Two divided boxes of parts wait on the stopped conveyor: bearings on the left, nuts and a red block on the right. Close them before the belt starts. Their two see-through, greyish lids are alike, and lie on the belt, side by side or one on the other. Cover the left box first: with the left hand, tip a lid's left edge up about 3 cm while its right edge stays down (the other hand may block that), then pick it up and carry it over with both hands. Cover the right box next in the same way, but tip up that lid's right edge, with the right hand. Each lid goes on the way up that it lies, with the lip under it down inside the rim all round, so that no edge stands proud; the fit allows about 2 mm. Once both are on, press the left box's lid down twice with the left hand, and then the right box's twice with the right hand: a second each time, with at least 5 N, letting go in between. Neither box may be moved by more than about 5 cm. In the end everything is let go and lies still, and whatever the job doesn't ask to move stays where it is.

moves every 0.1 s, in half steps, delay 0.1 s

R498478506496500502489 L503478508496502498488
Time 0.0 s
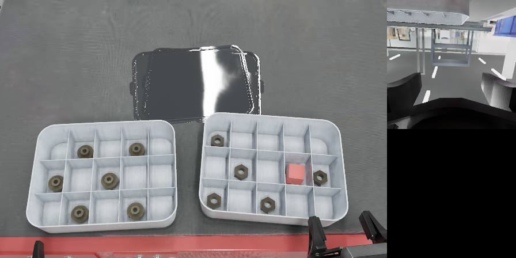C561 R568683304490520597400499490081 L422672289496506600400505496082

R495456514494498502489 L505454516492504496488
R490424529488498503493 L508422535489504491494
R487396545488496503500 L513402551487506489500
R484388563486496503500 L518400569485508487500
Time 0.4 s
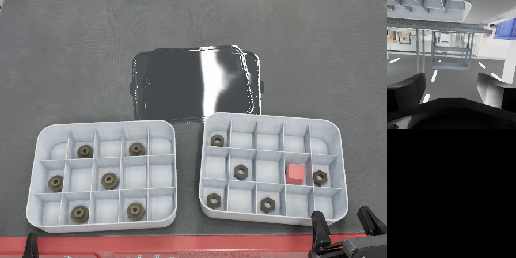C561 R567675307489526596401497489070 L422663293498512599400507497070

R483394573486496503500 L519406579483508487500
R481408585484498503500 L522418590483508487500
R478418591484498505500 L524426598483508487500
R478434591486498505500 L524442594485506487500
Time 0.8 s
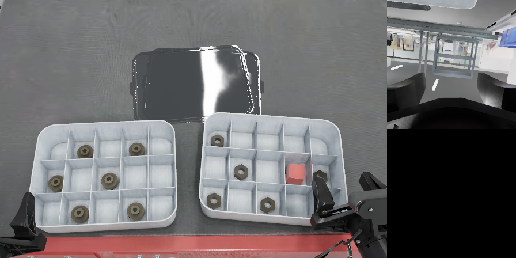C561 R564660319486535593401493488070 L425649307502523597401513499070

R481446583490498501500 L523456586487506489500
R485458573492498499500 L522466571491504489500
R491468550 L515474545494504494500
R491472542498500498500 L514476537496502494500
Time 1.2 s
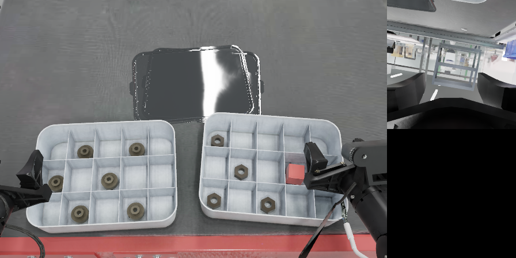C561 R561655330485541590401491487070 L427645321505531595402518499070

R492474538498500498500 L514476531
R492472540 L514476531500504496500
R494472536500498498500 L512478527
R496474530 L511476521502504498500
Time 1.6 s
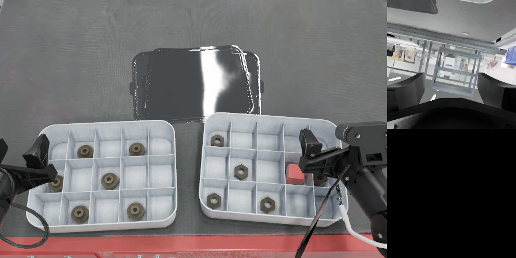C561 R560655336485544588401490488070 L429645327507534594402520500070

R498474524 L507476516
R499474522502500500500 L507474512502502498500
R501472522 L507474510
R501472522 L507474510
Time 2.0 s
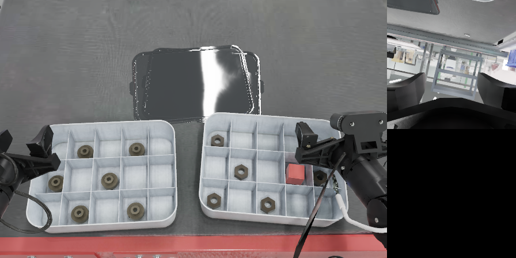C561 R558655338484546587401490487070 L429645330507536593402520500070

R501474518 L508476506
R501474512 L508476502
R503474508 L506476496
R504474506 L506474494506502498500
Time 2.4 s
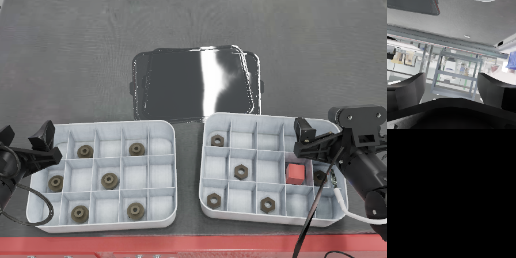C561 R558655340484547587401490487070 L429645332507537593402521499070

R504474506 L506474494506502498500
R504474506 L506474494506502498500
R504474506 L504474492506502498500
R504474506 L504474492506502498500
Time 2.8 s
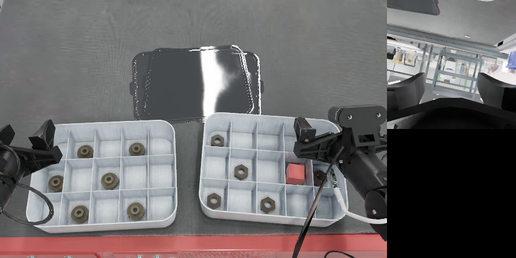C561 R558655340484547587401490487070 L430645332507537593402521499070

R504474506 L504474492506502500500
R504474506 L504474492506502500500
R504474506 L504474492506500498500
R504478504 L504474492506500498500
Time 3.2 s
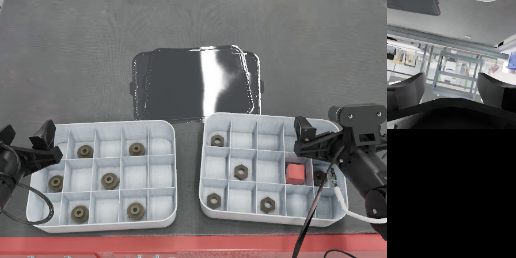C561 R558654341484546587401490487070 L430645332508537592402521500070

R504484502 L504474492506502498500
R502484502 L504474492508502501500
R502484502 L504474494508502501500
R502484502 L502476494506500498500
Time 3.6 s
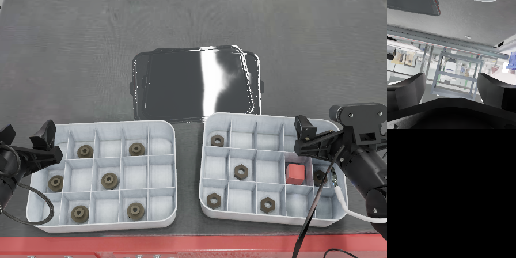C561 R558654341484546587401490487070 L430645332508538592402521500070

R502484502 L502474494506502498500
R502484502 L502474492508502499500
R502484502 L502474492508502501500
R502484502 L502476492508500501500
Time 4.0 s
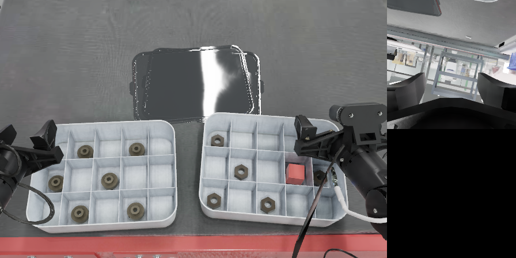C561 R558654341484546587401490487070 L430645332509538592402521500070

R502484502 L502476492506500500500
R502484502 L501474492508500499500
R502486502 L502474492508502499500
R502492502 L504474492508502499500
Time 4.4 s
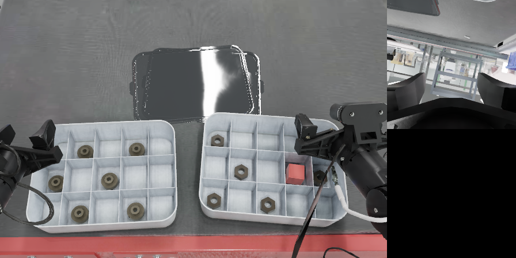C561 R558653341484545588401490487070 L430645332508538592402521500070

R502494500 L502476492506500498500
R502494500 L502474492508500499500
R502494500 L501474492508500499500
R502494500 L502474492508502501500
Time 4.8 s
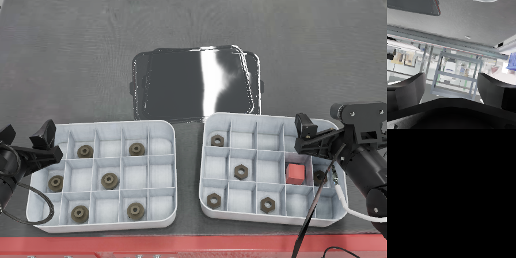C561 R558652341484545588401490487070 L430645332508538592402522499070

R502494500 L502474492508502501500
R502494500 L502474492508500501500
R502496500 L501474492508500499500
R502496500 L502474492506500498500
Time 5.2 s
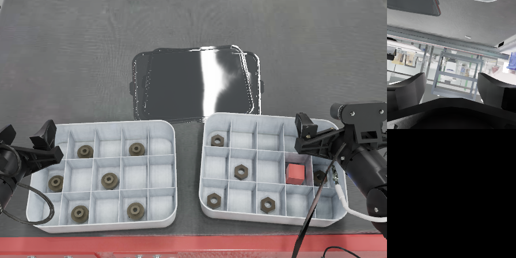C561 R558652341484545588401490487070 L430645332507538592402521499070

L504474492508502501500
R502496500 L502474492508502499500
L502474492508502499500
L502474492508502499500
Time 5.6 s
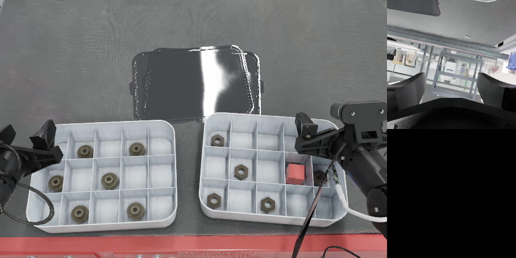C561 R558652341484545588401490487070 L430645332508538592402521500070

L502474492508500499500
L501474492508500501500
L500476494508500501500
L501476492508500501500
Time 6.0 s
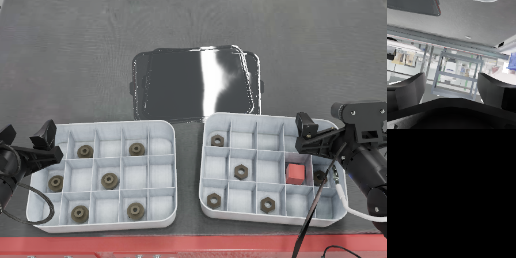C561 R558652341484545588401490487070 L430645332508538592402521500070

L502474492508500499500
L502474492508500499500
L502474492508502499500
L504474492508502501500
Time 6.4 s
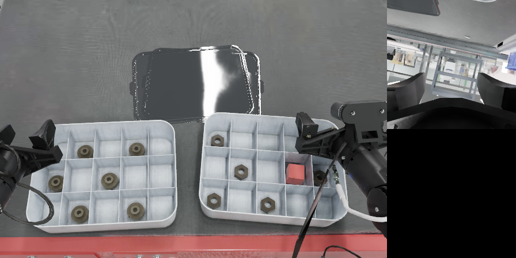C561 R558652341484545588401490487070 L430645332507538592402521499070

L504474492508502501500
L502474492508500499500
L502474492508500499500
L502474492508502499500
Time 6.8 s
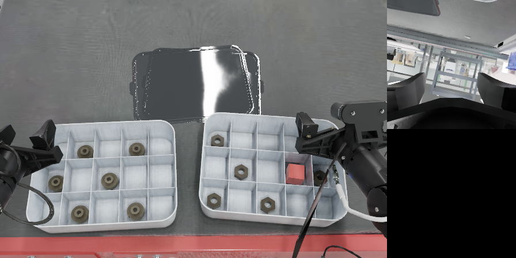C561 R558652341484545588401490487070 L430645332507538592402521499070

L504474492508502501500
L502474492508502501500
L502474492508500499500
L502480492508500499500
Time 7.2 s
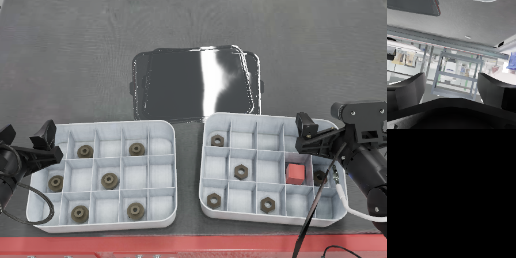C561 R558652341484545588401490487070 L430645332508538592402521500070

L502486492508500499500
L502486492508502501500
L504484492506502500500
L504480492506502500500
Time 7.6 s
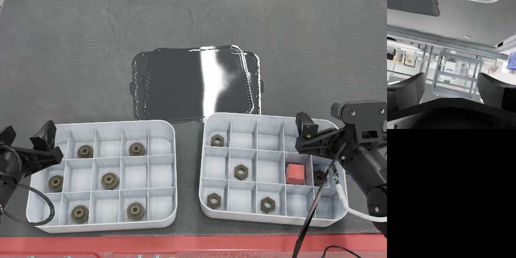C561 R558652341484545588401490487070 L430645332508538592402521500070

L502480492506500498500
L502480492508500499500
L502480492508502499500
L504480492506502498500
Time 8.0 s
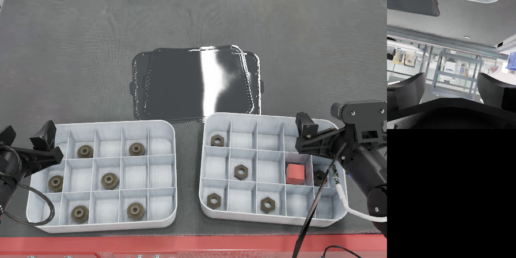C561 R558652341484545588401490487070 L430645332508538592402521499070

L504480492506502500500
L502480492506500500500
L501480492506500500500
L502480492506500498500
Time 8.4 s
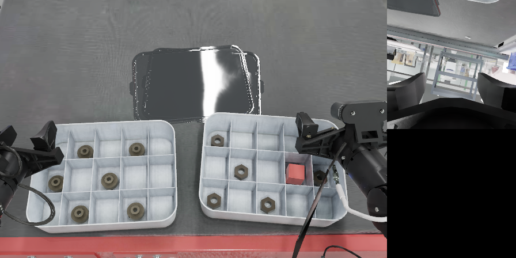C561 R558652341484545588401490487070 L430646332508538592402521500070

L504478492506502500500
L504478492506502498500
L504480492506502500500
L504480492506502500500
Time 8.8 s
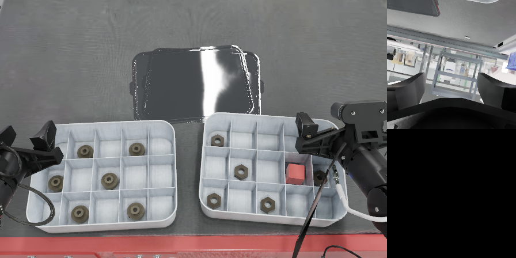C561 R558652341484545588401490487070 L430646332508538592402521500070

L502480492506502498500
L502478492506502498500
L502480492506502500500
L502480492506500498500
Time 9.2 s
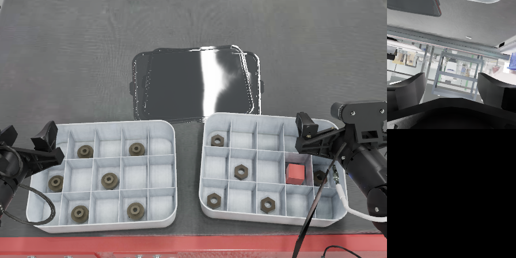C561 R558652341484545588401490487070 L430646332509537592402521500070

L501480492506500498500
L501480492506500498500
L501480492506500500500
L501480492506500500500
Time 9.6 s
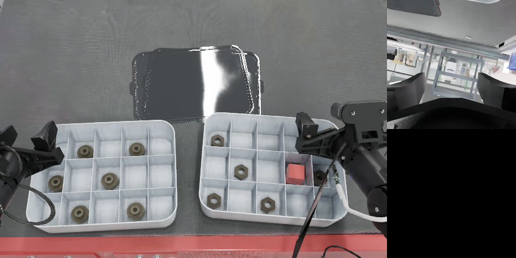C561 R558652341484545588401490487070 L430646332508537592402521500070

L501480492506500498500
L502480492506500498500
L502480492506500500500
L502472492506500498500
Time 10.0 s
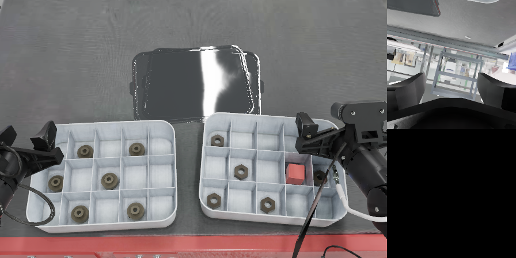C561 R558652341484545588401490487070 L430646332508538592402521499070

L502466492506502500500
L504468492506502500500
L504470492508502501500
L502474492508502499500
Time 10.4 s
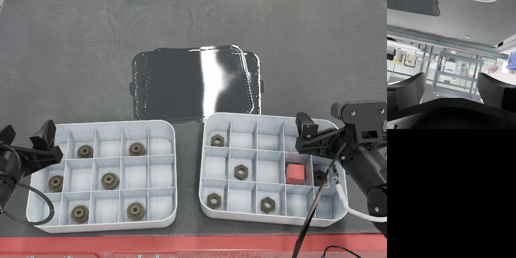C561 R558652341484545588401490487070 L430645332507538592402521499070

L504474492508502499500
L502474492508502499500
L502474492506500498500
L501476492506500498500
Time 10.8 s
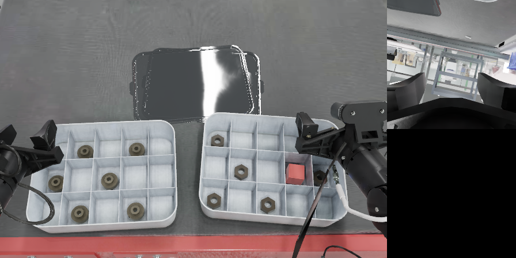C561 R558652341484545588401490487070 L430645332508538592402521500070

L501474492508500499500
L501474492508500501500
L501474492508500501500
L501474492508500501500
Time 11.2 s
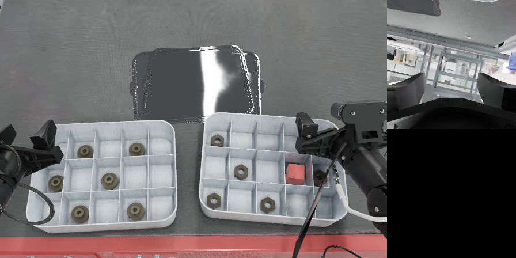C561 R558652341484545588401490487070 L430645332508538592402521500070

L502474492508502499500
L504474492508502499500
L502474492508502499500
L502474492506500498500
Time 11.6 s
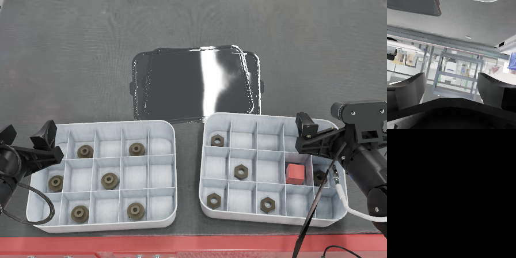C561 R558652341484545588401490487070 L430645332508538592402521500070

L501474492508500501500
L501474492508500499500
L501474492508500499500
L502474492508500501500
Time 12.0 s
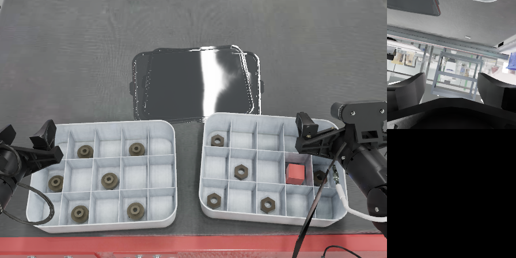C561 R558652341484545588401490487070 L430645332508538592402521500070

L502474492508500499500
L502474492506502498500
L504474492508502501500
L502474492508502501500
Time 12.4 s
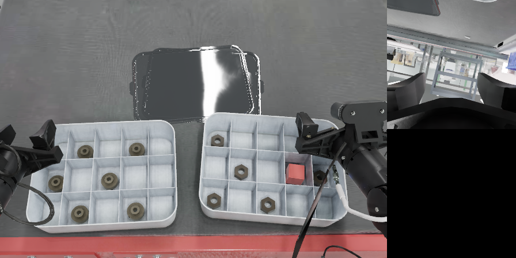C561 R558652341484545588401490487070 L430645332508538592402521500070

L501474492508500499500
L502474492508500499500
L502474492508500499500
L502480492508500499500
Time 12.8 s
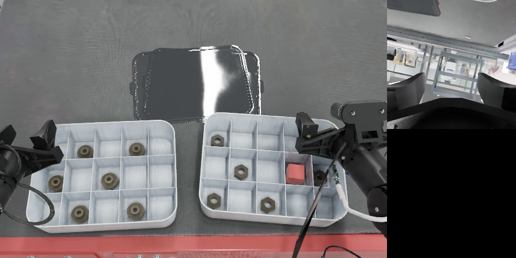C561 R558652341484545588401490487070 L430645332508538592402521499070

L502486492508502501500
L504486492508502501500
L504484492508502501500
L502480492506502498500
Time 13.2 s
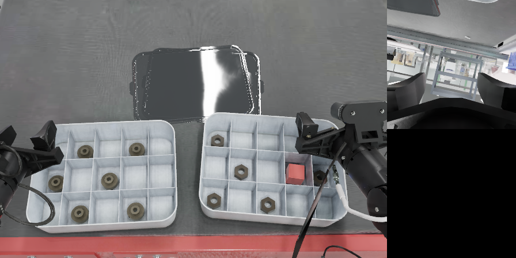C561 R558652341484545588401490487070 L430645332508538592402521500070

L502480492506502498500
L502480492506502498500
L502480492506500498500
L501480492506500500500
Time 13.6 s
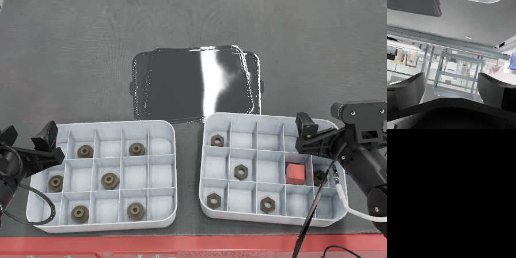C561 R558652341484545588401490487070 L430645332509537592402521501070

L501480492506500500500
L501480492506500500500
L502480492506500498500
L502480492506500498500
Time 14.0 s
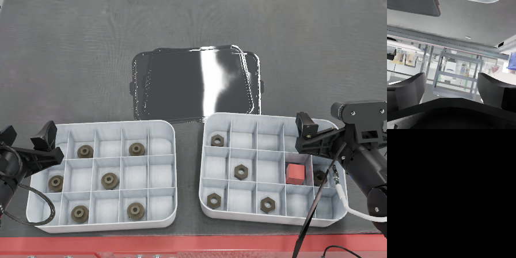C561 R558652341484545588401490487070 L430645332508538592402521500070

L502480492506502498500
L502480492508502501500
L502480492508502501500
L502480492506500500500
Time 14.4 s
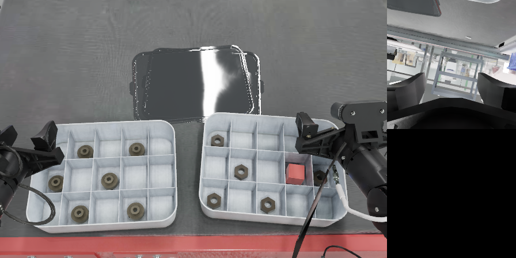C561 R558652341484545588401490487070 L430645332508537592402521500070

L501480492506500500500
L501478492506500498500
L502478492506502498500
L502480492506502498500
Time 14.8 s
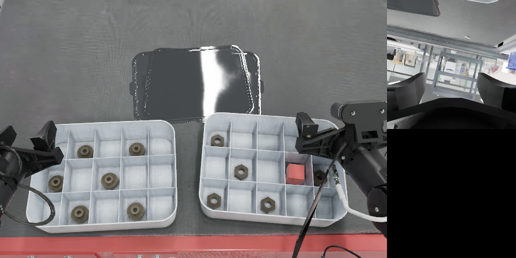C561 R558652341484545588401490487070 L430646332508537592402521500070

L502478492506500498500
L502480492506500500500
L501480492506500498500
L502478492506502500500
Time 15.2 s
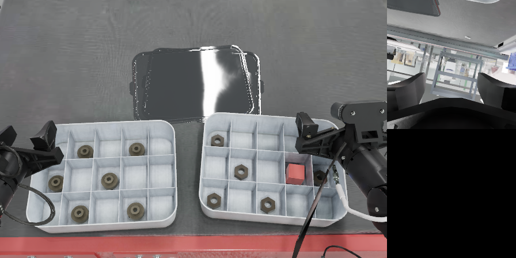C561 R558652341484545588401490487070 L430646332508537592402521499070

L502478492506502500500
L502480492506500498500
L502480492506500498500
L501478492506500498500
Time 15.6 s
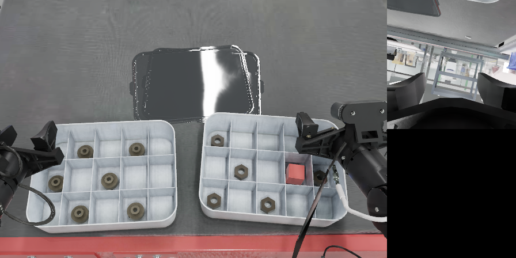C561 R558652341484545588401490487070 L430646332508537592402521500070

L502480492506502500500
L502478492506502500500
L502478492506502500500
L502480492506500498500
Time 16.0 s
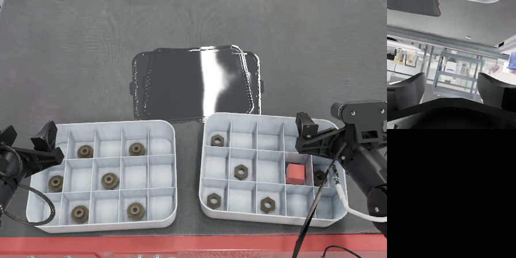C561 R558652341484545588401490487070 L430646332508537592402521500070

L502480492506500498500
R493498524496500500500 L504478502
R487498549492500501500 L507478512504502498500
R479504573490498501500 L511476523504502498500
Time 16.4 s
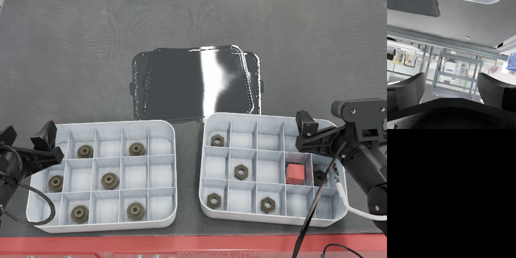C561 R558650343484545588401490487070 L430646333508538592402521499070

R475516585486498501500 L512472527504504498500
R473520580486498501500 L514472525504502496500
R479516555490498501500 L513470515
R481518543492498501500 L511472511504502496500
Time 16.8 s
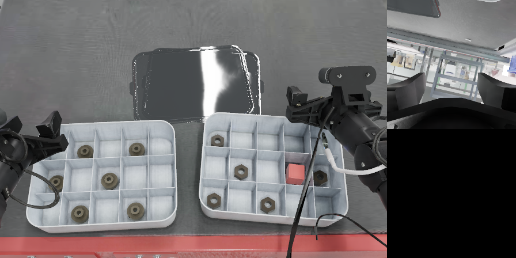C561 R555651356484550585401489487070 L431647338508540591402522499070

R484516537492498501500 L510470507
R482516537492498501500 L510470507
R484514531494498500500 L510470505506502498500
R486510525 L510470501506502498500
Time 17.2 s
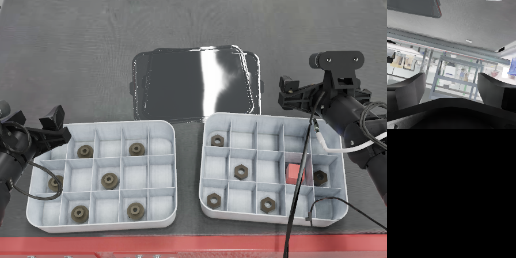C561 R553654363483553583401488488070 L432647341509541591403523499070

R487508519496498502500 L508470499506502498500
R489504515 L508468497506502498500
R491504513 L506468496506504498500
R489504511 L506468496506504498500
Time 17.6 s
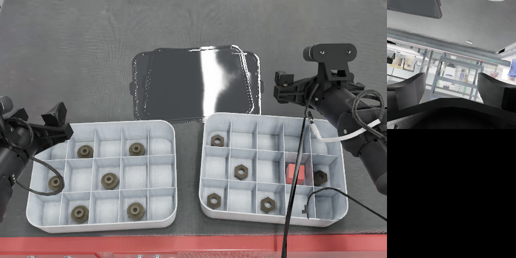C561 R552655367483554582402488488070 L432647342509542590403523499070

R489502511498498500500 L506468496506502500500
R492500507 L504468494508500499500
R494496502 L502468492508500499500
R494496496 L504466492508502499500
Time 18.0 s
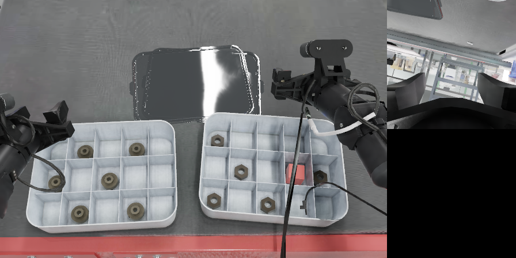C561 R551656369483555582402488488070 L432648343509543590403524499070

R494496496 L505466490508502499500
R494496496 L505466490508502499500
R494496496 L503466490508502499500
R494496496 L503466490508502501500
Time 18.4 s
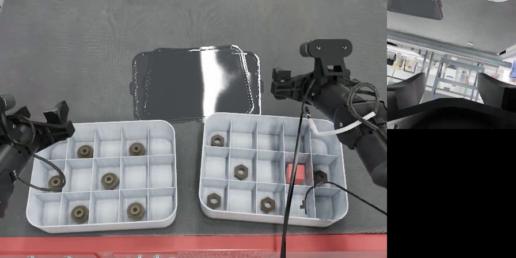C561 R551656369483555582402488488070 L433648343510543590403524499070

R494496496 L503466490508502499500
R496496496 L503466490508500499500
R498496496 L503466490508500499500
R498496496 L501466490508500499500
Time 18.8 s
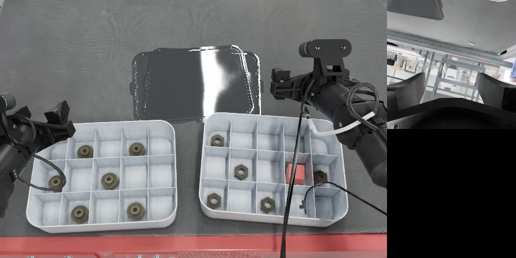C561 R551656369482555582402487487070 L433648343510543590403524499070

R498496496 L503466490508500499500
R496496496 L503466490508502501500
R496496496 L503466490508502499500
R496496496 L505466490508502499500
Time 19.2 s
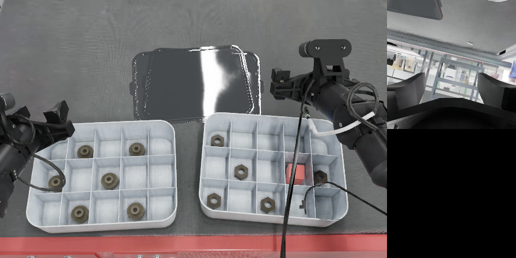C561 R551656369482555582402487487070 L433648343510543590403523499070

R498496496 L503466490508500499500
R498496496 L503466490508500499500
R498496496 L503466490508500499500
R498496496 L505466490510502501500
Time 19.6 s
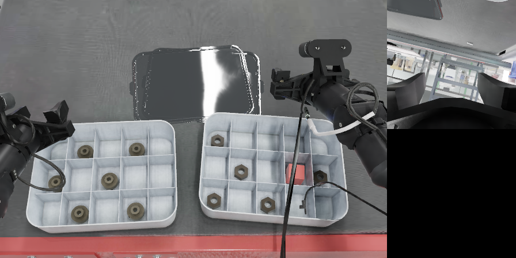C561 R551656369482555581402487487070 L433648343510543590403524499070

R496496496 L505466490510502501500
R498496496 L505466490510502501500
R498496496 L505464490510502501500
R498496496 L505466490508502501500
R498496496 L505464490510502501500
R498496496 L505464490510502499500
R498496496 L505464488510502499500
R498496496 L505466488508502501500
R498496496 L505466490508502499500
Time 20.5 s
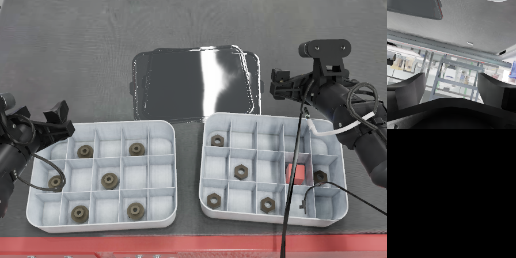C561 R551656369482555581402487487070 L433648344510543590403524499070

R498496496 L505464490510502499500
R500496496 L505464488510502499500
R500496498 L503464490508502499500
R502496498 L503466490508500499500
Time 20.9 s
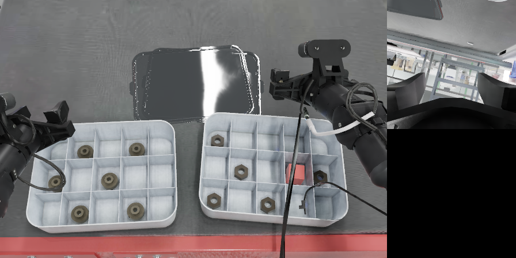C561 R551657369482555581402487487070 L433648343510543590403523500070

R500496498 L503466490510500499500
R500496498 L501466490508500499500
R500496498 L503466490508502499500
R502496498 L505466488510502501500
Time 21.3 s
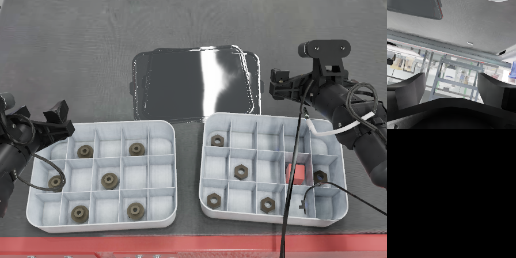C561 R551657369482556581402487487070 L433648344510543590403524499070

R502496498 L503466488510502501500
R502496498 L503466490508500499500
R500496498 L503466490508502499500
R500496498 L503466488508502499500
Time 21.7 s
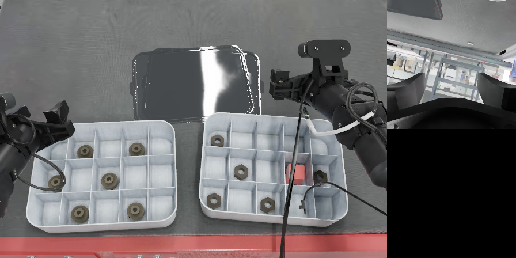C561 R551657369482556581402487487070 L433648344510543590403523499070

R500496498 L519466477508506499500
R500496498 L530466468508508497500
R500496498 L534466464508508495500
R502496498 L532468462508508495500
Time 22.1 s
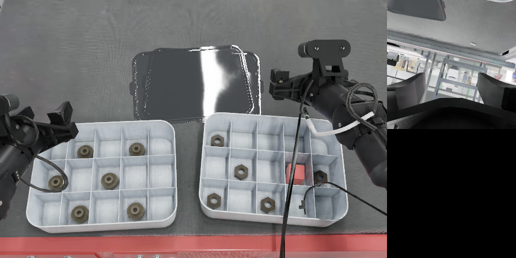C561 R551657369482556581402487487070 L435647343512543590403524502070

R502496498 L528470464508508497500
R502496498 L524470465508508497500
R500496498 L520470467508508499500
R500496498 L518470469508506499500
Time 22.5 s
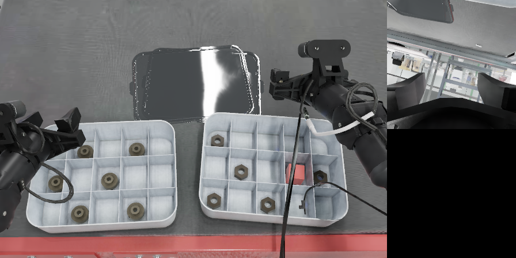C561 R551657369482556581402487487070 L440647339516542589403526505070

R500496498 L518472469506506496500
R500496498 L518472469506506496500
R500496498 L516472473506506496500
R500496498 L511472477506504496500
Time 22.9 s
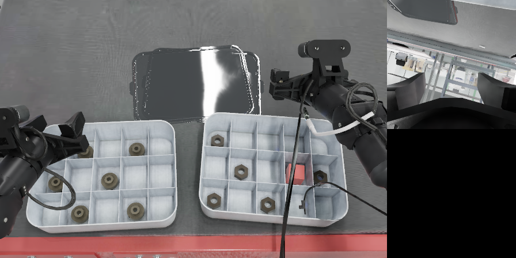C561 R551657369482556581402487487070 L442647337518542589404526507070

R500496498 L507474480506502496500
R500496498 L505474480506502498500
L503474482508502499500
L503472482508502499500
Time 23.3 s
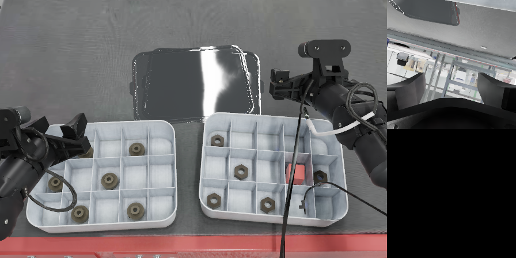C561 R551656369482555581402487487070 L442647337519542589404527508070

L503472482508502499500
L503470482508502499500
L503470484508502499500
L503470484508502499500
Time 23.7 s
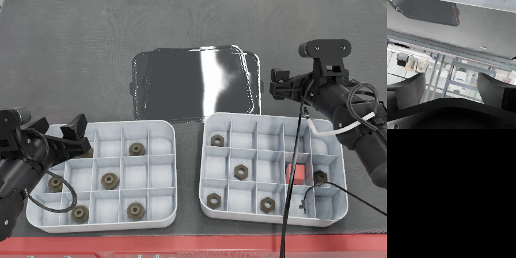C561 R551656369482555581402487487070 L442647337519543589404527508070

L503470484508502499500
L503470484508502499500
L503470484508502499500
L503476486506502498500
L503486490
L502494496
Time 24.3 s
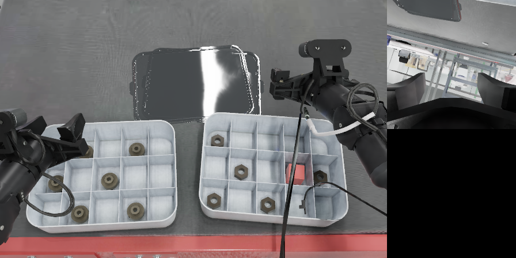C561 R551656369482555581402487487070 L442644335520539590404527509070

hold
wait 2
R495508516498500500500 L507500518498500500500
R490514533496500500500 L512502539496500500500
R483524553492500501500 L516506565492500498500
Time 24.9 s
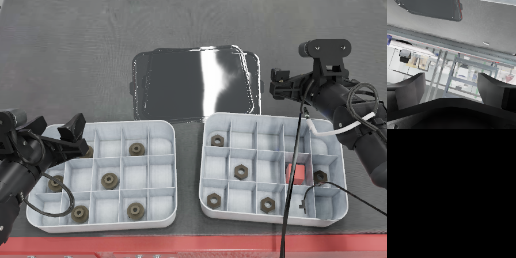C561 R550656369482555581402487487070 L443644336520540590404527509070

R480534561490500501500 L517510575490500497500
R481536555490500501500 L516512571490500497500
R488526535494502502500 L509506545
R490518529 L506504534
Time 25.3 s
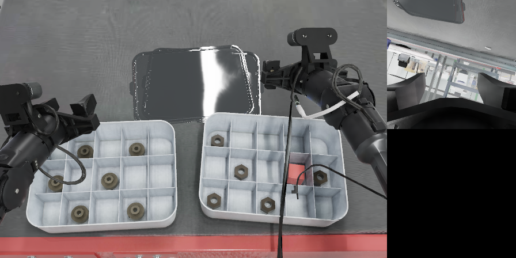C561 R547661378482559578402487487070 L446646348521545587405529508070

R490514527498502504500 L504502532498498500500
R490514529 L506502532
R490512525498500502500 L506500528498498498500
R491508521 L505498522
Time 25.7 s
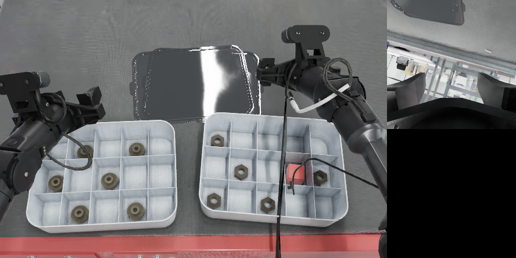C561 R546665381482561577402487487070 L447648352520547586405529507070

R493504518 L503494520
R493504516498502504500 L503494518500500498500
R493504516 L503494518
R493504516 L503494516
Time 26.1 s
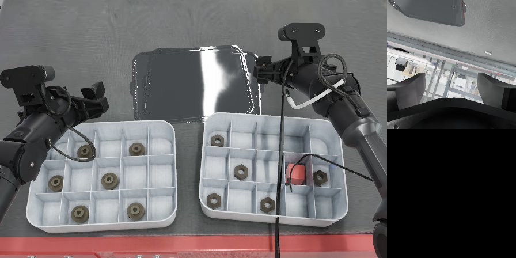C561 R545666384482561577402487487070 L448650356521548585405530506070

R495502512 L499492512
R498500508 L498488506
R498496504 L498484502
R498492504 L498484502
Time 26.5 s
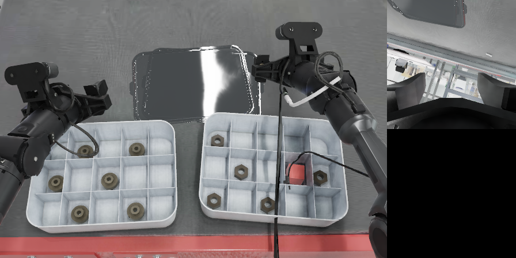C561 R545667385482562576402486488070 L448651357521548585405530506070

R498492504 L498484502
R498492504 L498484500
R500494502 L498484500
R500494502 L496484500
R500494502 L498484500
R500494502 L498484500
R500494502 L498484500
R500494502 L498484500
R500496502 L496484500
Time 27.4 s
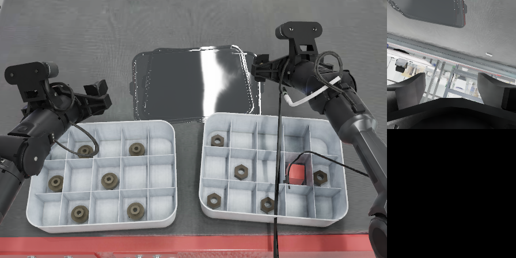C561 R545667385482562577402486488070 L449650357521548585405530506070

R500496502 L498486500
L498490500
L496492498
L496492498
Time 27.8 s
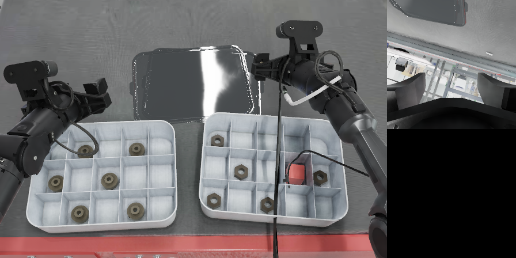C561 R545666385482561577402485488070 L449650357521548585405530506070

L496492498
L498492498
L496492498
L496492498
L496492498
L498492498
L496492498
L496492500
L498492498
L498492498
L496492498
L496492498
L498492498
L498492500
L498492500
L496492498
L496492498
L498494498
L498494498
L498494498
L496494500
L498494498
R493512516498498500500 L503502520498500500500
R488524527496498500500 L508512539494500500500
R489524523 L508514537
R489526521496498500500 L508522535494498500500
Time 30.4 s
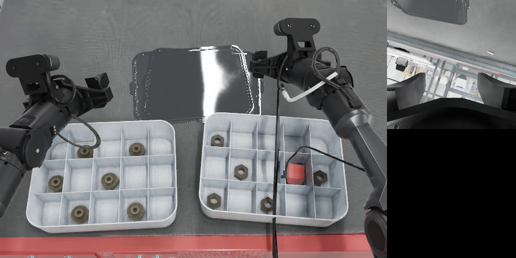C561 R544669389482562576402485488070 L450650362521549585405530506070

R489520519496500500500 L506522532494498498500
R489516519 L506518530
R491514515 L508516527
R493510512498500500500 L507510520496500500500
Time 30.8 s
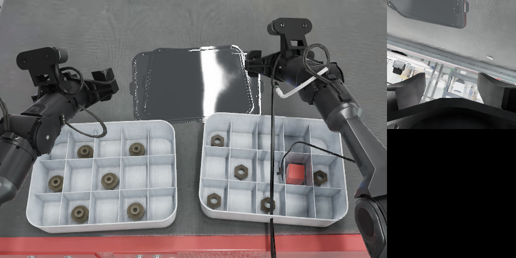C561 R542673392481564574402484489070 L450655367520551583405531504070

R495506510 L507504518
R495504510 L505502514
R498504508 L505504512
R498502508500498500500 L505504512498500500500
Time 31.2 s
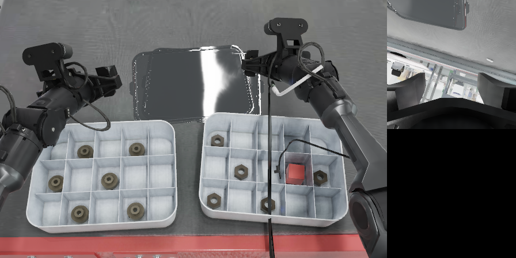C561 R541676393481565574402484489070 L451656370520552583405531504070

R498500508 L505500510
R498494504 L504496504
R498492500 L502494500
R498492498 L502494498
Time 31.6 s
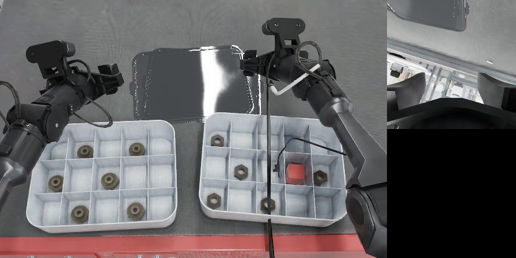C561 R541677395481565573402485488070 L451658371520553582405531503070

R498492498 L502492498
R498492498 L502492496
R500492498 L502492496
R500490498 L502492496
R498490498 L502492496
R498490498 L502492496
R498492498 L502492496
R500492498 L502492496
R500492498 L500492498
R500490498 L500492498
R498490498 L500492498
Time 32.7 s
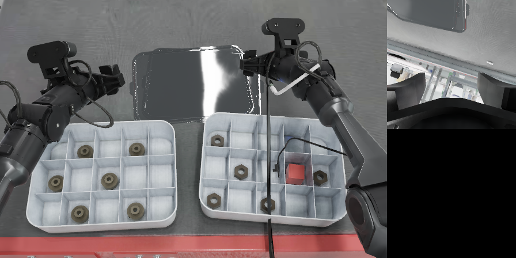C561 R540677395481565573402485488070 L452658371520553582405531503070

R498490498 L500492498
R498492496 L500492498
R500492496 L500492498
R500492496 L500492498
R500492496 L500492498
R498492496 L498492500
R498492496 L498494500
R500492496 L498494500
R500492496 L498496500
R500492496 L498496500
R500492496 L498496500
R500492496 L498496500
R500492496 L498496500
R500494498 L498496500
R500494498 L498496500
R500494498
R500494498
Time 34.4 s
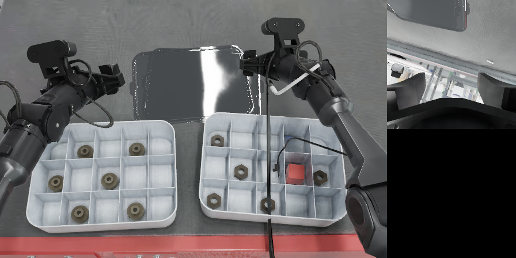C561 R540677395481565573402485488070 L452657371520553582405531504070

R498500504500500500500 L503510516498500498500
R495508510 L508522531496500498500
R491518517496500500500 L511542547492500498500
R489526523 L513560553488498497500
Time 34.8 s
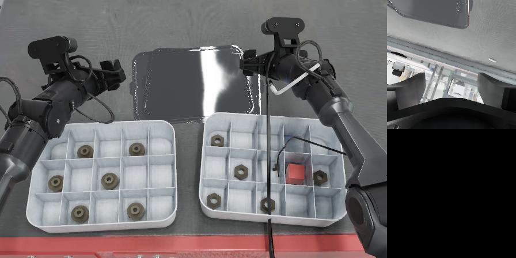C561 R540677395481565573402485488070 L453657374521552583405532504070

R491530521 L511562549488498499500
R493522514 L506544530492498499500
R495518512 L504532524494498500500
R495512514498502502500 L505526522
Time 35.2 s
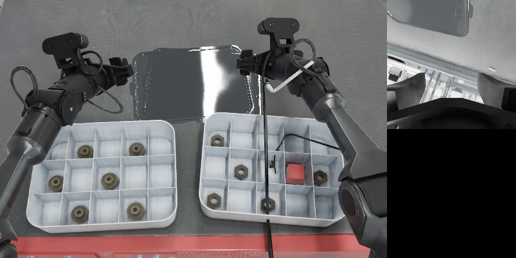C561 R539681398481567572402484488070 L454665381521556580406533502070

R495512514 L507526522496500500500
R495510512 L505528516
R496510508 L505524514496500500500
R496510508 L505520512
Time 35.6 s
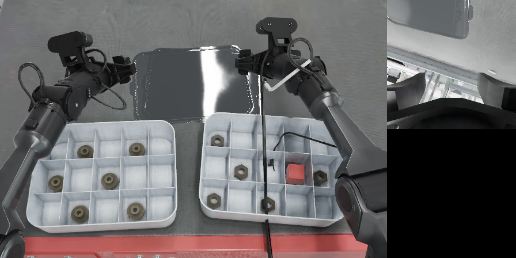C561 R538682399480567571402484488070 L455668384521557579405533501070

R498508508 L505516512496500498500
R497508510 L505516510
R497506510500500500500 L505516508
R498502508 L502512504
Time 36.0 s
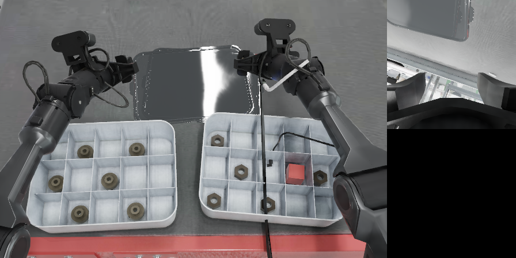C561 R538684400480568571402484489070 L456671386521558578406533501070

R500500506 L502506502
hold
hold
hold
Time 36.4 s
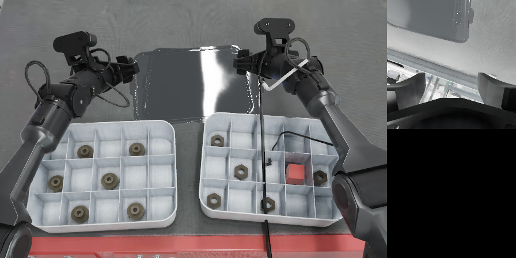C561 R538684400480568571402484489070 L456672387521559578406533501070

hold
hold
R494514508498500500500 L505524516496500500500
R491528515496500500500 L510544531494498498500
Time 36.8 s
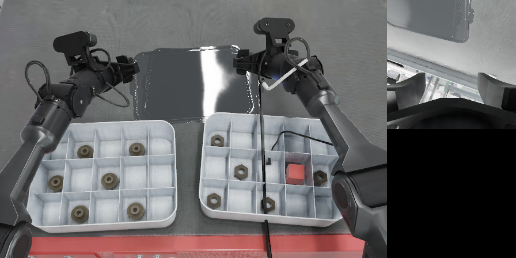C561 R538684401480568571402484488070 L456672387521559578406533501070

R487540521 L513566541490498497500
R487546523494500500500 L515576543488498497500
R487542523494502502500 L515572541490500497500
R491528517 L512548527494500498500
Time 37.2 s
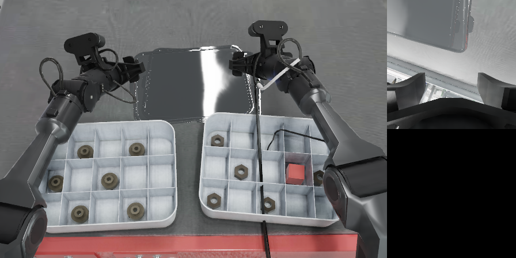C561 R536691404480570569402484488070 L458683394521562575406534498070

R493520512 L511536521496500498500
R495516510498500500500 L509528517496500500500
R495514510 L509524515
R495510510 L507522510
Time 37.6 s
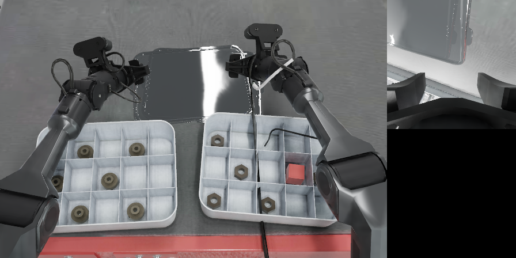C561 R534697407480571567402483489070 L459693398521565573406534497070

R496508506 L507516508498500498500
R496504506 L507508508
R496500506500500500500 L508502506
R498498506 L506500504500500498500
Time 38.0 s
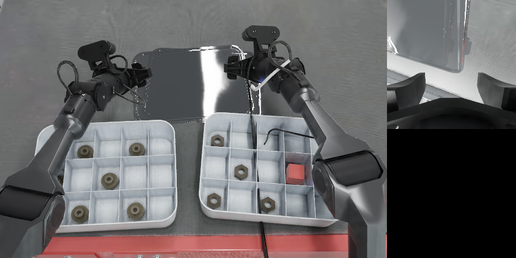C561 R534699407480572567402483489070 L459697399521566572406534496070

R498498504 L506500504
R498500504 L508500506500500500500
L506496502
R498494500 L506492500
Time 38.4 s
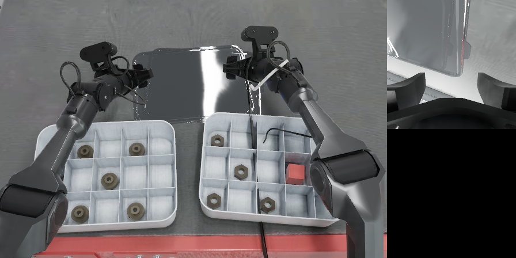C561 R533701408480572566402483489070 L460700401521567571406535495070

R500492500 L504486498
R500490500 L502484498
R500490500 L502484496
R502490500 L502484496
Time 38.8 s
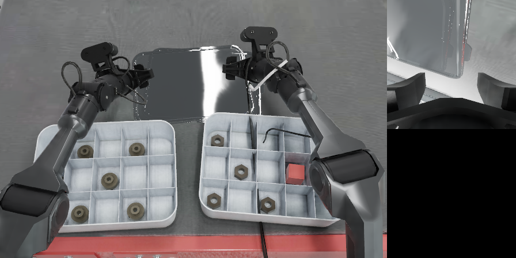C561 R533701408480572566402483489070 L460700401521567571406535495070

R500490500 L502484496
R500490500 L502484496
R502490500 L502484496
R502490500 L502484496
R502490500 L502486498
R502490500 L502486498
R502490500 L500490498
R502490500 L500490498
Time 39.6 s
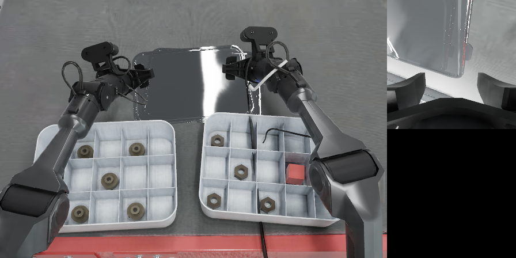C561 R533701408480572566402483489070 L460700401521567571406535496070

R502490500 L500490498
R502490500 L500490500
R502492500 L500492500
R500492500 L500494498
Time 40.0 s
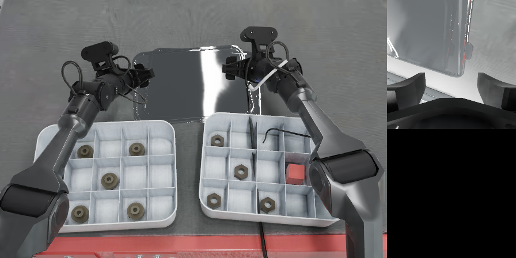C561 R533701408480572566402483489070 L461699401521567571406535496070

R500492500 L500494500
R500492500 L500492500
R502492500 L500492500
R500492500 L500492500
R500492500 L500492500
R500492500 L500492500
R500492500 L500494500
R500492500 L500494500
R500492500 L500496500
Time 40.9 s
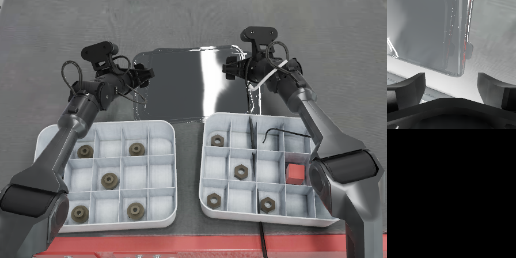C561 R533701408480572566402483489070 L460699401521567571406535496070

R500494500
hold
hold
hold
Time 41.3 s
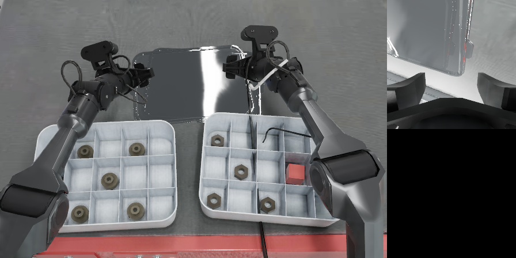C561 R533700408480572567402483489070 L460699401521567572406535496070

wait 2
R500522500494500500500 L502518500
R500544500490500499500 L504536500
R498550500492500499500 L506540500
R496554498492500499500 L506540502
R494548498494500500500 L506542502498502500500
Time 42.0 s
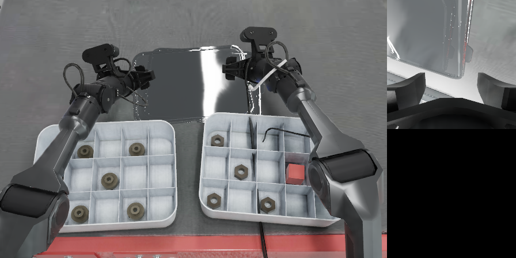C561 R533703408481573565402483490070 L461701400521566572406535496070

R494544498 L506544500
R486542495494500500500 L512542499494504500500
R480540493494500500500 L520536497494504500500
R472532492494498500500 L528526496496506500500
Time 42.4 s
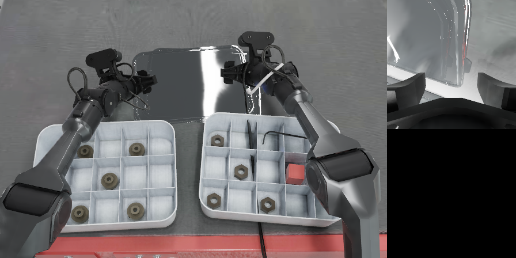C561 R531707408481574564402483490070 L462706400522567571406534497070

R468522492 L534514496498506498500
R468516492498496502500 L536506496500506498500
R462514492 L540504495500508498500
R462512494498496504500 L538500496500506498500
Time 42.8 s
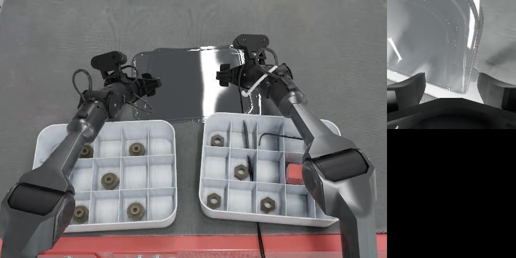C561 R530708407481575564402484489070 L464707400523568570406534498070

R464508494500496504500 L538496498502506496500
R466506494499494510500 L540482499502506502500
R468506496497494518500 L542466501503508508500
R470506496497494524500 L546454501503508512500
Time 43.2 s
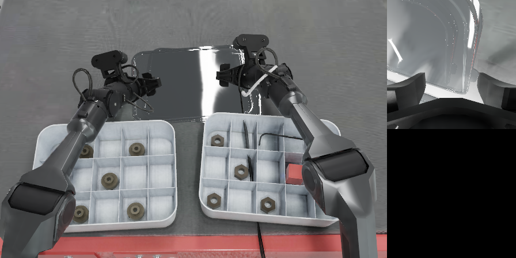C561 R530708407480575564402483489070 L464706400522568570405532499070

R470506498494496528500 L550450499503508514500
R468506496494496530500 L550452497501508514500
R466506496494494530500 L550456495501508516500
R464506494497494522500 L546474495499506510500
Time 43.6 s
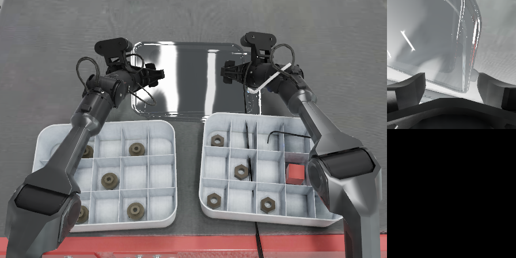C561 R531707408471572562405471489070 L465698402517569571403523501070

R462508492497494514500 L545492493500506504500
R461512488495496510500 L543506491
R461512488496496508500 L541510493498506498500
R461512488496496508500 L541510493498506496500
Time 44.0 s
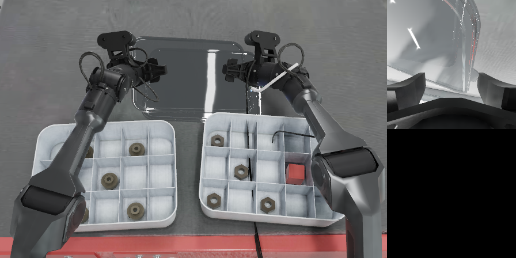C561 R531707409467571563406467488070 L466694402514569571402519501070

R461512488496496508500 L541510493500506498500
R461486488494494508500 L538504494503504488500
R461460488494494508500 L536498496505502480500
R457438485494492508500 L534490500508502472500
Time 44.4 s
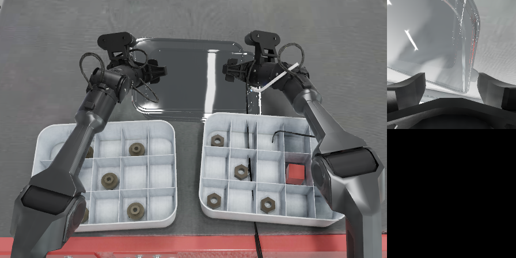C561 R531706409467571562406467488070 L466696402515570570402520501070

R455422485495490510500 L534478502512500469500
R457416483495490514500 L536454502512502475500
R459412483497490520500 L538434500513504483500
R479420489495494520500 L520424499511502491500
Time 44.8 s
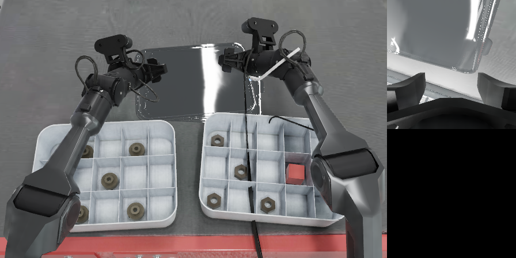C561 R526695408463571560408465484070 L469694402523565572405533500070

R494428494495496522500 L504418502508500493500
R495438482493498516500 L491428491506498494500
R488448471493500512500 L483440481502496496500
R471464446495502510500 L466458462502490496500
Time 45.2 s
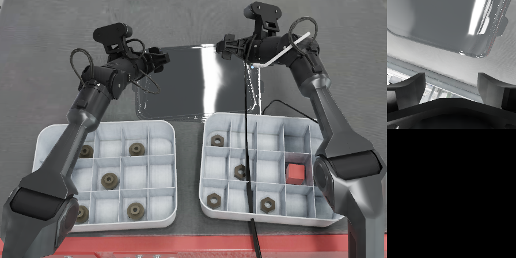C561 R525682407457568559411458483070 L471681401525561575407536502070

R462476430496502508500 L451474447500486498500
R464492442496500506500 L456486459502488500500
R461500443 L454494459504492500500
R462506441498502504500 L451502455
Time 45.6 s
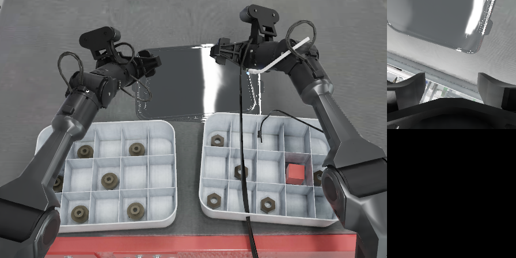C561 R519678396456568558411457483070 L465677392522561576407536497070

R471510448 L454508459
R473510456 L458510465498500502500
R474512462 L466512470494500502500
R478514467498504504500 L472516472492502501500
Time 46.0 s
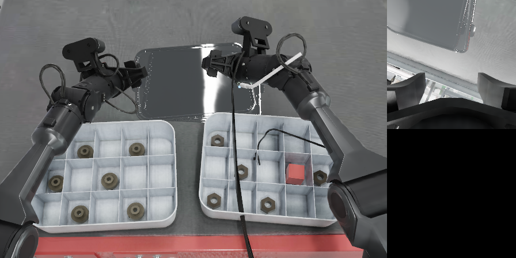C561 R516677389456568559411457484070 L459676385521561576407536496070

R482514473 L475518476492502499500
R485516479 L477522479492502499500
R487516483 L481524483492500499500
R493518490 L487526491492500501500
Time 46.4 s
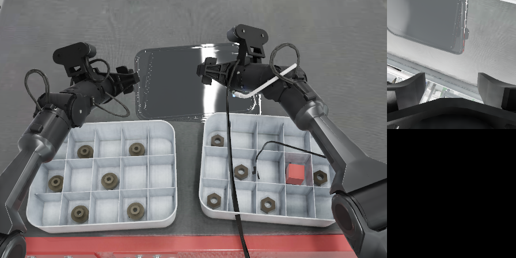C561 R513677384456567560412456485070 L456675380522562575407536497070

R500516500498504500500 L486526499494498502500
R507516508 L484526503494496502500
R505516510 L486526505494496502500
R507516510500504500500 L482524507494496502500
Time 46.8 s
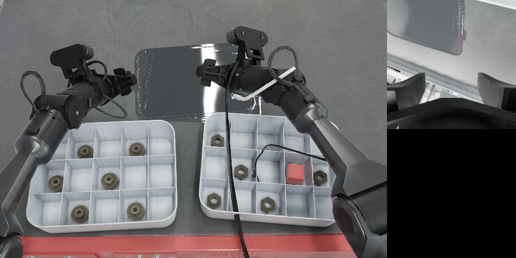C561 R513676383457567561411456486070 L455675379522563575407536497070

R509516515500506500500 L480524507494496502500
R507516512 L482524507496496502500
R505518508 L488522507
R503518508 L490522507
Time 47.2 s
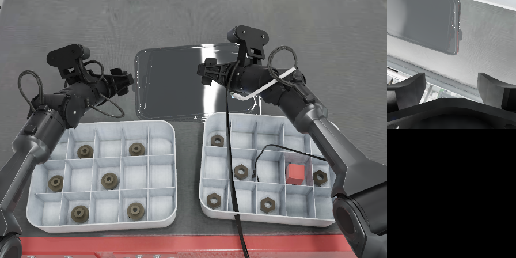C561 R514676384458566562411457486070 L453675379520564574407536495070

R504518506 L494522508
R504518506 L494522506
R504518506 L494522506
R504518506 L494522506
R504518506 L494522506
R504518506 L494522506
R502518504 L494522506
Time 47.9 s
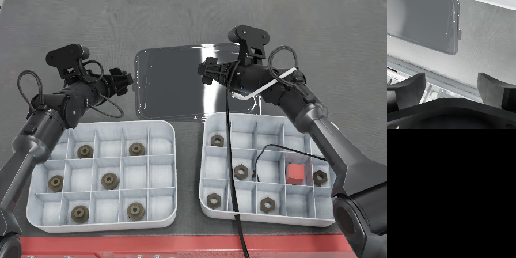C561 R514676384459566563411457487070 L453675379520564574407535495070

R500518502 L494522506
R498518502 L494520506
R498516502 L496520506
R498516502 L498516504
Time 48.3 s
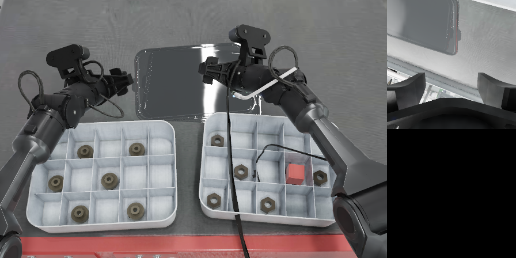C561 R514676385459566563411457487070 L453676380520564574407535494070

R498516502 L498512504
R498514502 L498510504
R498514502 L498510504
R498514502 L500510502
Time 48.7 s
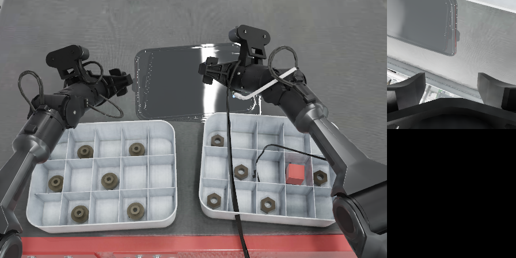C561 R514676385459566563411457487070 L452677380519564574407535494070

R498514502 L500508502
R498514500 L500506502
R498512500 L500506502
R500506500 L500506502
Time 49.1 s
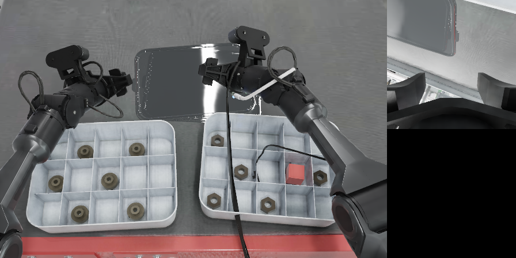C561 R514678385459567562411457488070 L452677380519565574407535494070

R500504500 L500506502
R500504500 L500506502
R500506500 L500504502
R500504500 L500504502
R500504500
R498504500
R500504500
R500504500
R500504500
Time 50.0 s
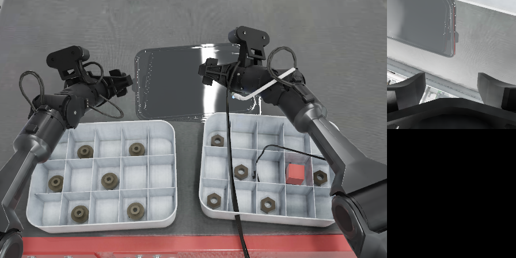C561 R514678385459567562411457488070 L452678380519565574407535494070

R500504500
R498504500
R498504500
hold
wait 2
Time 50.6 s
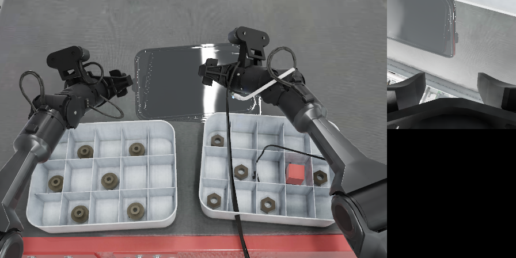C561 R514678385459567562411457488070 L452678380519565573407535493070

hold
R513516517500500496500 L507512516
R528530536503502490500 L514526533
R541542553505502484500 L521538545
R546542561507504480500 L527544550500504500500
R546536559507502480500 L529538548
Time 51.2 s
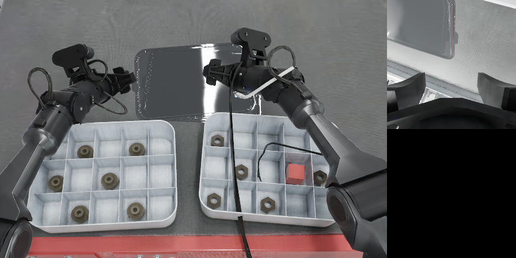C561 R518685390463569562409460490070 L453683386519565573407535493070

R535520542507500484500 L524524534
R530512536507500486500 L522514525
R526508532507500486500 L523508521
R524506532507500486500 L523506521
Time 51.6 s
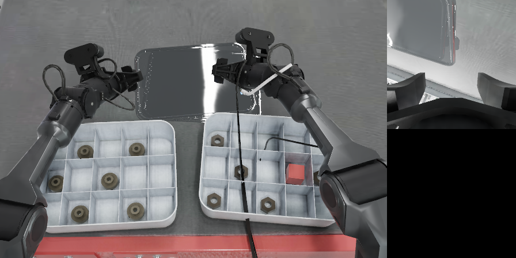C561 R523691397469571563406467490070 L455690392519566573406534494070

R522504527507500488500 L521504517
R521500523506500492500 L517502513
R517496519504500494500 L513498509502502500500
R517490519506500492500 L514496505
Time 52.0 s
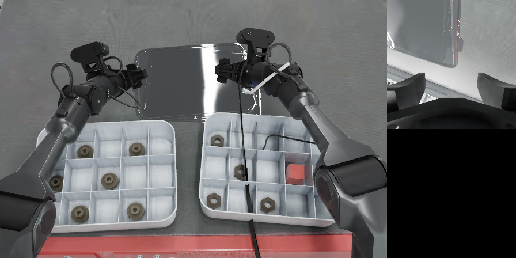C561 R526695400472572564405472490070 L457693396520565573406535494070

R515488517506500492500 L514496505
R515490515506500492500 L514494507
R515490515504500494500 L514492507
R511486513504500496500 L512488503
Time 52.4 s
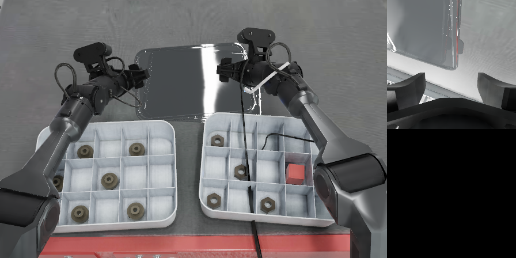C561 R528697402474572564404474490070 L458695398520565574406535494070

R509482509504500496500 L512486499
R506480504504500496500 L510484495
R506482502 L510484495
R504482502 L508484495
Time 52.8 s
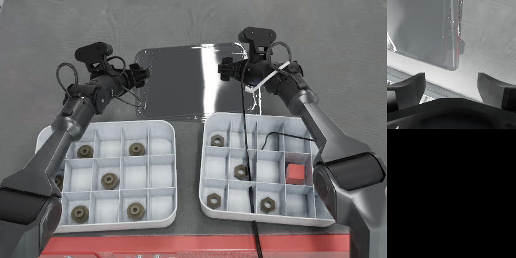C561 R529697403474572565404475490070 L458695398520565574406535494070

R504482502 L510484495
R504482502 L508484495
R504480502 L508484495
R504480502 L508484495
R504482502 L508484495
R504482502 L508484495
R504480502 L508484495
R504482502 L508484495
R504480502 L508484495
R511488511504500494500 L510492505
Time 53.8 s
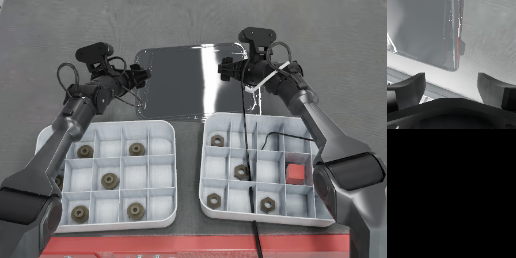C561 R529697403474572565404475490070 L459696398520565573406535494070

R517496519504500492500 L511498515502502498500
R517496519504500492500 L507500514
R519496519504500492500 L507512512
R519494517504500492500 L507516512
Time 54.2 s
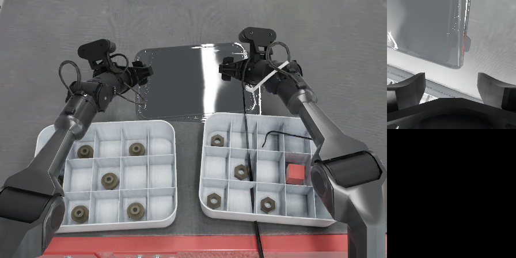C561 R530700405476572565403477490070 L460695400521564574406535496070

R519490517505500490500 L507514512
R519490515505500490500 L507510510
R517488513504500492500 L507508510
R517488513502502492500 L507508510500502500500
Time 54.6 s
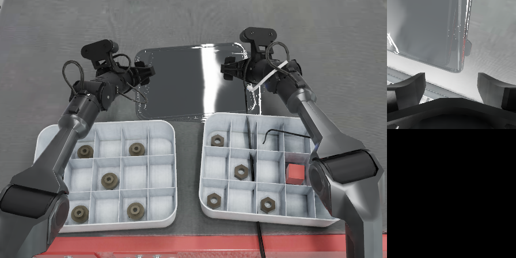C561 R532702408478572566403480490070 L461698402521564574406535496070

R517488513502502494500 L507506510
R513486511502500494500 L504504506
R512482507 L504500504
R510478503 L502498500
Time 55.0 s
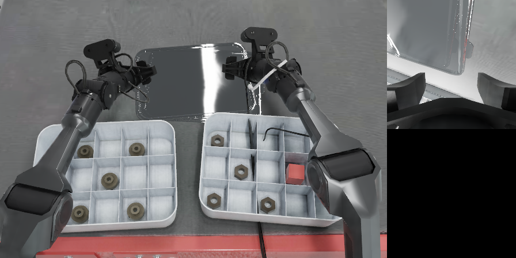C561 R533704409480573566402481491070 L462699403521565573406535496070

R508476501504500496500 L502496500
R506476500504500496500 L502496500
R506476500 L502496500
R506476500 L502496500
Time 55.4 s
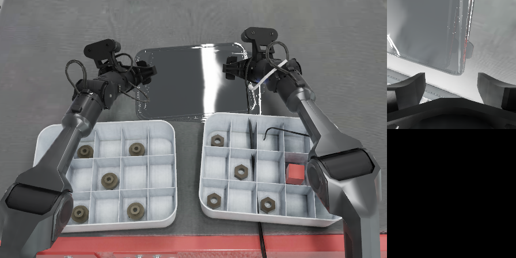C561 R533704410480573566402481491070 L462699403521565573406535496070

R506476500 L502496500
R506476500 L502496500
R504478500
R502478500
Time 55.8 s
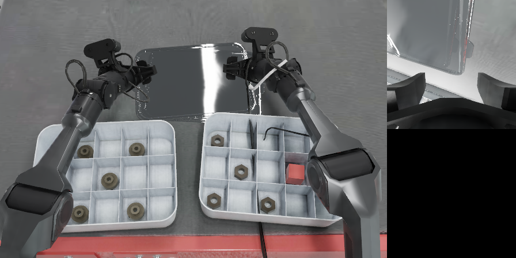C561 R534703410481573566402482491070 L462699403521565573406535497070

R500482500
R500488500
R500488500
R500488500
R500490500
R500488500
R500488500
R500488500
R500488500
R500488500
R500490500
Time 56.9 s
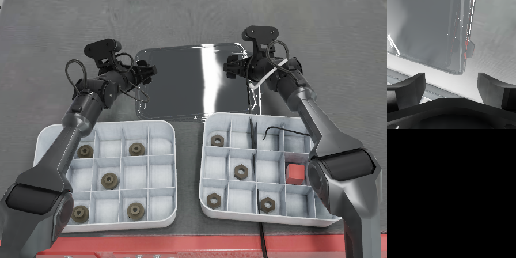C561 R534702410481573566402483491070 L462699403521565573406535497070

R500490500
R500494500
hold
hold
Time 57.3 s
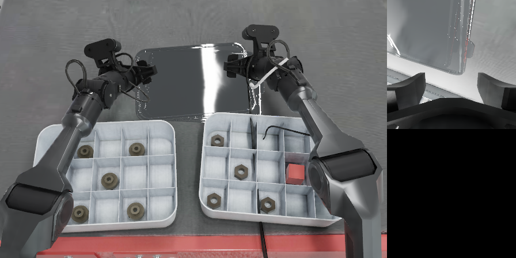C561 R534701410481572567402483491070 L462699403521565573406535497070

hold
R500516502 L500518500
R502536504 L502538502
R500542504 L502544502
R500548502 L502548500
R498552500496498498500 L502544498
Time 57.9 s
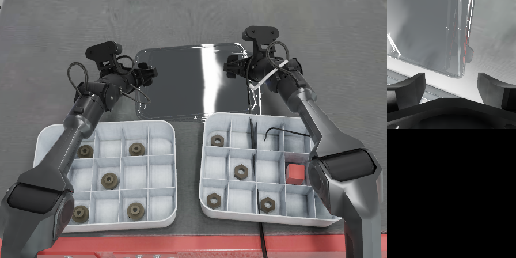C561 R534703410481571567402483491070 L462702404522564573406535497070

R498552500 L502538498
R496546496 L504534496496500502500
R494542494494498500500 L504532494494502502500
R490534495 L508524495
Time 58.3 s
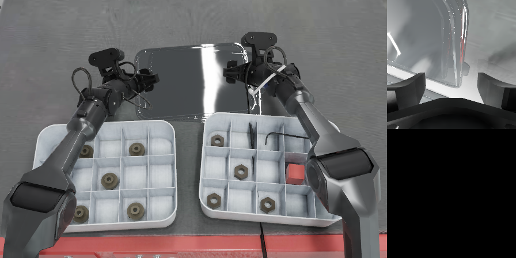C561 R534708410481573566402483491070 L463707403522565573406535497070

R484528495 L510514497
R482524495 L512506499500504500500
R480520497 L514504499
R470520494 L520504497500504500500
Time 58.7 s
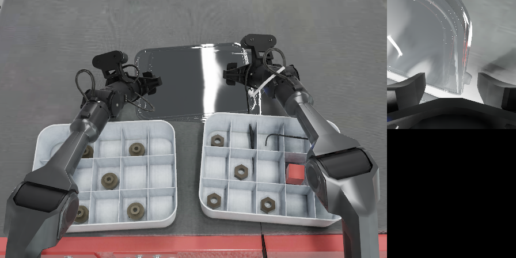C561 R534709409482573566402484491070 L465709402523566571406534498070

R460518492498496502500 L528500496500504500500
R457518489 L534500494500506498500
R455518489498494502500 L537500492500506498500
R456514493500494502500 L534494494502506498500
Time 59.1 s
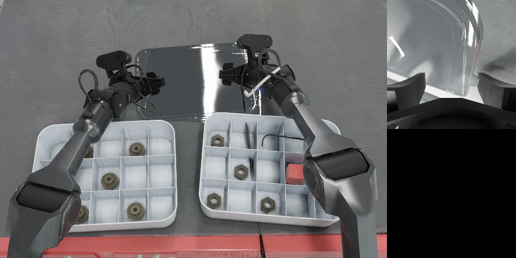C561 R532709409481573566402483491070 L467709402524566571406534499070

R456508495502494502500 L532490496504504498500
R458508495499494508500 L534478498504506502500
R460506496499494514500 L536468498504506506500
R462506496499494518500 L538460496503506508500
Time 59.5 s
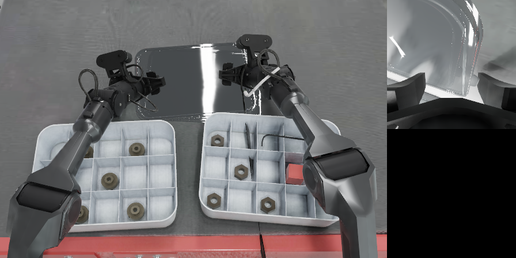C561 R532709409481573566402483490070 L467708403523566571406533500070

R464506494497494520500 L542456495505506510500
R462508494497494522500 L542458495505508510500
R462508492497494522500 L545458493503508510500
R461510490495494524500 L547458493503508510500
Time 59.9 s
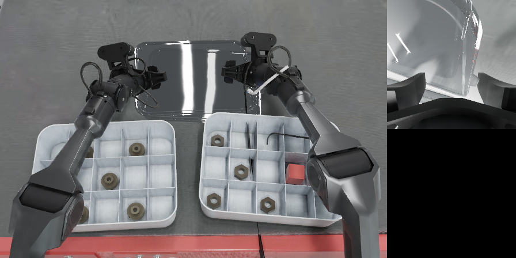C561 R532708410475571566404475489070 L467702404520567572404527501070

R461512488495494524500 L547462493503506512500
R459514485495494518500 L545476491501506508500
R459516485493496512500 L543490491502506504500
R457516483494496508500 L541500491
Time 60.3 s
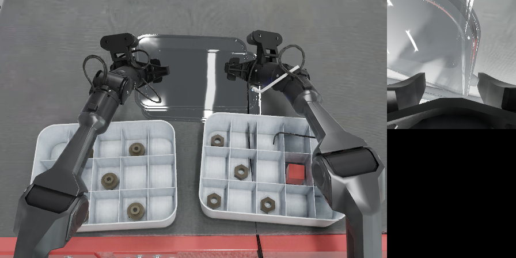C561 R532707411468568566406468489070 L468696404516567572402521502070

R457518483494496508500 L541502491
R457518483494494508500 L541502491
R457518483494496508500 L541500491502506498500
R457506481494494508500 L541500491500506494500
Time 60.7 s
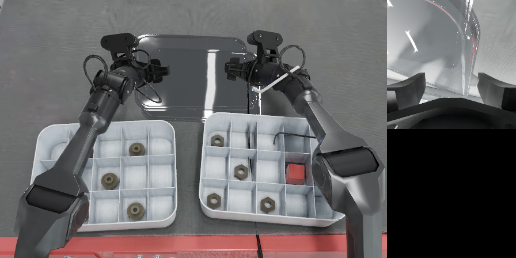C561 R532707411468568566406467489070 L468697404516567572402520502070

R457496479492494507500 L539498490501504490500
R455486477491492509500 L537498490501504486500
R455476475491492511500 L537496490503504484500
R453468475491490513500 L537488492505504482500
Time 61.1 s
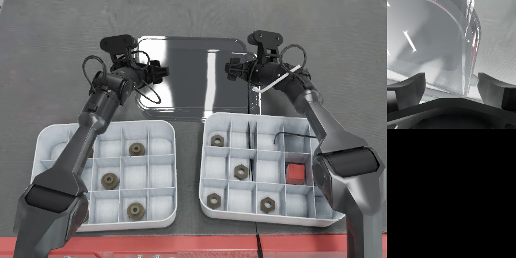C561 R533707410468569564406467489070 L468699404518568571403524501070

R451458479493490516500 L534478496507504482500
R449450481495490516500 L534474496507504482500
R449448481497488516500 L534474496507504482500
R449460481497490514500 L536478494505504486500
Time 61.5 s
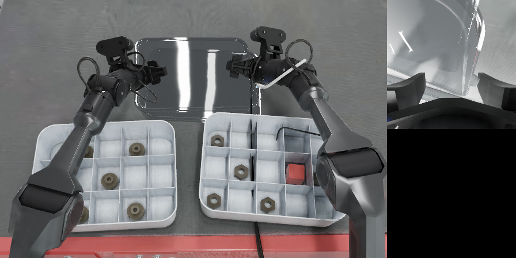C561 R533703409465570562407465488070 L467699404521566572405530500070

R449472483497490512500 L536480494505504490500
R447482483497492512500 L539482492504506494500
R455484489499494510500 L532482494504504496500
R460484494499496510500 L526484498504504496500
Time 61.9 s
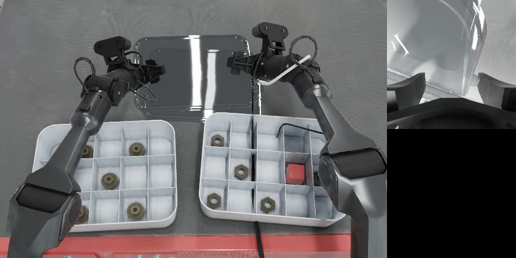C561 R533700409464569562408464487070 L467698404523566572406533500070

R464484496501498510500 L522484497504504496500
R464484496501498510500 L522484497504504496500
R468484498501500510500 L520486499
R474484500503500508500 L514486501504502498500
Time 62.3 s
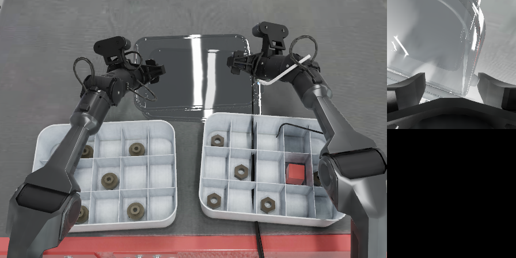C561 R533700409464569563408464487070 L467698404523566572406533500070

R478482505503502508500 L510488501
R480482505503502508500 L508488502
R478484503501502508500 L508488502
R478486501501500508500 L508488502
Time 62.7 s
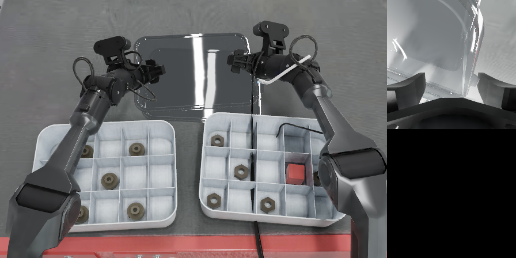C561 R533699410464568564408463489070 L467698404524566572406533501070

R478486501502500506500 L508488502
R478488499502498506500 L508488502
R478488499502498506500 L508488502
R478488499502498506500 L508488502
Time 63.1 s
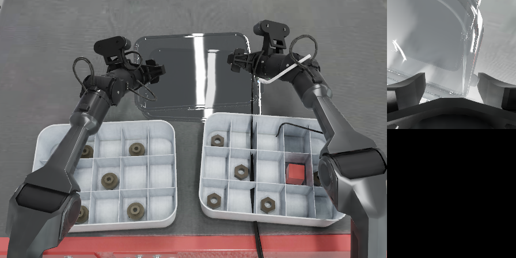C561 R533699410465568564408462489070 L467698404524566572406533501070

R478488499502498506500 L508488502
R476488498502498506500 L506490500
R476488498502498506500 L506492500
R476488498502498506500 L506492500
R476488498502498506500 L506494500
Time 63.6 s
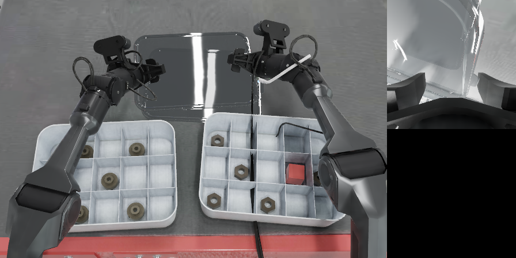C561 R533699410465568564408462489070 L467698404524565572406533501070

R476488498502498506500 L506494498
R478490499502498506500 L506494498
R480492499 L508494499
R482494499 L510494499
R484494497 L512494497
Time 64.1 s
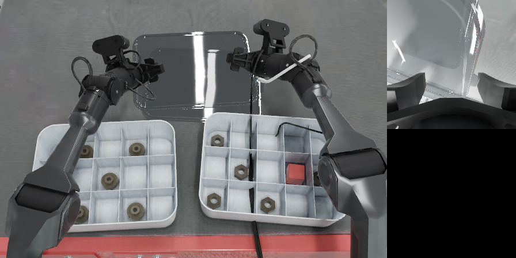C561 R533698410464567565408461489070 L466698404524565572406533501070

R484496497 L512494497
R484498497 L512494497
R486498497 L512494497
R484498497 L512494497
R484498497 L512494497
R484498497 L512494497
R484498495 L510496497
R484500495 L510498497
R486500495 L510498497
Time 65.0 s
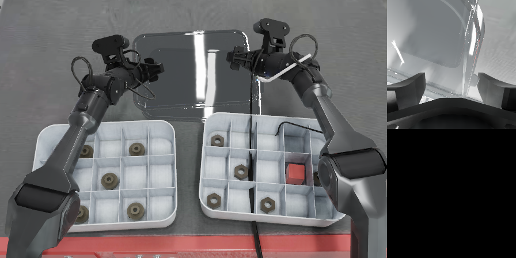C561 R532697411464567565409461489070 L466697405524564573406534501070

R486500495 L510498497
R486500495 L510498497
R486500495 L510498497
R486500495 L510498497
R486500495 L510500497
R486502495 L510500499
R488502495 L508500499
R488502495 L510500499
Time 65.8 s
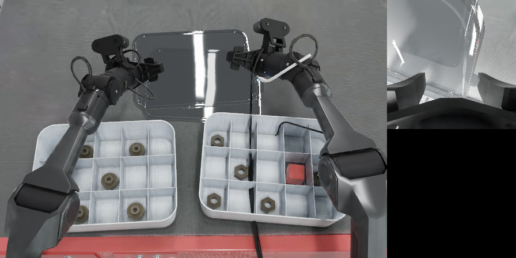C561 R532697411463566565409461489070 L466697405524564573406534501070

R488502495 L510500499
R488502495 L510500499
R488502495 L510500499
R488502495 L510500499
R490502495 L508500499
R490502495 L508500499
R490502495 L508500499
R489482491498496502500 L510478495502500498500
R487462485498494506500 L511458491506498498500
R489430481498494508500 L511426487512496497500
R491404479497496510500 L511404483516496497500
R478408461496498508500 L498410468514492497500
R466426442496500504500 L483426451508490499500
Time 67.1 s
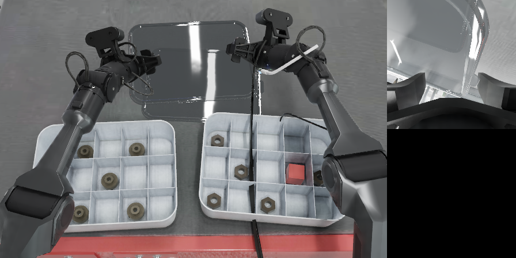C561 R531684409460564565410457487070 L465683402521559578406534500070

R451462425 L470462438504490498500
R447494423494500502500 L464490438500492500500
R452512437 L469506450
R459518449 L474512460
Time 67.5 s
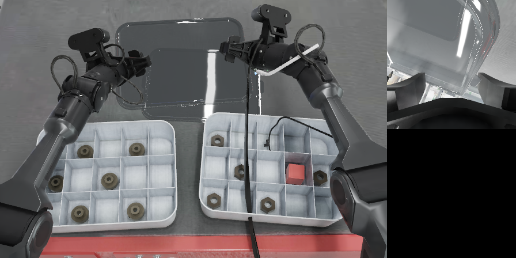C561 R525677397460564565411457487070 L459677392517559579406534494070

R466514460 L482512469498500500500
R470514466 L486512475496502500500
R474514472 L489512479
R477514477 L493516484
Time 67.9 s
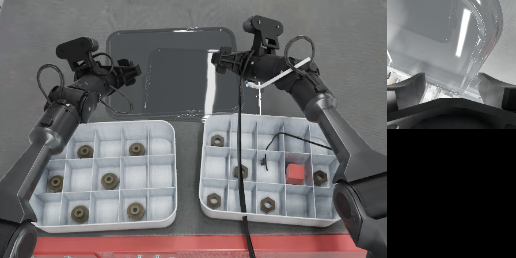C561 R521677392459564565411456488070 L455676387516560579406534494070

R481516481 L497520486496502500500
R483516483 L499522488494502500500
R485514487 L501522490494502498500
R492514496500502498500 L498524494
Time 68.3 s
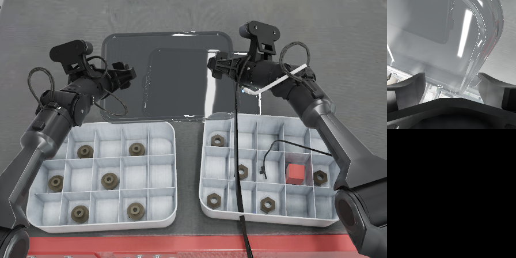C561 R519677388459564565411456488070 L453675384517560578406534494070

R500514502 L496526498
R500514504 L498528500
R500514506 L500528500
R502514506 L500528500
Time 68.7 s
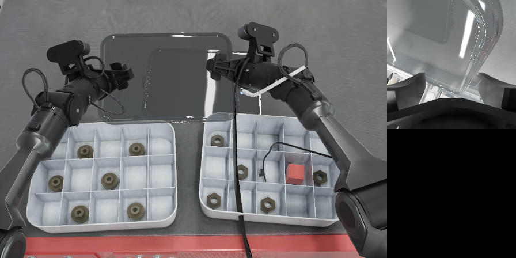C561 R519677388459564565411456488070 L452675384518560578406535495070

R502514506 L500528500
R502514506 L500528502
R502514506 L500528502
R502514506 L500526502
R502514504 L500526502
R500514504 L500526500
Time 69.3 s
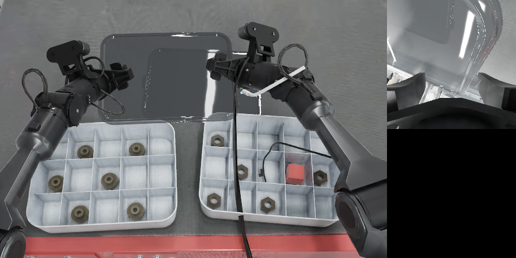C561 R519677388459564565411456488070 L453675384519560578407535495070

R500512502 L500524500
R500512502 L500520500
R500512502 L500516502
R500512502 L500514502
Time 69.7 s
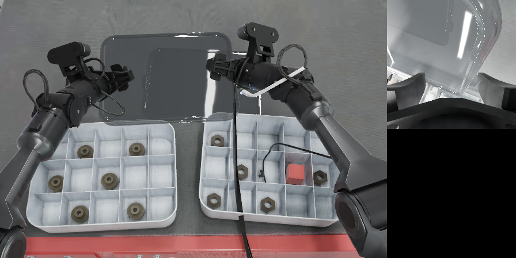C561 R519677388460564565411456488070 L453676383519561577407535495070

R500512502 L500512502
R500512502 L500508500
R500512502 L500506500
R500512502 L500506500
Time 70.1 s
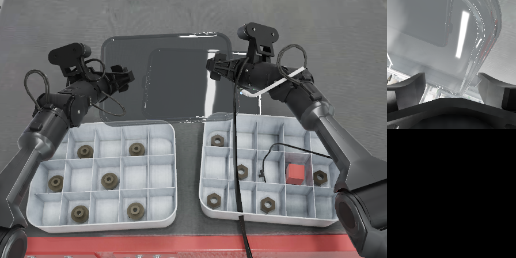C561 R519677388460564566411456488070 L453677383518561577407535495070

R500512502 L500506500
R500510502 L500506500
R500506500 L500504500
R500504500
hold
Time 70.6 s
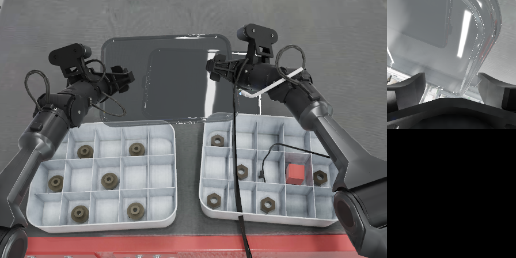C561 R519678388460565565411456488070 L453678383518561577406535494070

hold
R483500481 L495502486496502502500
R466502462 L492504469490504499500
R454500441 L477504446484506501500
R450486433 L472496436484508499500
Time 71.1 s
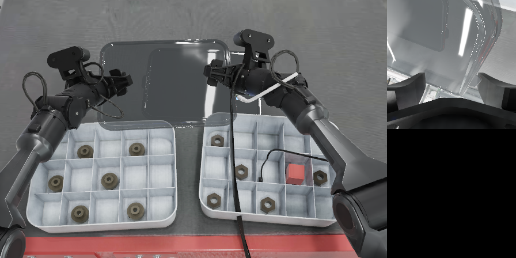C561 R517681385461566564410458490070 L451680381518564574406534494070

R456476441 L478492440486508499500
R465474454506500504500 L485496447490506497500
R472474466506500504500 L493502451490506497500
R476474474506498504500 L497508456492504498500
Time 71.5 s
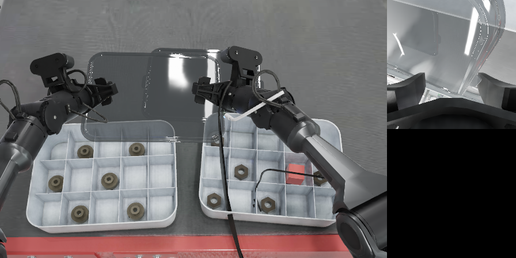C561 R510682375461568562410457491070 L445678374519567572406533494070

R479474481508498504500 L500508462492504498500
R481472487508498502500 L502510466492504498500
R483472489510500503500 L504510470492504498500
R483472491510500503500 L504510472492504498500
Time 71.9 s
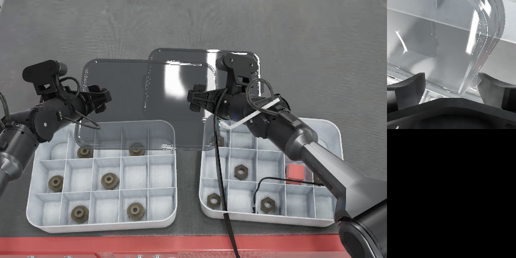C561 R508682370461569561410457491070 L442677369520567571406533494071

R486474493510500505500 L508512474492504498500
R492474501510500505500 L505512480492502498500
R499474508510500503500 L503512486494502498500
R499472512512500503500 L503512488494502496500
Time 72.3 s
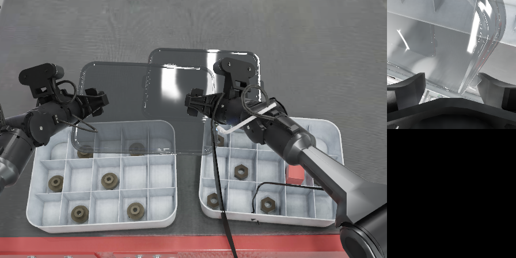C561 R507682368462570561410457492070 L441677367520567571406533495071

R499472512512500503500 L505512488492502496500
R499472512512500503500 L505512488492502498500
R499474512510500503500 L505512488492502498500
R499472514512500503500 L505514488492502498500
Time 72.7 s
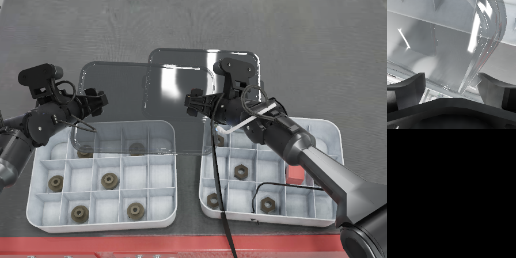C561 R507682368462570561410457492070 L441677367520567572406534495071

R499476512510500503500 L505514486490502497500
R499476512510500503500 L505514486490502497500
R499476512510500503500 L505514486490502497500
R499476512510500503500 L505514486490502497500
R499478512510500503500 L507516486490502497500
R499478512510500503500 L505514488492502498500
R499478512510500503500 L505514488492502499500
R499478512510500503500 L505514488492502499500
R499478512510500503500 L507514488492502498500
R499480510508500502500 L507514488492502498500
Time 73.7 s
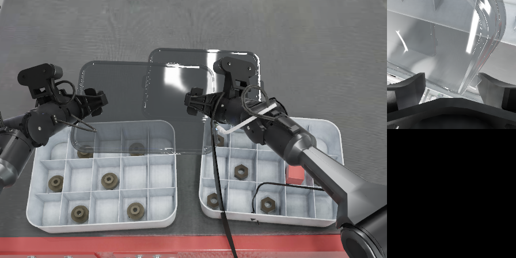C561 R507681369461568562410457491070 L441677367520567572406534495071

R499486508 L507514488492502499500
R502492506 L509514489492502498500
R500494504 L509514489492502498500
R502494504 L509514489492502499500
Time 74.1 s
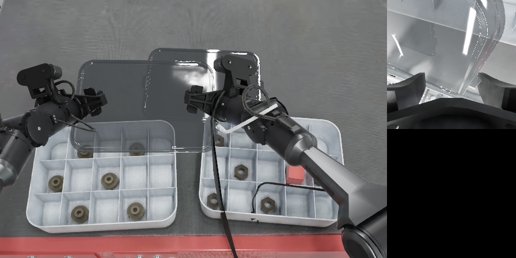C561 R507680369461567563410457491070 L441677367520567572406534495071

R502494504 L509514489492502498500
R502494504 L509514489492502498500
R502496504 L509514489492504499500
R502496504 L509514489492504499500
R502496504 L509514489492502498500
R502498504 L509514489492502498500
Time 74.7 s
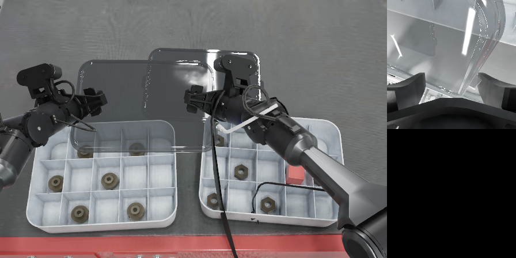C561 R507679369461567563410457490070 L441677367520567572406534494071

R500498502 L509514489492502498500
L509514489492504499500
L509512489492504499500
L509512489492502499500
L509510491494502498500
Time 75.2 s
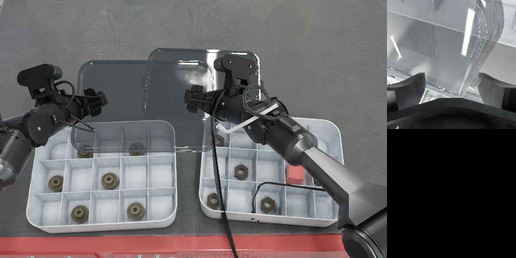C561 R507679369461566564410457490070 L441677367520567571406534494071

L509510491494502500500
L507510490494502500500
L507508490494502498500
L509508491494504500500
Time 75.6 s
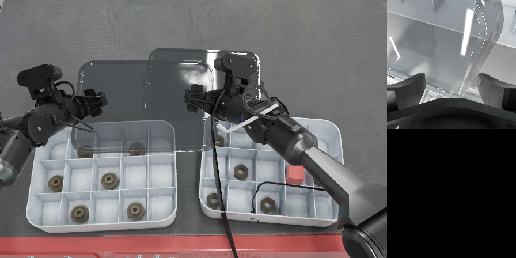C561 R507679370461566564410457490070 L441677367520567571406534494071

L509510491494504500500
L509510491494502500500
L506508492
L506508492
L508508493
L508508493
R489500481498498500500 L500510474494504500500
R478500465 L491512455494506500500
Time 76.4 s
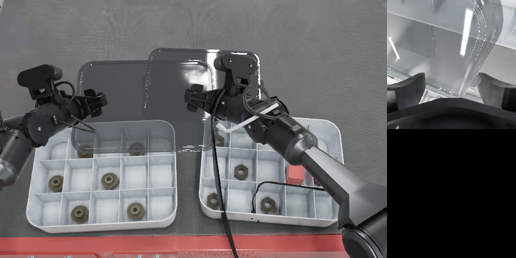C561 R507679370461566564411456490070 L441678366520568571406534494071

R478500465 L493510459494506500500
R476506460496496500500 L490508463494504498500
R478510463496496500500 L492508465496504498500
R476512460494496500500 L492510463494504500500
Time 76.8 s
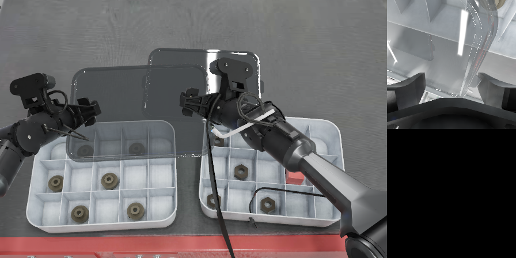C561 R504677365460566564411456489070 L438678360520568570406534494071

R478512463494498500500 L494510466494504500500
R482512469 L498510472494504500500
R486512471 L500512474494506498500
R486514475 L502512476494506498500
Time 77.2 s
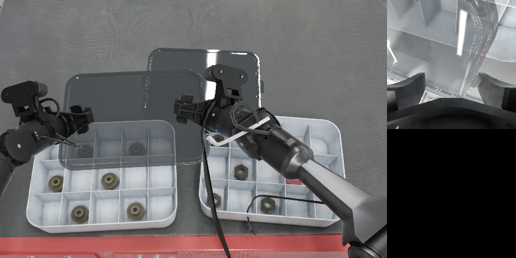C561 R501677361459566563411455490070 L435677357520568570406534494071

R487514477 L503514478494504498500
R495516484496498496500 L503512486494502498500
R503518488494498496500 L501512492
R504516492496498496500 L502512494494502498500
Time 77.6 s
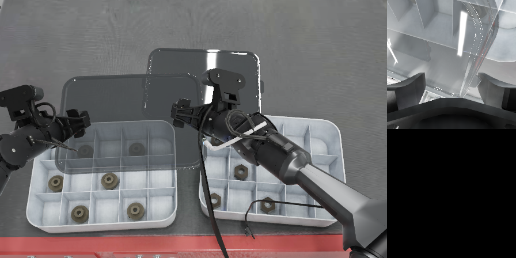C561 R500677359460567562411455491070 L434677355520568571406533495071

R504516494496498496500 L502512494494502498500
R504514494 L504512494494502498500
R504516494 L502512494494502498500
R504514496 L502512492494502498500
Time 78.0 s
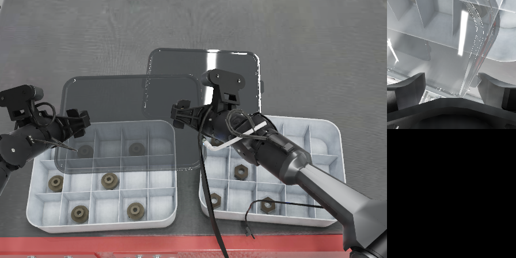C561 R500677359459567562411455491070 L434677355520568571406533495071

R504514496 L502512492494502498500
R504514496 L502512492494502498500
R504514496 L502514494492502498500
R504514496 L502514494492502498500
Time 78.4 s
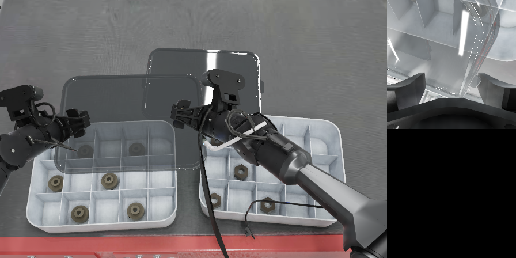C561 R500677359459567562411455491070 L434677355520567571406533495071

R504514496 L502514492492502498500
R504514496 L504514494492502498500
R504512496 L502514494492502498500
R504510498 L502514492492502498500
R504508500 L502514492492502498500
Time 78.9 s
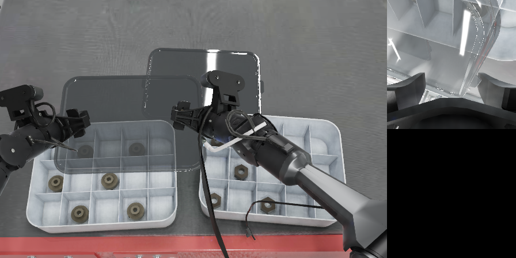C561 R500678358459568561411455491070 L434677355520567571406533495071

R504508500 L502514494492502498500
R504506500 L502514494492502498500
R504506500 L502514492492502498500
R504506500 L502514494492502498500
R502506500 L502514494492502498500
R504506500 L502514492492502498500
R504506500 L502514494492502498500
R504506500 L502514494492502498500
R502506500 L502514492492502498500
R502506500 L502514492492502498500
R504506500 L502514494492502498500
R504506500 L502514494492502498500
R502506500 L502514494492502498500
R502504500 L502514494492502498500
R502506500 L502514494492502498500
R502504502 L502514494494502498500
R502504502 L502512496
L500508498
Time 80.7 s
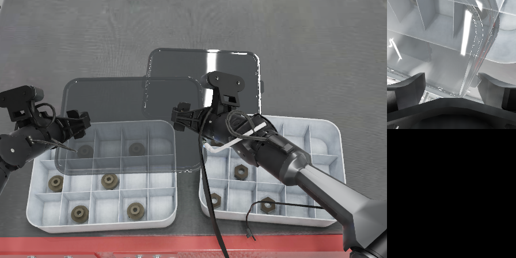C561 R500679358460568561411456491070 L435677355521568570406534495071

L500510498
L500510498
L500510498
L500510498
L500510498
L500510498
L500508498
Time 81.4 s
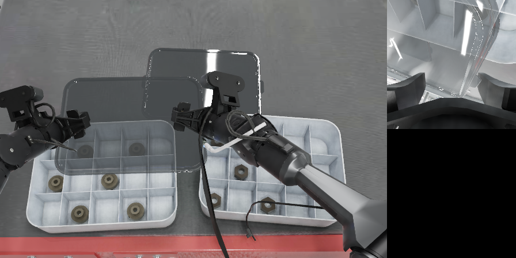C561 R500679358460568561411456491070 L435677355521568570406534495071

L500506498
L500504498
L500504498
R483500483500498500500 L499508480496502500500
R466496466500496502500 L496510462
R453500443496496504500 L482512439496504500500
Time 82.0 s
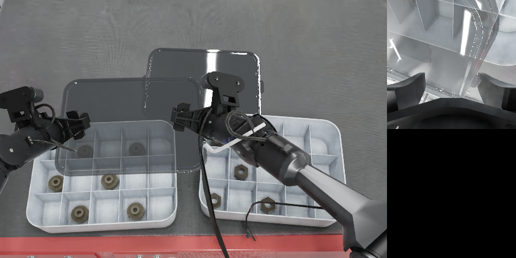C561 R500679357460569561411456490070 L434678354521569569406534495071

R448500431496496504500 L476508432
R454494437498496504500 L482506441498506500500
R461490445498496504500 L489508447496506498500
R467488456500496506500 L497512452496506496500
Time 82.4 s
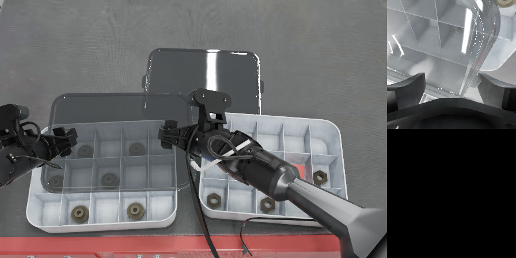C561 R493682347460572557410457491070 L428679345520568570406533494071

R470488462502498506500 L499514456494506496500
R474486468 L503516460494506496500
R476484474504498504500 L506516466492506496500
R479482481504496504500 L508518468492508496500
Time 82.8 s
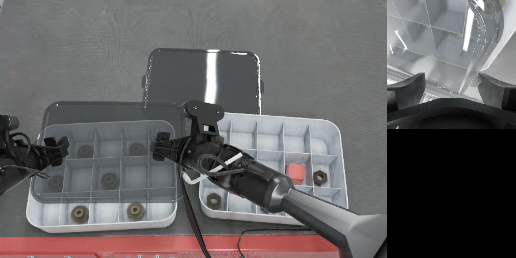C561 R491683342460572556411456492070 L425679341519568571406532495071

R481482483504496504500 L510518469490508493500
R485480489504496504500 L514518473490508493500
R492484494504498502500 L513516479492506496500
R502486498504500500500 L509514485494504496500
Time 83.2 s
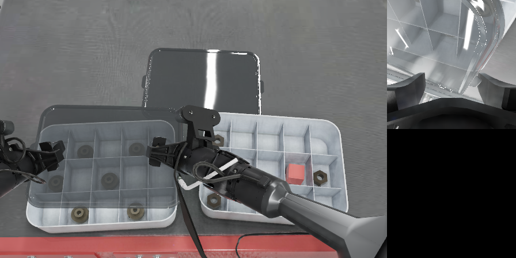C561 R489683340459573555411456492070 L423679339519568571405532495071

R504486500 L507514486494502496500
R502486502 L507514488494502496500
R502486502 L507514488492502496500
R502486502 L507514488494502496500
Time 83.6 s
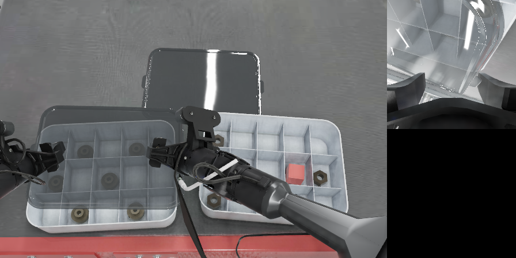C561 R489683340460573555410456493070 L424679338519567571405532495071

R502486502 L507514488494502496500
R502486502 L507514488494502496500
R500484504 L507512488494502496500
R500486504 L507514488492502498500
R500490502 L507514488492502498500
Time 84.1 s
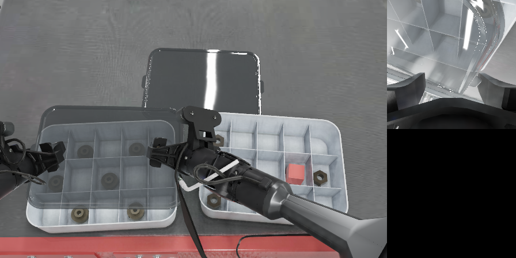C561 R489683339460573556411456492070 L424679338520567571406533495071

R500492502 L507514488492502498500
R500494504 L507512490494502498500
R500494504 L507512490494504498500
R500496504 L507512490494504498500
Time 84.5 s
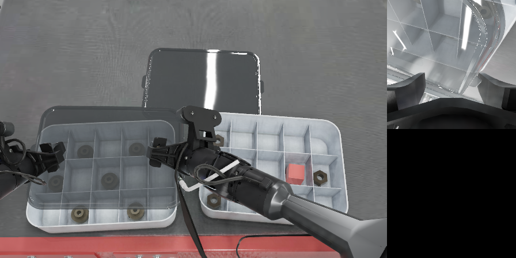C561 R489682339459572556411456492070 L424679338519568571406533495071

R500494504 L507512490494504498500
R500494504 L507512490494504498500
R500496504 L507512490494504498500
R500494504 L507512490494502498500
R500494504 L507512490494502498500
R500496504 L507512490494502496500
R500494504 L507512490494504498500
R485494485 L506522470492506494500
R472496468502496500500 L507532452491508489500
R474496470 L509530454491508489500
R476498468 L511528455493508488500
R478498469502496500500 L513528453493508488500
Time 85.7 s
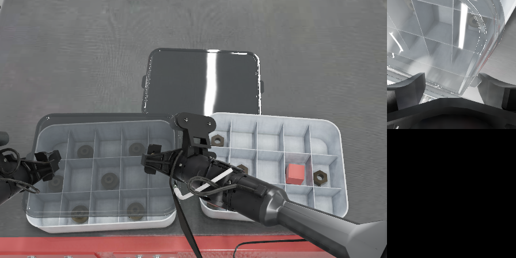C561 R487683336460573556410457491070 L421682334520568571406533494071

R478500467 L513528453493510488500
R480500471502498498500 L517526457493510488500
R483498477 L520524461493510486500
R487498481 L524522463493510486500
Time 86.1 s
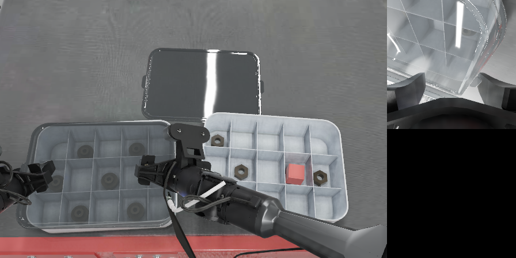C561 R484683331460573555410457491070 L419684329520567571406534494071

R489498487 L528520468493512486500
R498502496502500496500 L526518476493510488500
R506502502502502494500 L521514483493508490500
R514504507501502492500 L519514487493506490500
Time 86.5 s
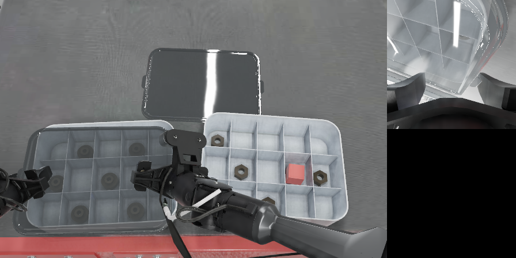C561 R483683328460573555410458491070 L417685327520567572406534493071

R512504507502502492500 L519512487493506490500
R511502509502502492500 L519512485493506490500
R511502509502502494500 L519514485493506490500
R511502509502502494500 L519512487493506490500
R511502509502502494500 L519512487493506490500
R511502509502502494500 L519514485493506490500
R511502509502502494500 L519514485493506490500
R511502509502502494500 L519514487493506490500
R511502509502502494500 L519514487493506490500
R509502509 L519512487493506492500
R510502507 L517512487493506492500
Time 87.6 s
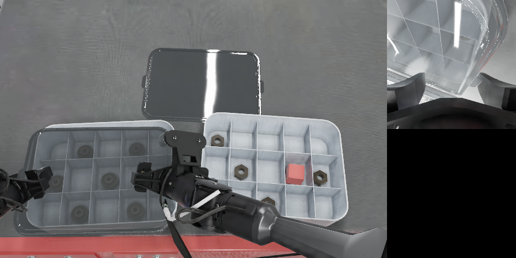C561 R483684328461573556409459491070 L418685327520567571406535494071

R508502506 L515512487493504492500
R506502506 L515512487495504492500
R506502504 L515512487495506492500
R506502504 L515514487495506492500
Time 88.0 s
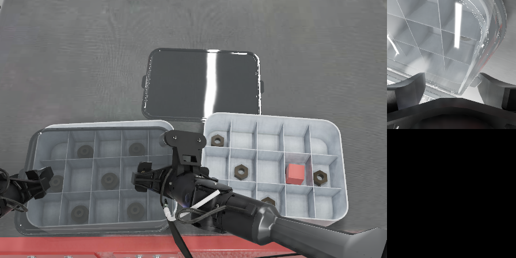C561 R484684328461573556409460491070 L418685327521567571407535494071

R506502506 L515514489493504492500
R506502504 L513514489493504492500
R506502504 L513514487493504492500
R506502504 L513514487492506494500
R506502504 L513514489492504494500
R506502504 L513514489493504492500
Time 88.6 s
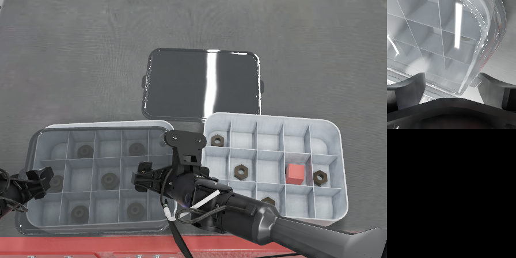C561 R484684328462574556409460491070 L418685327521567571407535494071

R504502504 L513512489495504492500
R504500504 L513512489494506494500
R504500504 L513512489494506494500
R504500504 L513512489492504494500
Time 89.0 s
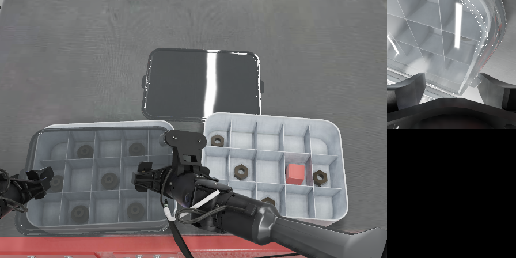C561 R484684328462574556409460491070 L418685327521567571407535494071

R504500504 L513512489493504492500
R504500504 L513512489495504492500
L511512489494504494500
L511512489494504494500
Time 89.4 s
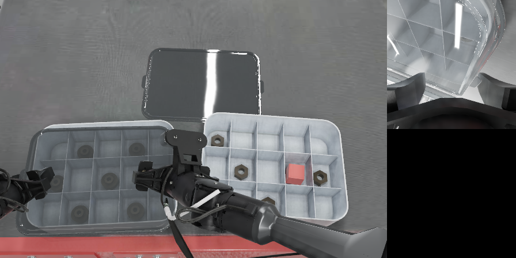C561 R484684329462574556409460491070 L419685327521567571407536494071

L511512489494504494500
L511512489494504494500
L511512489494504494500
L511512489494504494500
L511512489494504494500
L509510491494504494500
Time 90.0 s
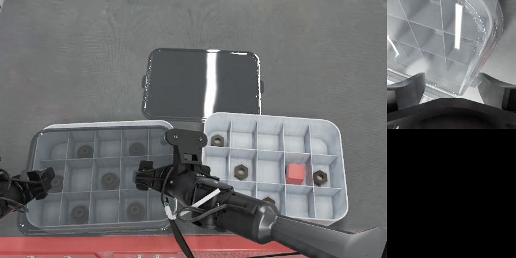C561 R485684329463574556408461491070 L419685326522567570407537494071

L504508494496502496500
R496500498 L504506496
R496500498 L502506496
R496500498 L502506496
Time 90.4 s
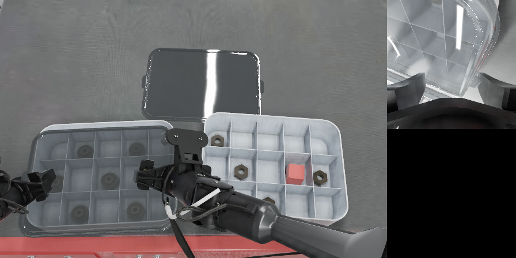C561 R485684329463574556408461491070 L419686326523568570407537494071

R496500498 L502506496
R496500498 L504506498
R496500498 L504506498
R496500498 L502504498
R494512504 L500516502
R491526511498498502500 L498526506
R493538510 L500532506496500500500
R496546508 L502534502
R500542502 L506528500
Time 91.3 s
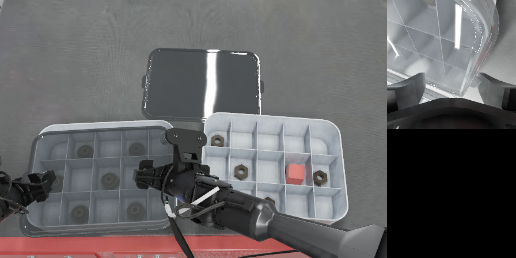C561 R484686330462574556409460491070 L419689326523568570407537494071

R502534500 L506522498
R506522500 L510514499
R510514503 L514510499
R512512503498500496500 L516508499
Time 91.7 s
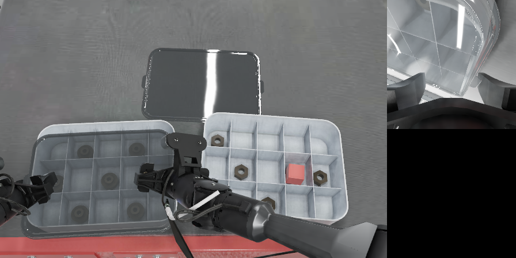C561 R484690330461573556409459491070 L419691326522568570407537493071

R514510503 L518508499
R512510501 L514512497
R512510501 L514516497496502496500
R510512499 L512520497496504496500
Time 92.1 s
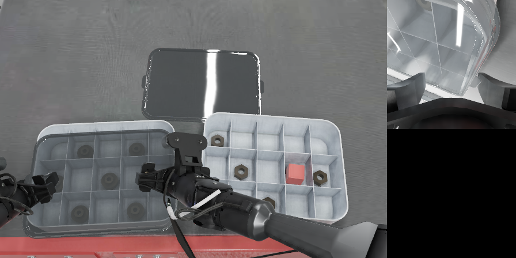C561 R485690331462574556409460490070 L419691327521568570407536493071

R508512499 L512522497496504496500
R514514499496502496500 L504518498496502498500
R520516499496504494500 L498514498
R524518502497504492500 L492514498496500500500
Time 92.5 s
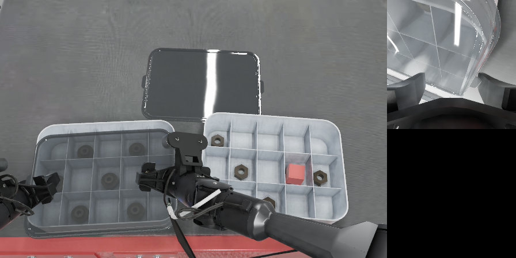C561 R485690331462574556409460490070 L419692327521568570407537493071

R528520502497506492500 L486512497496498502500
R528520502497506492500 L486510499
R530518504497508492500 L484508499496496502500
R530514504497508492500 L480506501498494504500
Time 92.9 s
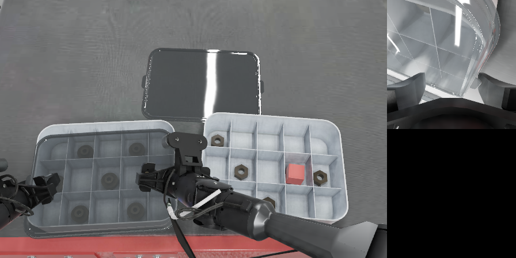C561 R485690331461574556409460490070 L419693327522568570407537493071

R530514504497508492500 L482504501498496504500
R530516504497508490500 L482504501498496504500
R530514504497508490500 L482504501498496504500
R532516504497508490500 L480504503498496504500
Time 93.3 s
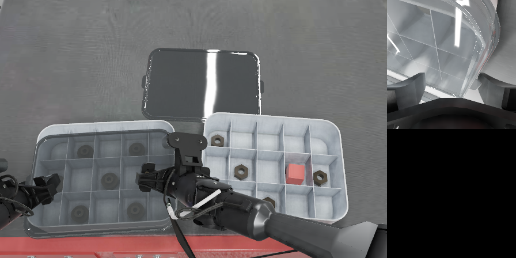C561 R484690331461574556409460490070 L419693326522568569407537493070

R532516504497508490500 L480504503498496504500
R532514504497508490500 L482502503500494504500
R532516504497508490500 L480502503500494504500
R532516504497508490500 L480502505500494504500
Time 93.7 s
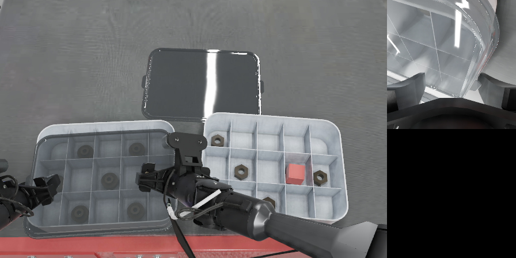C561 R484690331461574556409460490070 L419693326522569569407537493070

R532516504497508490500 L480502505500494504500
R532516504497508490500 L480502505500494504500
R532516504497508490500 L480502505500494504500
R530514504497508492500 L480502505500494504500
R524512503497506492500 L482502503500496504500
R516508503498504496500 L484502503
R512506503 L488502503
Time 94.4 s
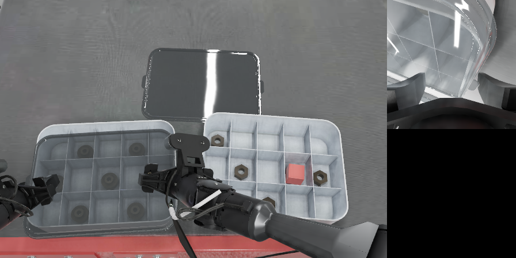C561 R486691330464575555408462492070 L419693326521569569407537492070

R512504505 L492500503
R512506505 L492500503
R512506505 L492500503
R512506505 L492500503
R510504505 L492500503
R510504505 L492500503
R508502504 L492500503
R508502504 L492500503
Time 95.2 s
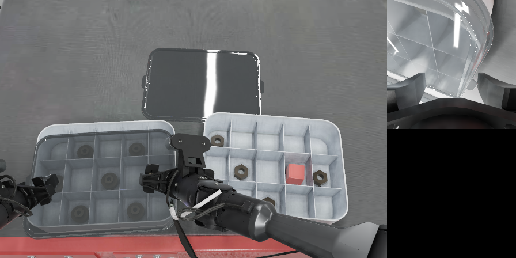C561 R487692330464575555408462493070 L418693326521569569407537492070

R508502504 L492500503
R508502504 L492500503
R508502504 L494500502
R508502504 L496500500
R508502504
R506502502
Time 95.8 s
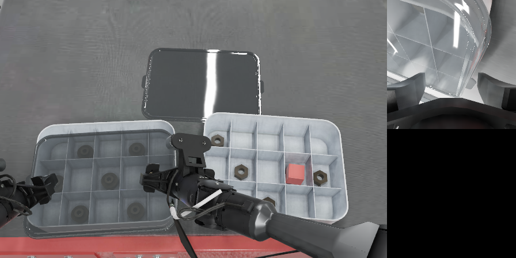C561 R487692331465576555408462493070 L418693327521569569407536492070

R504502502
hold
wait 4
R508490499502496504500 L490496497500504496500
R514478497503492508500 L480490495500508494500
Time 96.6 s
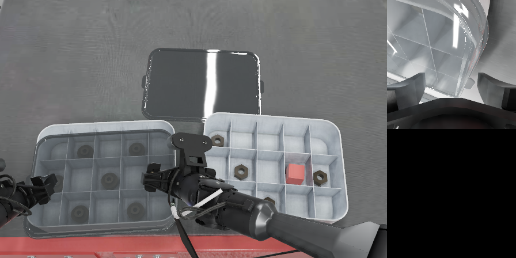C561 R488692331466576556407463493070 L417693326520569569407536491070

R510456497503492508500 L484468495500508494500
R502438498502494506500 L494448496500508496500
R509444517500498502500 L506434494496506496500
R520452537500502498500 L513424491494506496500
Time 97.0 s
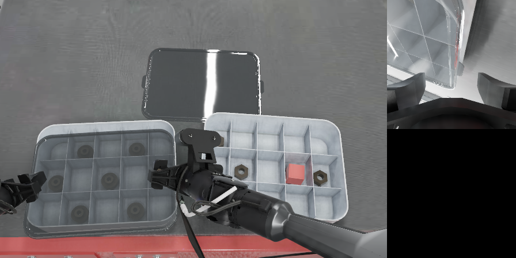C561 R491684331462574556408461490070 L413687326523569569407537494070

R532470558502504496500 L525446482488508493500
R538482568502504496500 L534470474482510493500
R538490570502502496500 L540486472478512493500
R536494572502502496500 L544492471476512495500
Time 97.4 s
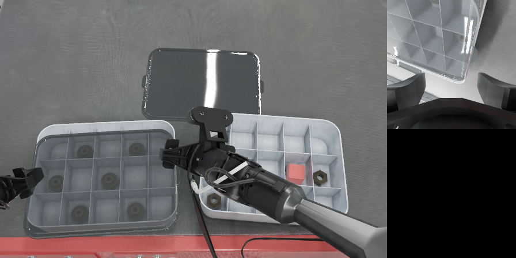C561 R498681340467575558407464493070 L416681324528573562408539495070

R533500574500502496500 L546492471476512497500
R532500572500502496500 L546494471478510499500
R533500574502502496500 L550494469478508503500
R533498576502502496500 L554496467478508505500
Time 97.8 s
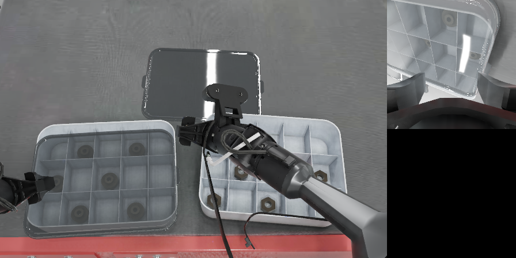C561 R508680353473576559405469496070 L424680318533582547408539497070

R533500576502502498500 L554496465478506507500
R533502576502502498500 L559498462481502513500
R533504576504502498500 L565500460485500517500
R531504576504502500500 L565502460489498519500
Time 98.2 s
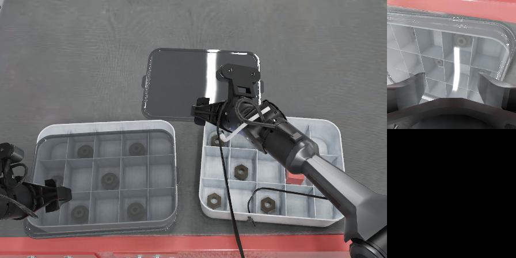C561 R515681363477577559404473498070 L433680312530588536406534496070

R531506578504502500500 L565504460499496518500
R531506578504502500500 L567508460507494518500
R531506578506504500500 L567510462511492517500
R517500553506502502500 L566508466521490511500
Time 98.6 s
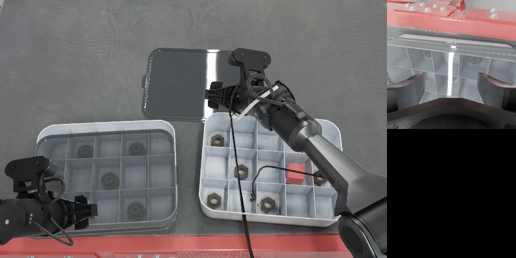C561 R524685376483578560402478501070 L446680303520592533403523495070

R500492530506500506500 L566504468528490508500
R487486515505498508500 L564502474532490504500
R481482511505498508500 L562516476534492496500
R483482511505498508500 L560530478539496490500
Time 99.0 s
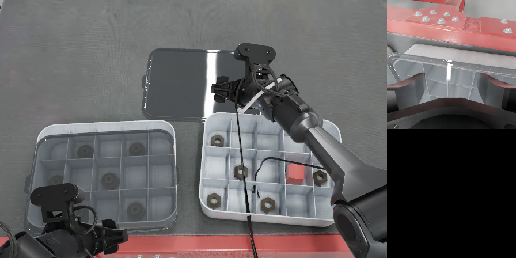C561 R526686379484579559402479501070 L456681296515590542402520492070

R483484511505500508500 L547530485535500490500
R483484509505500508500 L532532504524502494500
R483484511505500508500 L517536519516506497500
R483484511505500508500 L510532533512508501500
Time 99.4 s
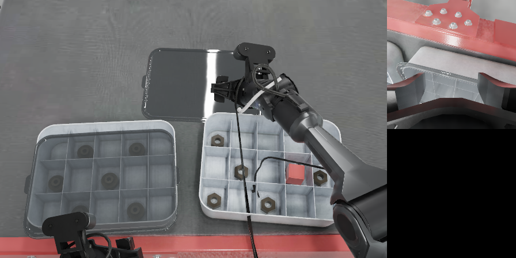C561 R526686379484579559402479501070 L462687292517582554404527489070

R485484509505500508500 L507526541510510505500
R485482509505500508500 L505516550508510504500
R483482509505500508500 L505510554508512506500
R483482509505500508500 L506504557508512506500
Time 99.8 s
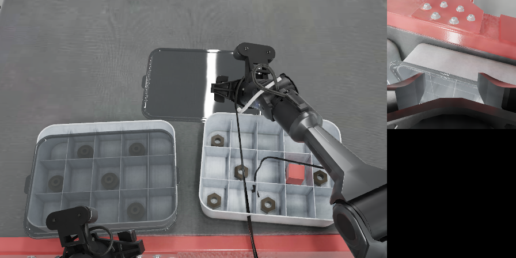C561 R526686379484579559402479501070 L461690297517582555404527489070

R483482511507500508500 L510500557508510504500
R483482511507500508500 L512498557508510502500
R483482511507500510500 L512496559508510502500
R483482511507498508500 L511496547508512502500
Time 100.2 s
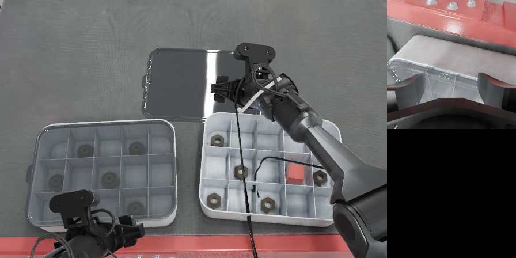C561 R526687379484579559402479501070 L460691305515582555404525489070

R483482511507498508500 L512494535510512501500
R483482511507498508500 L513494521510510501500
R483482511507498508500 L513496515508510501500
R483482511507498508500 L514488495504510500500
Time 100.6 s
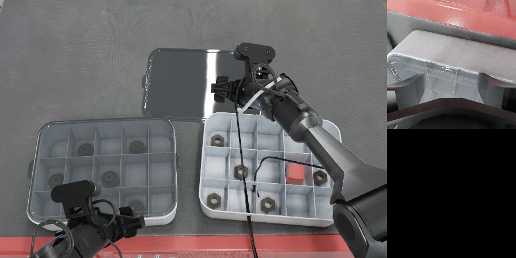C561 R526687379484579559402479501070 L460690308516582555404525490070

R483482511507498508500 L515480477500512500500
R483482511507500508500 L508452472490512499500
R483482511507500508500 L504426474482514499500
R485484509505500508500 L503438486488514499500
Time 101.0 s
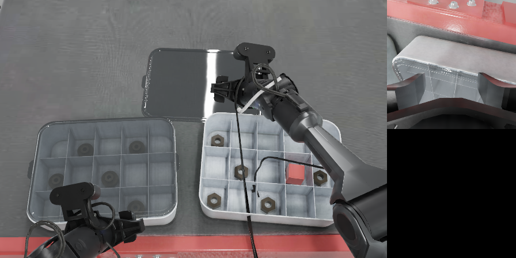C561 R526686379484579559402479501070 L461687304517585549404525490070

R485484509505500508500 L503462520498514498500
R485484509505500508500 L501482552508510497500
R485484509505500508500 L502488556510508499500
R485484509505500508500 L506492559512508497500
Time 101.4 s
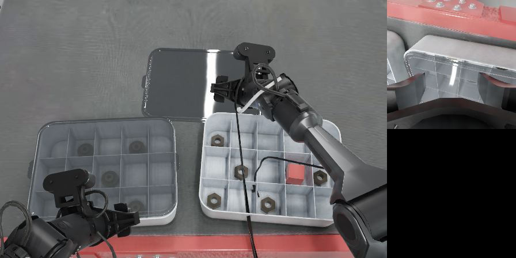C561 R526686379484579559402479501070 L460681305521588543404526492070

R485484509505500508500 L508492559512506497500
R487484509506498506500 L508492559514506497500
R487484509508498506500 L509490555514504497500
R487484509508500506500 L509490549514504497500
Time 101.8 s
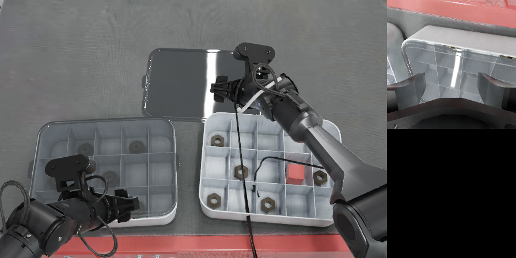C561 R525686379483579559402479501070 L460681311522588543404528494070

R487484509506500506500 L509490545514504497500
R487484509506500506500 L507490543514504497500
R489484509506500506500 L507490541514504497500
R487484509506500506500 L505488540512504497500
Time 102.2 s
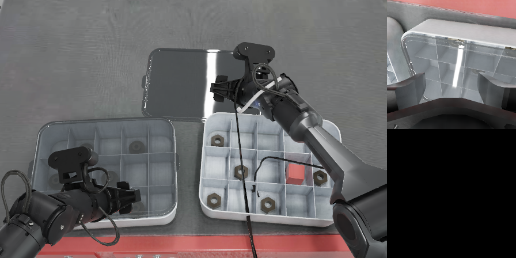C561 R525686379483579559402478501070 L461681315524587543404529495070

R487484509506500506500 L506488538512504497500
R487484509506500506500 L506488532512502497500
R490486507506500506500 L506488526512502499500
R490486507506500506500 L507488522514502499500
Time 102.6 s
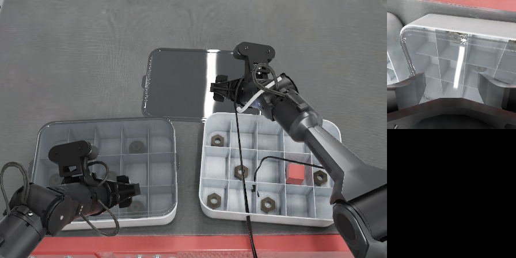C561 R525686379483579560402478501070 L461681317525587543405530495070

R490488507506500506500 L505488522514502499500
R490488507504500506500 L505488520514502499500
R490488507504500506500 L505490520512502499500
R490488505504500506500 L505490518512502499500
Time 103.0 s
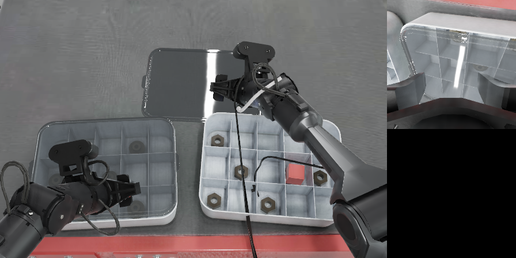C561 R525686379483578560403478501070 L461681317525586543405530496070

R492490505 L505490518512502499500
R492492505 L505490518512502499500
R492492505 L505490518512502499500
R492492505 L505490518512502499500
R492492505 L505490520512502499500
R492492505 L503492516510502501500
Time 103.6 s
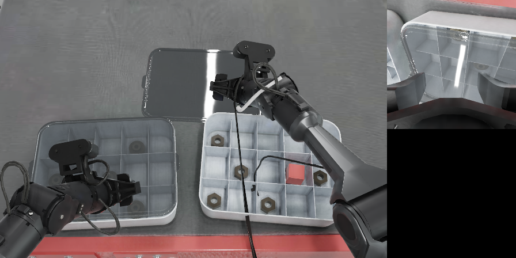C561 R525685379482578560403477501070 L461680318526586545405530496070

R494492506 L501494510506500500500
R496492504 L499496508
R498496502 L499498508
R498496502 L499498508
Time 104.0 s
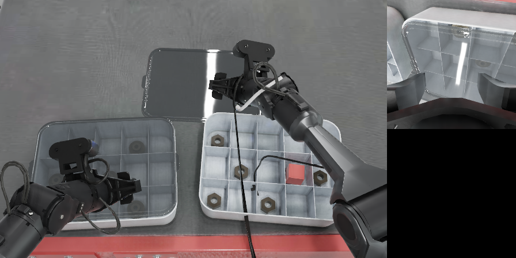C561 R524685380481577561403476501070 L462680319526585546405531497070

L501496508
L501496508
L499498508
L499496508
L501496508
L499496508
L499496508
R505504508 L502492532508502501500
R509510515502500498500 L504488558512502499500
R517514521 L507484585514502497500
R520518525500502496500 L508482595516500495500
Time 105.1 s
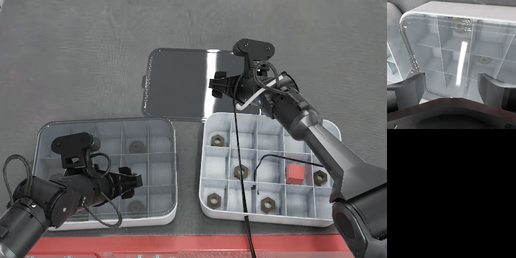C561 R524685382481576562403476500070 L462680325526584547405531498070

R521516523 L508480591516500495500
R515510517 L506482566514500495500
R513510513 L506482557512500495500
R511508513 L505480550512500497500
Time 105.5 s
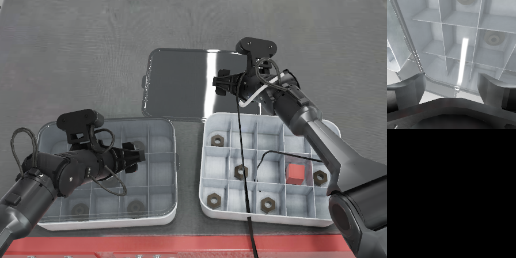C561 R527688384482577562403477500070 L463680335527582550405532499070

R511506513 L505478550512500497500
R511506511500502498500 L503478544512498497500
R509504509 L504478538512498495500
R508502506 L502476532512498495500
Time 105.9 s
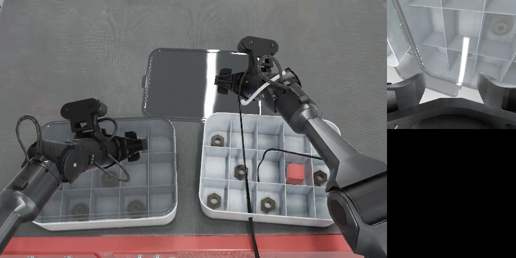C561 R528689386482577561403477500070 L463680341528581551405533500070

R510502507 L502474530512500497500
R510500507 L502474530512500497500
R510502507 L502474530512500497500
R510500507 L502474526512498497500
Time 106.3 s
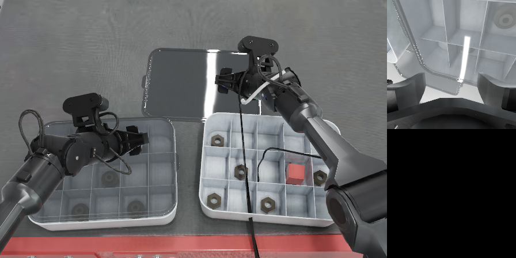C561 R528690387483577561403477501070 L464681345529580552406533501070

R508500504 L501472520512498497500
R508498502 L501472516512498497500
R506498502 L499472514510498497500
R504498502 L499472512510498497500
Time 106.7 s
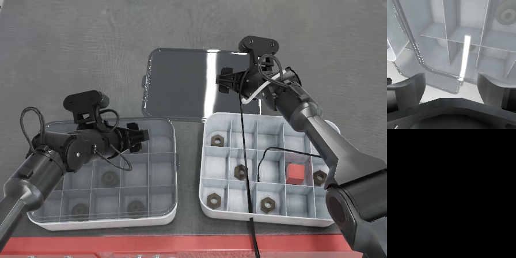C561 R529690387483577561402478501070 L464681346529580553406533501070

R504498502 L499472510510498497500
R504496500 L499472510510498497500
R504496500 L499472510510498497500
R504496500 L499472510510498497500
R504496500 L499472510510498497500
R504496500 L499472510510498497500
R504498500 L499474508508498497500
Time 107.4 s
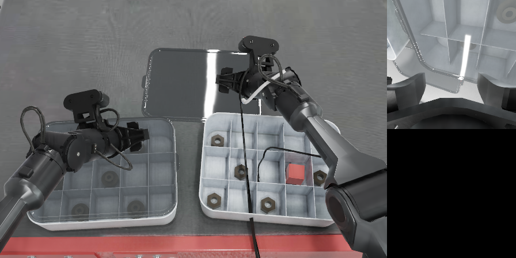C561 R529690388483577561402478501070 L464680347529579554406534501070

R504498500 L500478506506500498500
R504496500 L500484502
L500488500
L500490500
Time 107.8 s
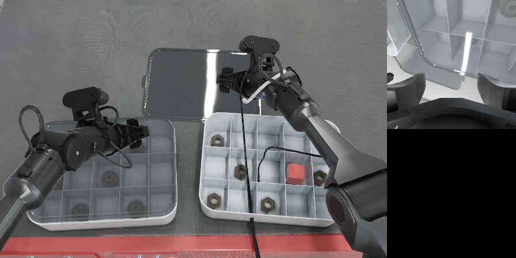C561 R529690388483577561402478501070 L464679348529578555406534501070

L500490500
L500490500
L500490498
L500490500
L500490500
L500492500
L500494498
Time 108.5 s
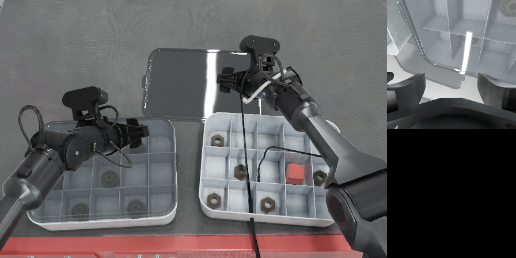C561 R529690388483577562402478501070 L464678348529578556406534501070

L500494498
L500494498
L500494498
L500494498
L500494498
L498494498
L500496498
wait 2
R504506506 L501500522504500498500
R509510513502502498500 L501500546506498498500
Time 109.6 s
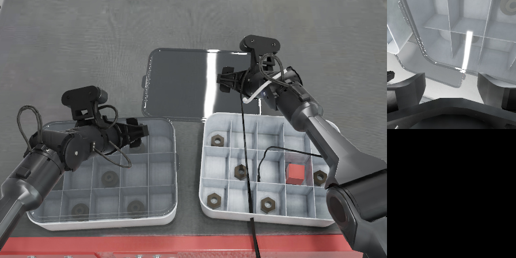C561 R529690388483577562402478501070 L464677348530577556406534502070

R513516521 L505502572510498497500
R514520525 L507510583510498497500
R514524527 L507512577508500499500
R509522519 L505508552506500498500
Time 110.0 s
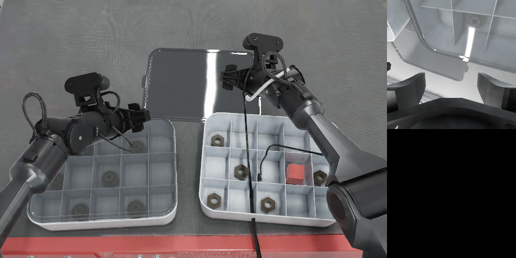C561 R532691391484576563402479502070 L465678360530574560407536503070

R505520516500502498500 L503504542506500498500
R503518514 L504502538506500498500
R503518516 L506502538506500498500
R505518514 L504502534506500498500
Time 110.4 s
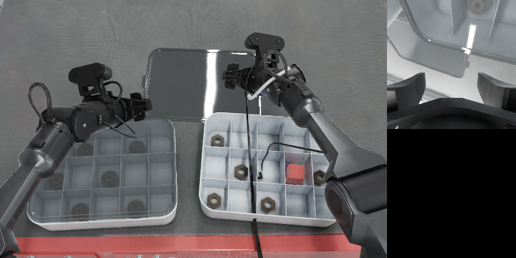C561 R533692392485577563402479502070 L465680365530573561407536503070

R505516514 L502500530506500498500
R503514512 L502496526506498498500
R503514512 L502494524506498498500
R501514510 L503494522506498498500
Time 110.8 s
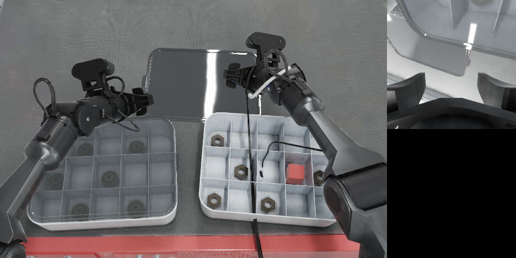C561 R534693393485577563402479503070 L465681370531572563407536504070

R501514510 L503494522
R501512508 L501494518
R499510508 L499492512
R498510506 L499490508
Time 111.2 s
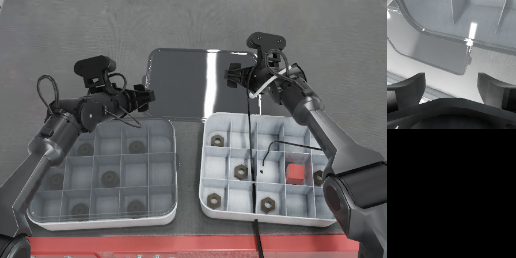C561 R534694394486577563402480503070 L466682372531571563407536504070

R498510506 L500488506
R498510506 L500488504
R498510506 L500490502
R498510504 L500490502
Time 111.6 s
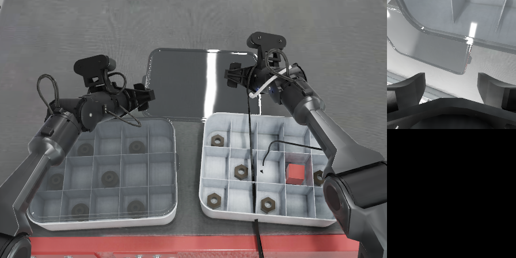C561 R534694394486576563402479503070 L466682373531571563407536504070

R498510504 L500490502
R498510504 L500490502
R498510504 L500492502
R498510504 L500492502
R498508504 L500492502
R498506502 L500492502
L500492502
L500492502
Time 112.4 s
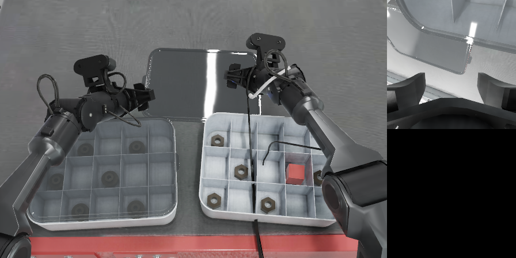C561 R534695394486577563402480503070 L466682373531571564407537504070

L500494502
L500494500
L500494500
L500494500
L500494500
L500494500
L500494500
L500494500
L500494500
L500494500
L500496500
R504504506500500498500 L501500518504500500500
R507506510 L504504538506500498500
R511512515 L504514558508500499500
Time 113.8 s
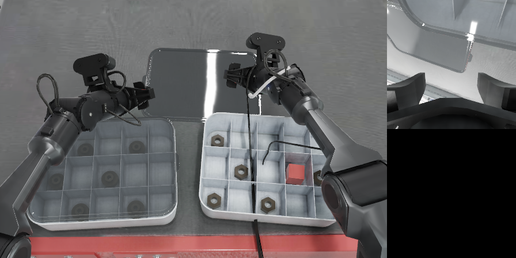C561 R534695395486576563402479503070 L466680374531570565407537504070

R515514517500502496500 L504530562506500500500
R517514517 L502534556506498500500
R513508511 L502524536
R513504509 L500516532
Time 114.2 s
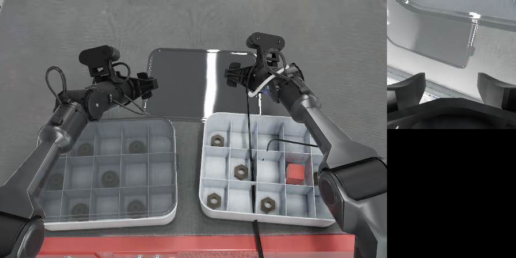C561 R535698397486577563402480504070 L467685384530567568407537505070

R513502509 L502510530504500498500
R513502511 L500508530
R513502509 L500510524504500500500
R512502507 L501508522
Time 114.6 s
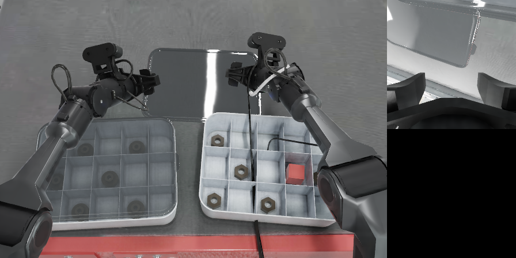C561 R536699398487577563402480504070 L467687388530566569407537506070

R510500507 L501506520
R510500507 L499504520504500498500
R510500507 L499504518
R508500504 L499500514
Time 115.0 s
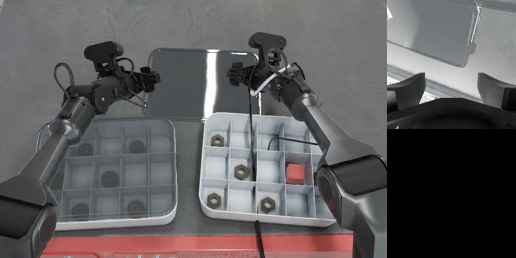C561 R537700399487577563402480504070 L467688391530565569407537506070

R508498504 L499498510
R506496502 L500494506
R506496502 L500494504
R506496500 L502494502
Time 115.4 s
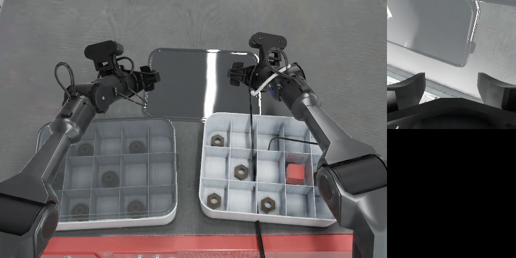C561 R537700400487577563402480504070 L467689392530565570407537506070

R506496502 L500496502
R506496502 L500494502
R506496500 L500494502
R506496500 L500496502
R506496500 L500494502
R506494500 L500496502
R506494500 L500496502
R506496500 L500494502
R506496500 L500494502
R510500505500500496500 L503504518504498498500
R511504511 L504514536506498498500
R515510515 L505526552508498499500
R519514513 L503532554508498501500
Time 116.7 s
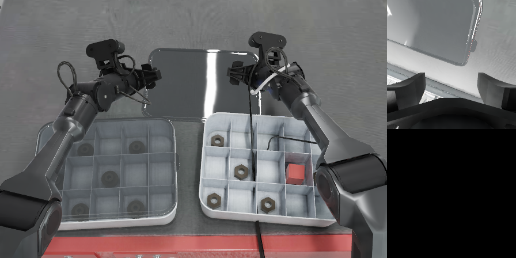C561 R537701401487576563402480504070 L468692396530563571407537506070

R521512511500500496500 L499528550508498501500
R515506509 L498514534508498501500
R511500509 L498506528508498499500
R509498509 L498500526508498499500
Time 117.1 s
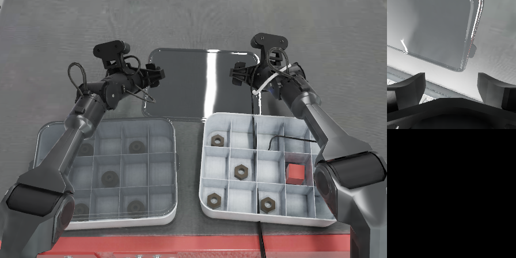C561 R539704402488577563402482505070 L468699402529563572407537506070

R510498507 L498498526508498499500
R510498507502500496500 L499498522506500498500
R510496505 L497496518506500498500
R510496505 L497492516506500500500
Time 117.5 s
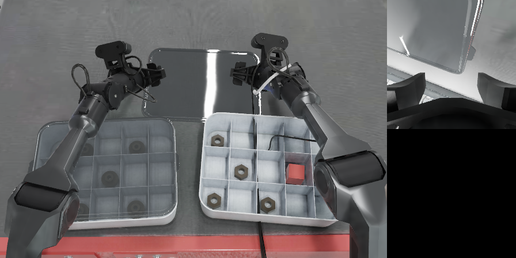C561 R540705403489577563402482505070 L469702406529561574407537507070

R510494507 L499492516506500500500
R510494507 L499490516506498498500
R510494505 L499488512
R510494503 L499486508
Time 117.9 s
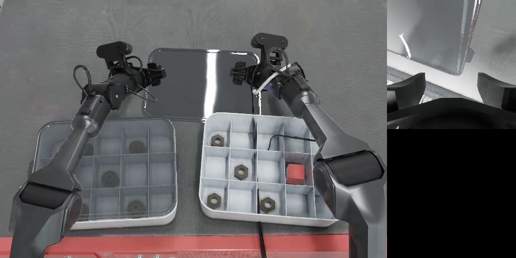C561 R540705404489577563402482505070 L468704408529560574407537506070

R510494503 L498480506
R510492503 L500478504
R510492503 L500478504
R508492502 L498478504
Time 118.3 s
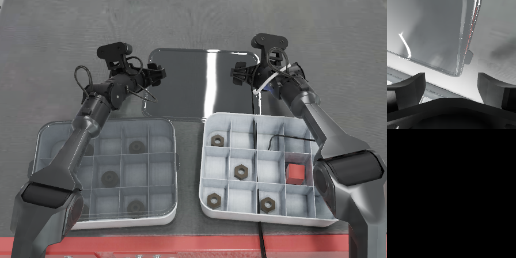C561 R540706404489577563402482505070 L468705408529560574407537506070

R508492502 L498478502
R508492502 L498478502
R508490502 L498478502
R508492502 L500478502
R508492502 L498478502
R508492501 L498478502
R508492501 L498478502
R508492501 L498478502
R508492501 L498478502
R508492501 L498478502
R508492501 L500480502
R506492500 L500484502
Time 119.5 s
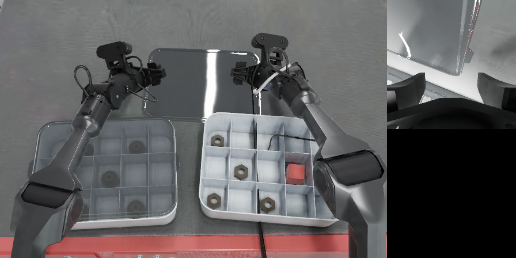C561 R540706404489577563402482505070 L468704408529560575407537506070

R504492500 L500486502
R502494500 L500488502
R502494500 L500488502
R502494500 L500486500
R502492500 L500486502
R502492500 L500488502
R502494500 L500488500
R502494500 L500488500
R500494500 L500488502
R500494500 L500490502
R500494500 L500490500
R500494500 L500490500
R500494500 L500490502
R500494498 L500490502
R500494500 L500490500
R500494500 L500490500
R500494500 L500490502
R500494500 L500490502
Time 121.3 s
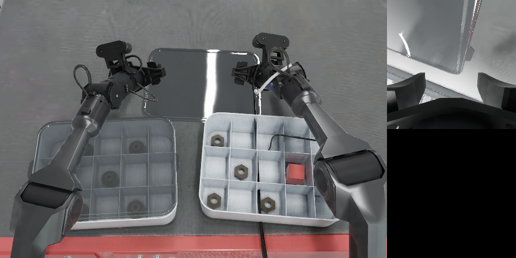C561 R541705404490577563402483504070 L468703408529560575407537506070

R500510500 L500502502
R500526500 L500514502
R498534500 L502526502
R498544496 L502536500
R498550496 L504542498498500500500
R498552494494502502500 L504546496
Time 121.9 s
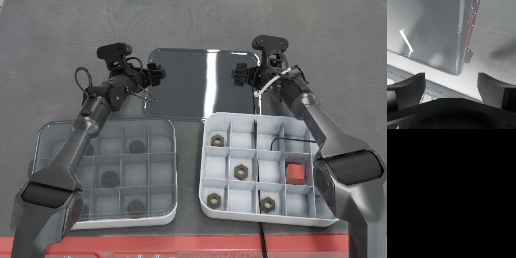C561 R541708405489576565401483503070 L468706408529558576407537507070

R497546492492502501500 L506542494494502502500
R495540490490502499500 L508538493494502502500
R491532489492502499500 L514528493494502500500
R487526491494502502500 L519526491494502500500
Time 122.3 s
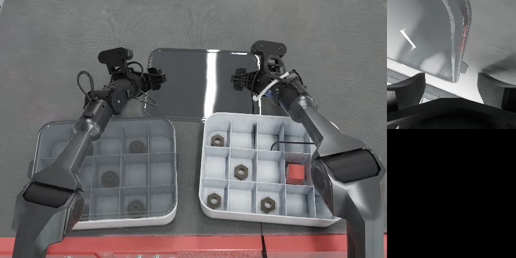C561 R541712405490576564401484504070 L468709408529559576407536507070

R485524491494502502500 L523526491494502500500
R482524493494502502500 L525526492494502500500
R470522492 L537526486494504500500
R460518494496498504500 L547528481492506499500
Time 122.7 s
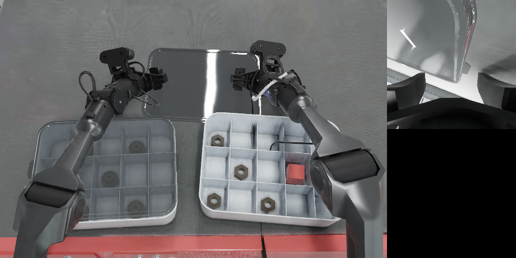C561 R540712405490576564401484504070 L470709409529559576407536507070

R454516491498496504500 L554528477492508499500
R454514491498494504500 L558528476492508499500
R460512494 L549526479492506499500
R460510494500496504500 L547522481492506499500
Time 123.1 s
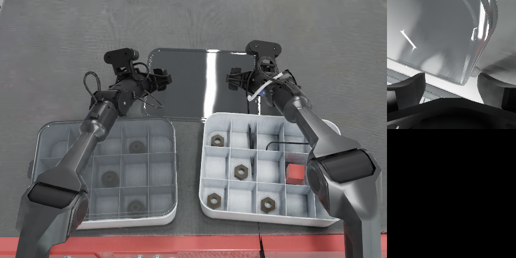C561 R538712405490576564401483504070 L472709408529559576407536508070

R460496492 L547518483492506498500
R460484492 L547514483494506496500
R458472491 L547512485496504496500
R458460491 L547508487496504496500
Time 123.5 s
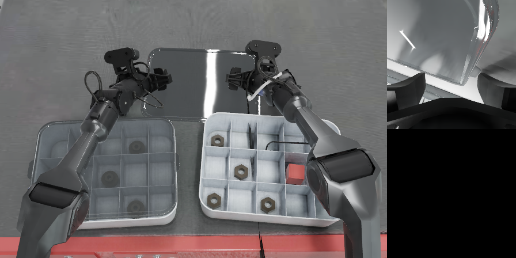C561 R538711405490576564401484504070 L472709408529559576407536508070

R458450493500496504500 L547504489498502494500
R458444493502494506500 L547500491498504494500
R456438493503492508500 L547498491500504494500
R456440493503492508500 L547494491500504494500
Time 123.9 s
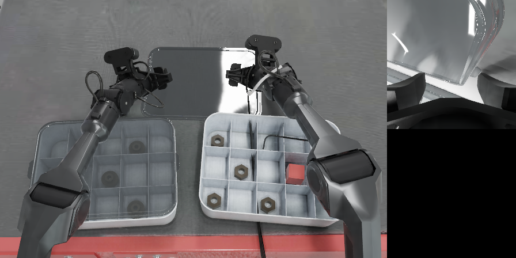C561 R538706405491577563401485503070 L472709409528558576407537506070

R456452493503494508500 L547494491500504496500
R456466493501496508500 L547496489500506496500
R458480491501496508500 L547496489500506496500
R458486491499496508500 L547496487500506498500
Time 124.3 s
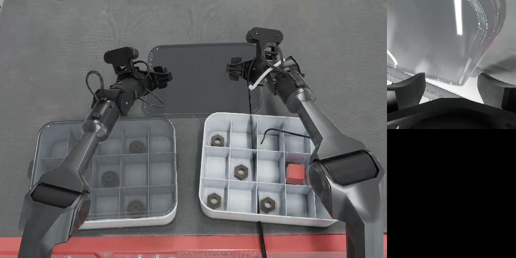C561 R537702406490576564401485502070 L472709409528558577408538505070

R458488491499496508500 L547496487500506496500
R458486491501496508500 L547496487500506496500
R461488490501496514500 L547488487500506498500
R465488490501494520500 L547478485500506498500
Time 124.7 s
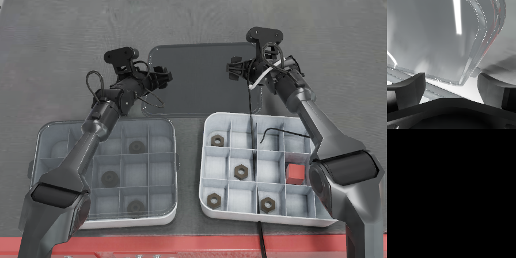C561 R537702406489577563401484502070 L472709409528558577407537505070

R467490488500494526500 L549470483500508498500
R469490490500494528500 L549462483500510498500
R469490488500496528500 L551454483502510498500
R469490488500496528500 L551444483504510496500
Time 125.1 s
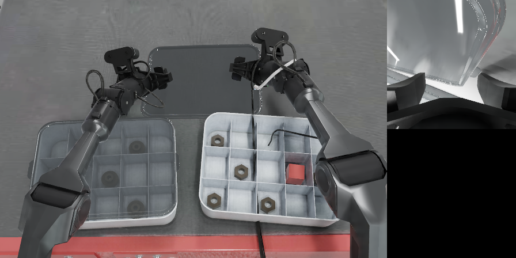C561 R538702405481576562403475501070 L472709408528560575407536505070

R467490488500494528500 L551438485506510496500
R465492488498494530500 L551436485506510496500
R463492488498494524500 L551448485504508496500
R461490488499496518500 L551460485504508496500
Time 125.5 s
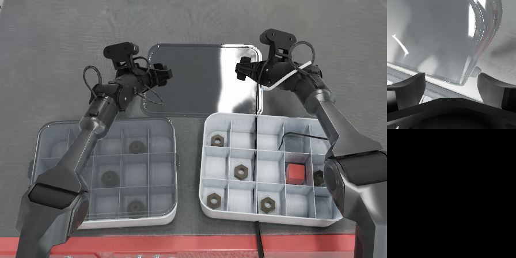C561 R539702404472573562407464500070 L472704408528560575407536507070

R464488492499498512500 L543468491504506496500
R468486496501500510500 L537472492504504496500
R472486498501502510500 L532472496504502496500
R474488500501502510500 L528474498
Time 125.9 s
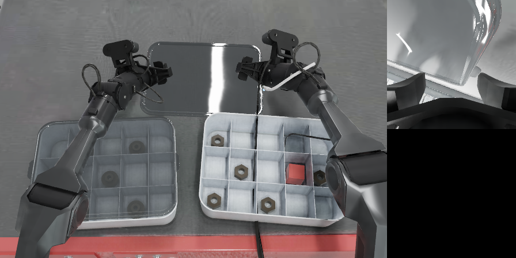C561 R539702405471572563407463500070 L472702408528559575407536507070

R478488501499504510500 L522476499504502496500
R482488501499504508500 L516482499502500498500
R482490501499504508500 L516486499
R480490499502502506500 L516486499
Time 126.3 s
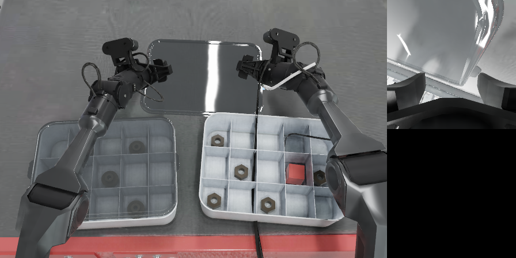C561 R539702405472572564407462502070 L472700409528558576407536506070

R480490499502500506500 L518490497
R480490499500500506500 L518494497
R480492497500500506500 L518494497
R480492497500500506500 L518494497
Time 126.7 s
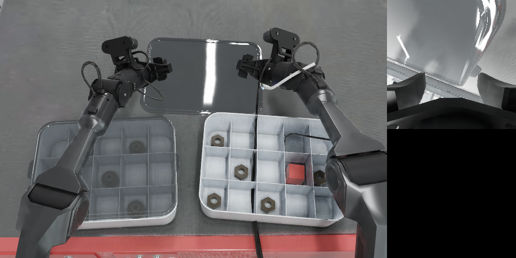C561 R539701405472571564407462502070 L472700409528558576407537506070

R480492497500500506500 L518494497
R480492497500500506500 L518494497
R480492497500500506500 L518494497
R480492497500500506500 L516494497
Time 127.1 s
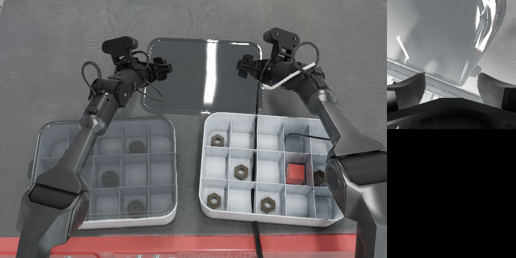C561 R539701405472571564407462502070 L472700409528558576407537506070

R480492497499500508500 L516494497
R480492497500500506500 L516494497
R480492497500500506500 L516494497
R480492497500500506500 L516494497
R470472492499496508500 L529472492508502499500
R459450487497494510500 L543450485512502499500
R461418486497494512500 L543416485516502499500
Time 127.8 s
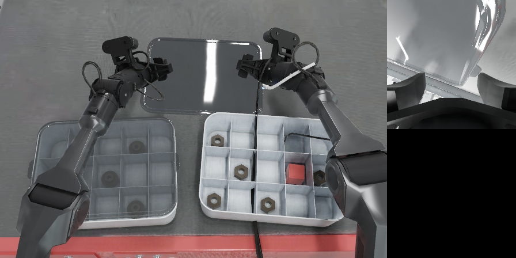C561 R539701405472571564407462502070 L472700409527558577407535506070

R465390486499496514500 L543386487518502497500
R474384472499496514500 L552374475514504497500
R483390459497496512500 L559376462508504497500
R494428435495496510500 L570406438506506496500
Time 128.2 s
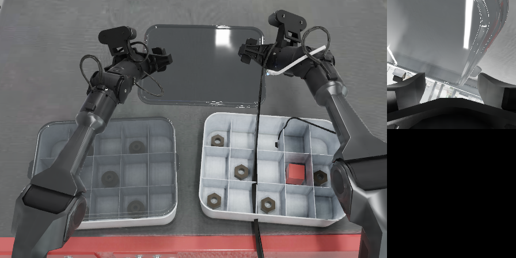C561 R540683404470569565409459501070 L472685407524554581406533506070

R501460422494496508500 L577436425506508496500
R499488428494496508500 L574464431506508494500
R496504438493496510500 L572480438506510494500
R489508445495496510500 L566484446506510494500
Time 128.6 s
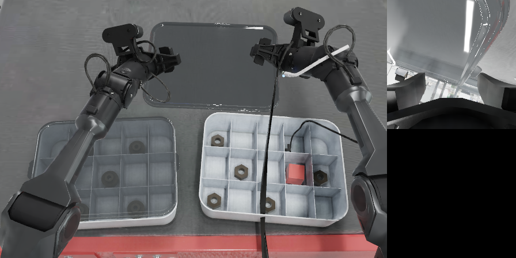C561 R545677394470570565408460501070 L478678398525554580406533507070

R487510451495498510500 L563484450506510494500
R483508459495498510500 L559482458506508494500
R480510465495496510500 L556482463506508494500
R478510471495496510500 L554484469506508496500
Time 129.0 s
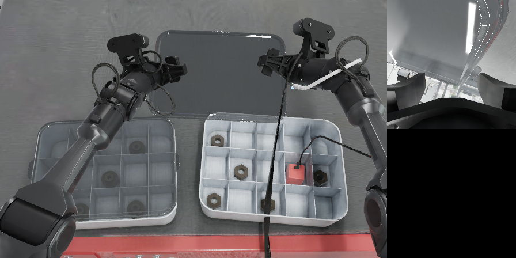C561 R548676387470570565408460501070 L481677392526554580406534507070

R477512481495498510500 L543488479506508496500
R479512491495498510500 L535492486506506496500
R480512497495500510500 L527494492504506498500
R484512499495500510500 L520496493504504498500
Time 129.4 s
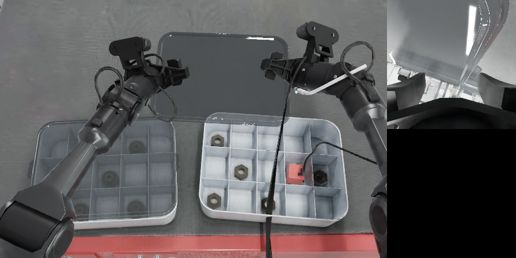C561 R549676386470569566408460500070 L482677390526553580406534507070

R486514499495502510500 L518496493
R484514499495500510500 L520496493
R484514497494500508500 L520496495
R484514497494500508500 L520496495
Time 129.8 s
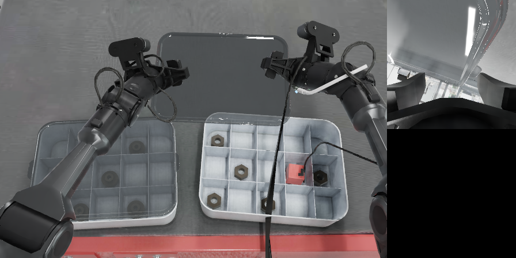C561 R549675386470568566409460501070 L482677390526553580407535507070

R484514497494500508500 L520496497
R484514497494500508500 L520496497
R484516497494500508500 L520496495
R484516497494500508500 L520496495
R484514497494500508500 L520494495
R484514497494500508500 L520494497
R484514497494500508500 L520494497
R484516497494500508500 L520494497
R484516497494500508500 L520494497
R484514497494500508500 L520494497
R483516481492498507500 L535492482498508498500
R480518467492496507500 L546492471492512494500
R478518467492494507500 L544492471490512493500
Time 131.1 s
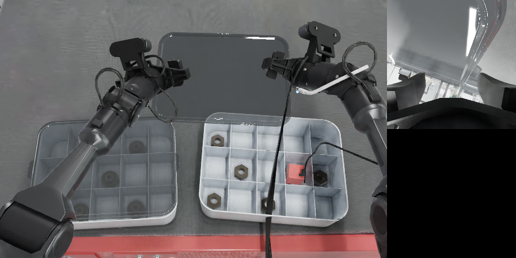C561 R550676385471569566409459502070 L483677389527554580407534508070

R478516465492494507500 L542492467487510491500
R478514465493494510500 L540492464487510491500
R478514463493496510500 L540492462485510491500
R476514466493496510500 L540492464487508491500
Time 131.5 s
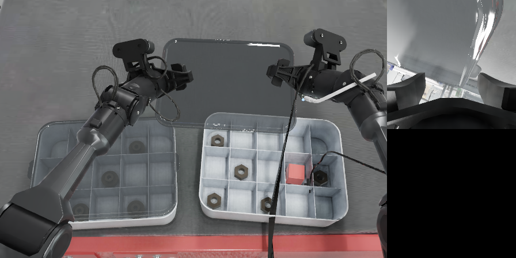C561 R552676380470569566409460502070 L485677385531559575408537510070

R476514470494496508500 L538494468487508491500
R473516476492494507500 L536496474488506493500
R477516487494496508500 L527498480492504494500
R478516493494498508500 L519498485494502496500
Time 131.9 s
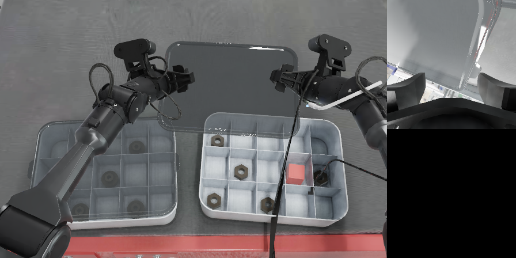C561 R553675378471569566408460502070 L486676383533561572408539509070

R482516495494498508500 L513500489494502496500
R482516495494498508500 L511504491494502496500
R482516495494498508500 L513504491494502496500
R480516495494498508500 L511504491494500496500
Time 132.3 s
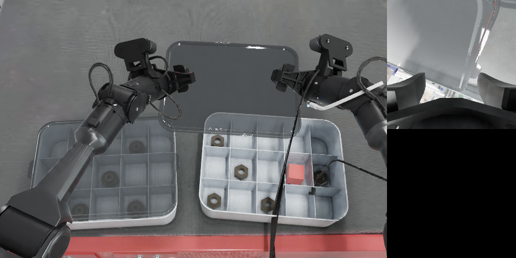C561 R554675378471569567408460502070 L487676383534561571408539510070

R478516495494498508500 L510504493494500498500
R478516495494498508500 L510504493494500496500
R478516495494498508500 L510504493
R478518495494498508500 L510504493
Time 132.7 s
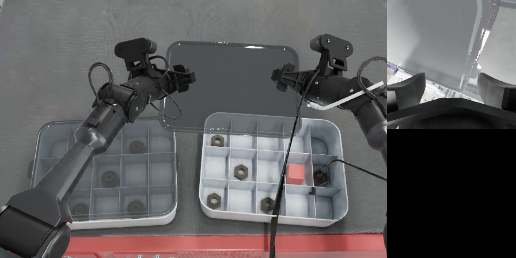C561 R554675378471569567408460502070 L487676383534561571408539510070

R478518495494498508500 L508504493
R480516493494498508500 L510504493
R480516493494496506500 L510504493
R480516493494496506500 L511504491494500498500
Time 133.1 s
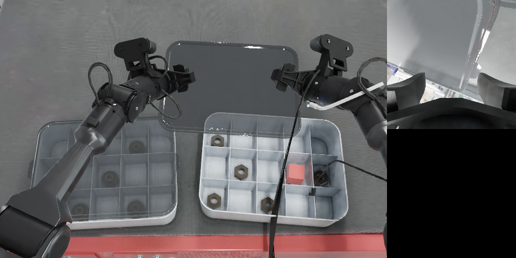C561 R554675378471568567409459502070 L487676383534561571408539510070

R480516495494496506500 L513504491
R480516495494496506500 L512504493
R482516493494496506500 L512504493
R482516493494496504500 L512504493
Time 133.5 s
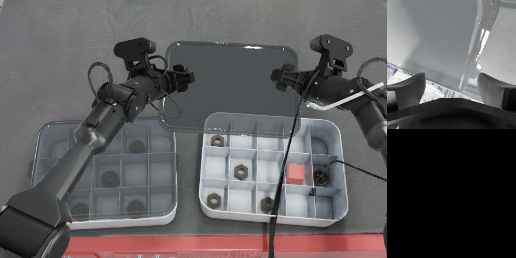C561 R554675378470568567409458502070 L486676383533562571408539509070

R482516493494498504500 L512504493
R482516493494498504500 L512504493
R482516493494498506500 L512504493
R482516493494496504500 L513506491
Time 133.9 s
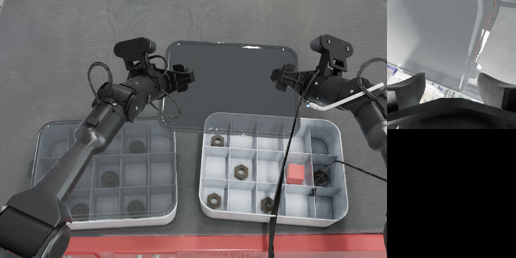C561 R554676378471568567409458502070 L486675383533562571408539509070

R482514493494496504500 L513506491
R482514495494496504500 L512506493
R482514495494496504500 L512504493
R482514495494496504500 L512504493
R482514495494496504500 L512506493
R482514495494496504500 L512506493
R482512495494496504500 L512506493
R484512495494496504500 L512504493
R484512495494496504500 L512504493
R484510495494498504500 L512504495
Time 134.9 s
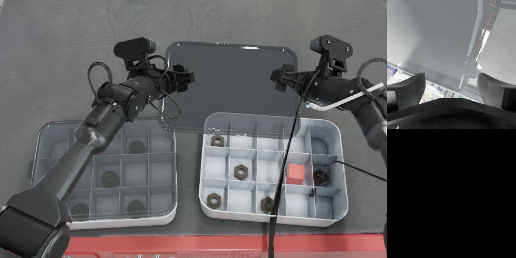C561 R553676378470568567409458502070 L486676383533563571408539509070

R484510495496498504500 L512502495
R484510495496498504500 L512502495
R484510495496496504500 L512502495
R484510495496498504500 L512502495
R486510495496498504500 L512502495
R486510495496498504500 L512502495
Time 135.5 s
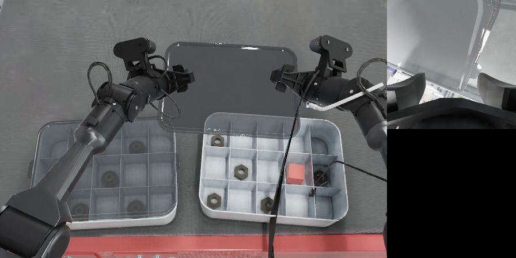C561 R553676378470568567409458502070 L486676383533563571408539509070

R486510495496498504500 L514502495
R486510495496498504500 L512502495
R486510495496498504500 L512502495
R486510495496498504500 L512502495
R486510495 L512502495
R488510495 L514502495
R488508495 L514502495
R488506495 L512500495
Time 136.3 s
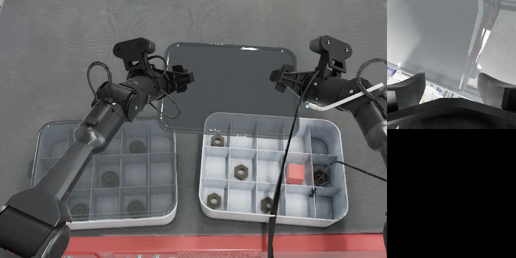C561 R553676378470568566410457503070 L486676383533563570408539508070

R488506497 L514500495
R497508480496496502500 L517502483494504496500
R506510464494494502500 L520502471488508495500
R515510447494494502500 L529502454478512497500
R520500437 L536500440472516500500
R526494432 L542500433474514500500
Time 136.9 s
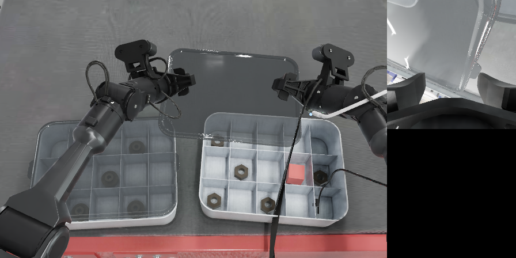C561 R555679372468570564410457503070 L488677378536569563409541508070

R526494434 L540500430478512501500
R519496447 L534502444484508499500
R513500453 L527506450488506499500
R511502457 L523514455490502497500
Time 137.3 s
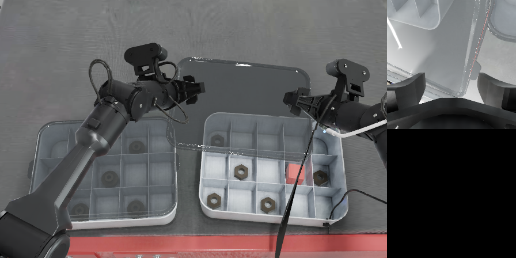C561 R559678364469569565410457502070 L493674371538572557409540510070

R508504460 L523516457492502498500
R508504464494498502500 L520516463494502500500
R504506468494498502500 L518514471
R502506470494496504500 L516512475
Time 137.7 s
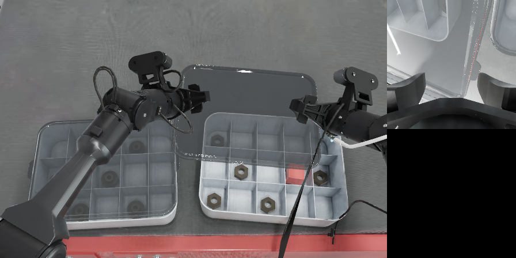C561 R562677360470568567409458503070 L495675365539574555409541510070

R500510472494496504500 L515512477
R503508480494498502500 L507514484
R505508488 L499514492496500500500
R503508490 L498514496
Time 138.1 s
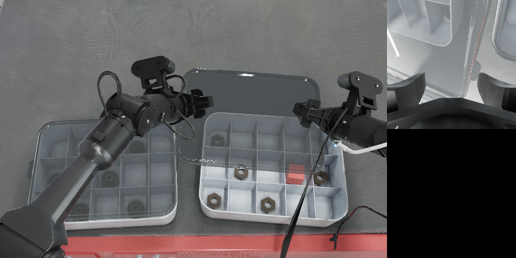C561 R563677358471568567409458503070 L496675363539574555409541510070

R503508490 L498514496
R502508492 L498514496
R502508492 L498514498
R502508492 L498512498
R502508492 L498512498
R501508492 L498512498
R501508492 L498512498
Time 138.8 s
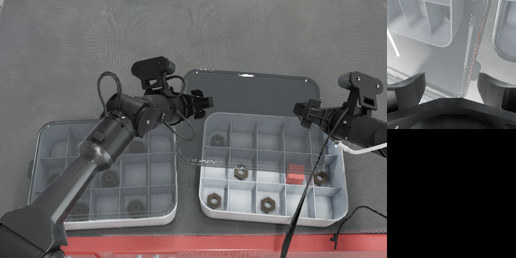C561 R563677357470569566409458503070 L497675363539574555409541510070

R500506494 L496514498
R500506494 L496512498
R500506494 L496510500
R500506494 L496506502
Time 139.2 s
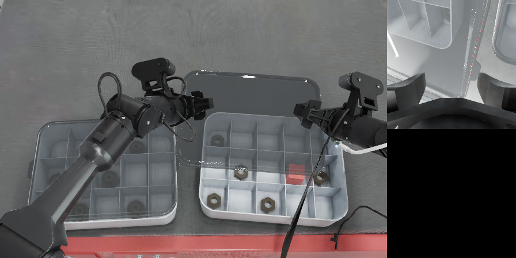C561 R563677357470569566409458503070 L497676362539574554409541509070

R500506496 L496506502
R500506496 L496506502
R500504496 L496506502
R500504496 L496506502
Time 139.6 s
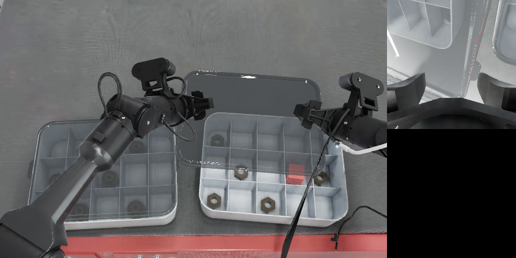C561 R564677357470569566410457503070 L497676362539574554409541509070

R500504498 L496506502
R500504498 L496506502
R500504498 L496506502
L498504502
L498504502
L498504502
hold
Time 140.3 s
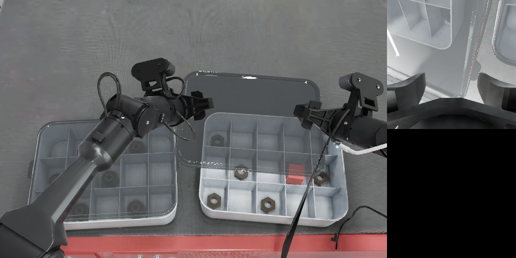C561 R563677356469569565410457503070 L497676362540574554410542509070

hold
hold
hold
R501508480 L513506483
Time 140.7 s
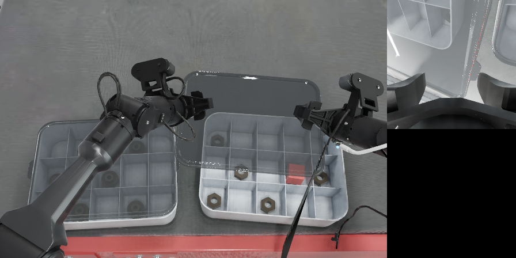C561 R563677356469569565410457503070 L496676362540574554410542509070

R501516460498496502500 L530510464500502498500
R512522437 L542514440
R521522423 L547508425
R512516437 L540498440
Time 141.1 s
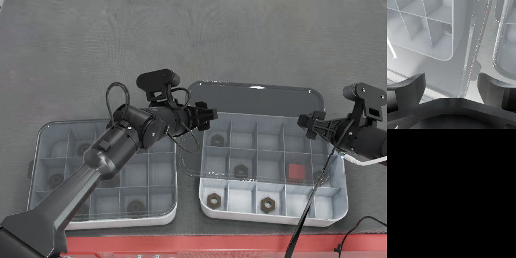C561 R566679350469570564409458503070 L499680356539576552409541509070

R512518435498494504500 L540498440504500496500
R510520435496494504500 L538500442506500496500
R506522436496494506500 L535500446506500496500
R502522442496494506500 L533498454506502496500
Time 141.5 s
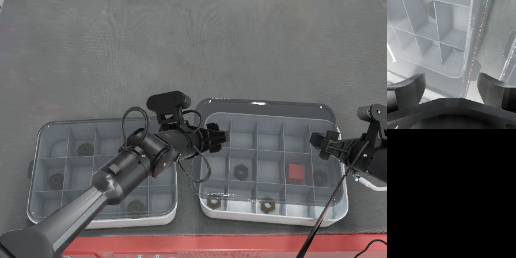C561 R572681340471570565409459503070 L505682345539576552410542508070

R497520450496494508500 L528496464506502496500
R495520454494494508500 L526494470506502496500
R491520457493494510500 L524494475506502496500
R488520463493494510500 L521492481506502498500
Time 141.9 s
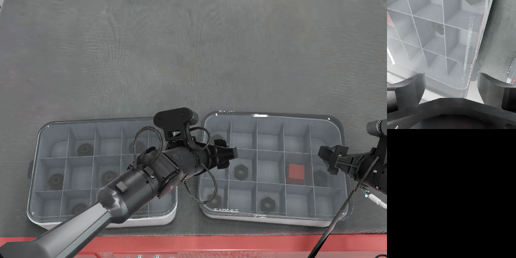C561 R575682334472570566408461502070 L508684338540575552410543508070

R486520467493494510500 L517490487506502498500
R484520469493494512500 L515490489508502499500
R485518477493496510500 L506492496506502500500
R489516485493498510500 L500494502506500500500
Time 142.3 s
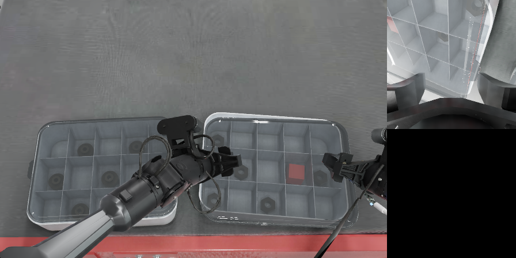C561 R576683332472570566408461502070 L510684335540576552410543507070

R491514489496500508500 L496494508506500502500
R491514489496500508500 L498494508506500502500
R491516489496500508500 L498494508506502502500
R491516489494500508500 L498492508506502502500
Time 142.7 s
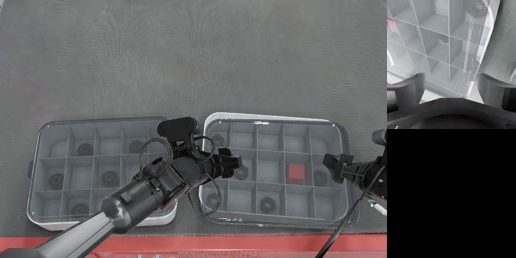C561 R576682332472570566408461502070 L510684335540576552410543506070

R491516489494500508500 L498494508506502502500
R491516491494500508500 L496494508506502502500
R491516491494500508500 L496494508506502502500
R491516491493500510500 L498494508506502502500
R491516491494500508500 L498494508506502502500
R491516491494500508500 L498494508506502502500
R491516491494500508500 L498494508506502502500
R491516491494500508500 L498494508506502502500
R491516491494500508500 L498494508
R491514491496500508500 L498496508
R492512494496500508500 L498496506
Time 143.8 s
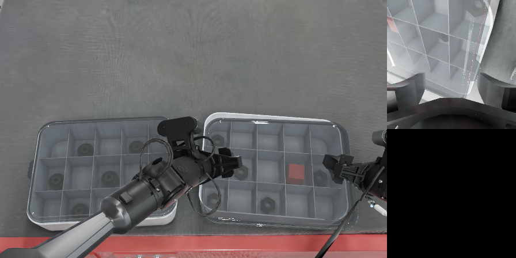C561 R576683331472570566408461502070 L510684335540575553410542508070

R492508496496498506500 L498496504
R492506496 L500496504
R492506496 L500496504
R494506496 L500496504
R494506496 L500496504
R494506496 L500496504
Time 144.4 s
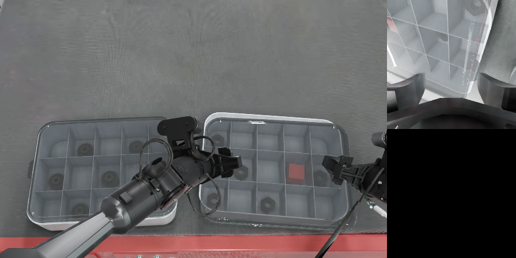C561 R576683331471570565409460503070 L509684336540575553410542508070

R494506498 L500498504
R494506498 L500498504
R494506498 L500498504
R494506498
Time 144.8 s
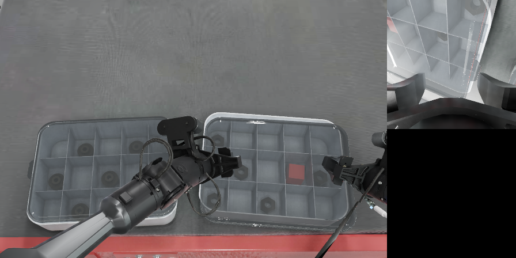C561 R576684331471570565409459503070 L509684336540575553410542509070

R494506498
R494504498
R494504498
R494504498
R496504498
R496504498
R496504498
R496504500
R496504500
R496504498
R496502498
R496502498
R496502500
R498514508490500503500 L501508510490500501500
R497528516480500505500 L503518520480500505500
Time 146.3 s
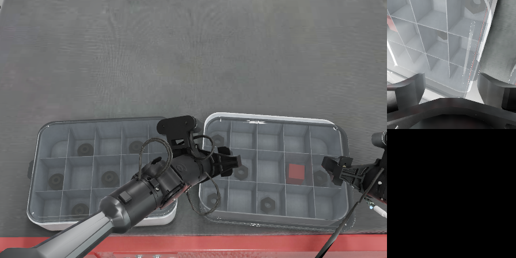C561 R576684331470571564409459503070 L509684336540575553410542509070

R497530514482500505500 L501534514482500505500
R498526508490500501500 L500550496484500505500
R500518502 L501550486490502503500
R500512502 L501542484492500503500
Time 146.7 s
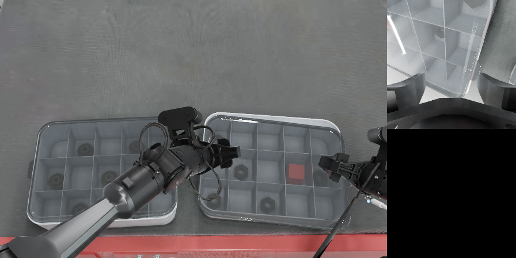C561 R575689332469575558410456508070 L509686340539578549409541506070

R496508502 L497534486492500503500
R492504501 L495526488492500503500
R490504501 L491522489494502504500
R486504499 L489520491494502502500
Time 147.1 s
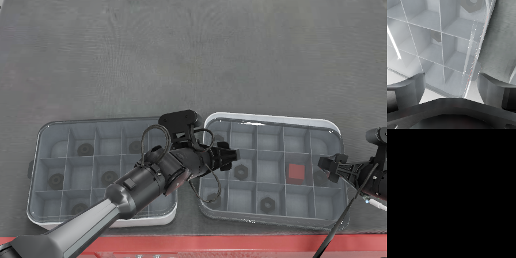C561 R575689332469575558410457507070 L509688340538579548409541506070

R490506499 L491520489492502501500
R494510498 L495516488492500501500
R496512498 L497516488492500503500
R496516496 L495518486492500503500
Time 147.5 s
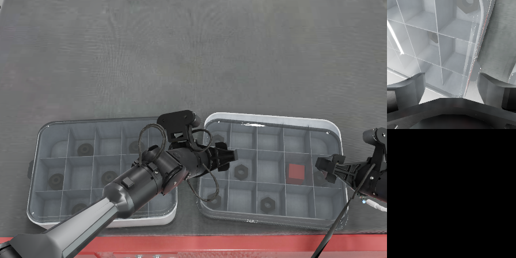C561 R574690332469575559410457508070 L508689340539579548409541507070

R504512498500500498500 L491520485492498505500
R510510501498502498500 L487522487492498505500
R516508501498504496500 L483524487490498505500
R520506503500504494500 L481526487490498507500
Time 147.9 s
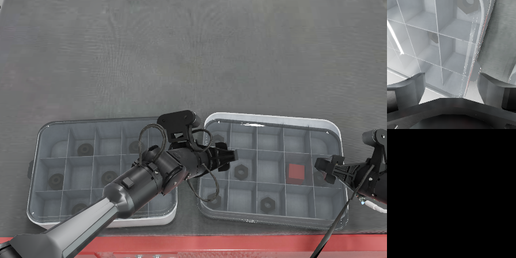C561 R574691332469575559410457508070 L508689340539579548409541506070

R522504503500504494500 L479526487490498507500
R524502505502504494500 L479522489492498507500
R526498506502506492500 L479520491492498507500
R526498508502506492500 L477520491492498507500
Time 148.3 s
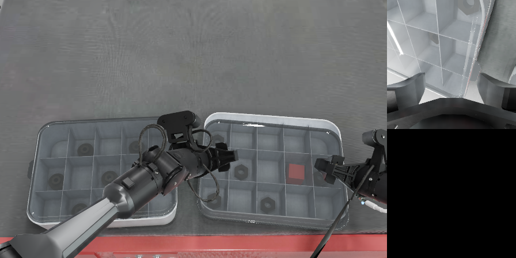C561 R574691332469575559410456508070 L508689339539579547409542506070

R524498505502506492500 L477520491492496507500
R526498506502506492500 L477520491492498507500
R526498508502504492500 L477520491492498507500
R524498505502504492500 L477520491491498509500
R524498505503504490500 L477520491491498509500
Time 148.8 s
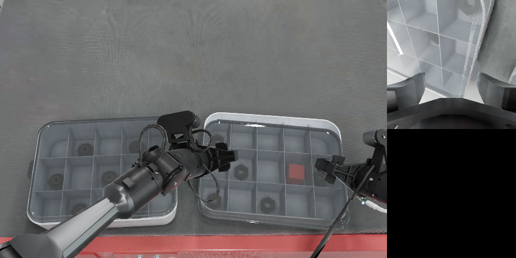C561 R574691332468575559411456508070 L508689339539579547409542506070

R524498507503504490500 L477520491491498509500
R524498507503504490500 L477520491492498507500
R524498507503504490500 L477520491491498509500
R524498507503504490500 L477520491491498509500
R524498507503504490500 L477520491491498509500
R524498507503504490500 L477520491491498509500
R524498507502504492500 L477520491491498509500
R520498505502504494500 L477520491492498507500
R514498505502504496500 L477520491491498509500
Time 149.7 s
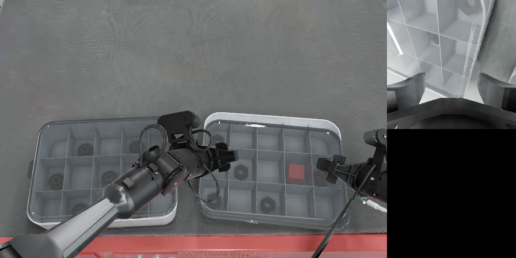C561 R576691333470575559410457508070 L508689339539579547409542505070

R510500503 L478518493494498508500
R510500503 L478518493492498507500
R510500503 L478518493492498507500
R508500502 L478518493494498508500
R508500502 L478516493494498508500
R508500502 L480518493494498508500
R508500502 L480518493494498508500
R508500502 L480516493494498508500
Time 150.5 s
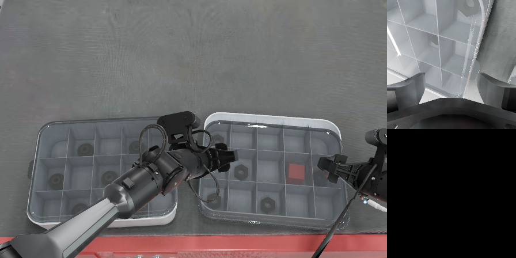C561 R576691333471575559410458509070 L508689339539579547409542505070

R508500501 L478518493494498508500
R506500500 L478518493494500508500
R506500500 L478516493494500508500
R506500500 L478518495494500508500
R506500500 L478518495494498508500
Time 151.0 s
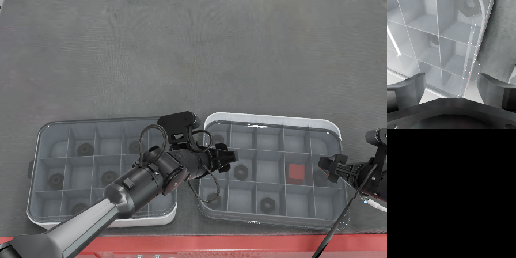C561 R576691333471575560410458509070 L508689339539579547409542505070

R506500500 L478516495494498508500
R506500500 L478518495494498508500
R504500500 L478518495494498508500
L478518495494498508500
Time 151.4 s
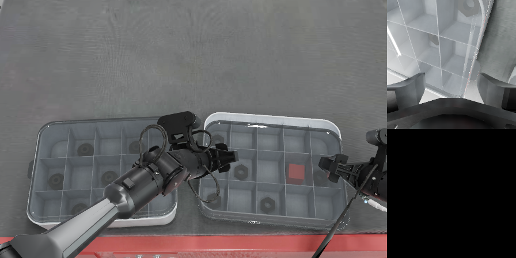C561 R576691333471575560410458509070 L508689339539579547409542505070

L478518495494498508500
L478518495494498508500
L480516495494498508500
L484512495494498506500
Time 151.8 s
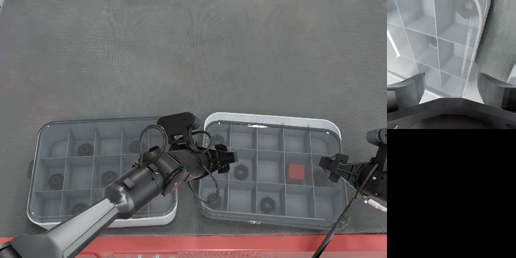C561 R577691333472575560410458509070 L507691338538581545408540504070

L488508497
L492504499
L494502502
L494502502
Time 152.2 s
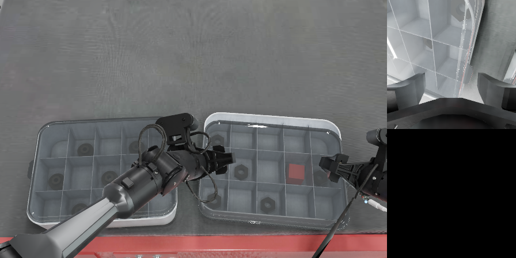C561 R577691333472575560410458509070 L506691338536582545408539503070

R506496494498496502500 L484490503504500498500
R513494489498492506500 L476478506506502494500
R512468493498492506500 L477456509506502494500
R504448498498492506500 L483440511504502494500
R488436493492492507500 L468448506502500504500
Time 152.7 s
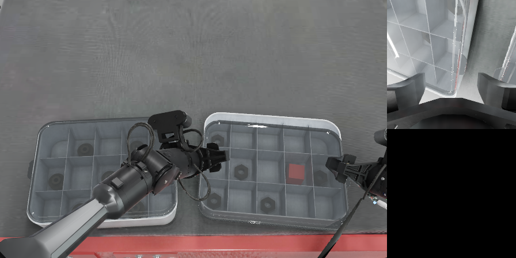C561 R580688332471575559409458508070 L503687339538580547409541505070

R477434485486492507500 L448458503499498512500
R464452474478492507500 L426478501497496518500
R456474467474492504500 L412494502495496522500
R450488465472492502500 L406504504495496524500
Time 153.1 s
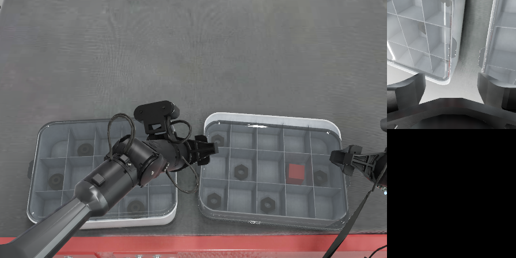C561 R578680330467579552410458507070 L496680339534582547407537504070

R466492474480496503500 L432512500495498520500
R458496469482498497500 L432516498493498520500
R448498463483498491500 L424516495493498522500
R437500456479498487500 L408518496490498525500
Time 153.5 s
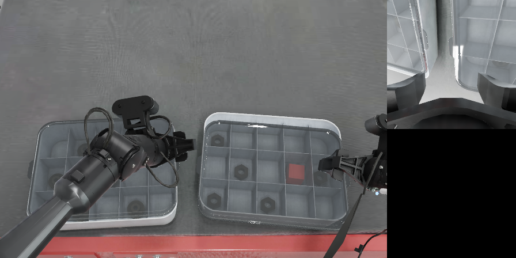C561 R569679324467586539408461508070 L483679339524585546404527501070

R456502467485502489500 L428518497491498519500
R456506465485502489500 L428520495489498521500
R450508461487500485500 L422524495489496523500
R437512454485498481500 L408526494486496525500
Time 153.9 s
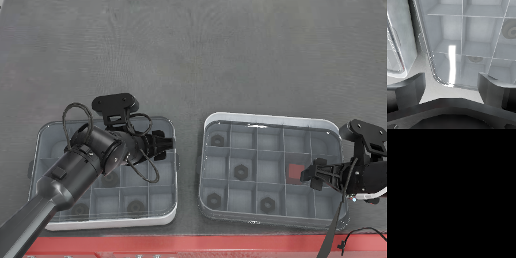C561 R560679318472591531406468509070 L471679340515588544402518499070

R458510465489502485500 L428524494489496519500
R460510465493504486500 L426528491487496519500
R454510461499504484500 L422532491485496521500
R441510454501502480500 L410534490482496525500
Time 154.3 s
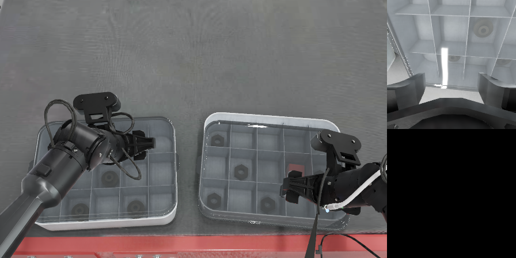C561 R552680312477594525404474509070 L462680340508590542401511496070

R464508474503504484500 L430530492485498519500
R465504478513508489500 L459526489487500513500
R458504473521508491500 L481522489489500509500
R444504466526506494500 L489522489492500507500
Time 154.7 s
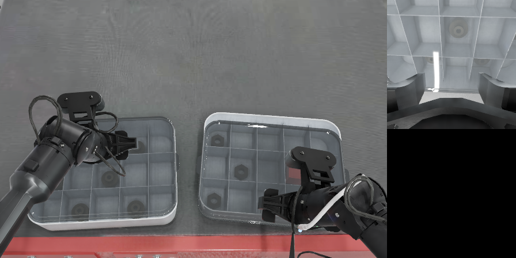C561 R543681304484595525402481509070 L453682340501592539400504494070

R443518474532506502500 L489520489492500507500
R445532481536506508500 L489520489492500505500
R453534489533504512500 L491520489492500505500
R469534510525502510500 L491520489492500505500
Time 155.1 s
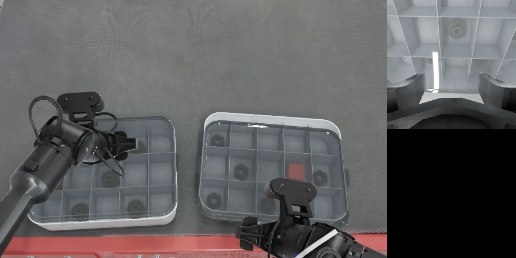C561 R533686295484591538403479510070 L452682340501592539400503494070

R484532527520500505500 L491520491492500505500
R493524544516496501500 L491520491492500505500
R495516552514496497500 L491520491492500505500
R496506560514494497500 L491520491492500505500
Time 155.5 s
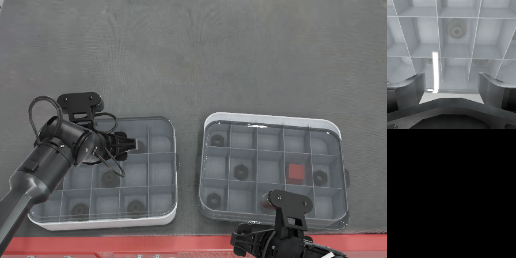C561 R532690297481589542404473512070 L452682340501592539400503494070

R498504562512492495500 L491520491492500505500
R498502564512490495500 L493518492492500505500
R494500564510492497500 L492516494494500504500
R492494564510492497500 L496512496
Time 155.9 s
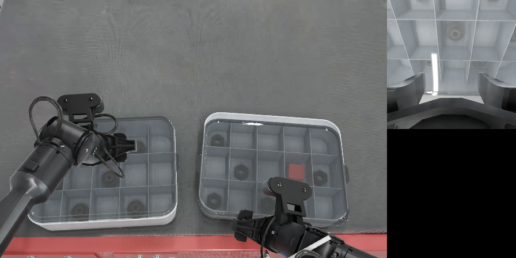C561 R533692304482589543404475512070 L452683339500593537400502494070

R490492565510492497500 L496510498
R491490554510492499500 L498510500
R489488545514490499500 L498510500
R488488535514490501500 L498510500
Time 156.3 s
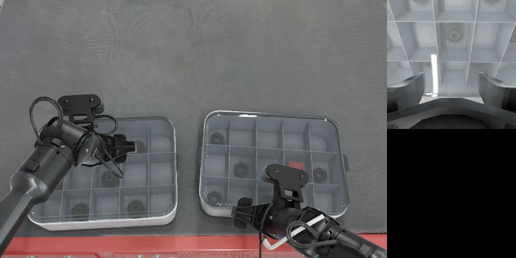C561 R533693309484590541404477513070 L452683339500593537400502494070

R486488529514490501500 L498508500
R485480509510490501500 L498510500
R485474487506490500500 L500508498
R487446481494488502500 L500508498
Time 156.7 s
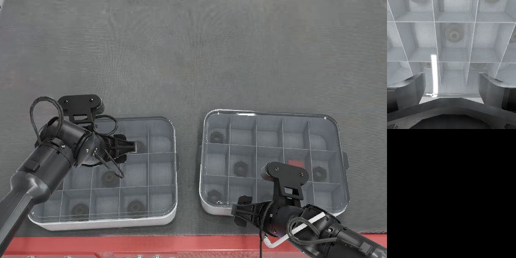C561 R533692309483590541403476511070 L452683339499593537400502494070

R493422482484488501500 L498506500
R505434514488490495500 L498506500
R517460545499492490500 L498506500
R527486576505496484500 L500506500
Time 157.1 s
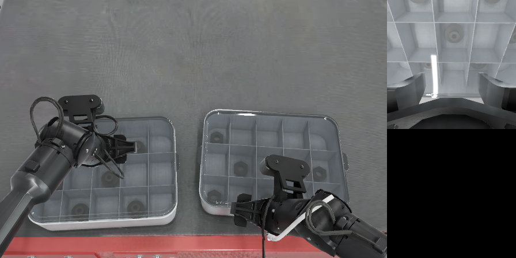C561 R532682307480593532403476509070 L452683339499593537400502494070

R530502592507496478500 L500506500
R526504592507496478500 L500506500
R528504594505496478500 L500506500
R530502594505498478500 L500506500
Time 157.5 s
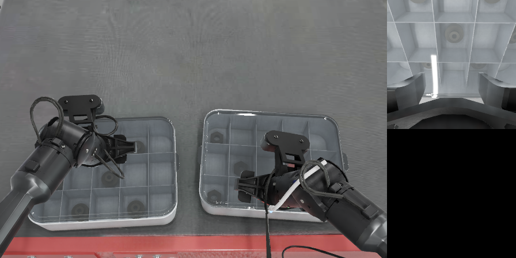C561 R535683318487594531402483509070 L452683339499593537400502494070

R532502590507498478500 L500504500
R528500568507498482500
R524500558507496484500
R525498554507496486500
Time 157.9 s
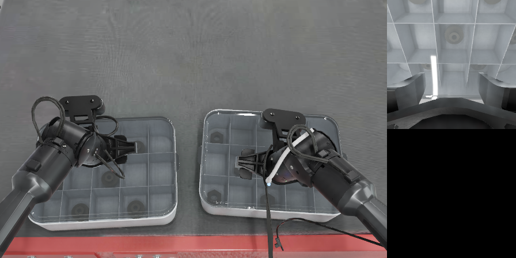C561 R538684329493595530401490509070 L452684339499593536400501494070

R523498552507496486500
R523496548507498486500
R521494541507498486500
R522494537507498488500
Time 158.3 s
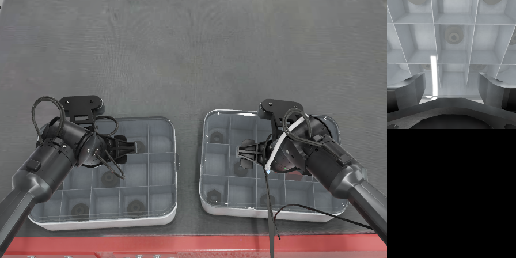C561 R539686334496596528401494509070 L451684339499593536400501494070

R520492533507498488500
R520492531509498489500
R520490531509498489500
R520490529509498491500
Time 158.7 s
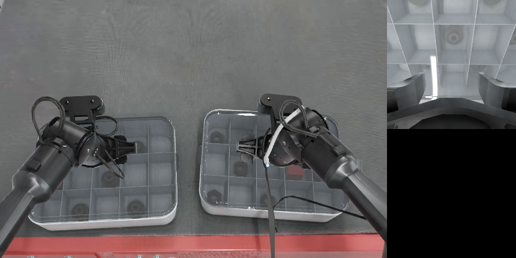C561 R540687338499596528400496509070 L451684339499593536400501494070

R518488525509498491500
R517488519508498493500
R515488517508498493500
R515486515508498493500
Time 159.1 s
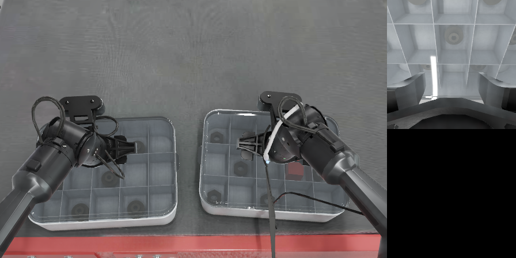C561 R541687339500596527400497509070 L451684339499593536400501494070

R515486515508498493500
R515486515508498493500
R515486515508498493500
R515488515508498493500
R511490513508498495500
R509490511506498494500
R509490511506498494500
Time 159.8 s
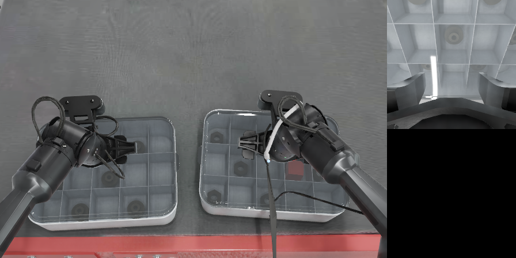C561 R541686339501596528400498508070 L451684339499593536400501494070

R509490511506498496500
R509492511506498496500
R509492511506498496500
R507492508506498496500
R507492508506500496500
R507492508506500496500
R507492508506500496500
R507492508506500496500
R507492508506500496500
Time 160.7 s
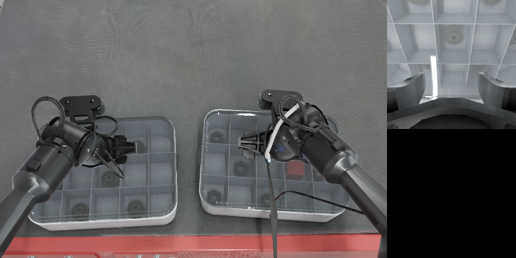C561 R542686340501596529400499508070 L451684339499593536400501494070

R505492508506500496500
R502492506
R500494504
R498494504
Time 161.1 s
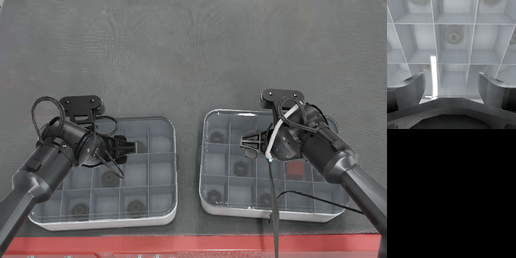C561 R543686340503595530400501508070 L451684339499593536400501494070

R498494504
R498494504
R498494504
R498494504
R498494502
R498496502
R498496502
R498496502
R500496502
R498496502
R498496502
R498496502
R498496502
R500496500
R500496502 L524500502502502494500
L548498505505504488500
L574496509507506482500
L594492510511508477500
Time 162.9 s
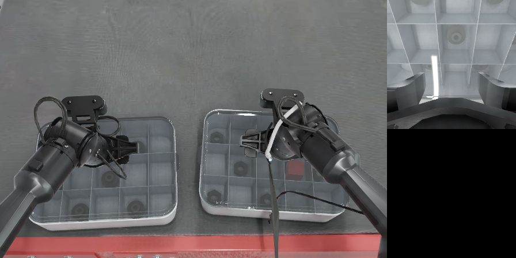C561 R543686341503595530400501508070 L454684339501593536400502496070

L592492510511508477500
L594492510512506475500
L597492512510506473500
L591490512510506475500
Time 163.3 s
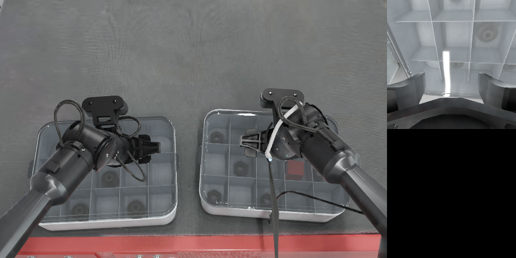C561 R543686341503595531400501508070 L467684340511591540401512500070

L596488510510506473500
L600486510512504473500
L594484510512504473500
L597484512512504471500
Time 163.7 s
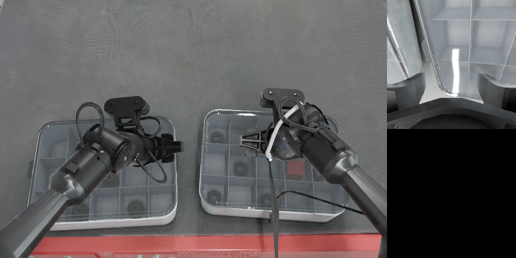C561 R543685341503595531400500508070 L481685341523587543403524504070

L595482512510504471500
L591480512510504473500
L568480508509502477500
L560480508509500479500
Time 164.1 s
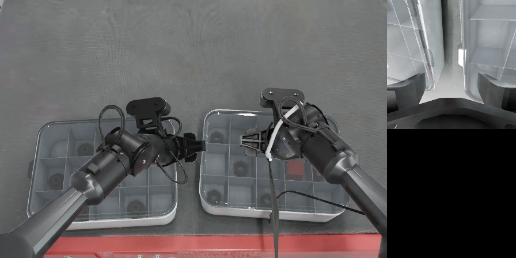C561 R543685341503595531400500508070 L493686342532584544406533506070

L554480509507500480500
L554480507507500480500
L550478507507500480500
L544476507509500481500
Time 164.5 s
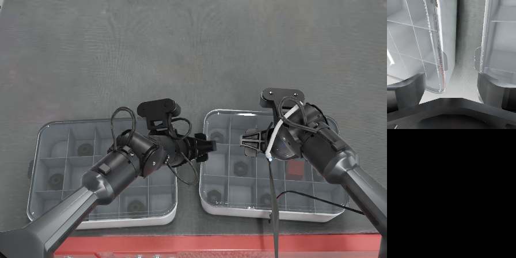C561 R543685341503595531400500508070 L498687343536582544407537507070

L540474506509500483500
L538474506509500483500
L538474506507500484500
L538472506507500484500
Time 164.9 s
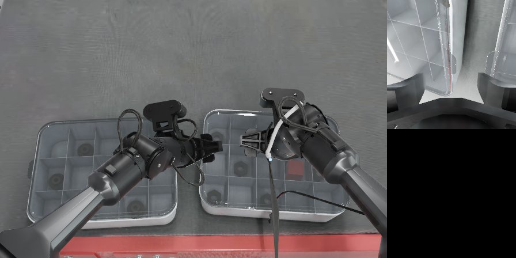C561 R543685341503595531400500508070 L501688343539581545409540507070

L534470506509500485500
L526470504509500487500
L522468505509500487500
L518470503507498488500
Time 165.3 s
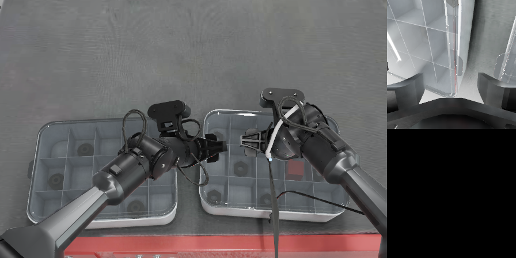C561 R543685341503595531400500508070 L503688344540580545409541508070

L518470503507498488500
L518470503507500488500
L518470503507500488500
L518470503509500489500
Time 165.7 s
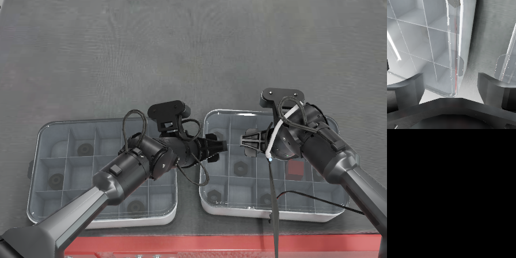C561 R543685341503595531400500508070 L503688344540580545409541507070

L516470505509500489500
L516470505507500488500
L516472503507500490500
L516472503507500490500
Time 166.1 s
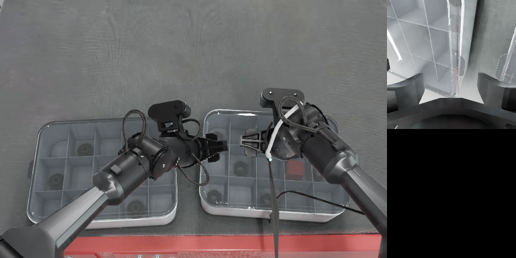C561 R543685341503595531400500508070 L504688344540580545409542508070

L514472503507500490500
L514470503507500490500
L514470503507500490500
L516470503507500490500
L514470503507500490500
L514470503507500490500
L514472503507500490500
L514472503507500490500
L514472503507500490500
L514472503507500490500
L514472503507500490500
L514472503507500490500
L512476503506500492500
L508480502504500494500
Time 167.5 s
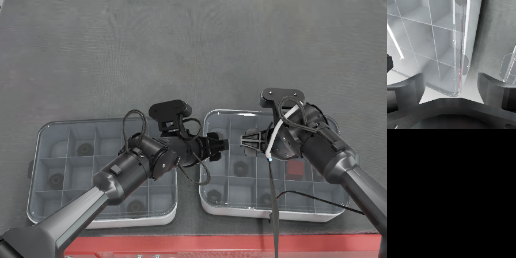C561 R543685341503595531400500508070 L505687344542578546411544508070

L504484500
L504484500
L502484502
L502484500
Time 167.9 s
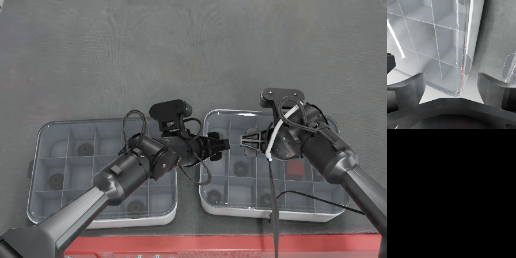C561 R543685341503595531400500508070 L505687344543578546411545508070

L502484502
L502484502
L502484502
L502484502
L502484502
L502486502
L502490500
L502494500
hold
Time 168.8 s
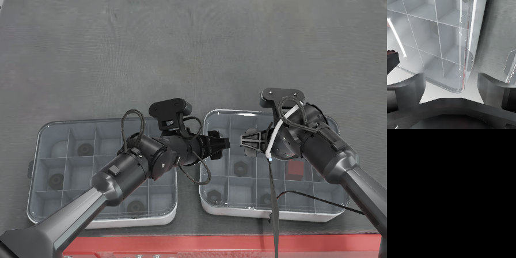C561 R543685341503595531400500508070 L505685344544577547411545508070

hold
hold
L504514500
L506526502
L506536500
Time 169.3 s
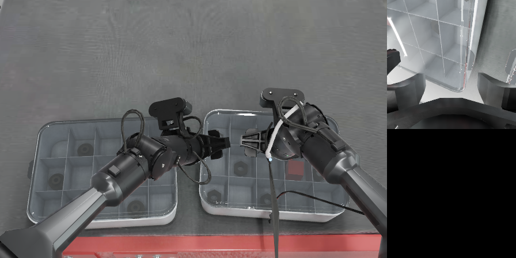C561 R543685341503595531400500508070 L506684345545575548412546509070

L506550498
L510548495
L514540493
L518524493
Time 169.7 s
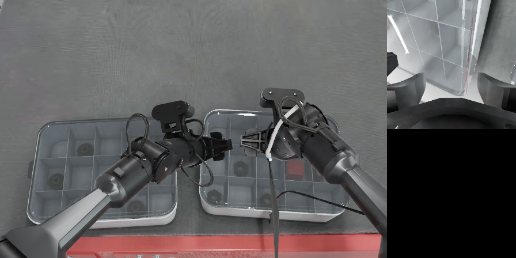C561 R543685341503595531400500508070 L507688345545575548412547509070

L518516495500500502500
L516506497
L518500497502502498500
L518492499
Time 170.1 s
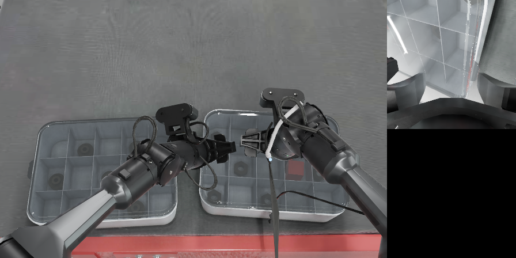C561 R543685341503595531400500508070 L509689344544576548412546509070

L518484503504504496500
L518484505
L516488505
L514494505
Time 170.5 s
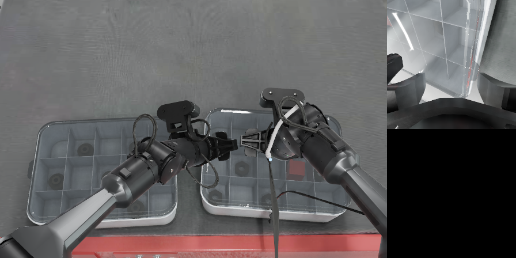C561 R543685341503595531400500508070 L510687345545574549412547510070

L512498505
L508508501
L506516498498500500500
L504524496496500502500
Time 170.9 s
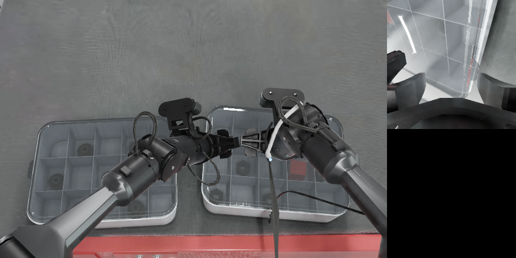C561 R543685341503595531400500508070 L510686346546574549412547511070

L502532496
L502532496
L500532496
L496526496496500502500
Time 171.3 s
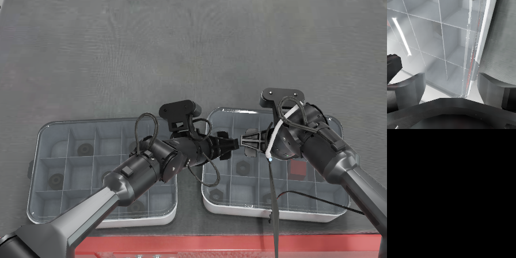C561 R543685341503595531400500508070 L510689346545575549412547510070

L494522498
L482518499496498504500
L472516498496498504500
L470500498496498504500
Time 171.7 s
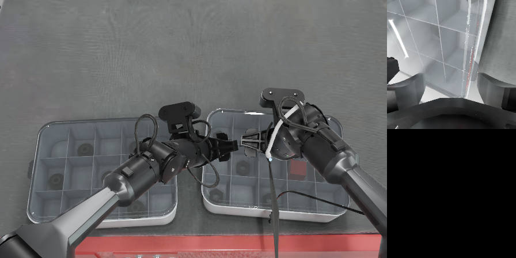C561 R543685341503595531400500508070 L510690345545575548412546510070

L472482498
L474458498
L474444498
L454456495495498510500
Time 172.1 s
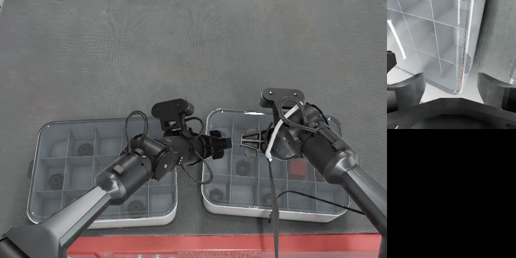C561 R543685341503595531400500508070 L506686346545576548412546509070

L430478492495498518500
L413502489493496524500
L401516488490496527500
L397526486488496529500
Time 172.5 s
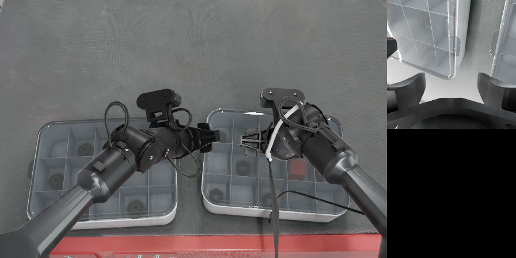C561 R543685341503595531400500508070 L498679345540578548409541508070

L421526487490496525500
L421528485488496525500
L415530483488496527500
L401532482486494529500
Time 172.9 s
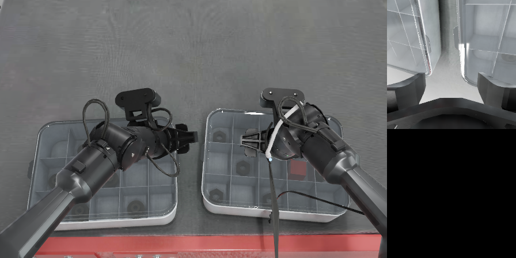C561 R543685341503595531400500508070 L486679344530583547405532505070

L419530485487496523500
L419532485486494525500
L411534482484494527500
L403536478482494529500
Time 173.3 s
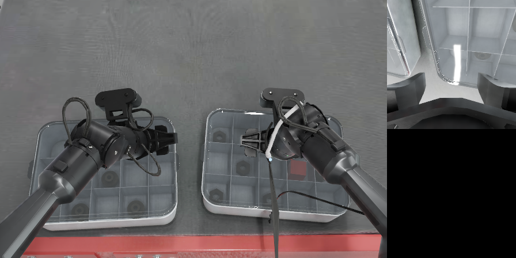C561 R543685341503595531400500508070 L473680343520587545402522501070

L417534481482494525500
L425532481483494523500
L433534480483496521500
L437534480485496521500
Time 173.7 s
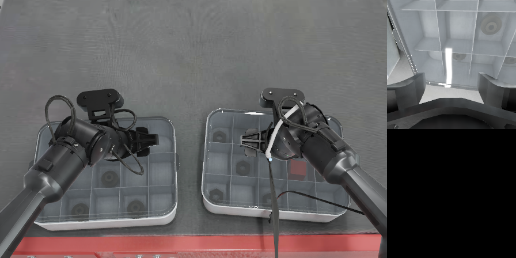C561 R543685341503595531400500508070 L464680342512590542401514498070

L443532480485496519500
L449532481485496519500
L453532481485496517500
L457532481485498515500
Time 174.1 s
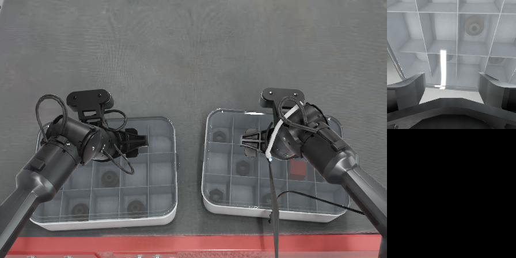C561 R543685341503595531400500508070 L458681341506591541400509496070

L459532481485498515500
L459532481485498515500
L459532481485496515500
L463532482485496513500
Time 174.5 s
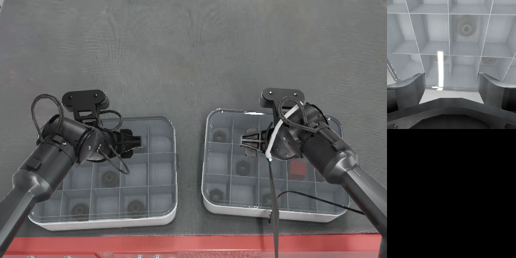C561 R543685341503595531400500508070 L455681341504592540400507495070

L469530482485498513500
L475530482485498511500
L477530483485498511500
L479528483487498511500
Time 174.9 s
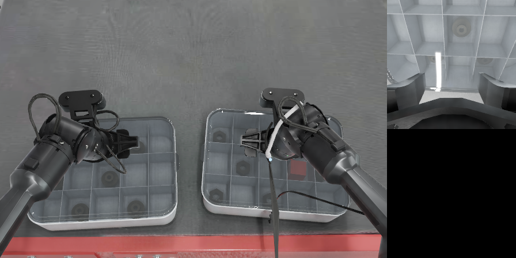C561 R543685341503595531400500508070 L454681341503592539400506495070

L479528485487498511500
L479528485487498509500
L479528485487498509500
L479528485487498509500
L479528485487498509500
L479528485487498509500
L481528483487498509500
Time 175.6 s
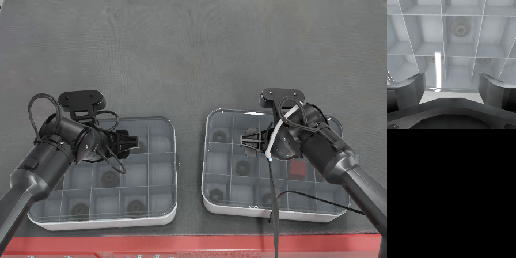C561 R543685341503595531400500508070 L454681341503592539400505495070

L483526485489498509500
L487522489492498507500
L490518493494498506500
L490518493494498504500
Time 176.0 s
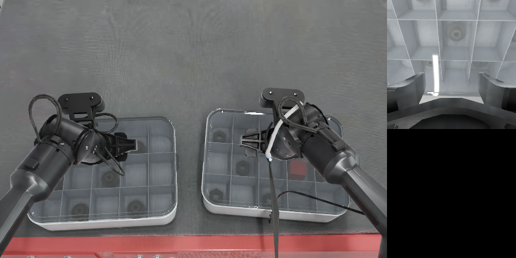C561 R543685341503595531400500508070 L452682339501593537400503495070

L492518494494498504500
L492518494494498504500
L492516496494498504500
L492516496494498504500
L492516496494498504500
L492516496494498504500
L494516494494498504500
L494514496494500504500
L496512496
L496508498
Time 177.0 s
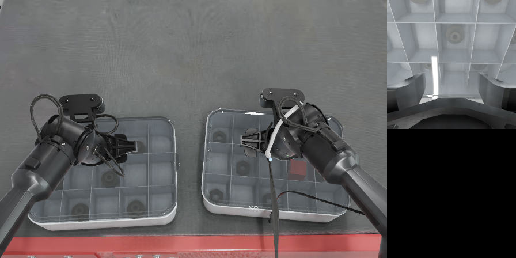C561 R543685341503595531400500508070 L452684339500594535400502495070

L496506498
L496508498
L498506498
L498506498
L498508498
L498506498
L498506498
L498506498
L496506498
L496506500
L494530500494498502500
L492552498488500501500
L494556498488500501500
L498550500490500499500
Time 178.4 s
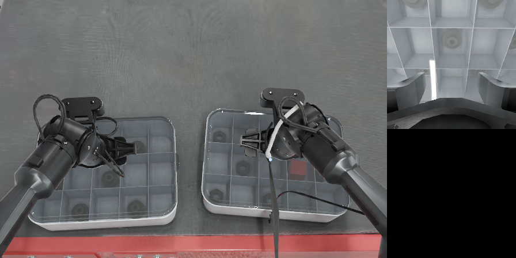C561 R543685341503595531400500508070 L450689338498595530400500494070

L500546494488500499500
L501548488486500501500
L499554480484500503500
L498568474478500505500
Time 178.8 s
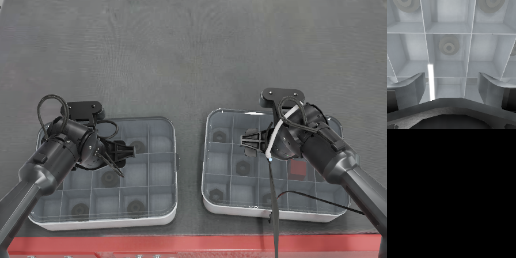C561 R543685341503595531400500508070 L450692339498596528400500493070

L498566474478500505500
L498564476480500505500
L498564476480500505500
L498564476480500505500
L498564476480500505500
L498564476480500505500
L498564476480500505500
L498564476480500505500
L498564476480500505500
L498564476480500505500
L498564476480500505500
L498564476480500505500
L499546484486500503500
L503526490492500499500
L504490496502500500500
L506452500510500499500
L506458500510500499500
L506464500508502499500
L506478500
L504488498
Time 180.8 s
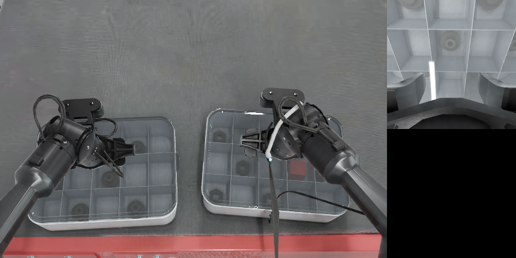C561 R543685341503595531400500508070 L450688339499595531400501494070

L504488498
L504488498
L504488500
L504488498
L504490498
L504490498
L504488498
L504488498
L504490498
L504490498
L508500499498500500500
L510510499496500500500
L510518499494500500500
L508528499492500499500
L506536492488500499500
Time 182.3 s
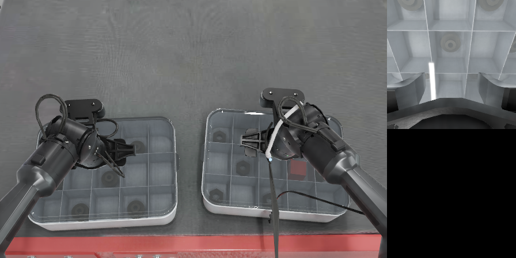C561 R543685341503595531400500508070 L450690339498595530400500494070

L503542488486500501500
L501548482484500503500
L500562474480500505500
L500558476480500505500
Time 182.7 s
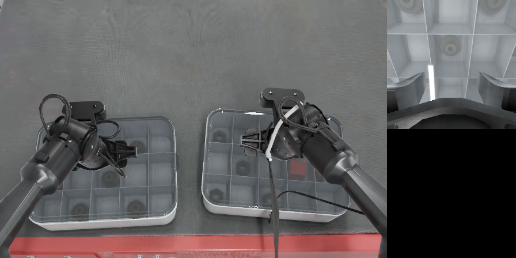C561 R543685341503595531400500508070 L450692338498596528400500494070

L500556476482500505500
L500556476482500505500
L500556476482500505500
L500556476482500505500
L500556476482500505500
L500556476482500505500
L500556476482500505500
L500556476482500505500
L500556476482500505500
L500556476482500505500
L500556476482500505500
L501538484488500503500
L502520492494502500500
L502484496504502500500
L500448502514500499500
L501428488516500499500
L504412474516500499500
L505418448510500499500
L506430428502500500500
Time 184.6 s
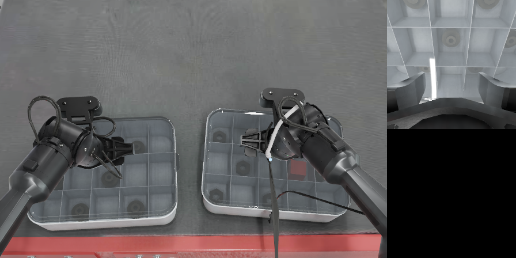C561 R543685341503595531400500508070 L450682336499594534400501494070

L504458444
L502482466
L501500486
L501504492
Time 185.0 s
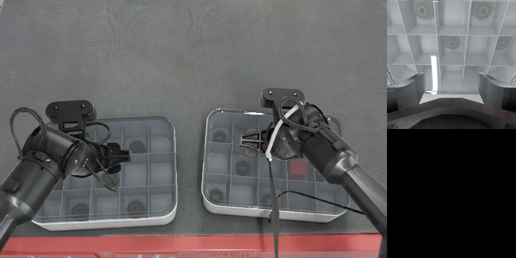C561 R543685341503595531400500508070 L451674329499593535400502494070

L500504494
L500502496
L500502496
L500502496
L500502496
L500502496
L502502496
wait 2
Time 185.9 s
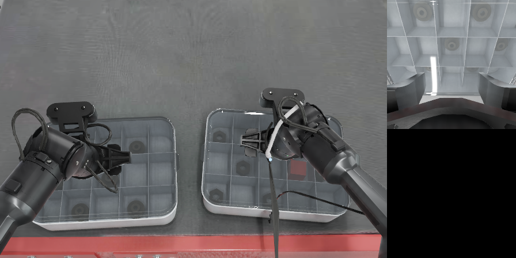C561 R543685341503595531400500508070 L451675329499594535400501494070

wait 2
R503522508494500502500
R509542519490500501500
R507550518488500501500
R503550512488500501500
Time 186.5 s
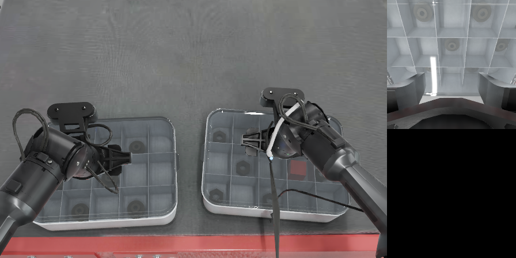C561 R544689343503596528400501507070 L451675329499594535400501494070

R500548500488500499500
R501546490486500499500
R503552484482502497500
R505560478480502497500
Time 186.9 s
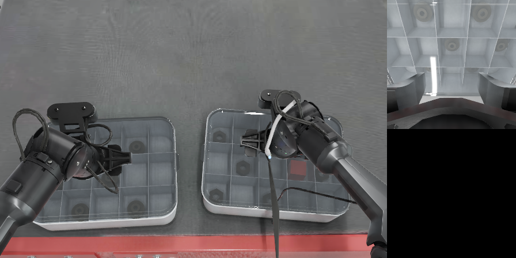C561 R544692343503596526400501507070 L451675329499594535400501494070

R505558478480502497500
R505556478482502497500
R505554478482502497500
R505554478482502497500
R505554478482502495500
R505554478482502495500
R505554478482502497500
R505554478482502497500
R505554478482502495500
R505554478482502495500
R505554478482502497500
R505554478482502497500
R503540484486502497500
R503524490492502499500
R500490494500502500500
R500456498510502501500
R500460498508502501500
R502470498
R504490496
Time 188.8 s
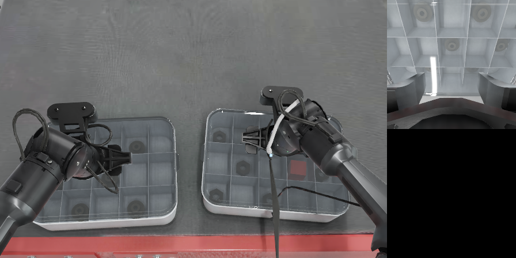C561 R544688344502595530400500507070 L451675329499594535400501494070

R504500494
R504500494
R504500494
R504500494
R504500496
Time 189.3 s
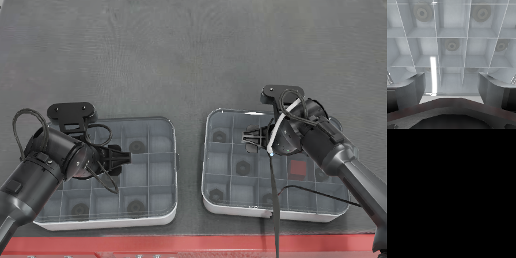C561 R544688344502595530400500507070 L451675329499594535400501494070

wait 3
R500512498496500502500
R500526498494500502500
R498534498492500501500
R498544498490500501500
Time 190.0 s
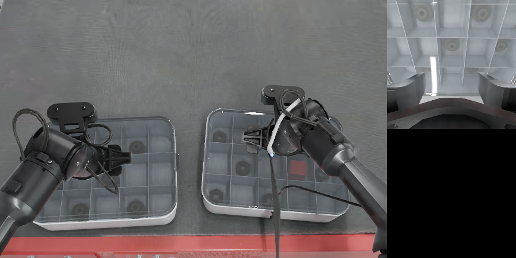C561 R544688343503596529400500508070 L451675329499594535400501494070

R500552494486500499500
R501558490484498497500
R503560484482498497500
R503560480482500497500
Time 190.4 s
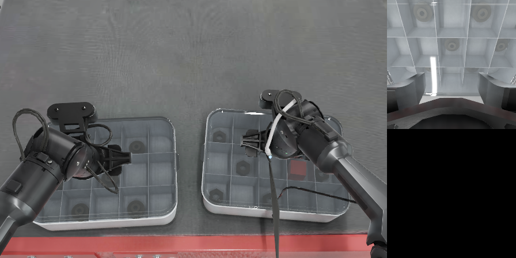C561 R544692343504597525400502508070 L451675329499594535400501494070

R503558482484500497500
R503556482484500497500
R503554482484500497500
R503554482484500497500
R503554482484500497500
R503554482484500497500
R503554482484500497500
R503554482484500497500
R503554482484500497500
R503554482484500497500
R503554482484500497500
R503554482484500497500
R501540488490500499500
R498524494494500502500
R498490498504500502500
R496456502512500503500
R495432490514500503500
R498418476516500501500
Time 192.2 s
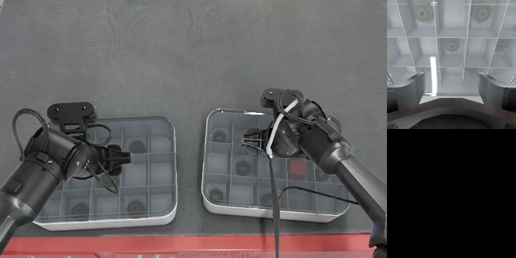C561 R544689343503596528400500508070 L451675329499594535400501494070

R495424450508500501500
R496436432
R497464448
R500488472
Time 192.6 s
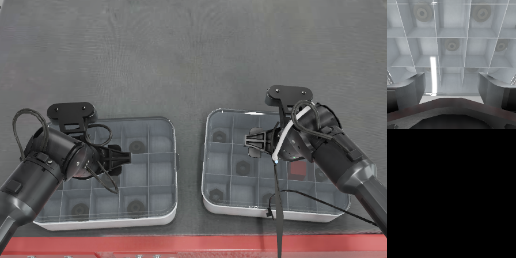C561 R543674334501594534400498508070 L451675329499594535400501494070

R501508490
R502514498
R502514498
R502514498
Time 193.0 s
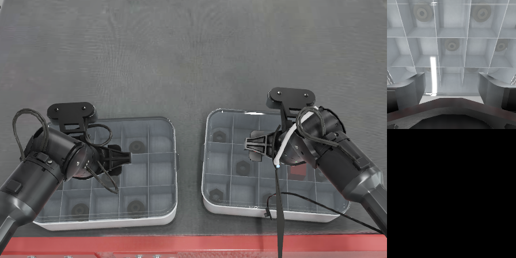C561 R543674333501594534400498508070 L451675329499594535400501494070

R502514498
R502514498
R502512498
R502510500
R500508500
R500508500
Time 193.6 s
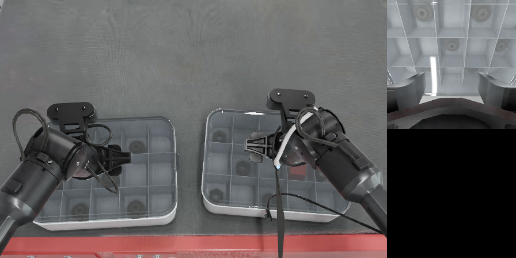C561 R543674333502594533400499508070 L451675329499594535400501494070

R500508500
R500508502
R500506502
R500506502
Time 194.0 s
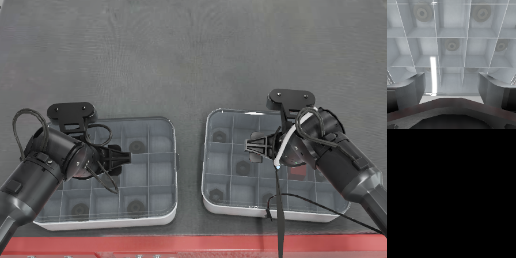C561 R543674333502594533400499508070 L451675329499594535400501494070

R500506502
R500508502
R500506500
R498506500
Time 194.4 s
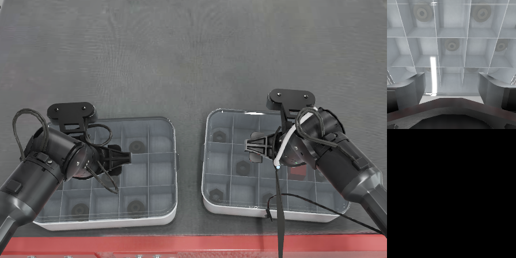C561 R543674333502594533400499508070 L451675329499594535400501494070

R498506502
R500506502
R500506502
R500506502
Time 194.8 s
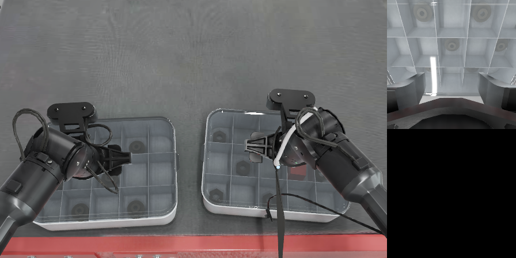C561 R543674333502594533400499508070 L451675329499594535400501494070

R500506500
R500506500
R498506502
R498506502
R500506500
R500506502
done
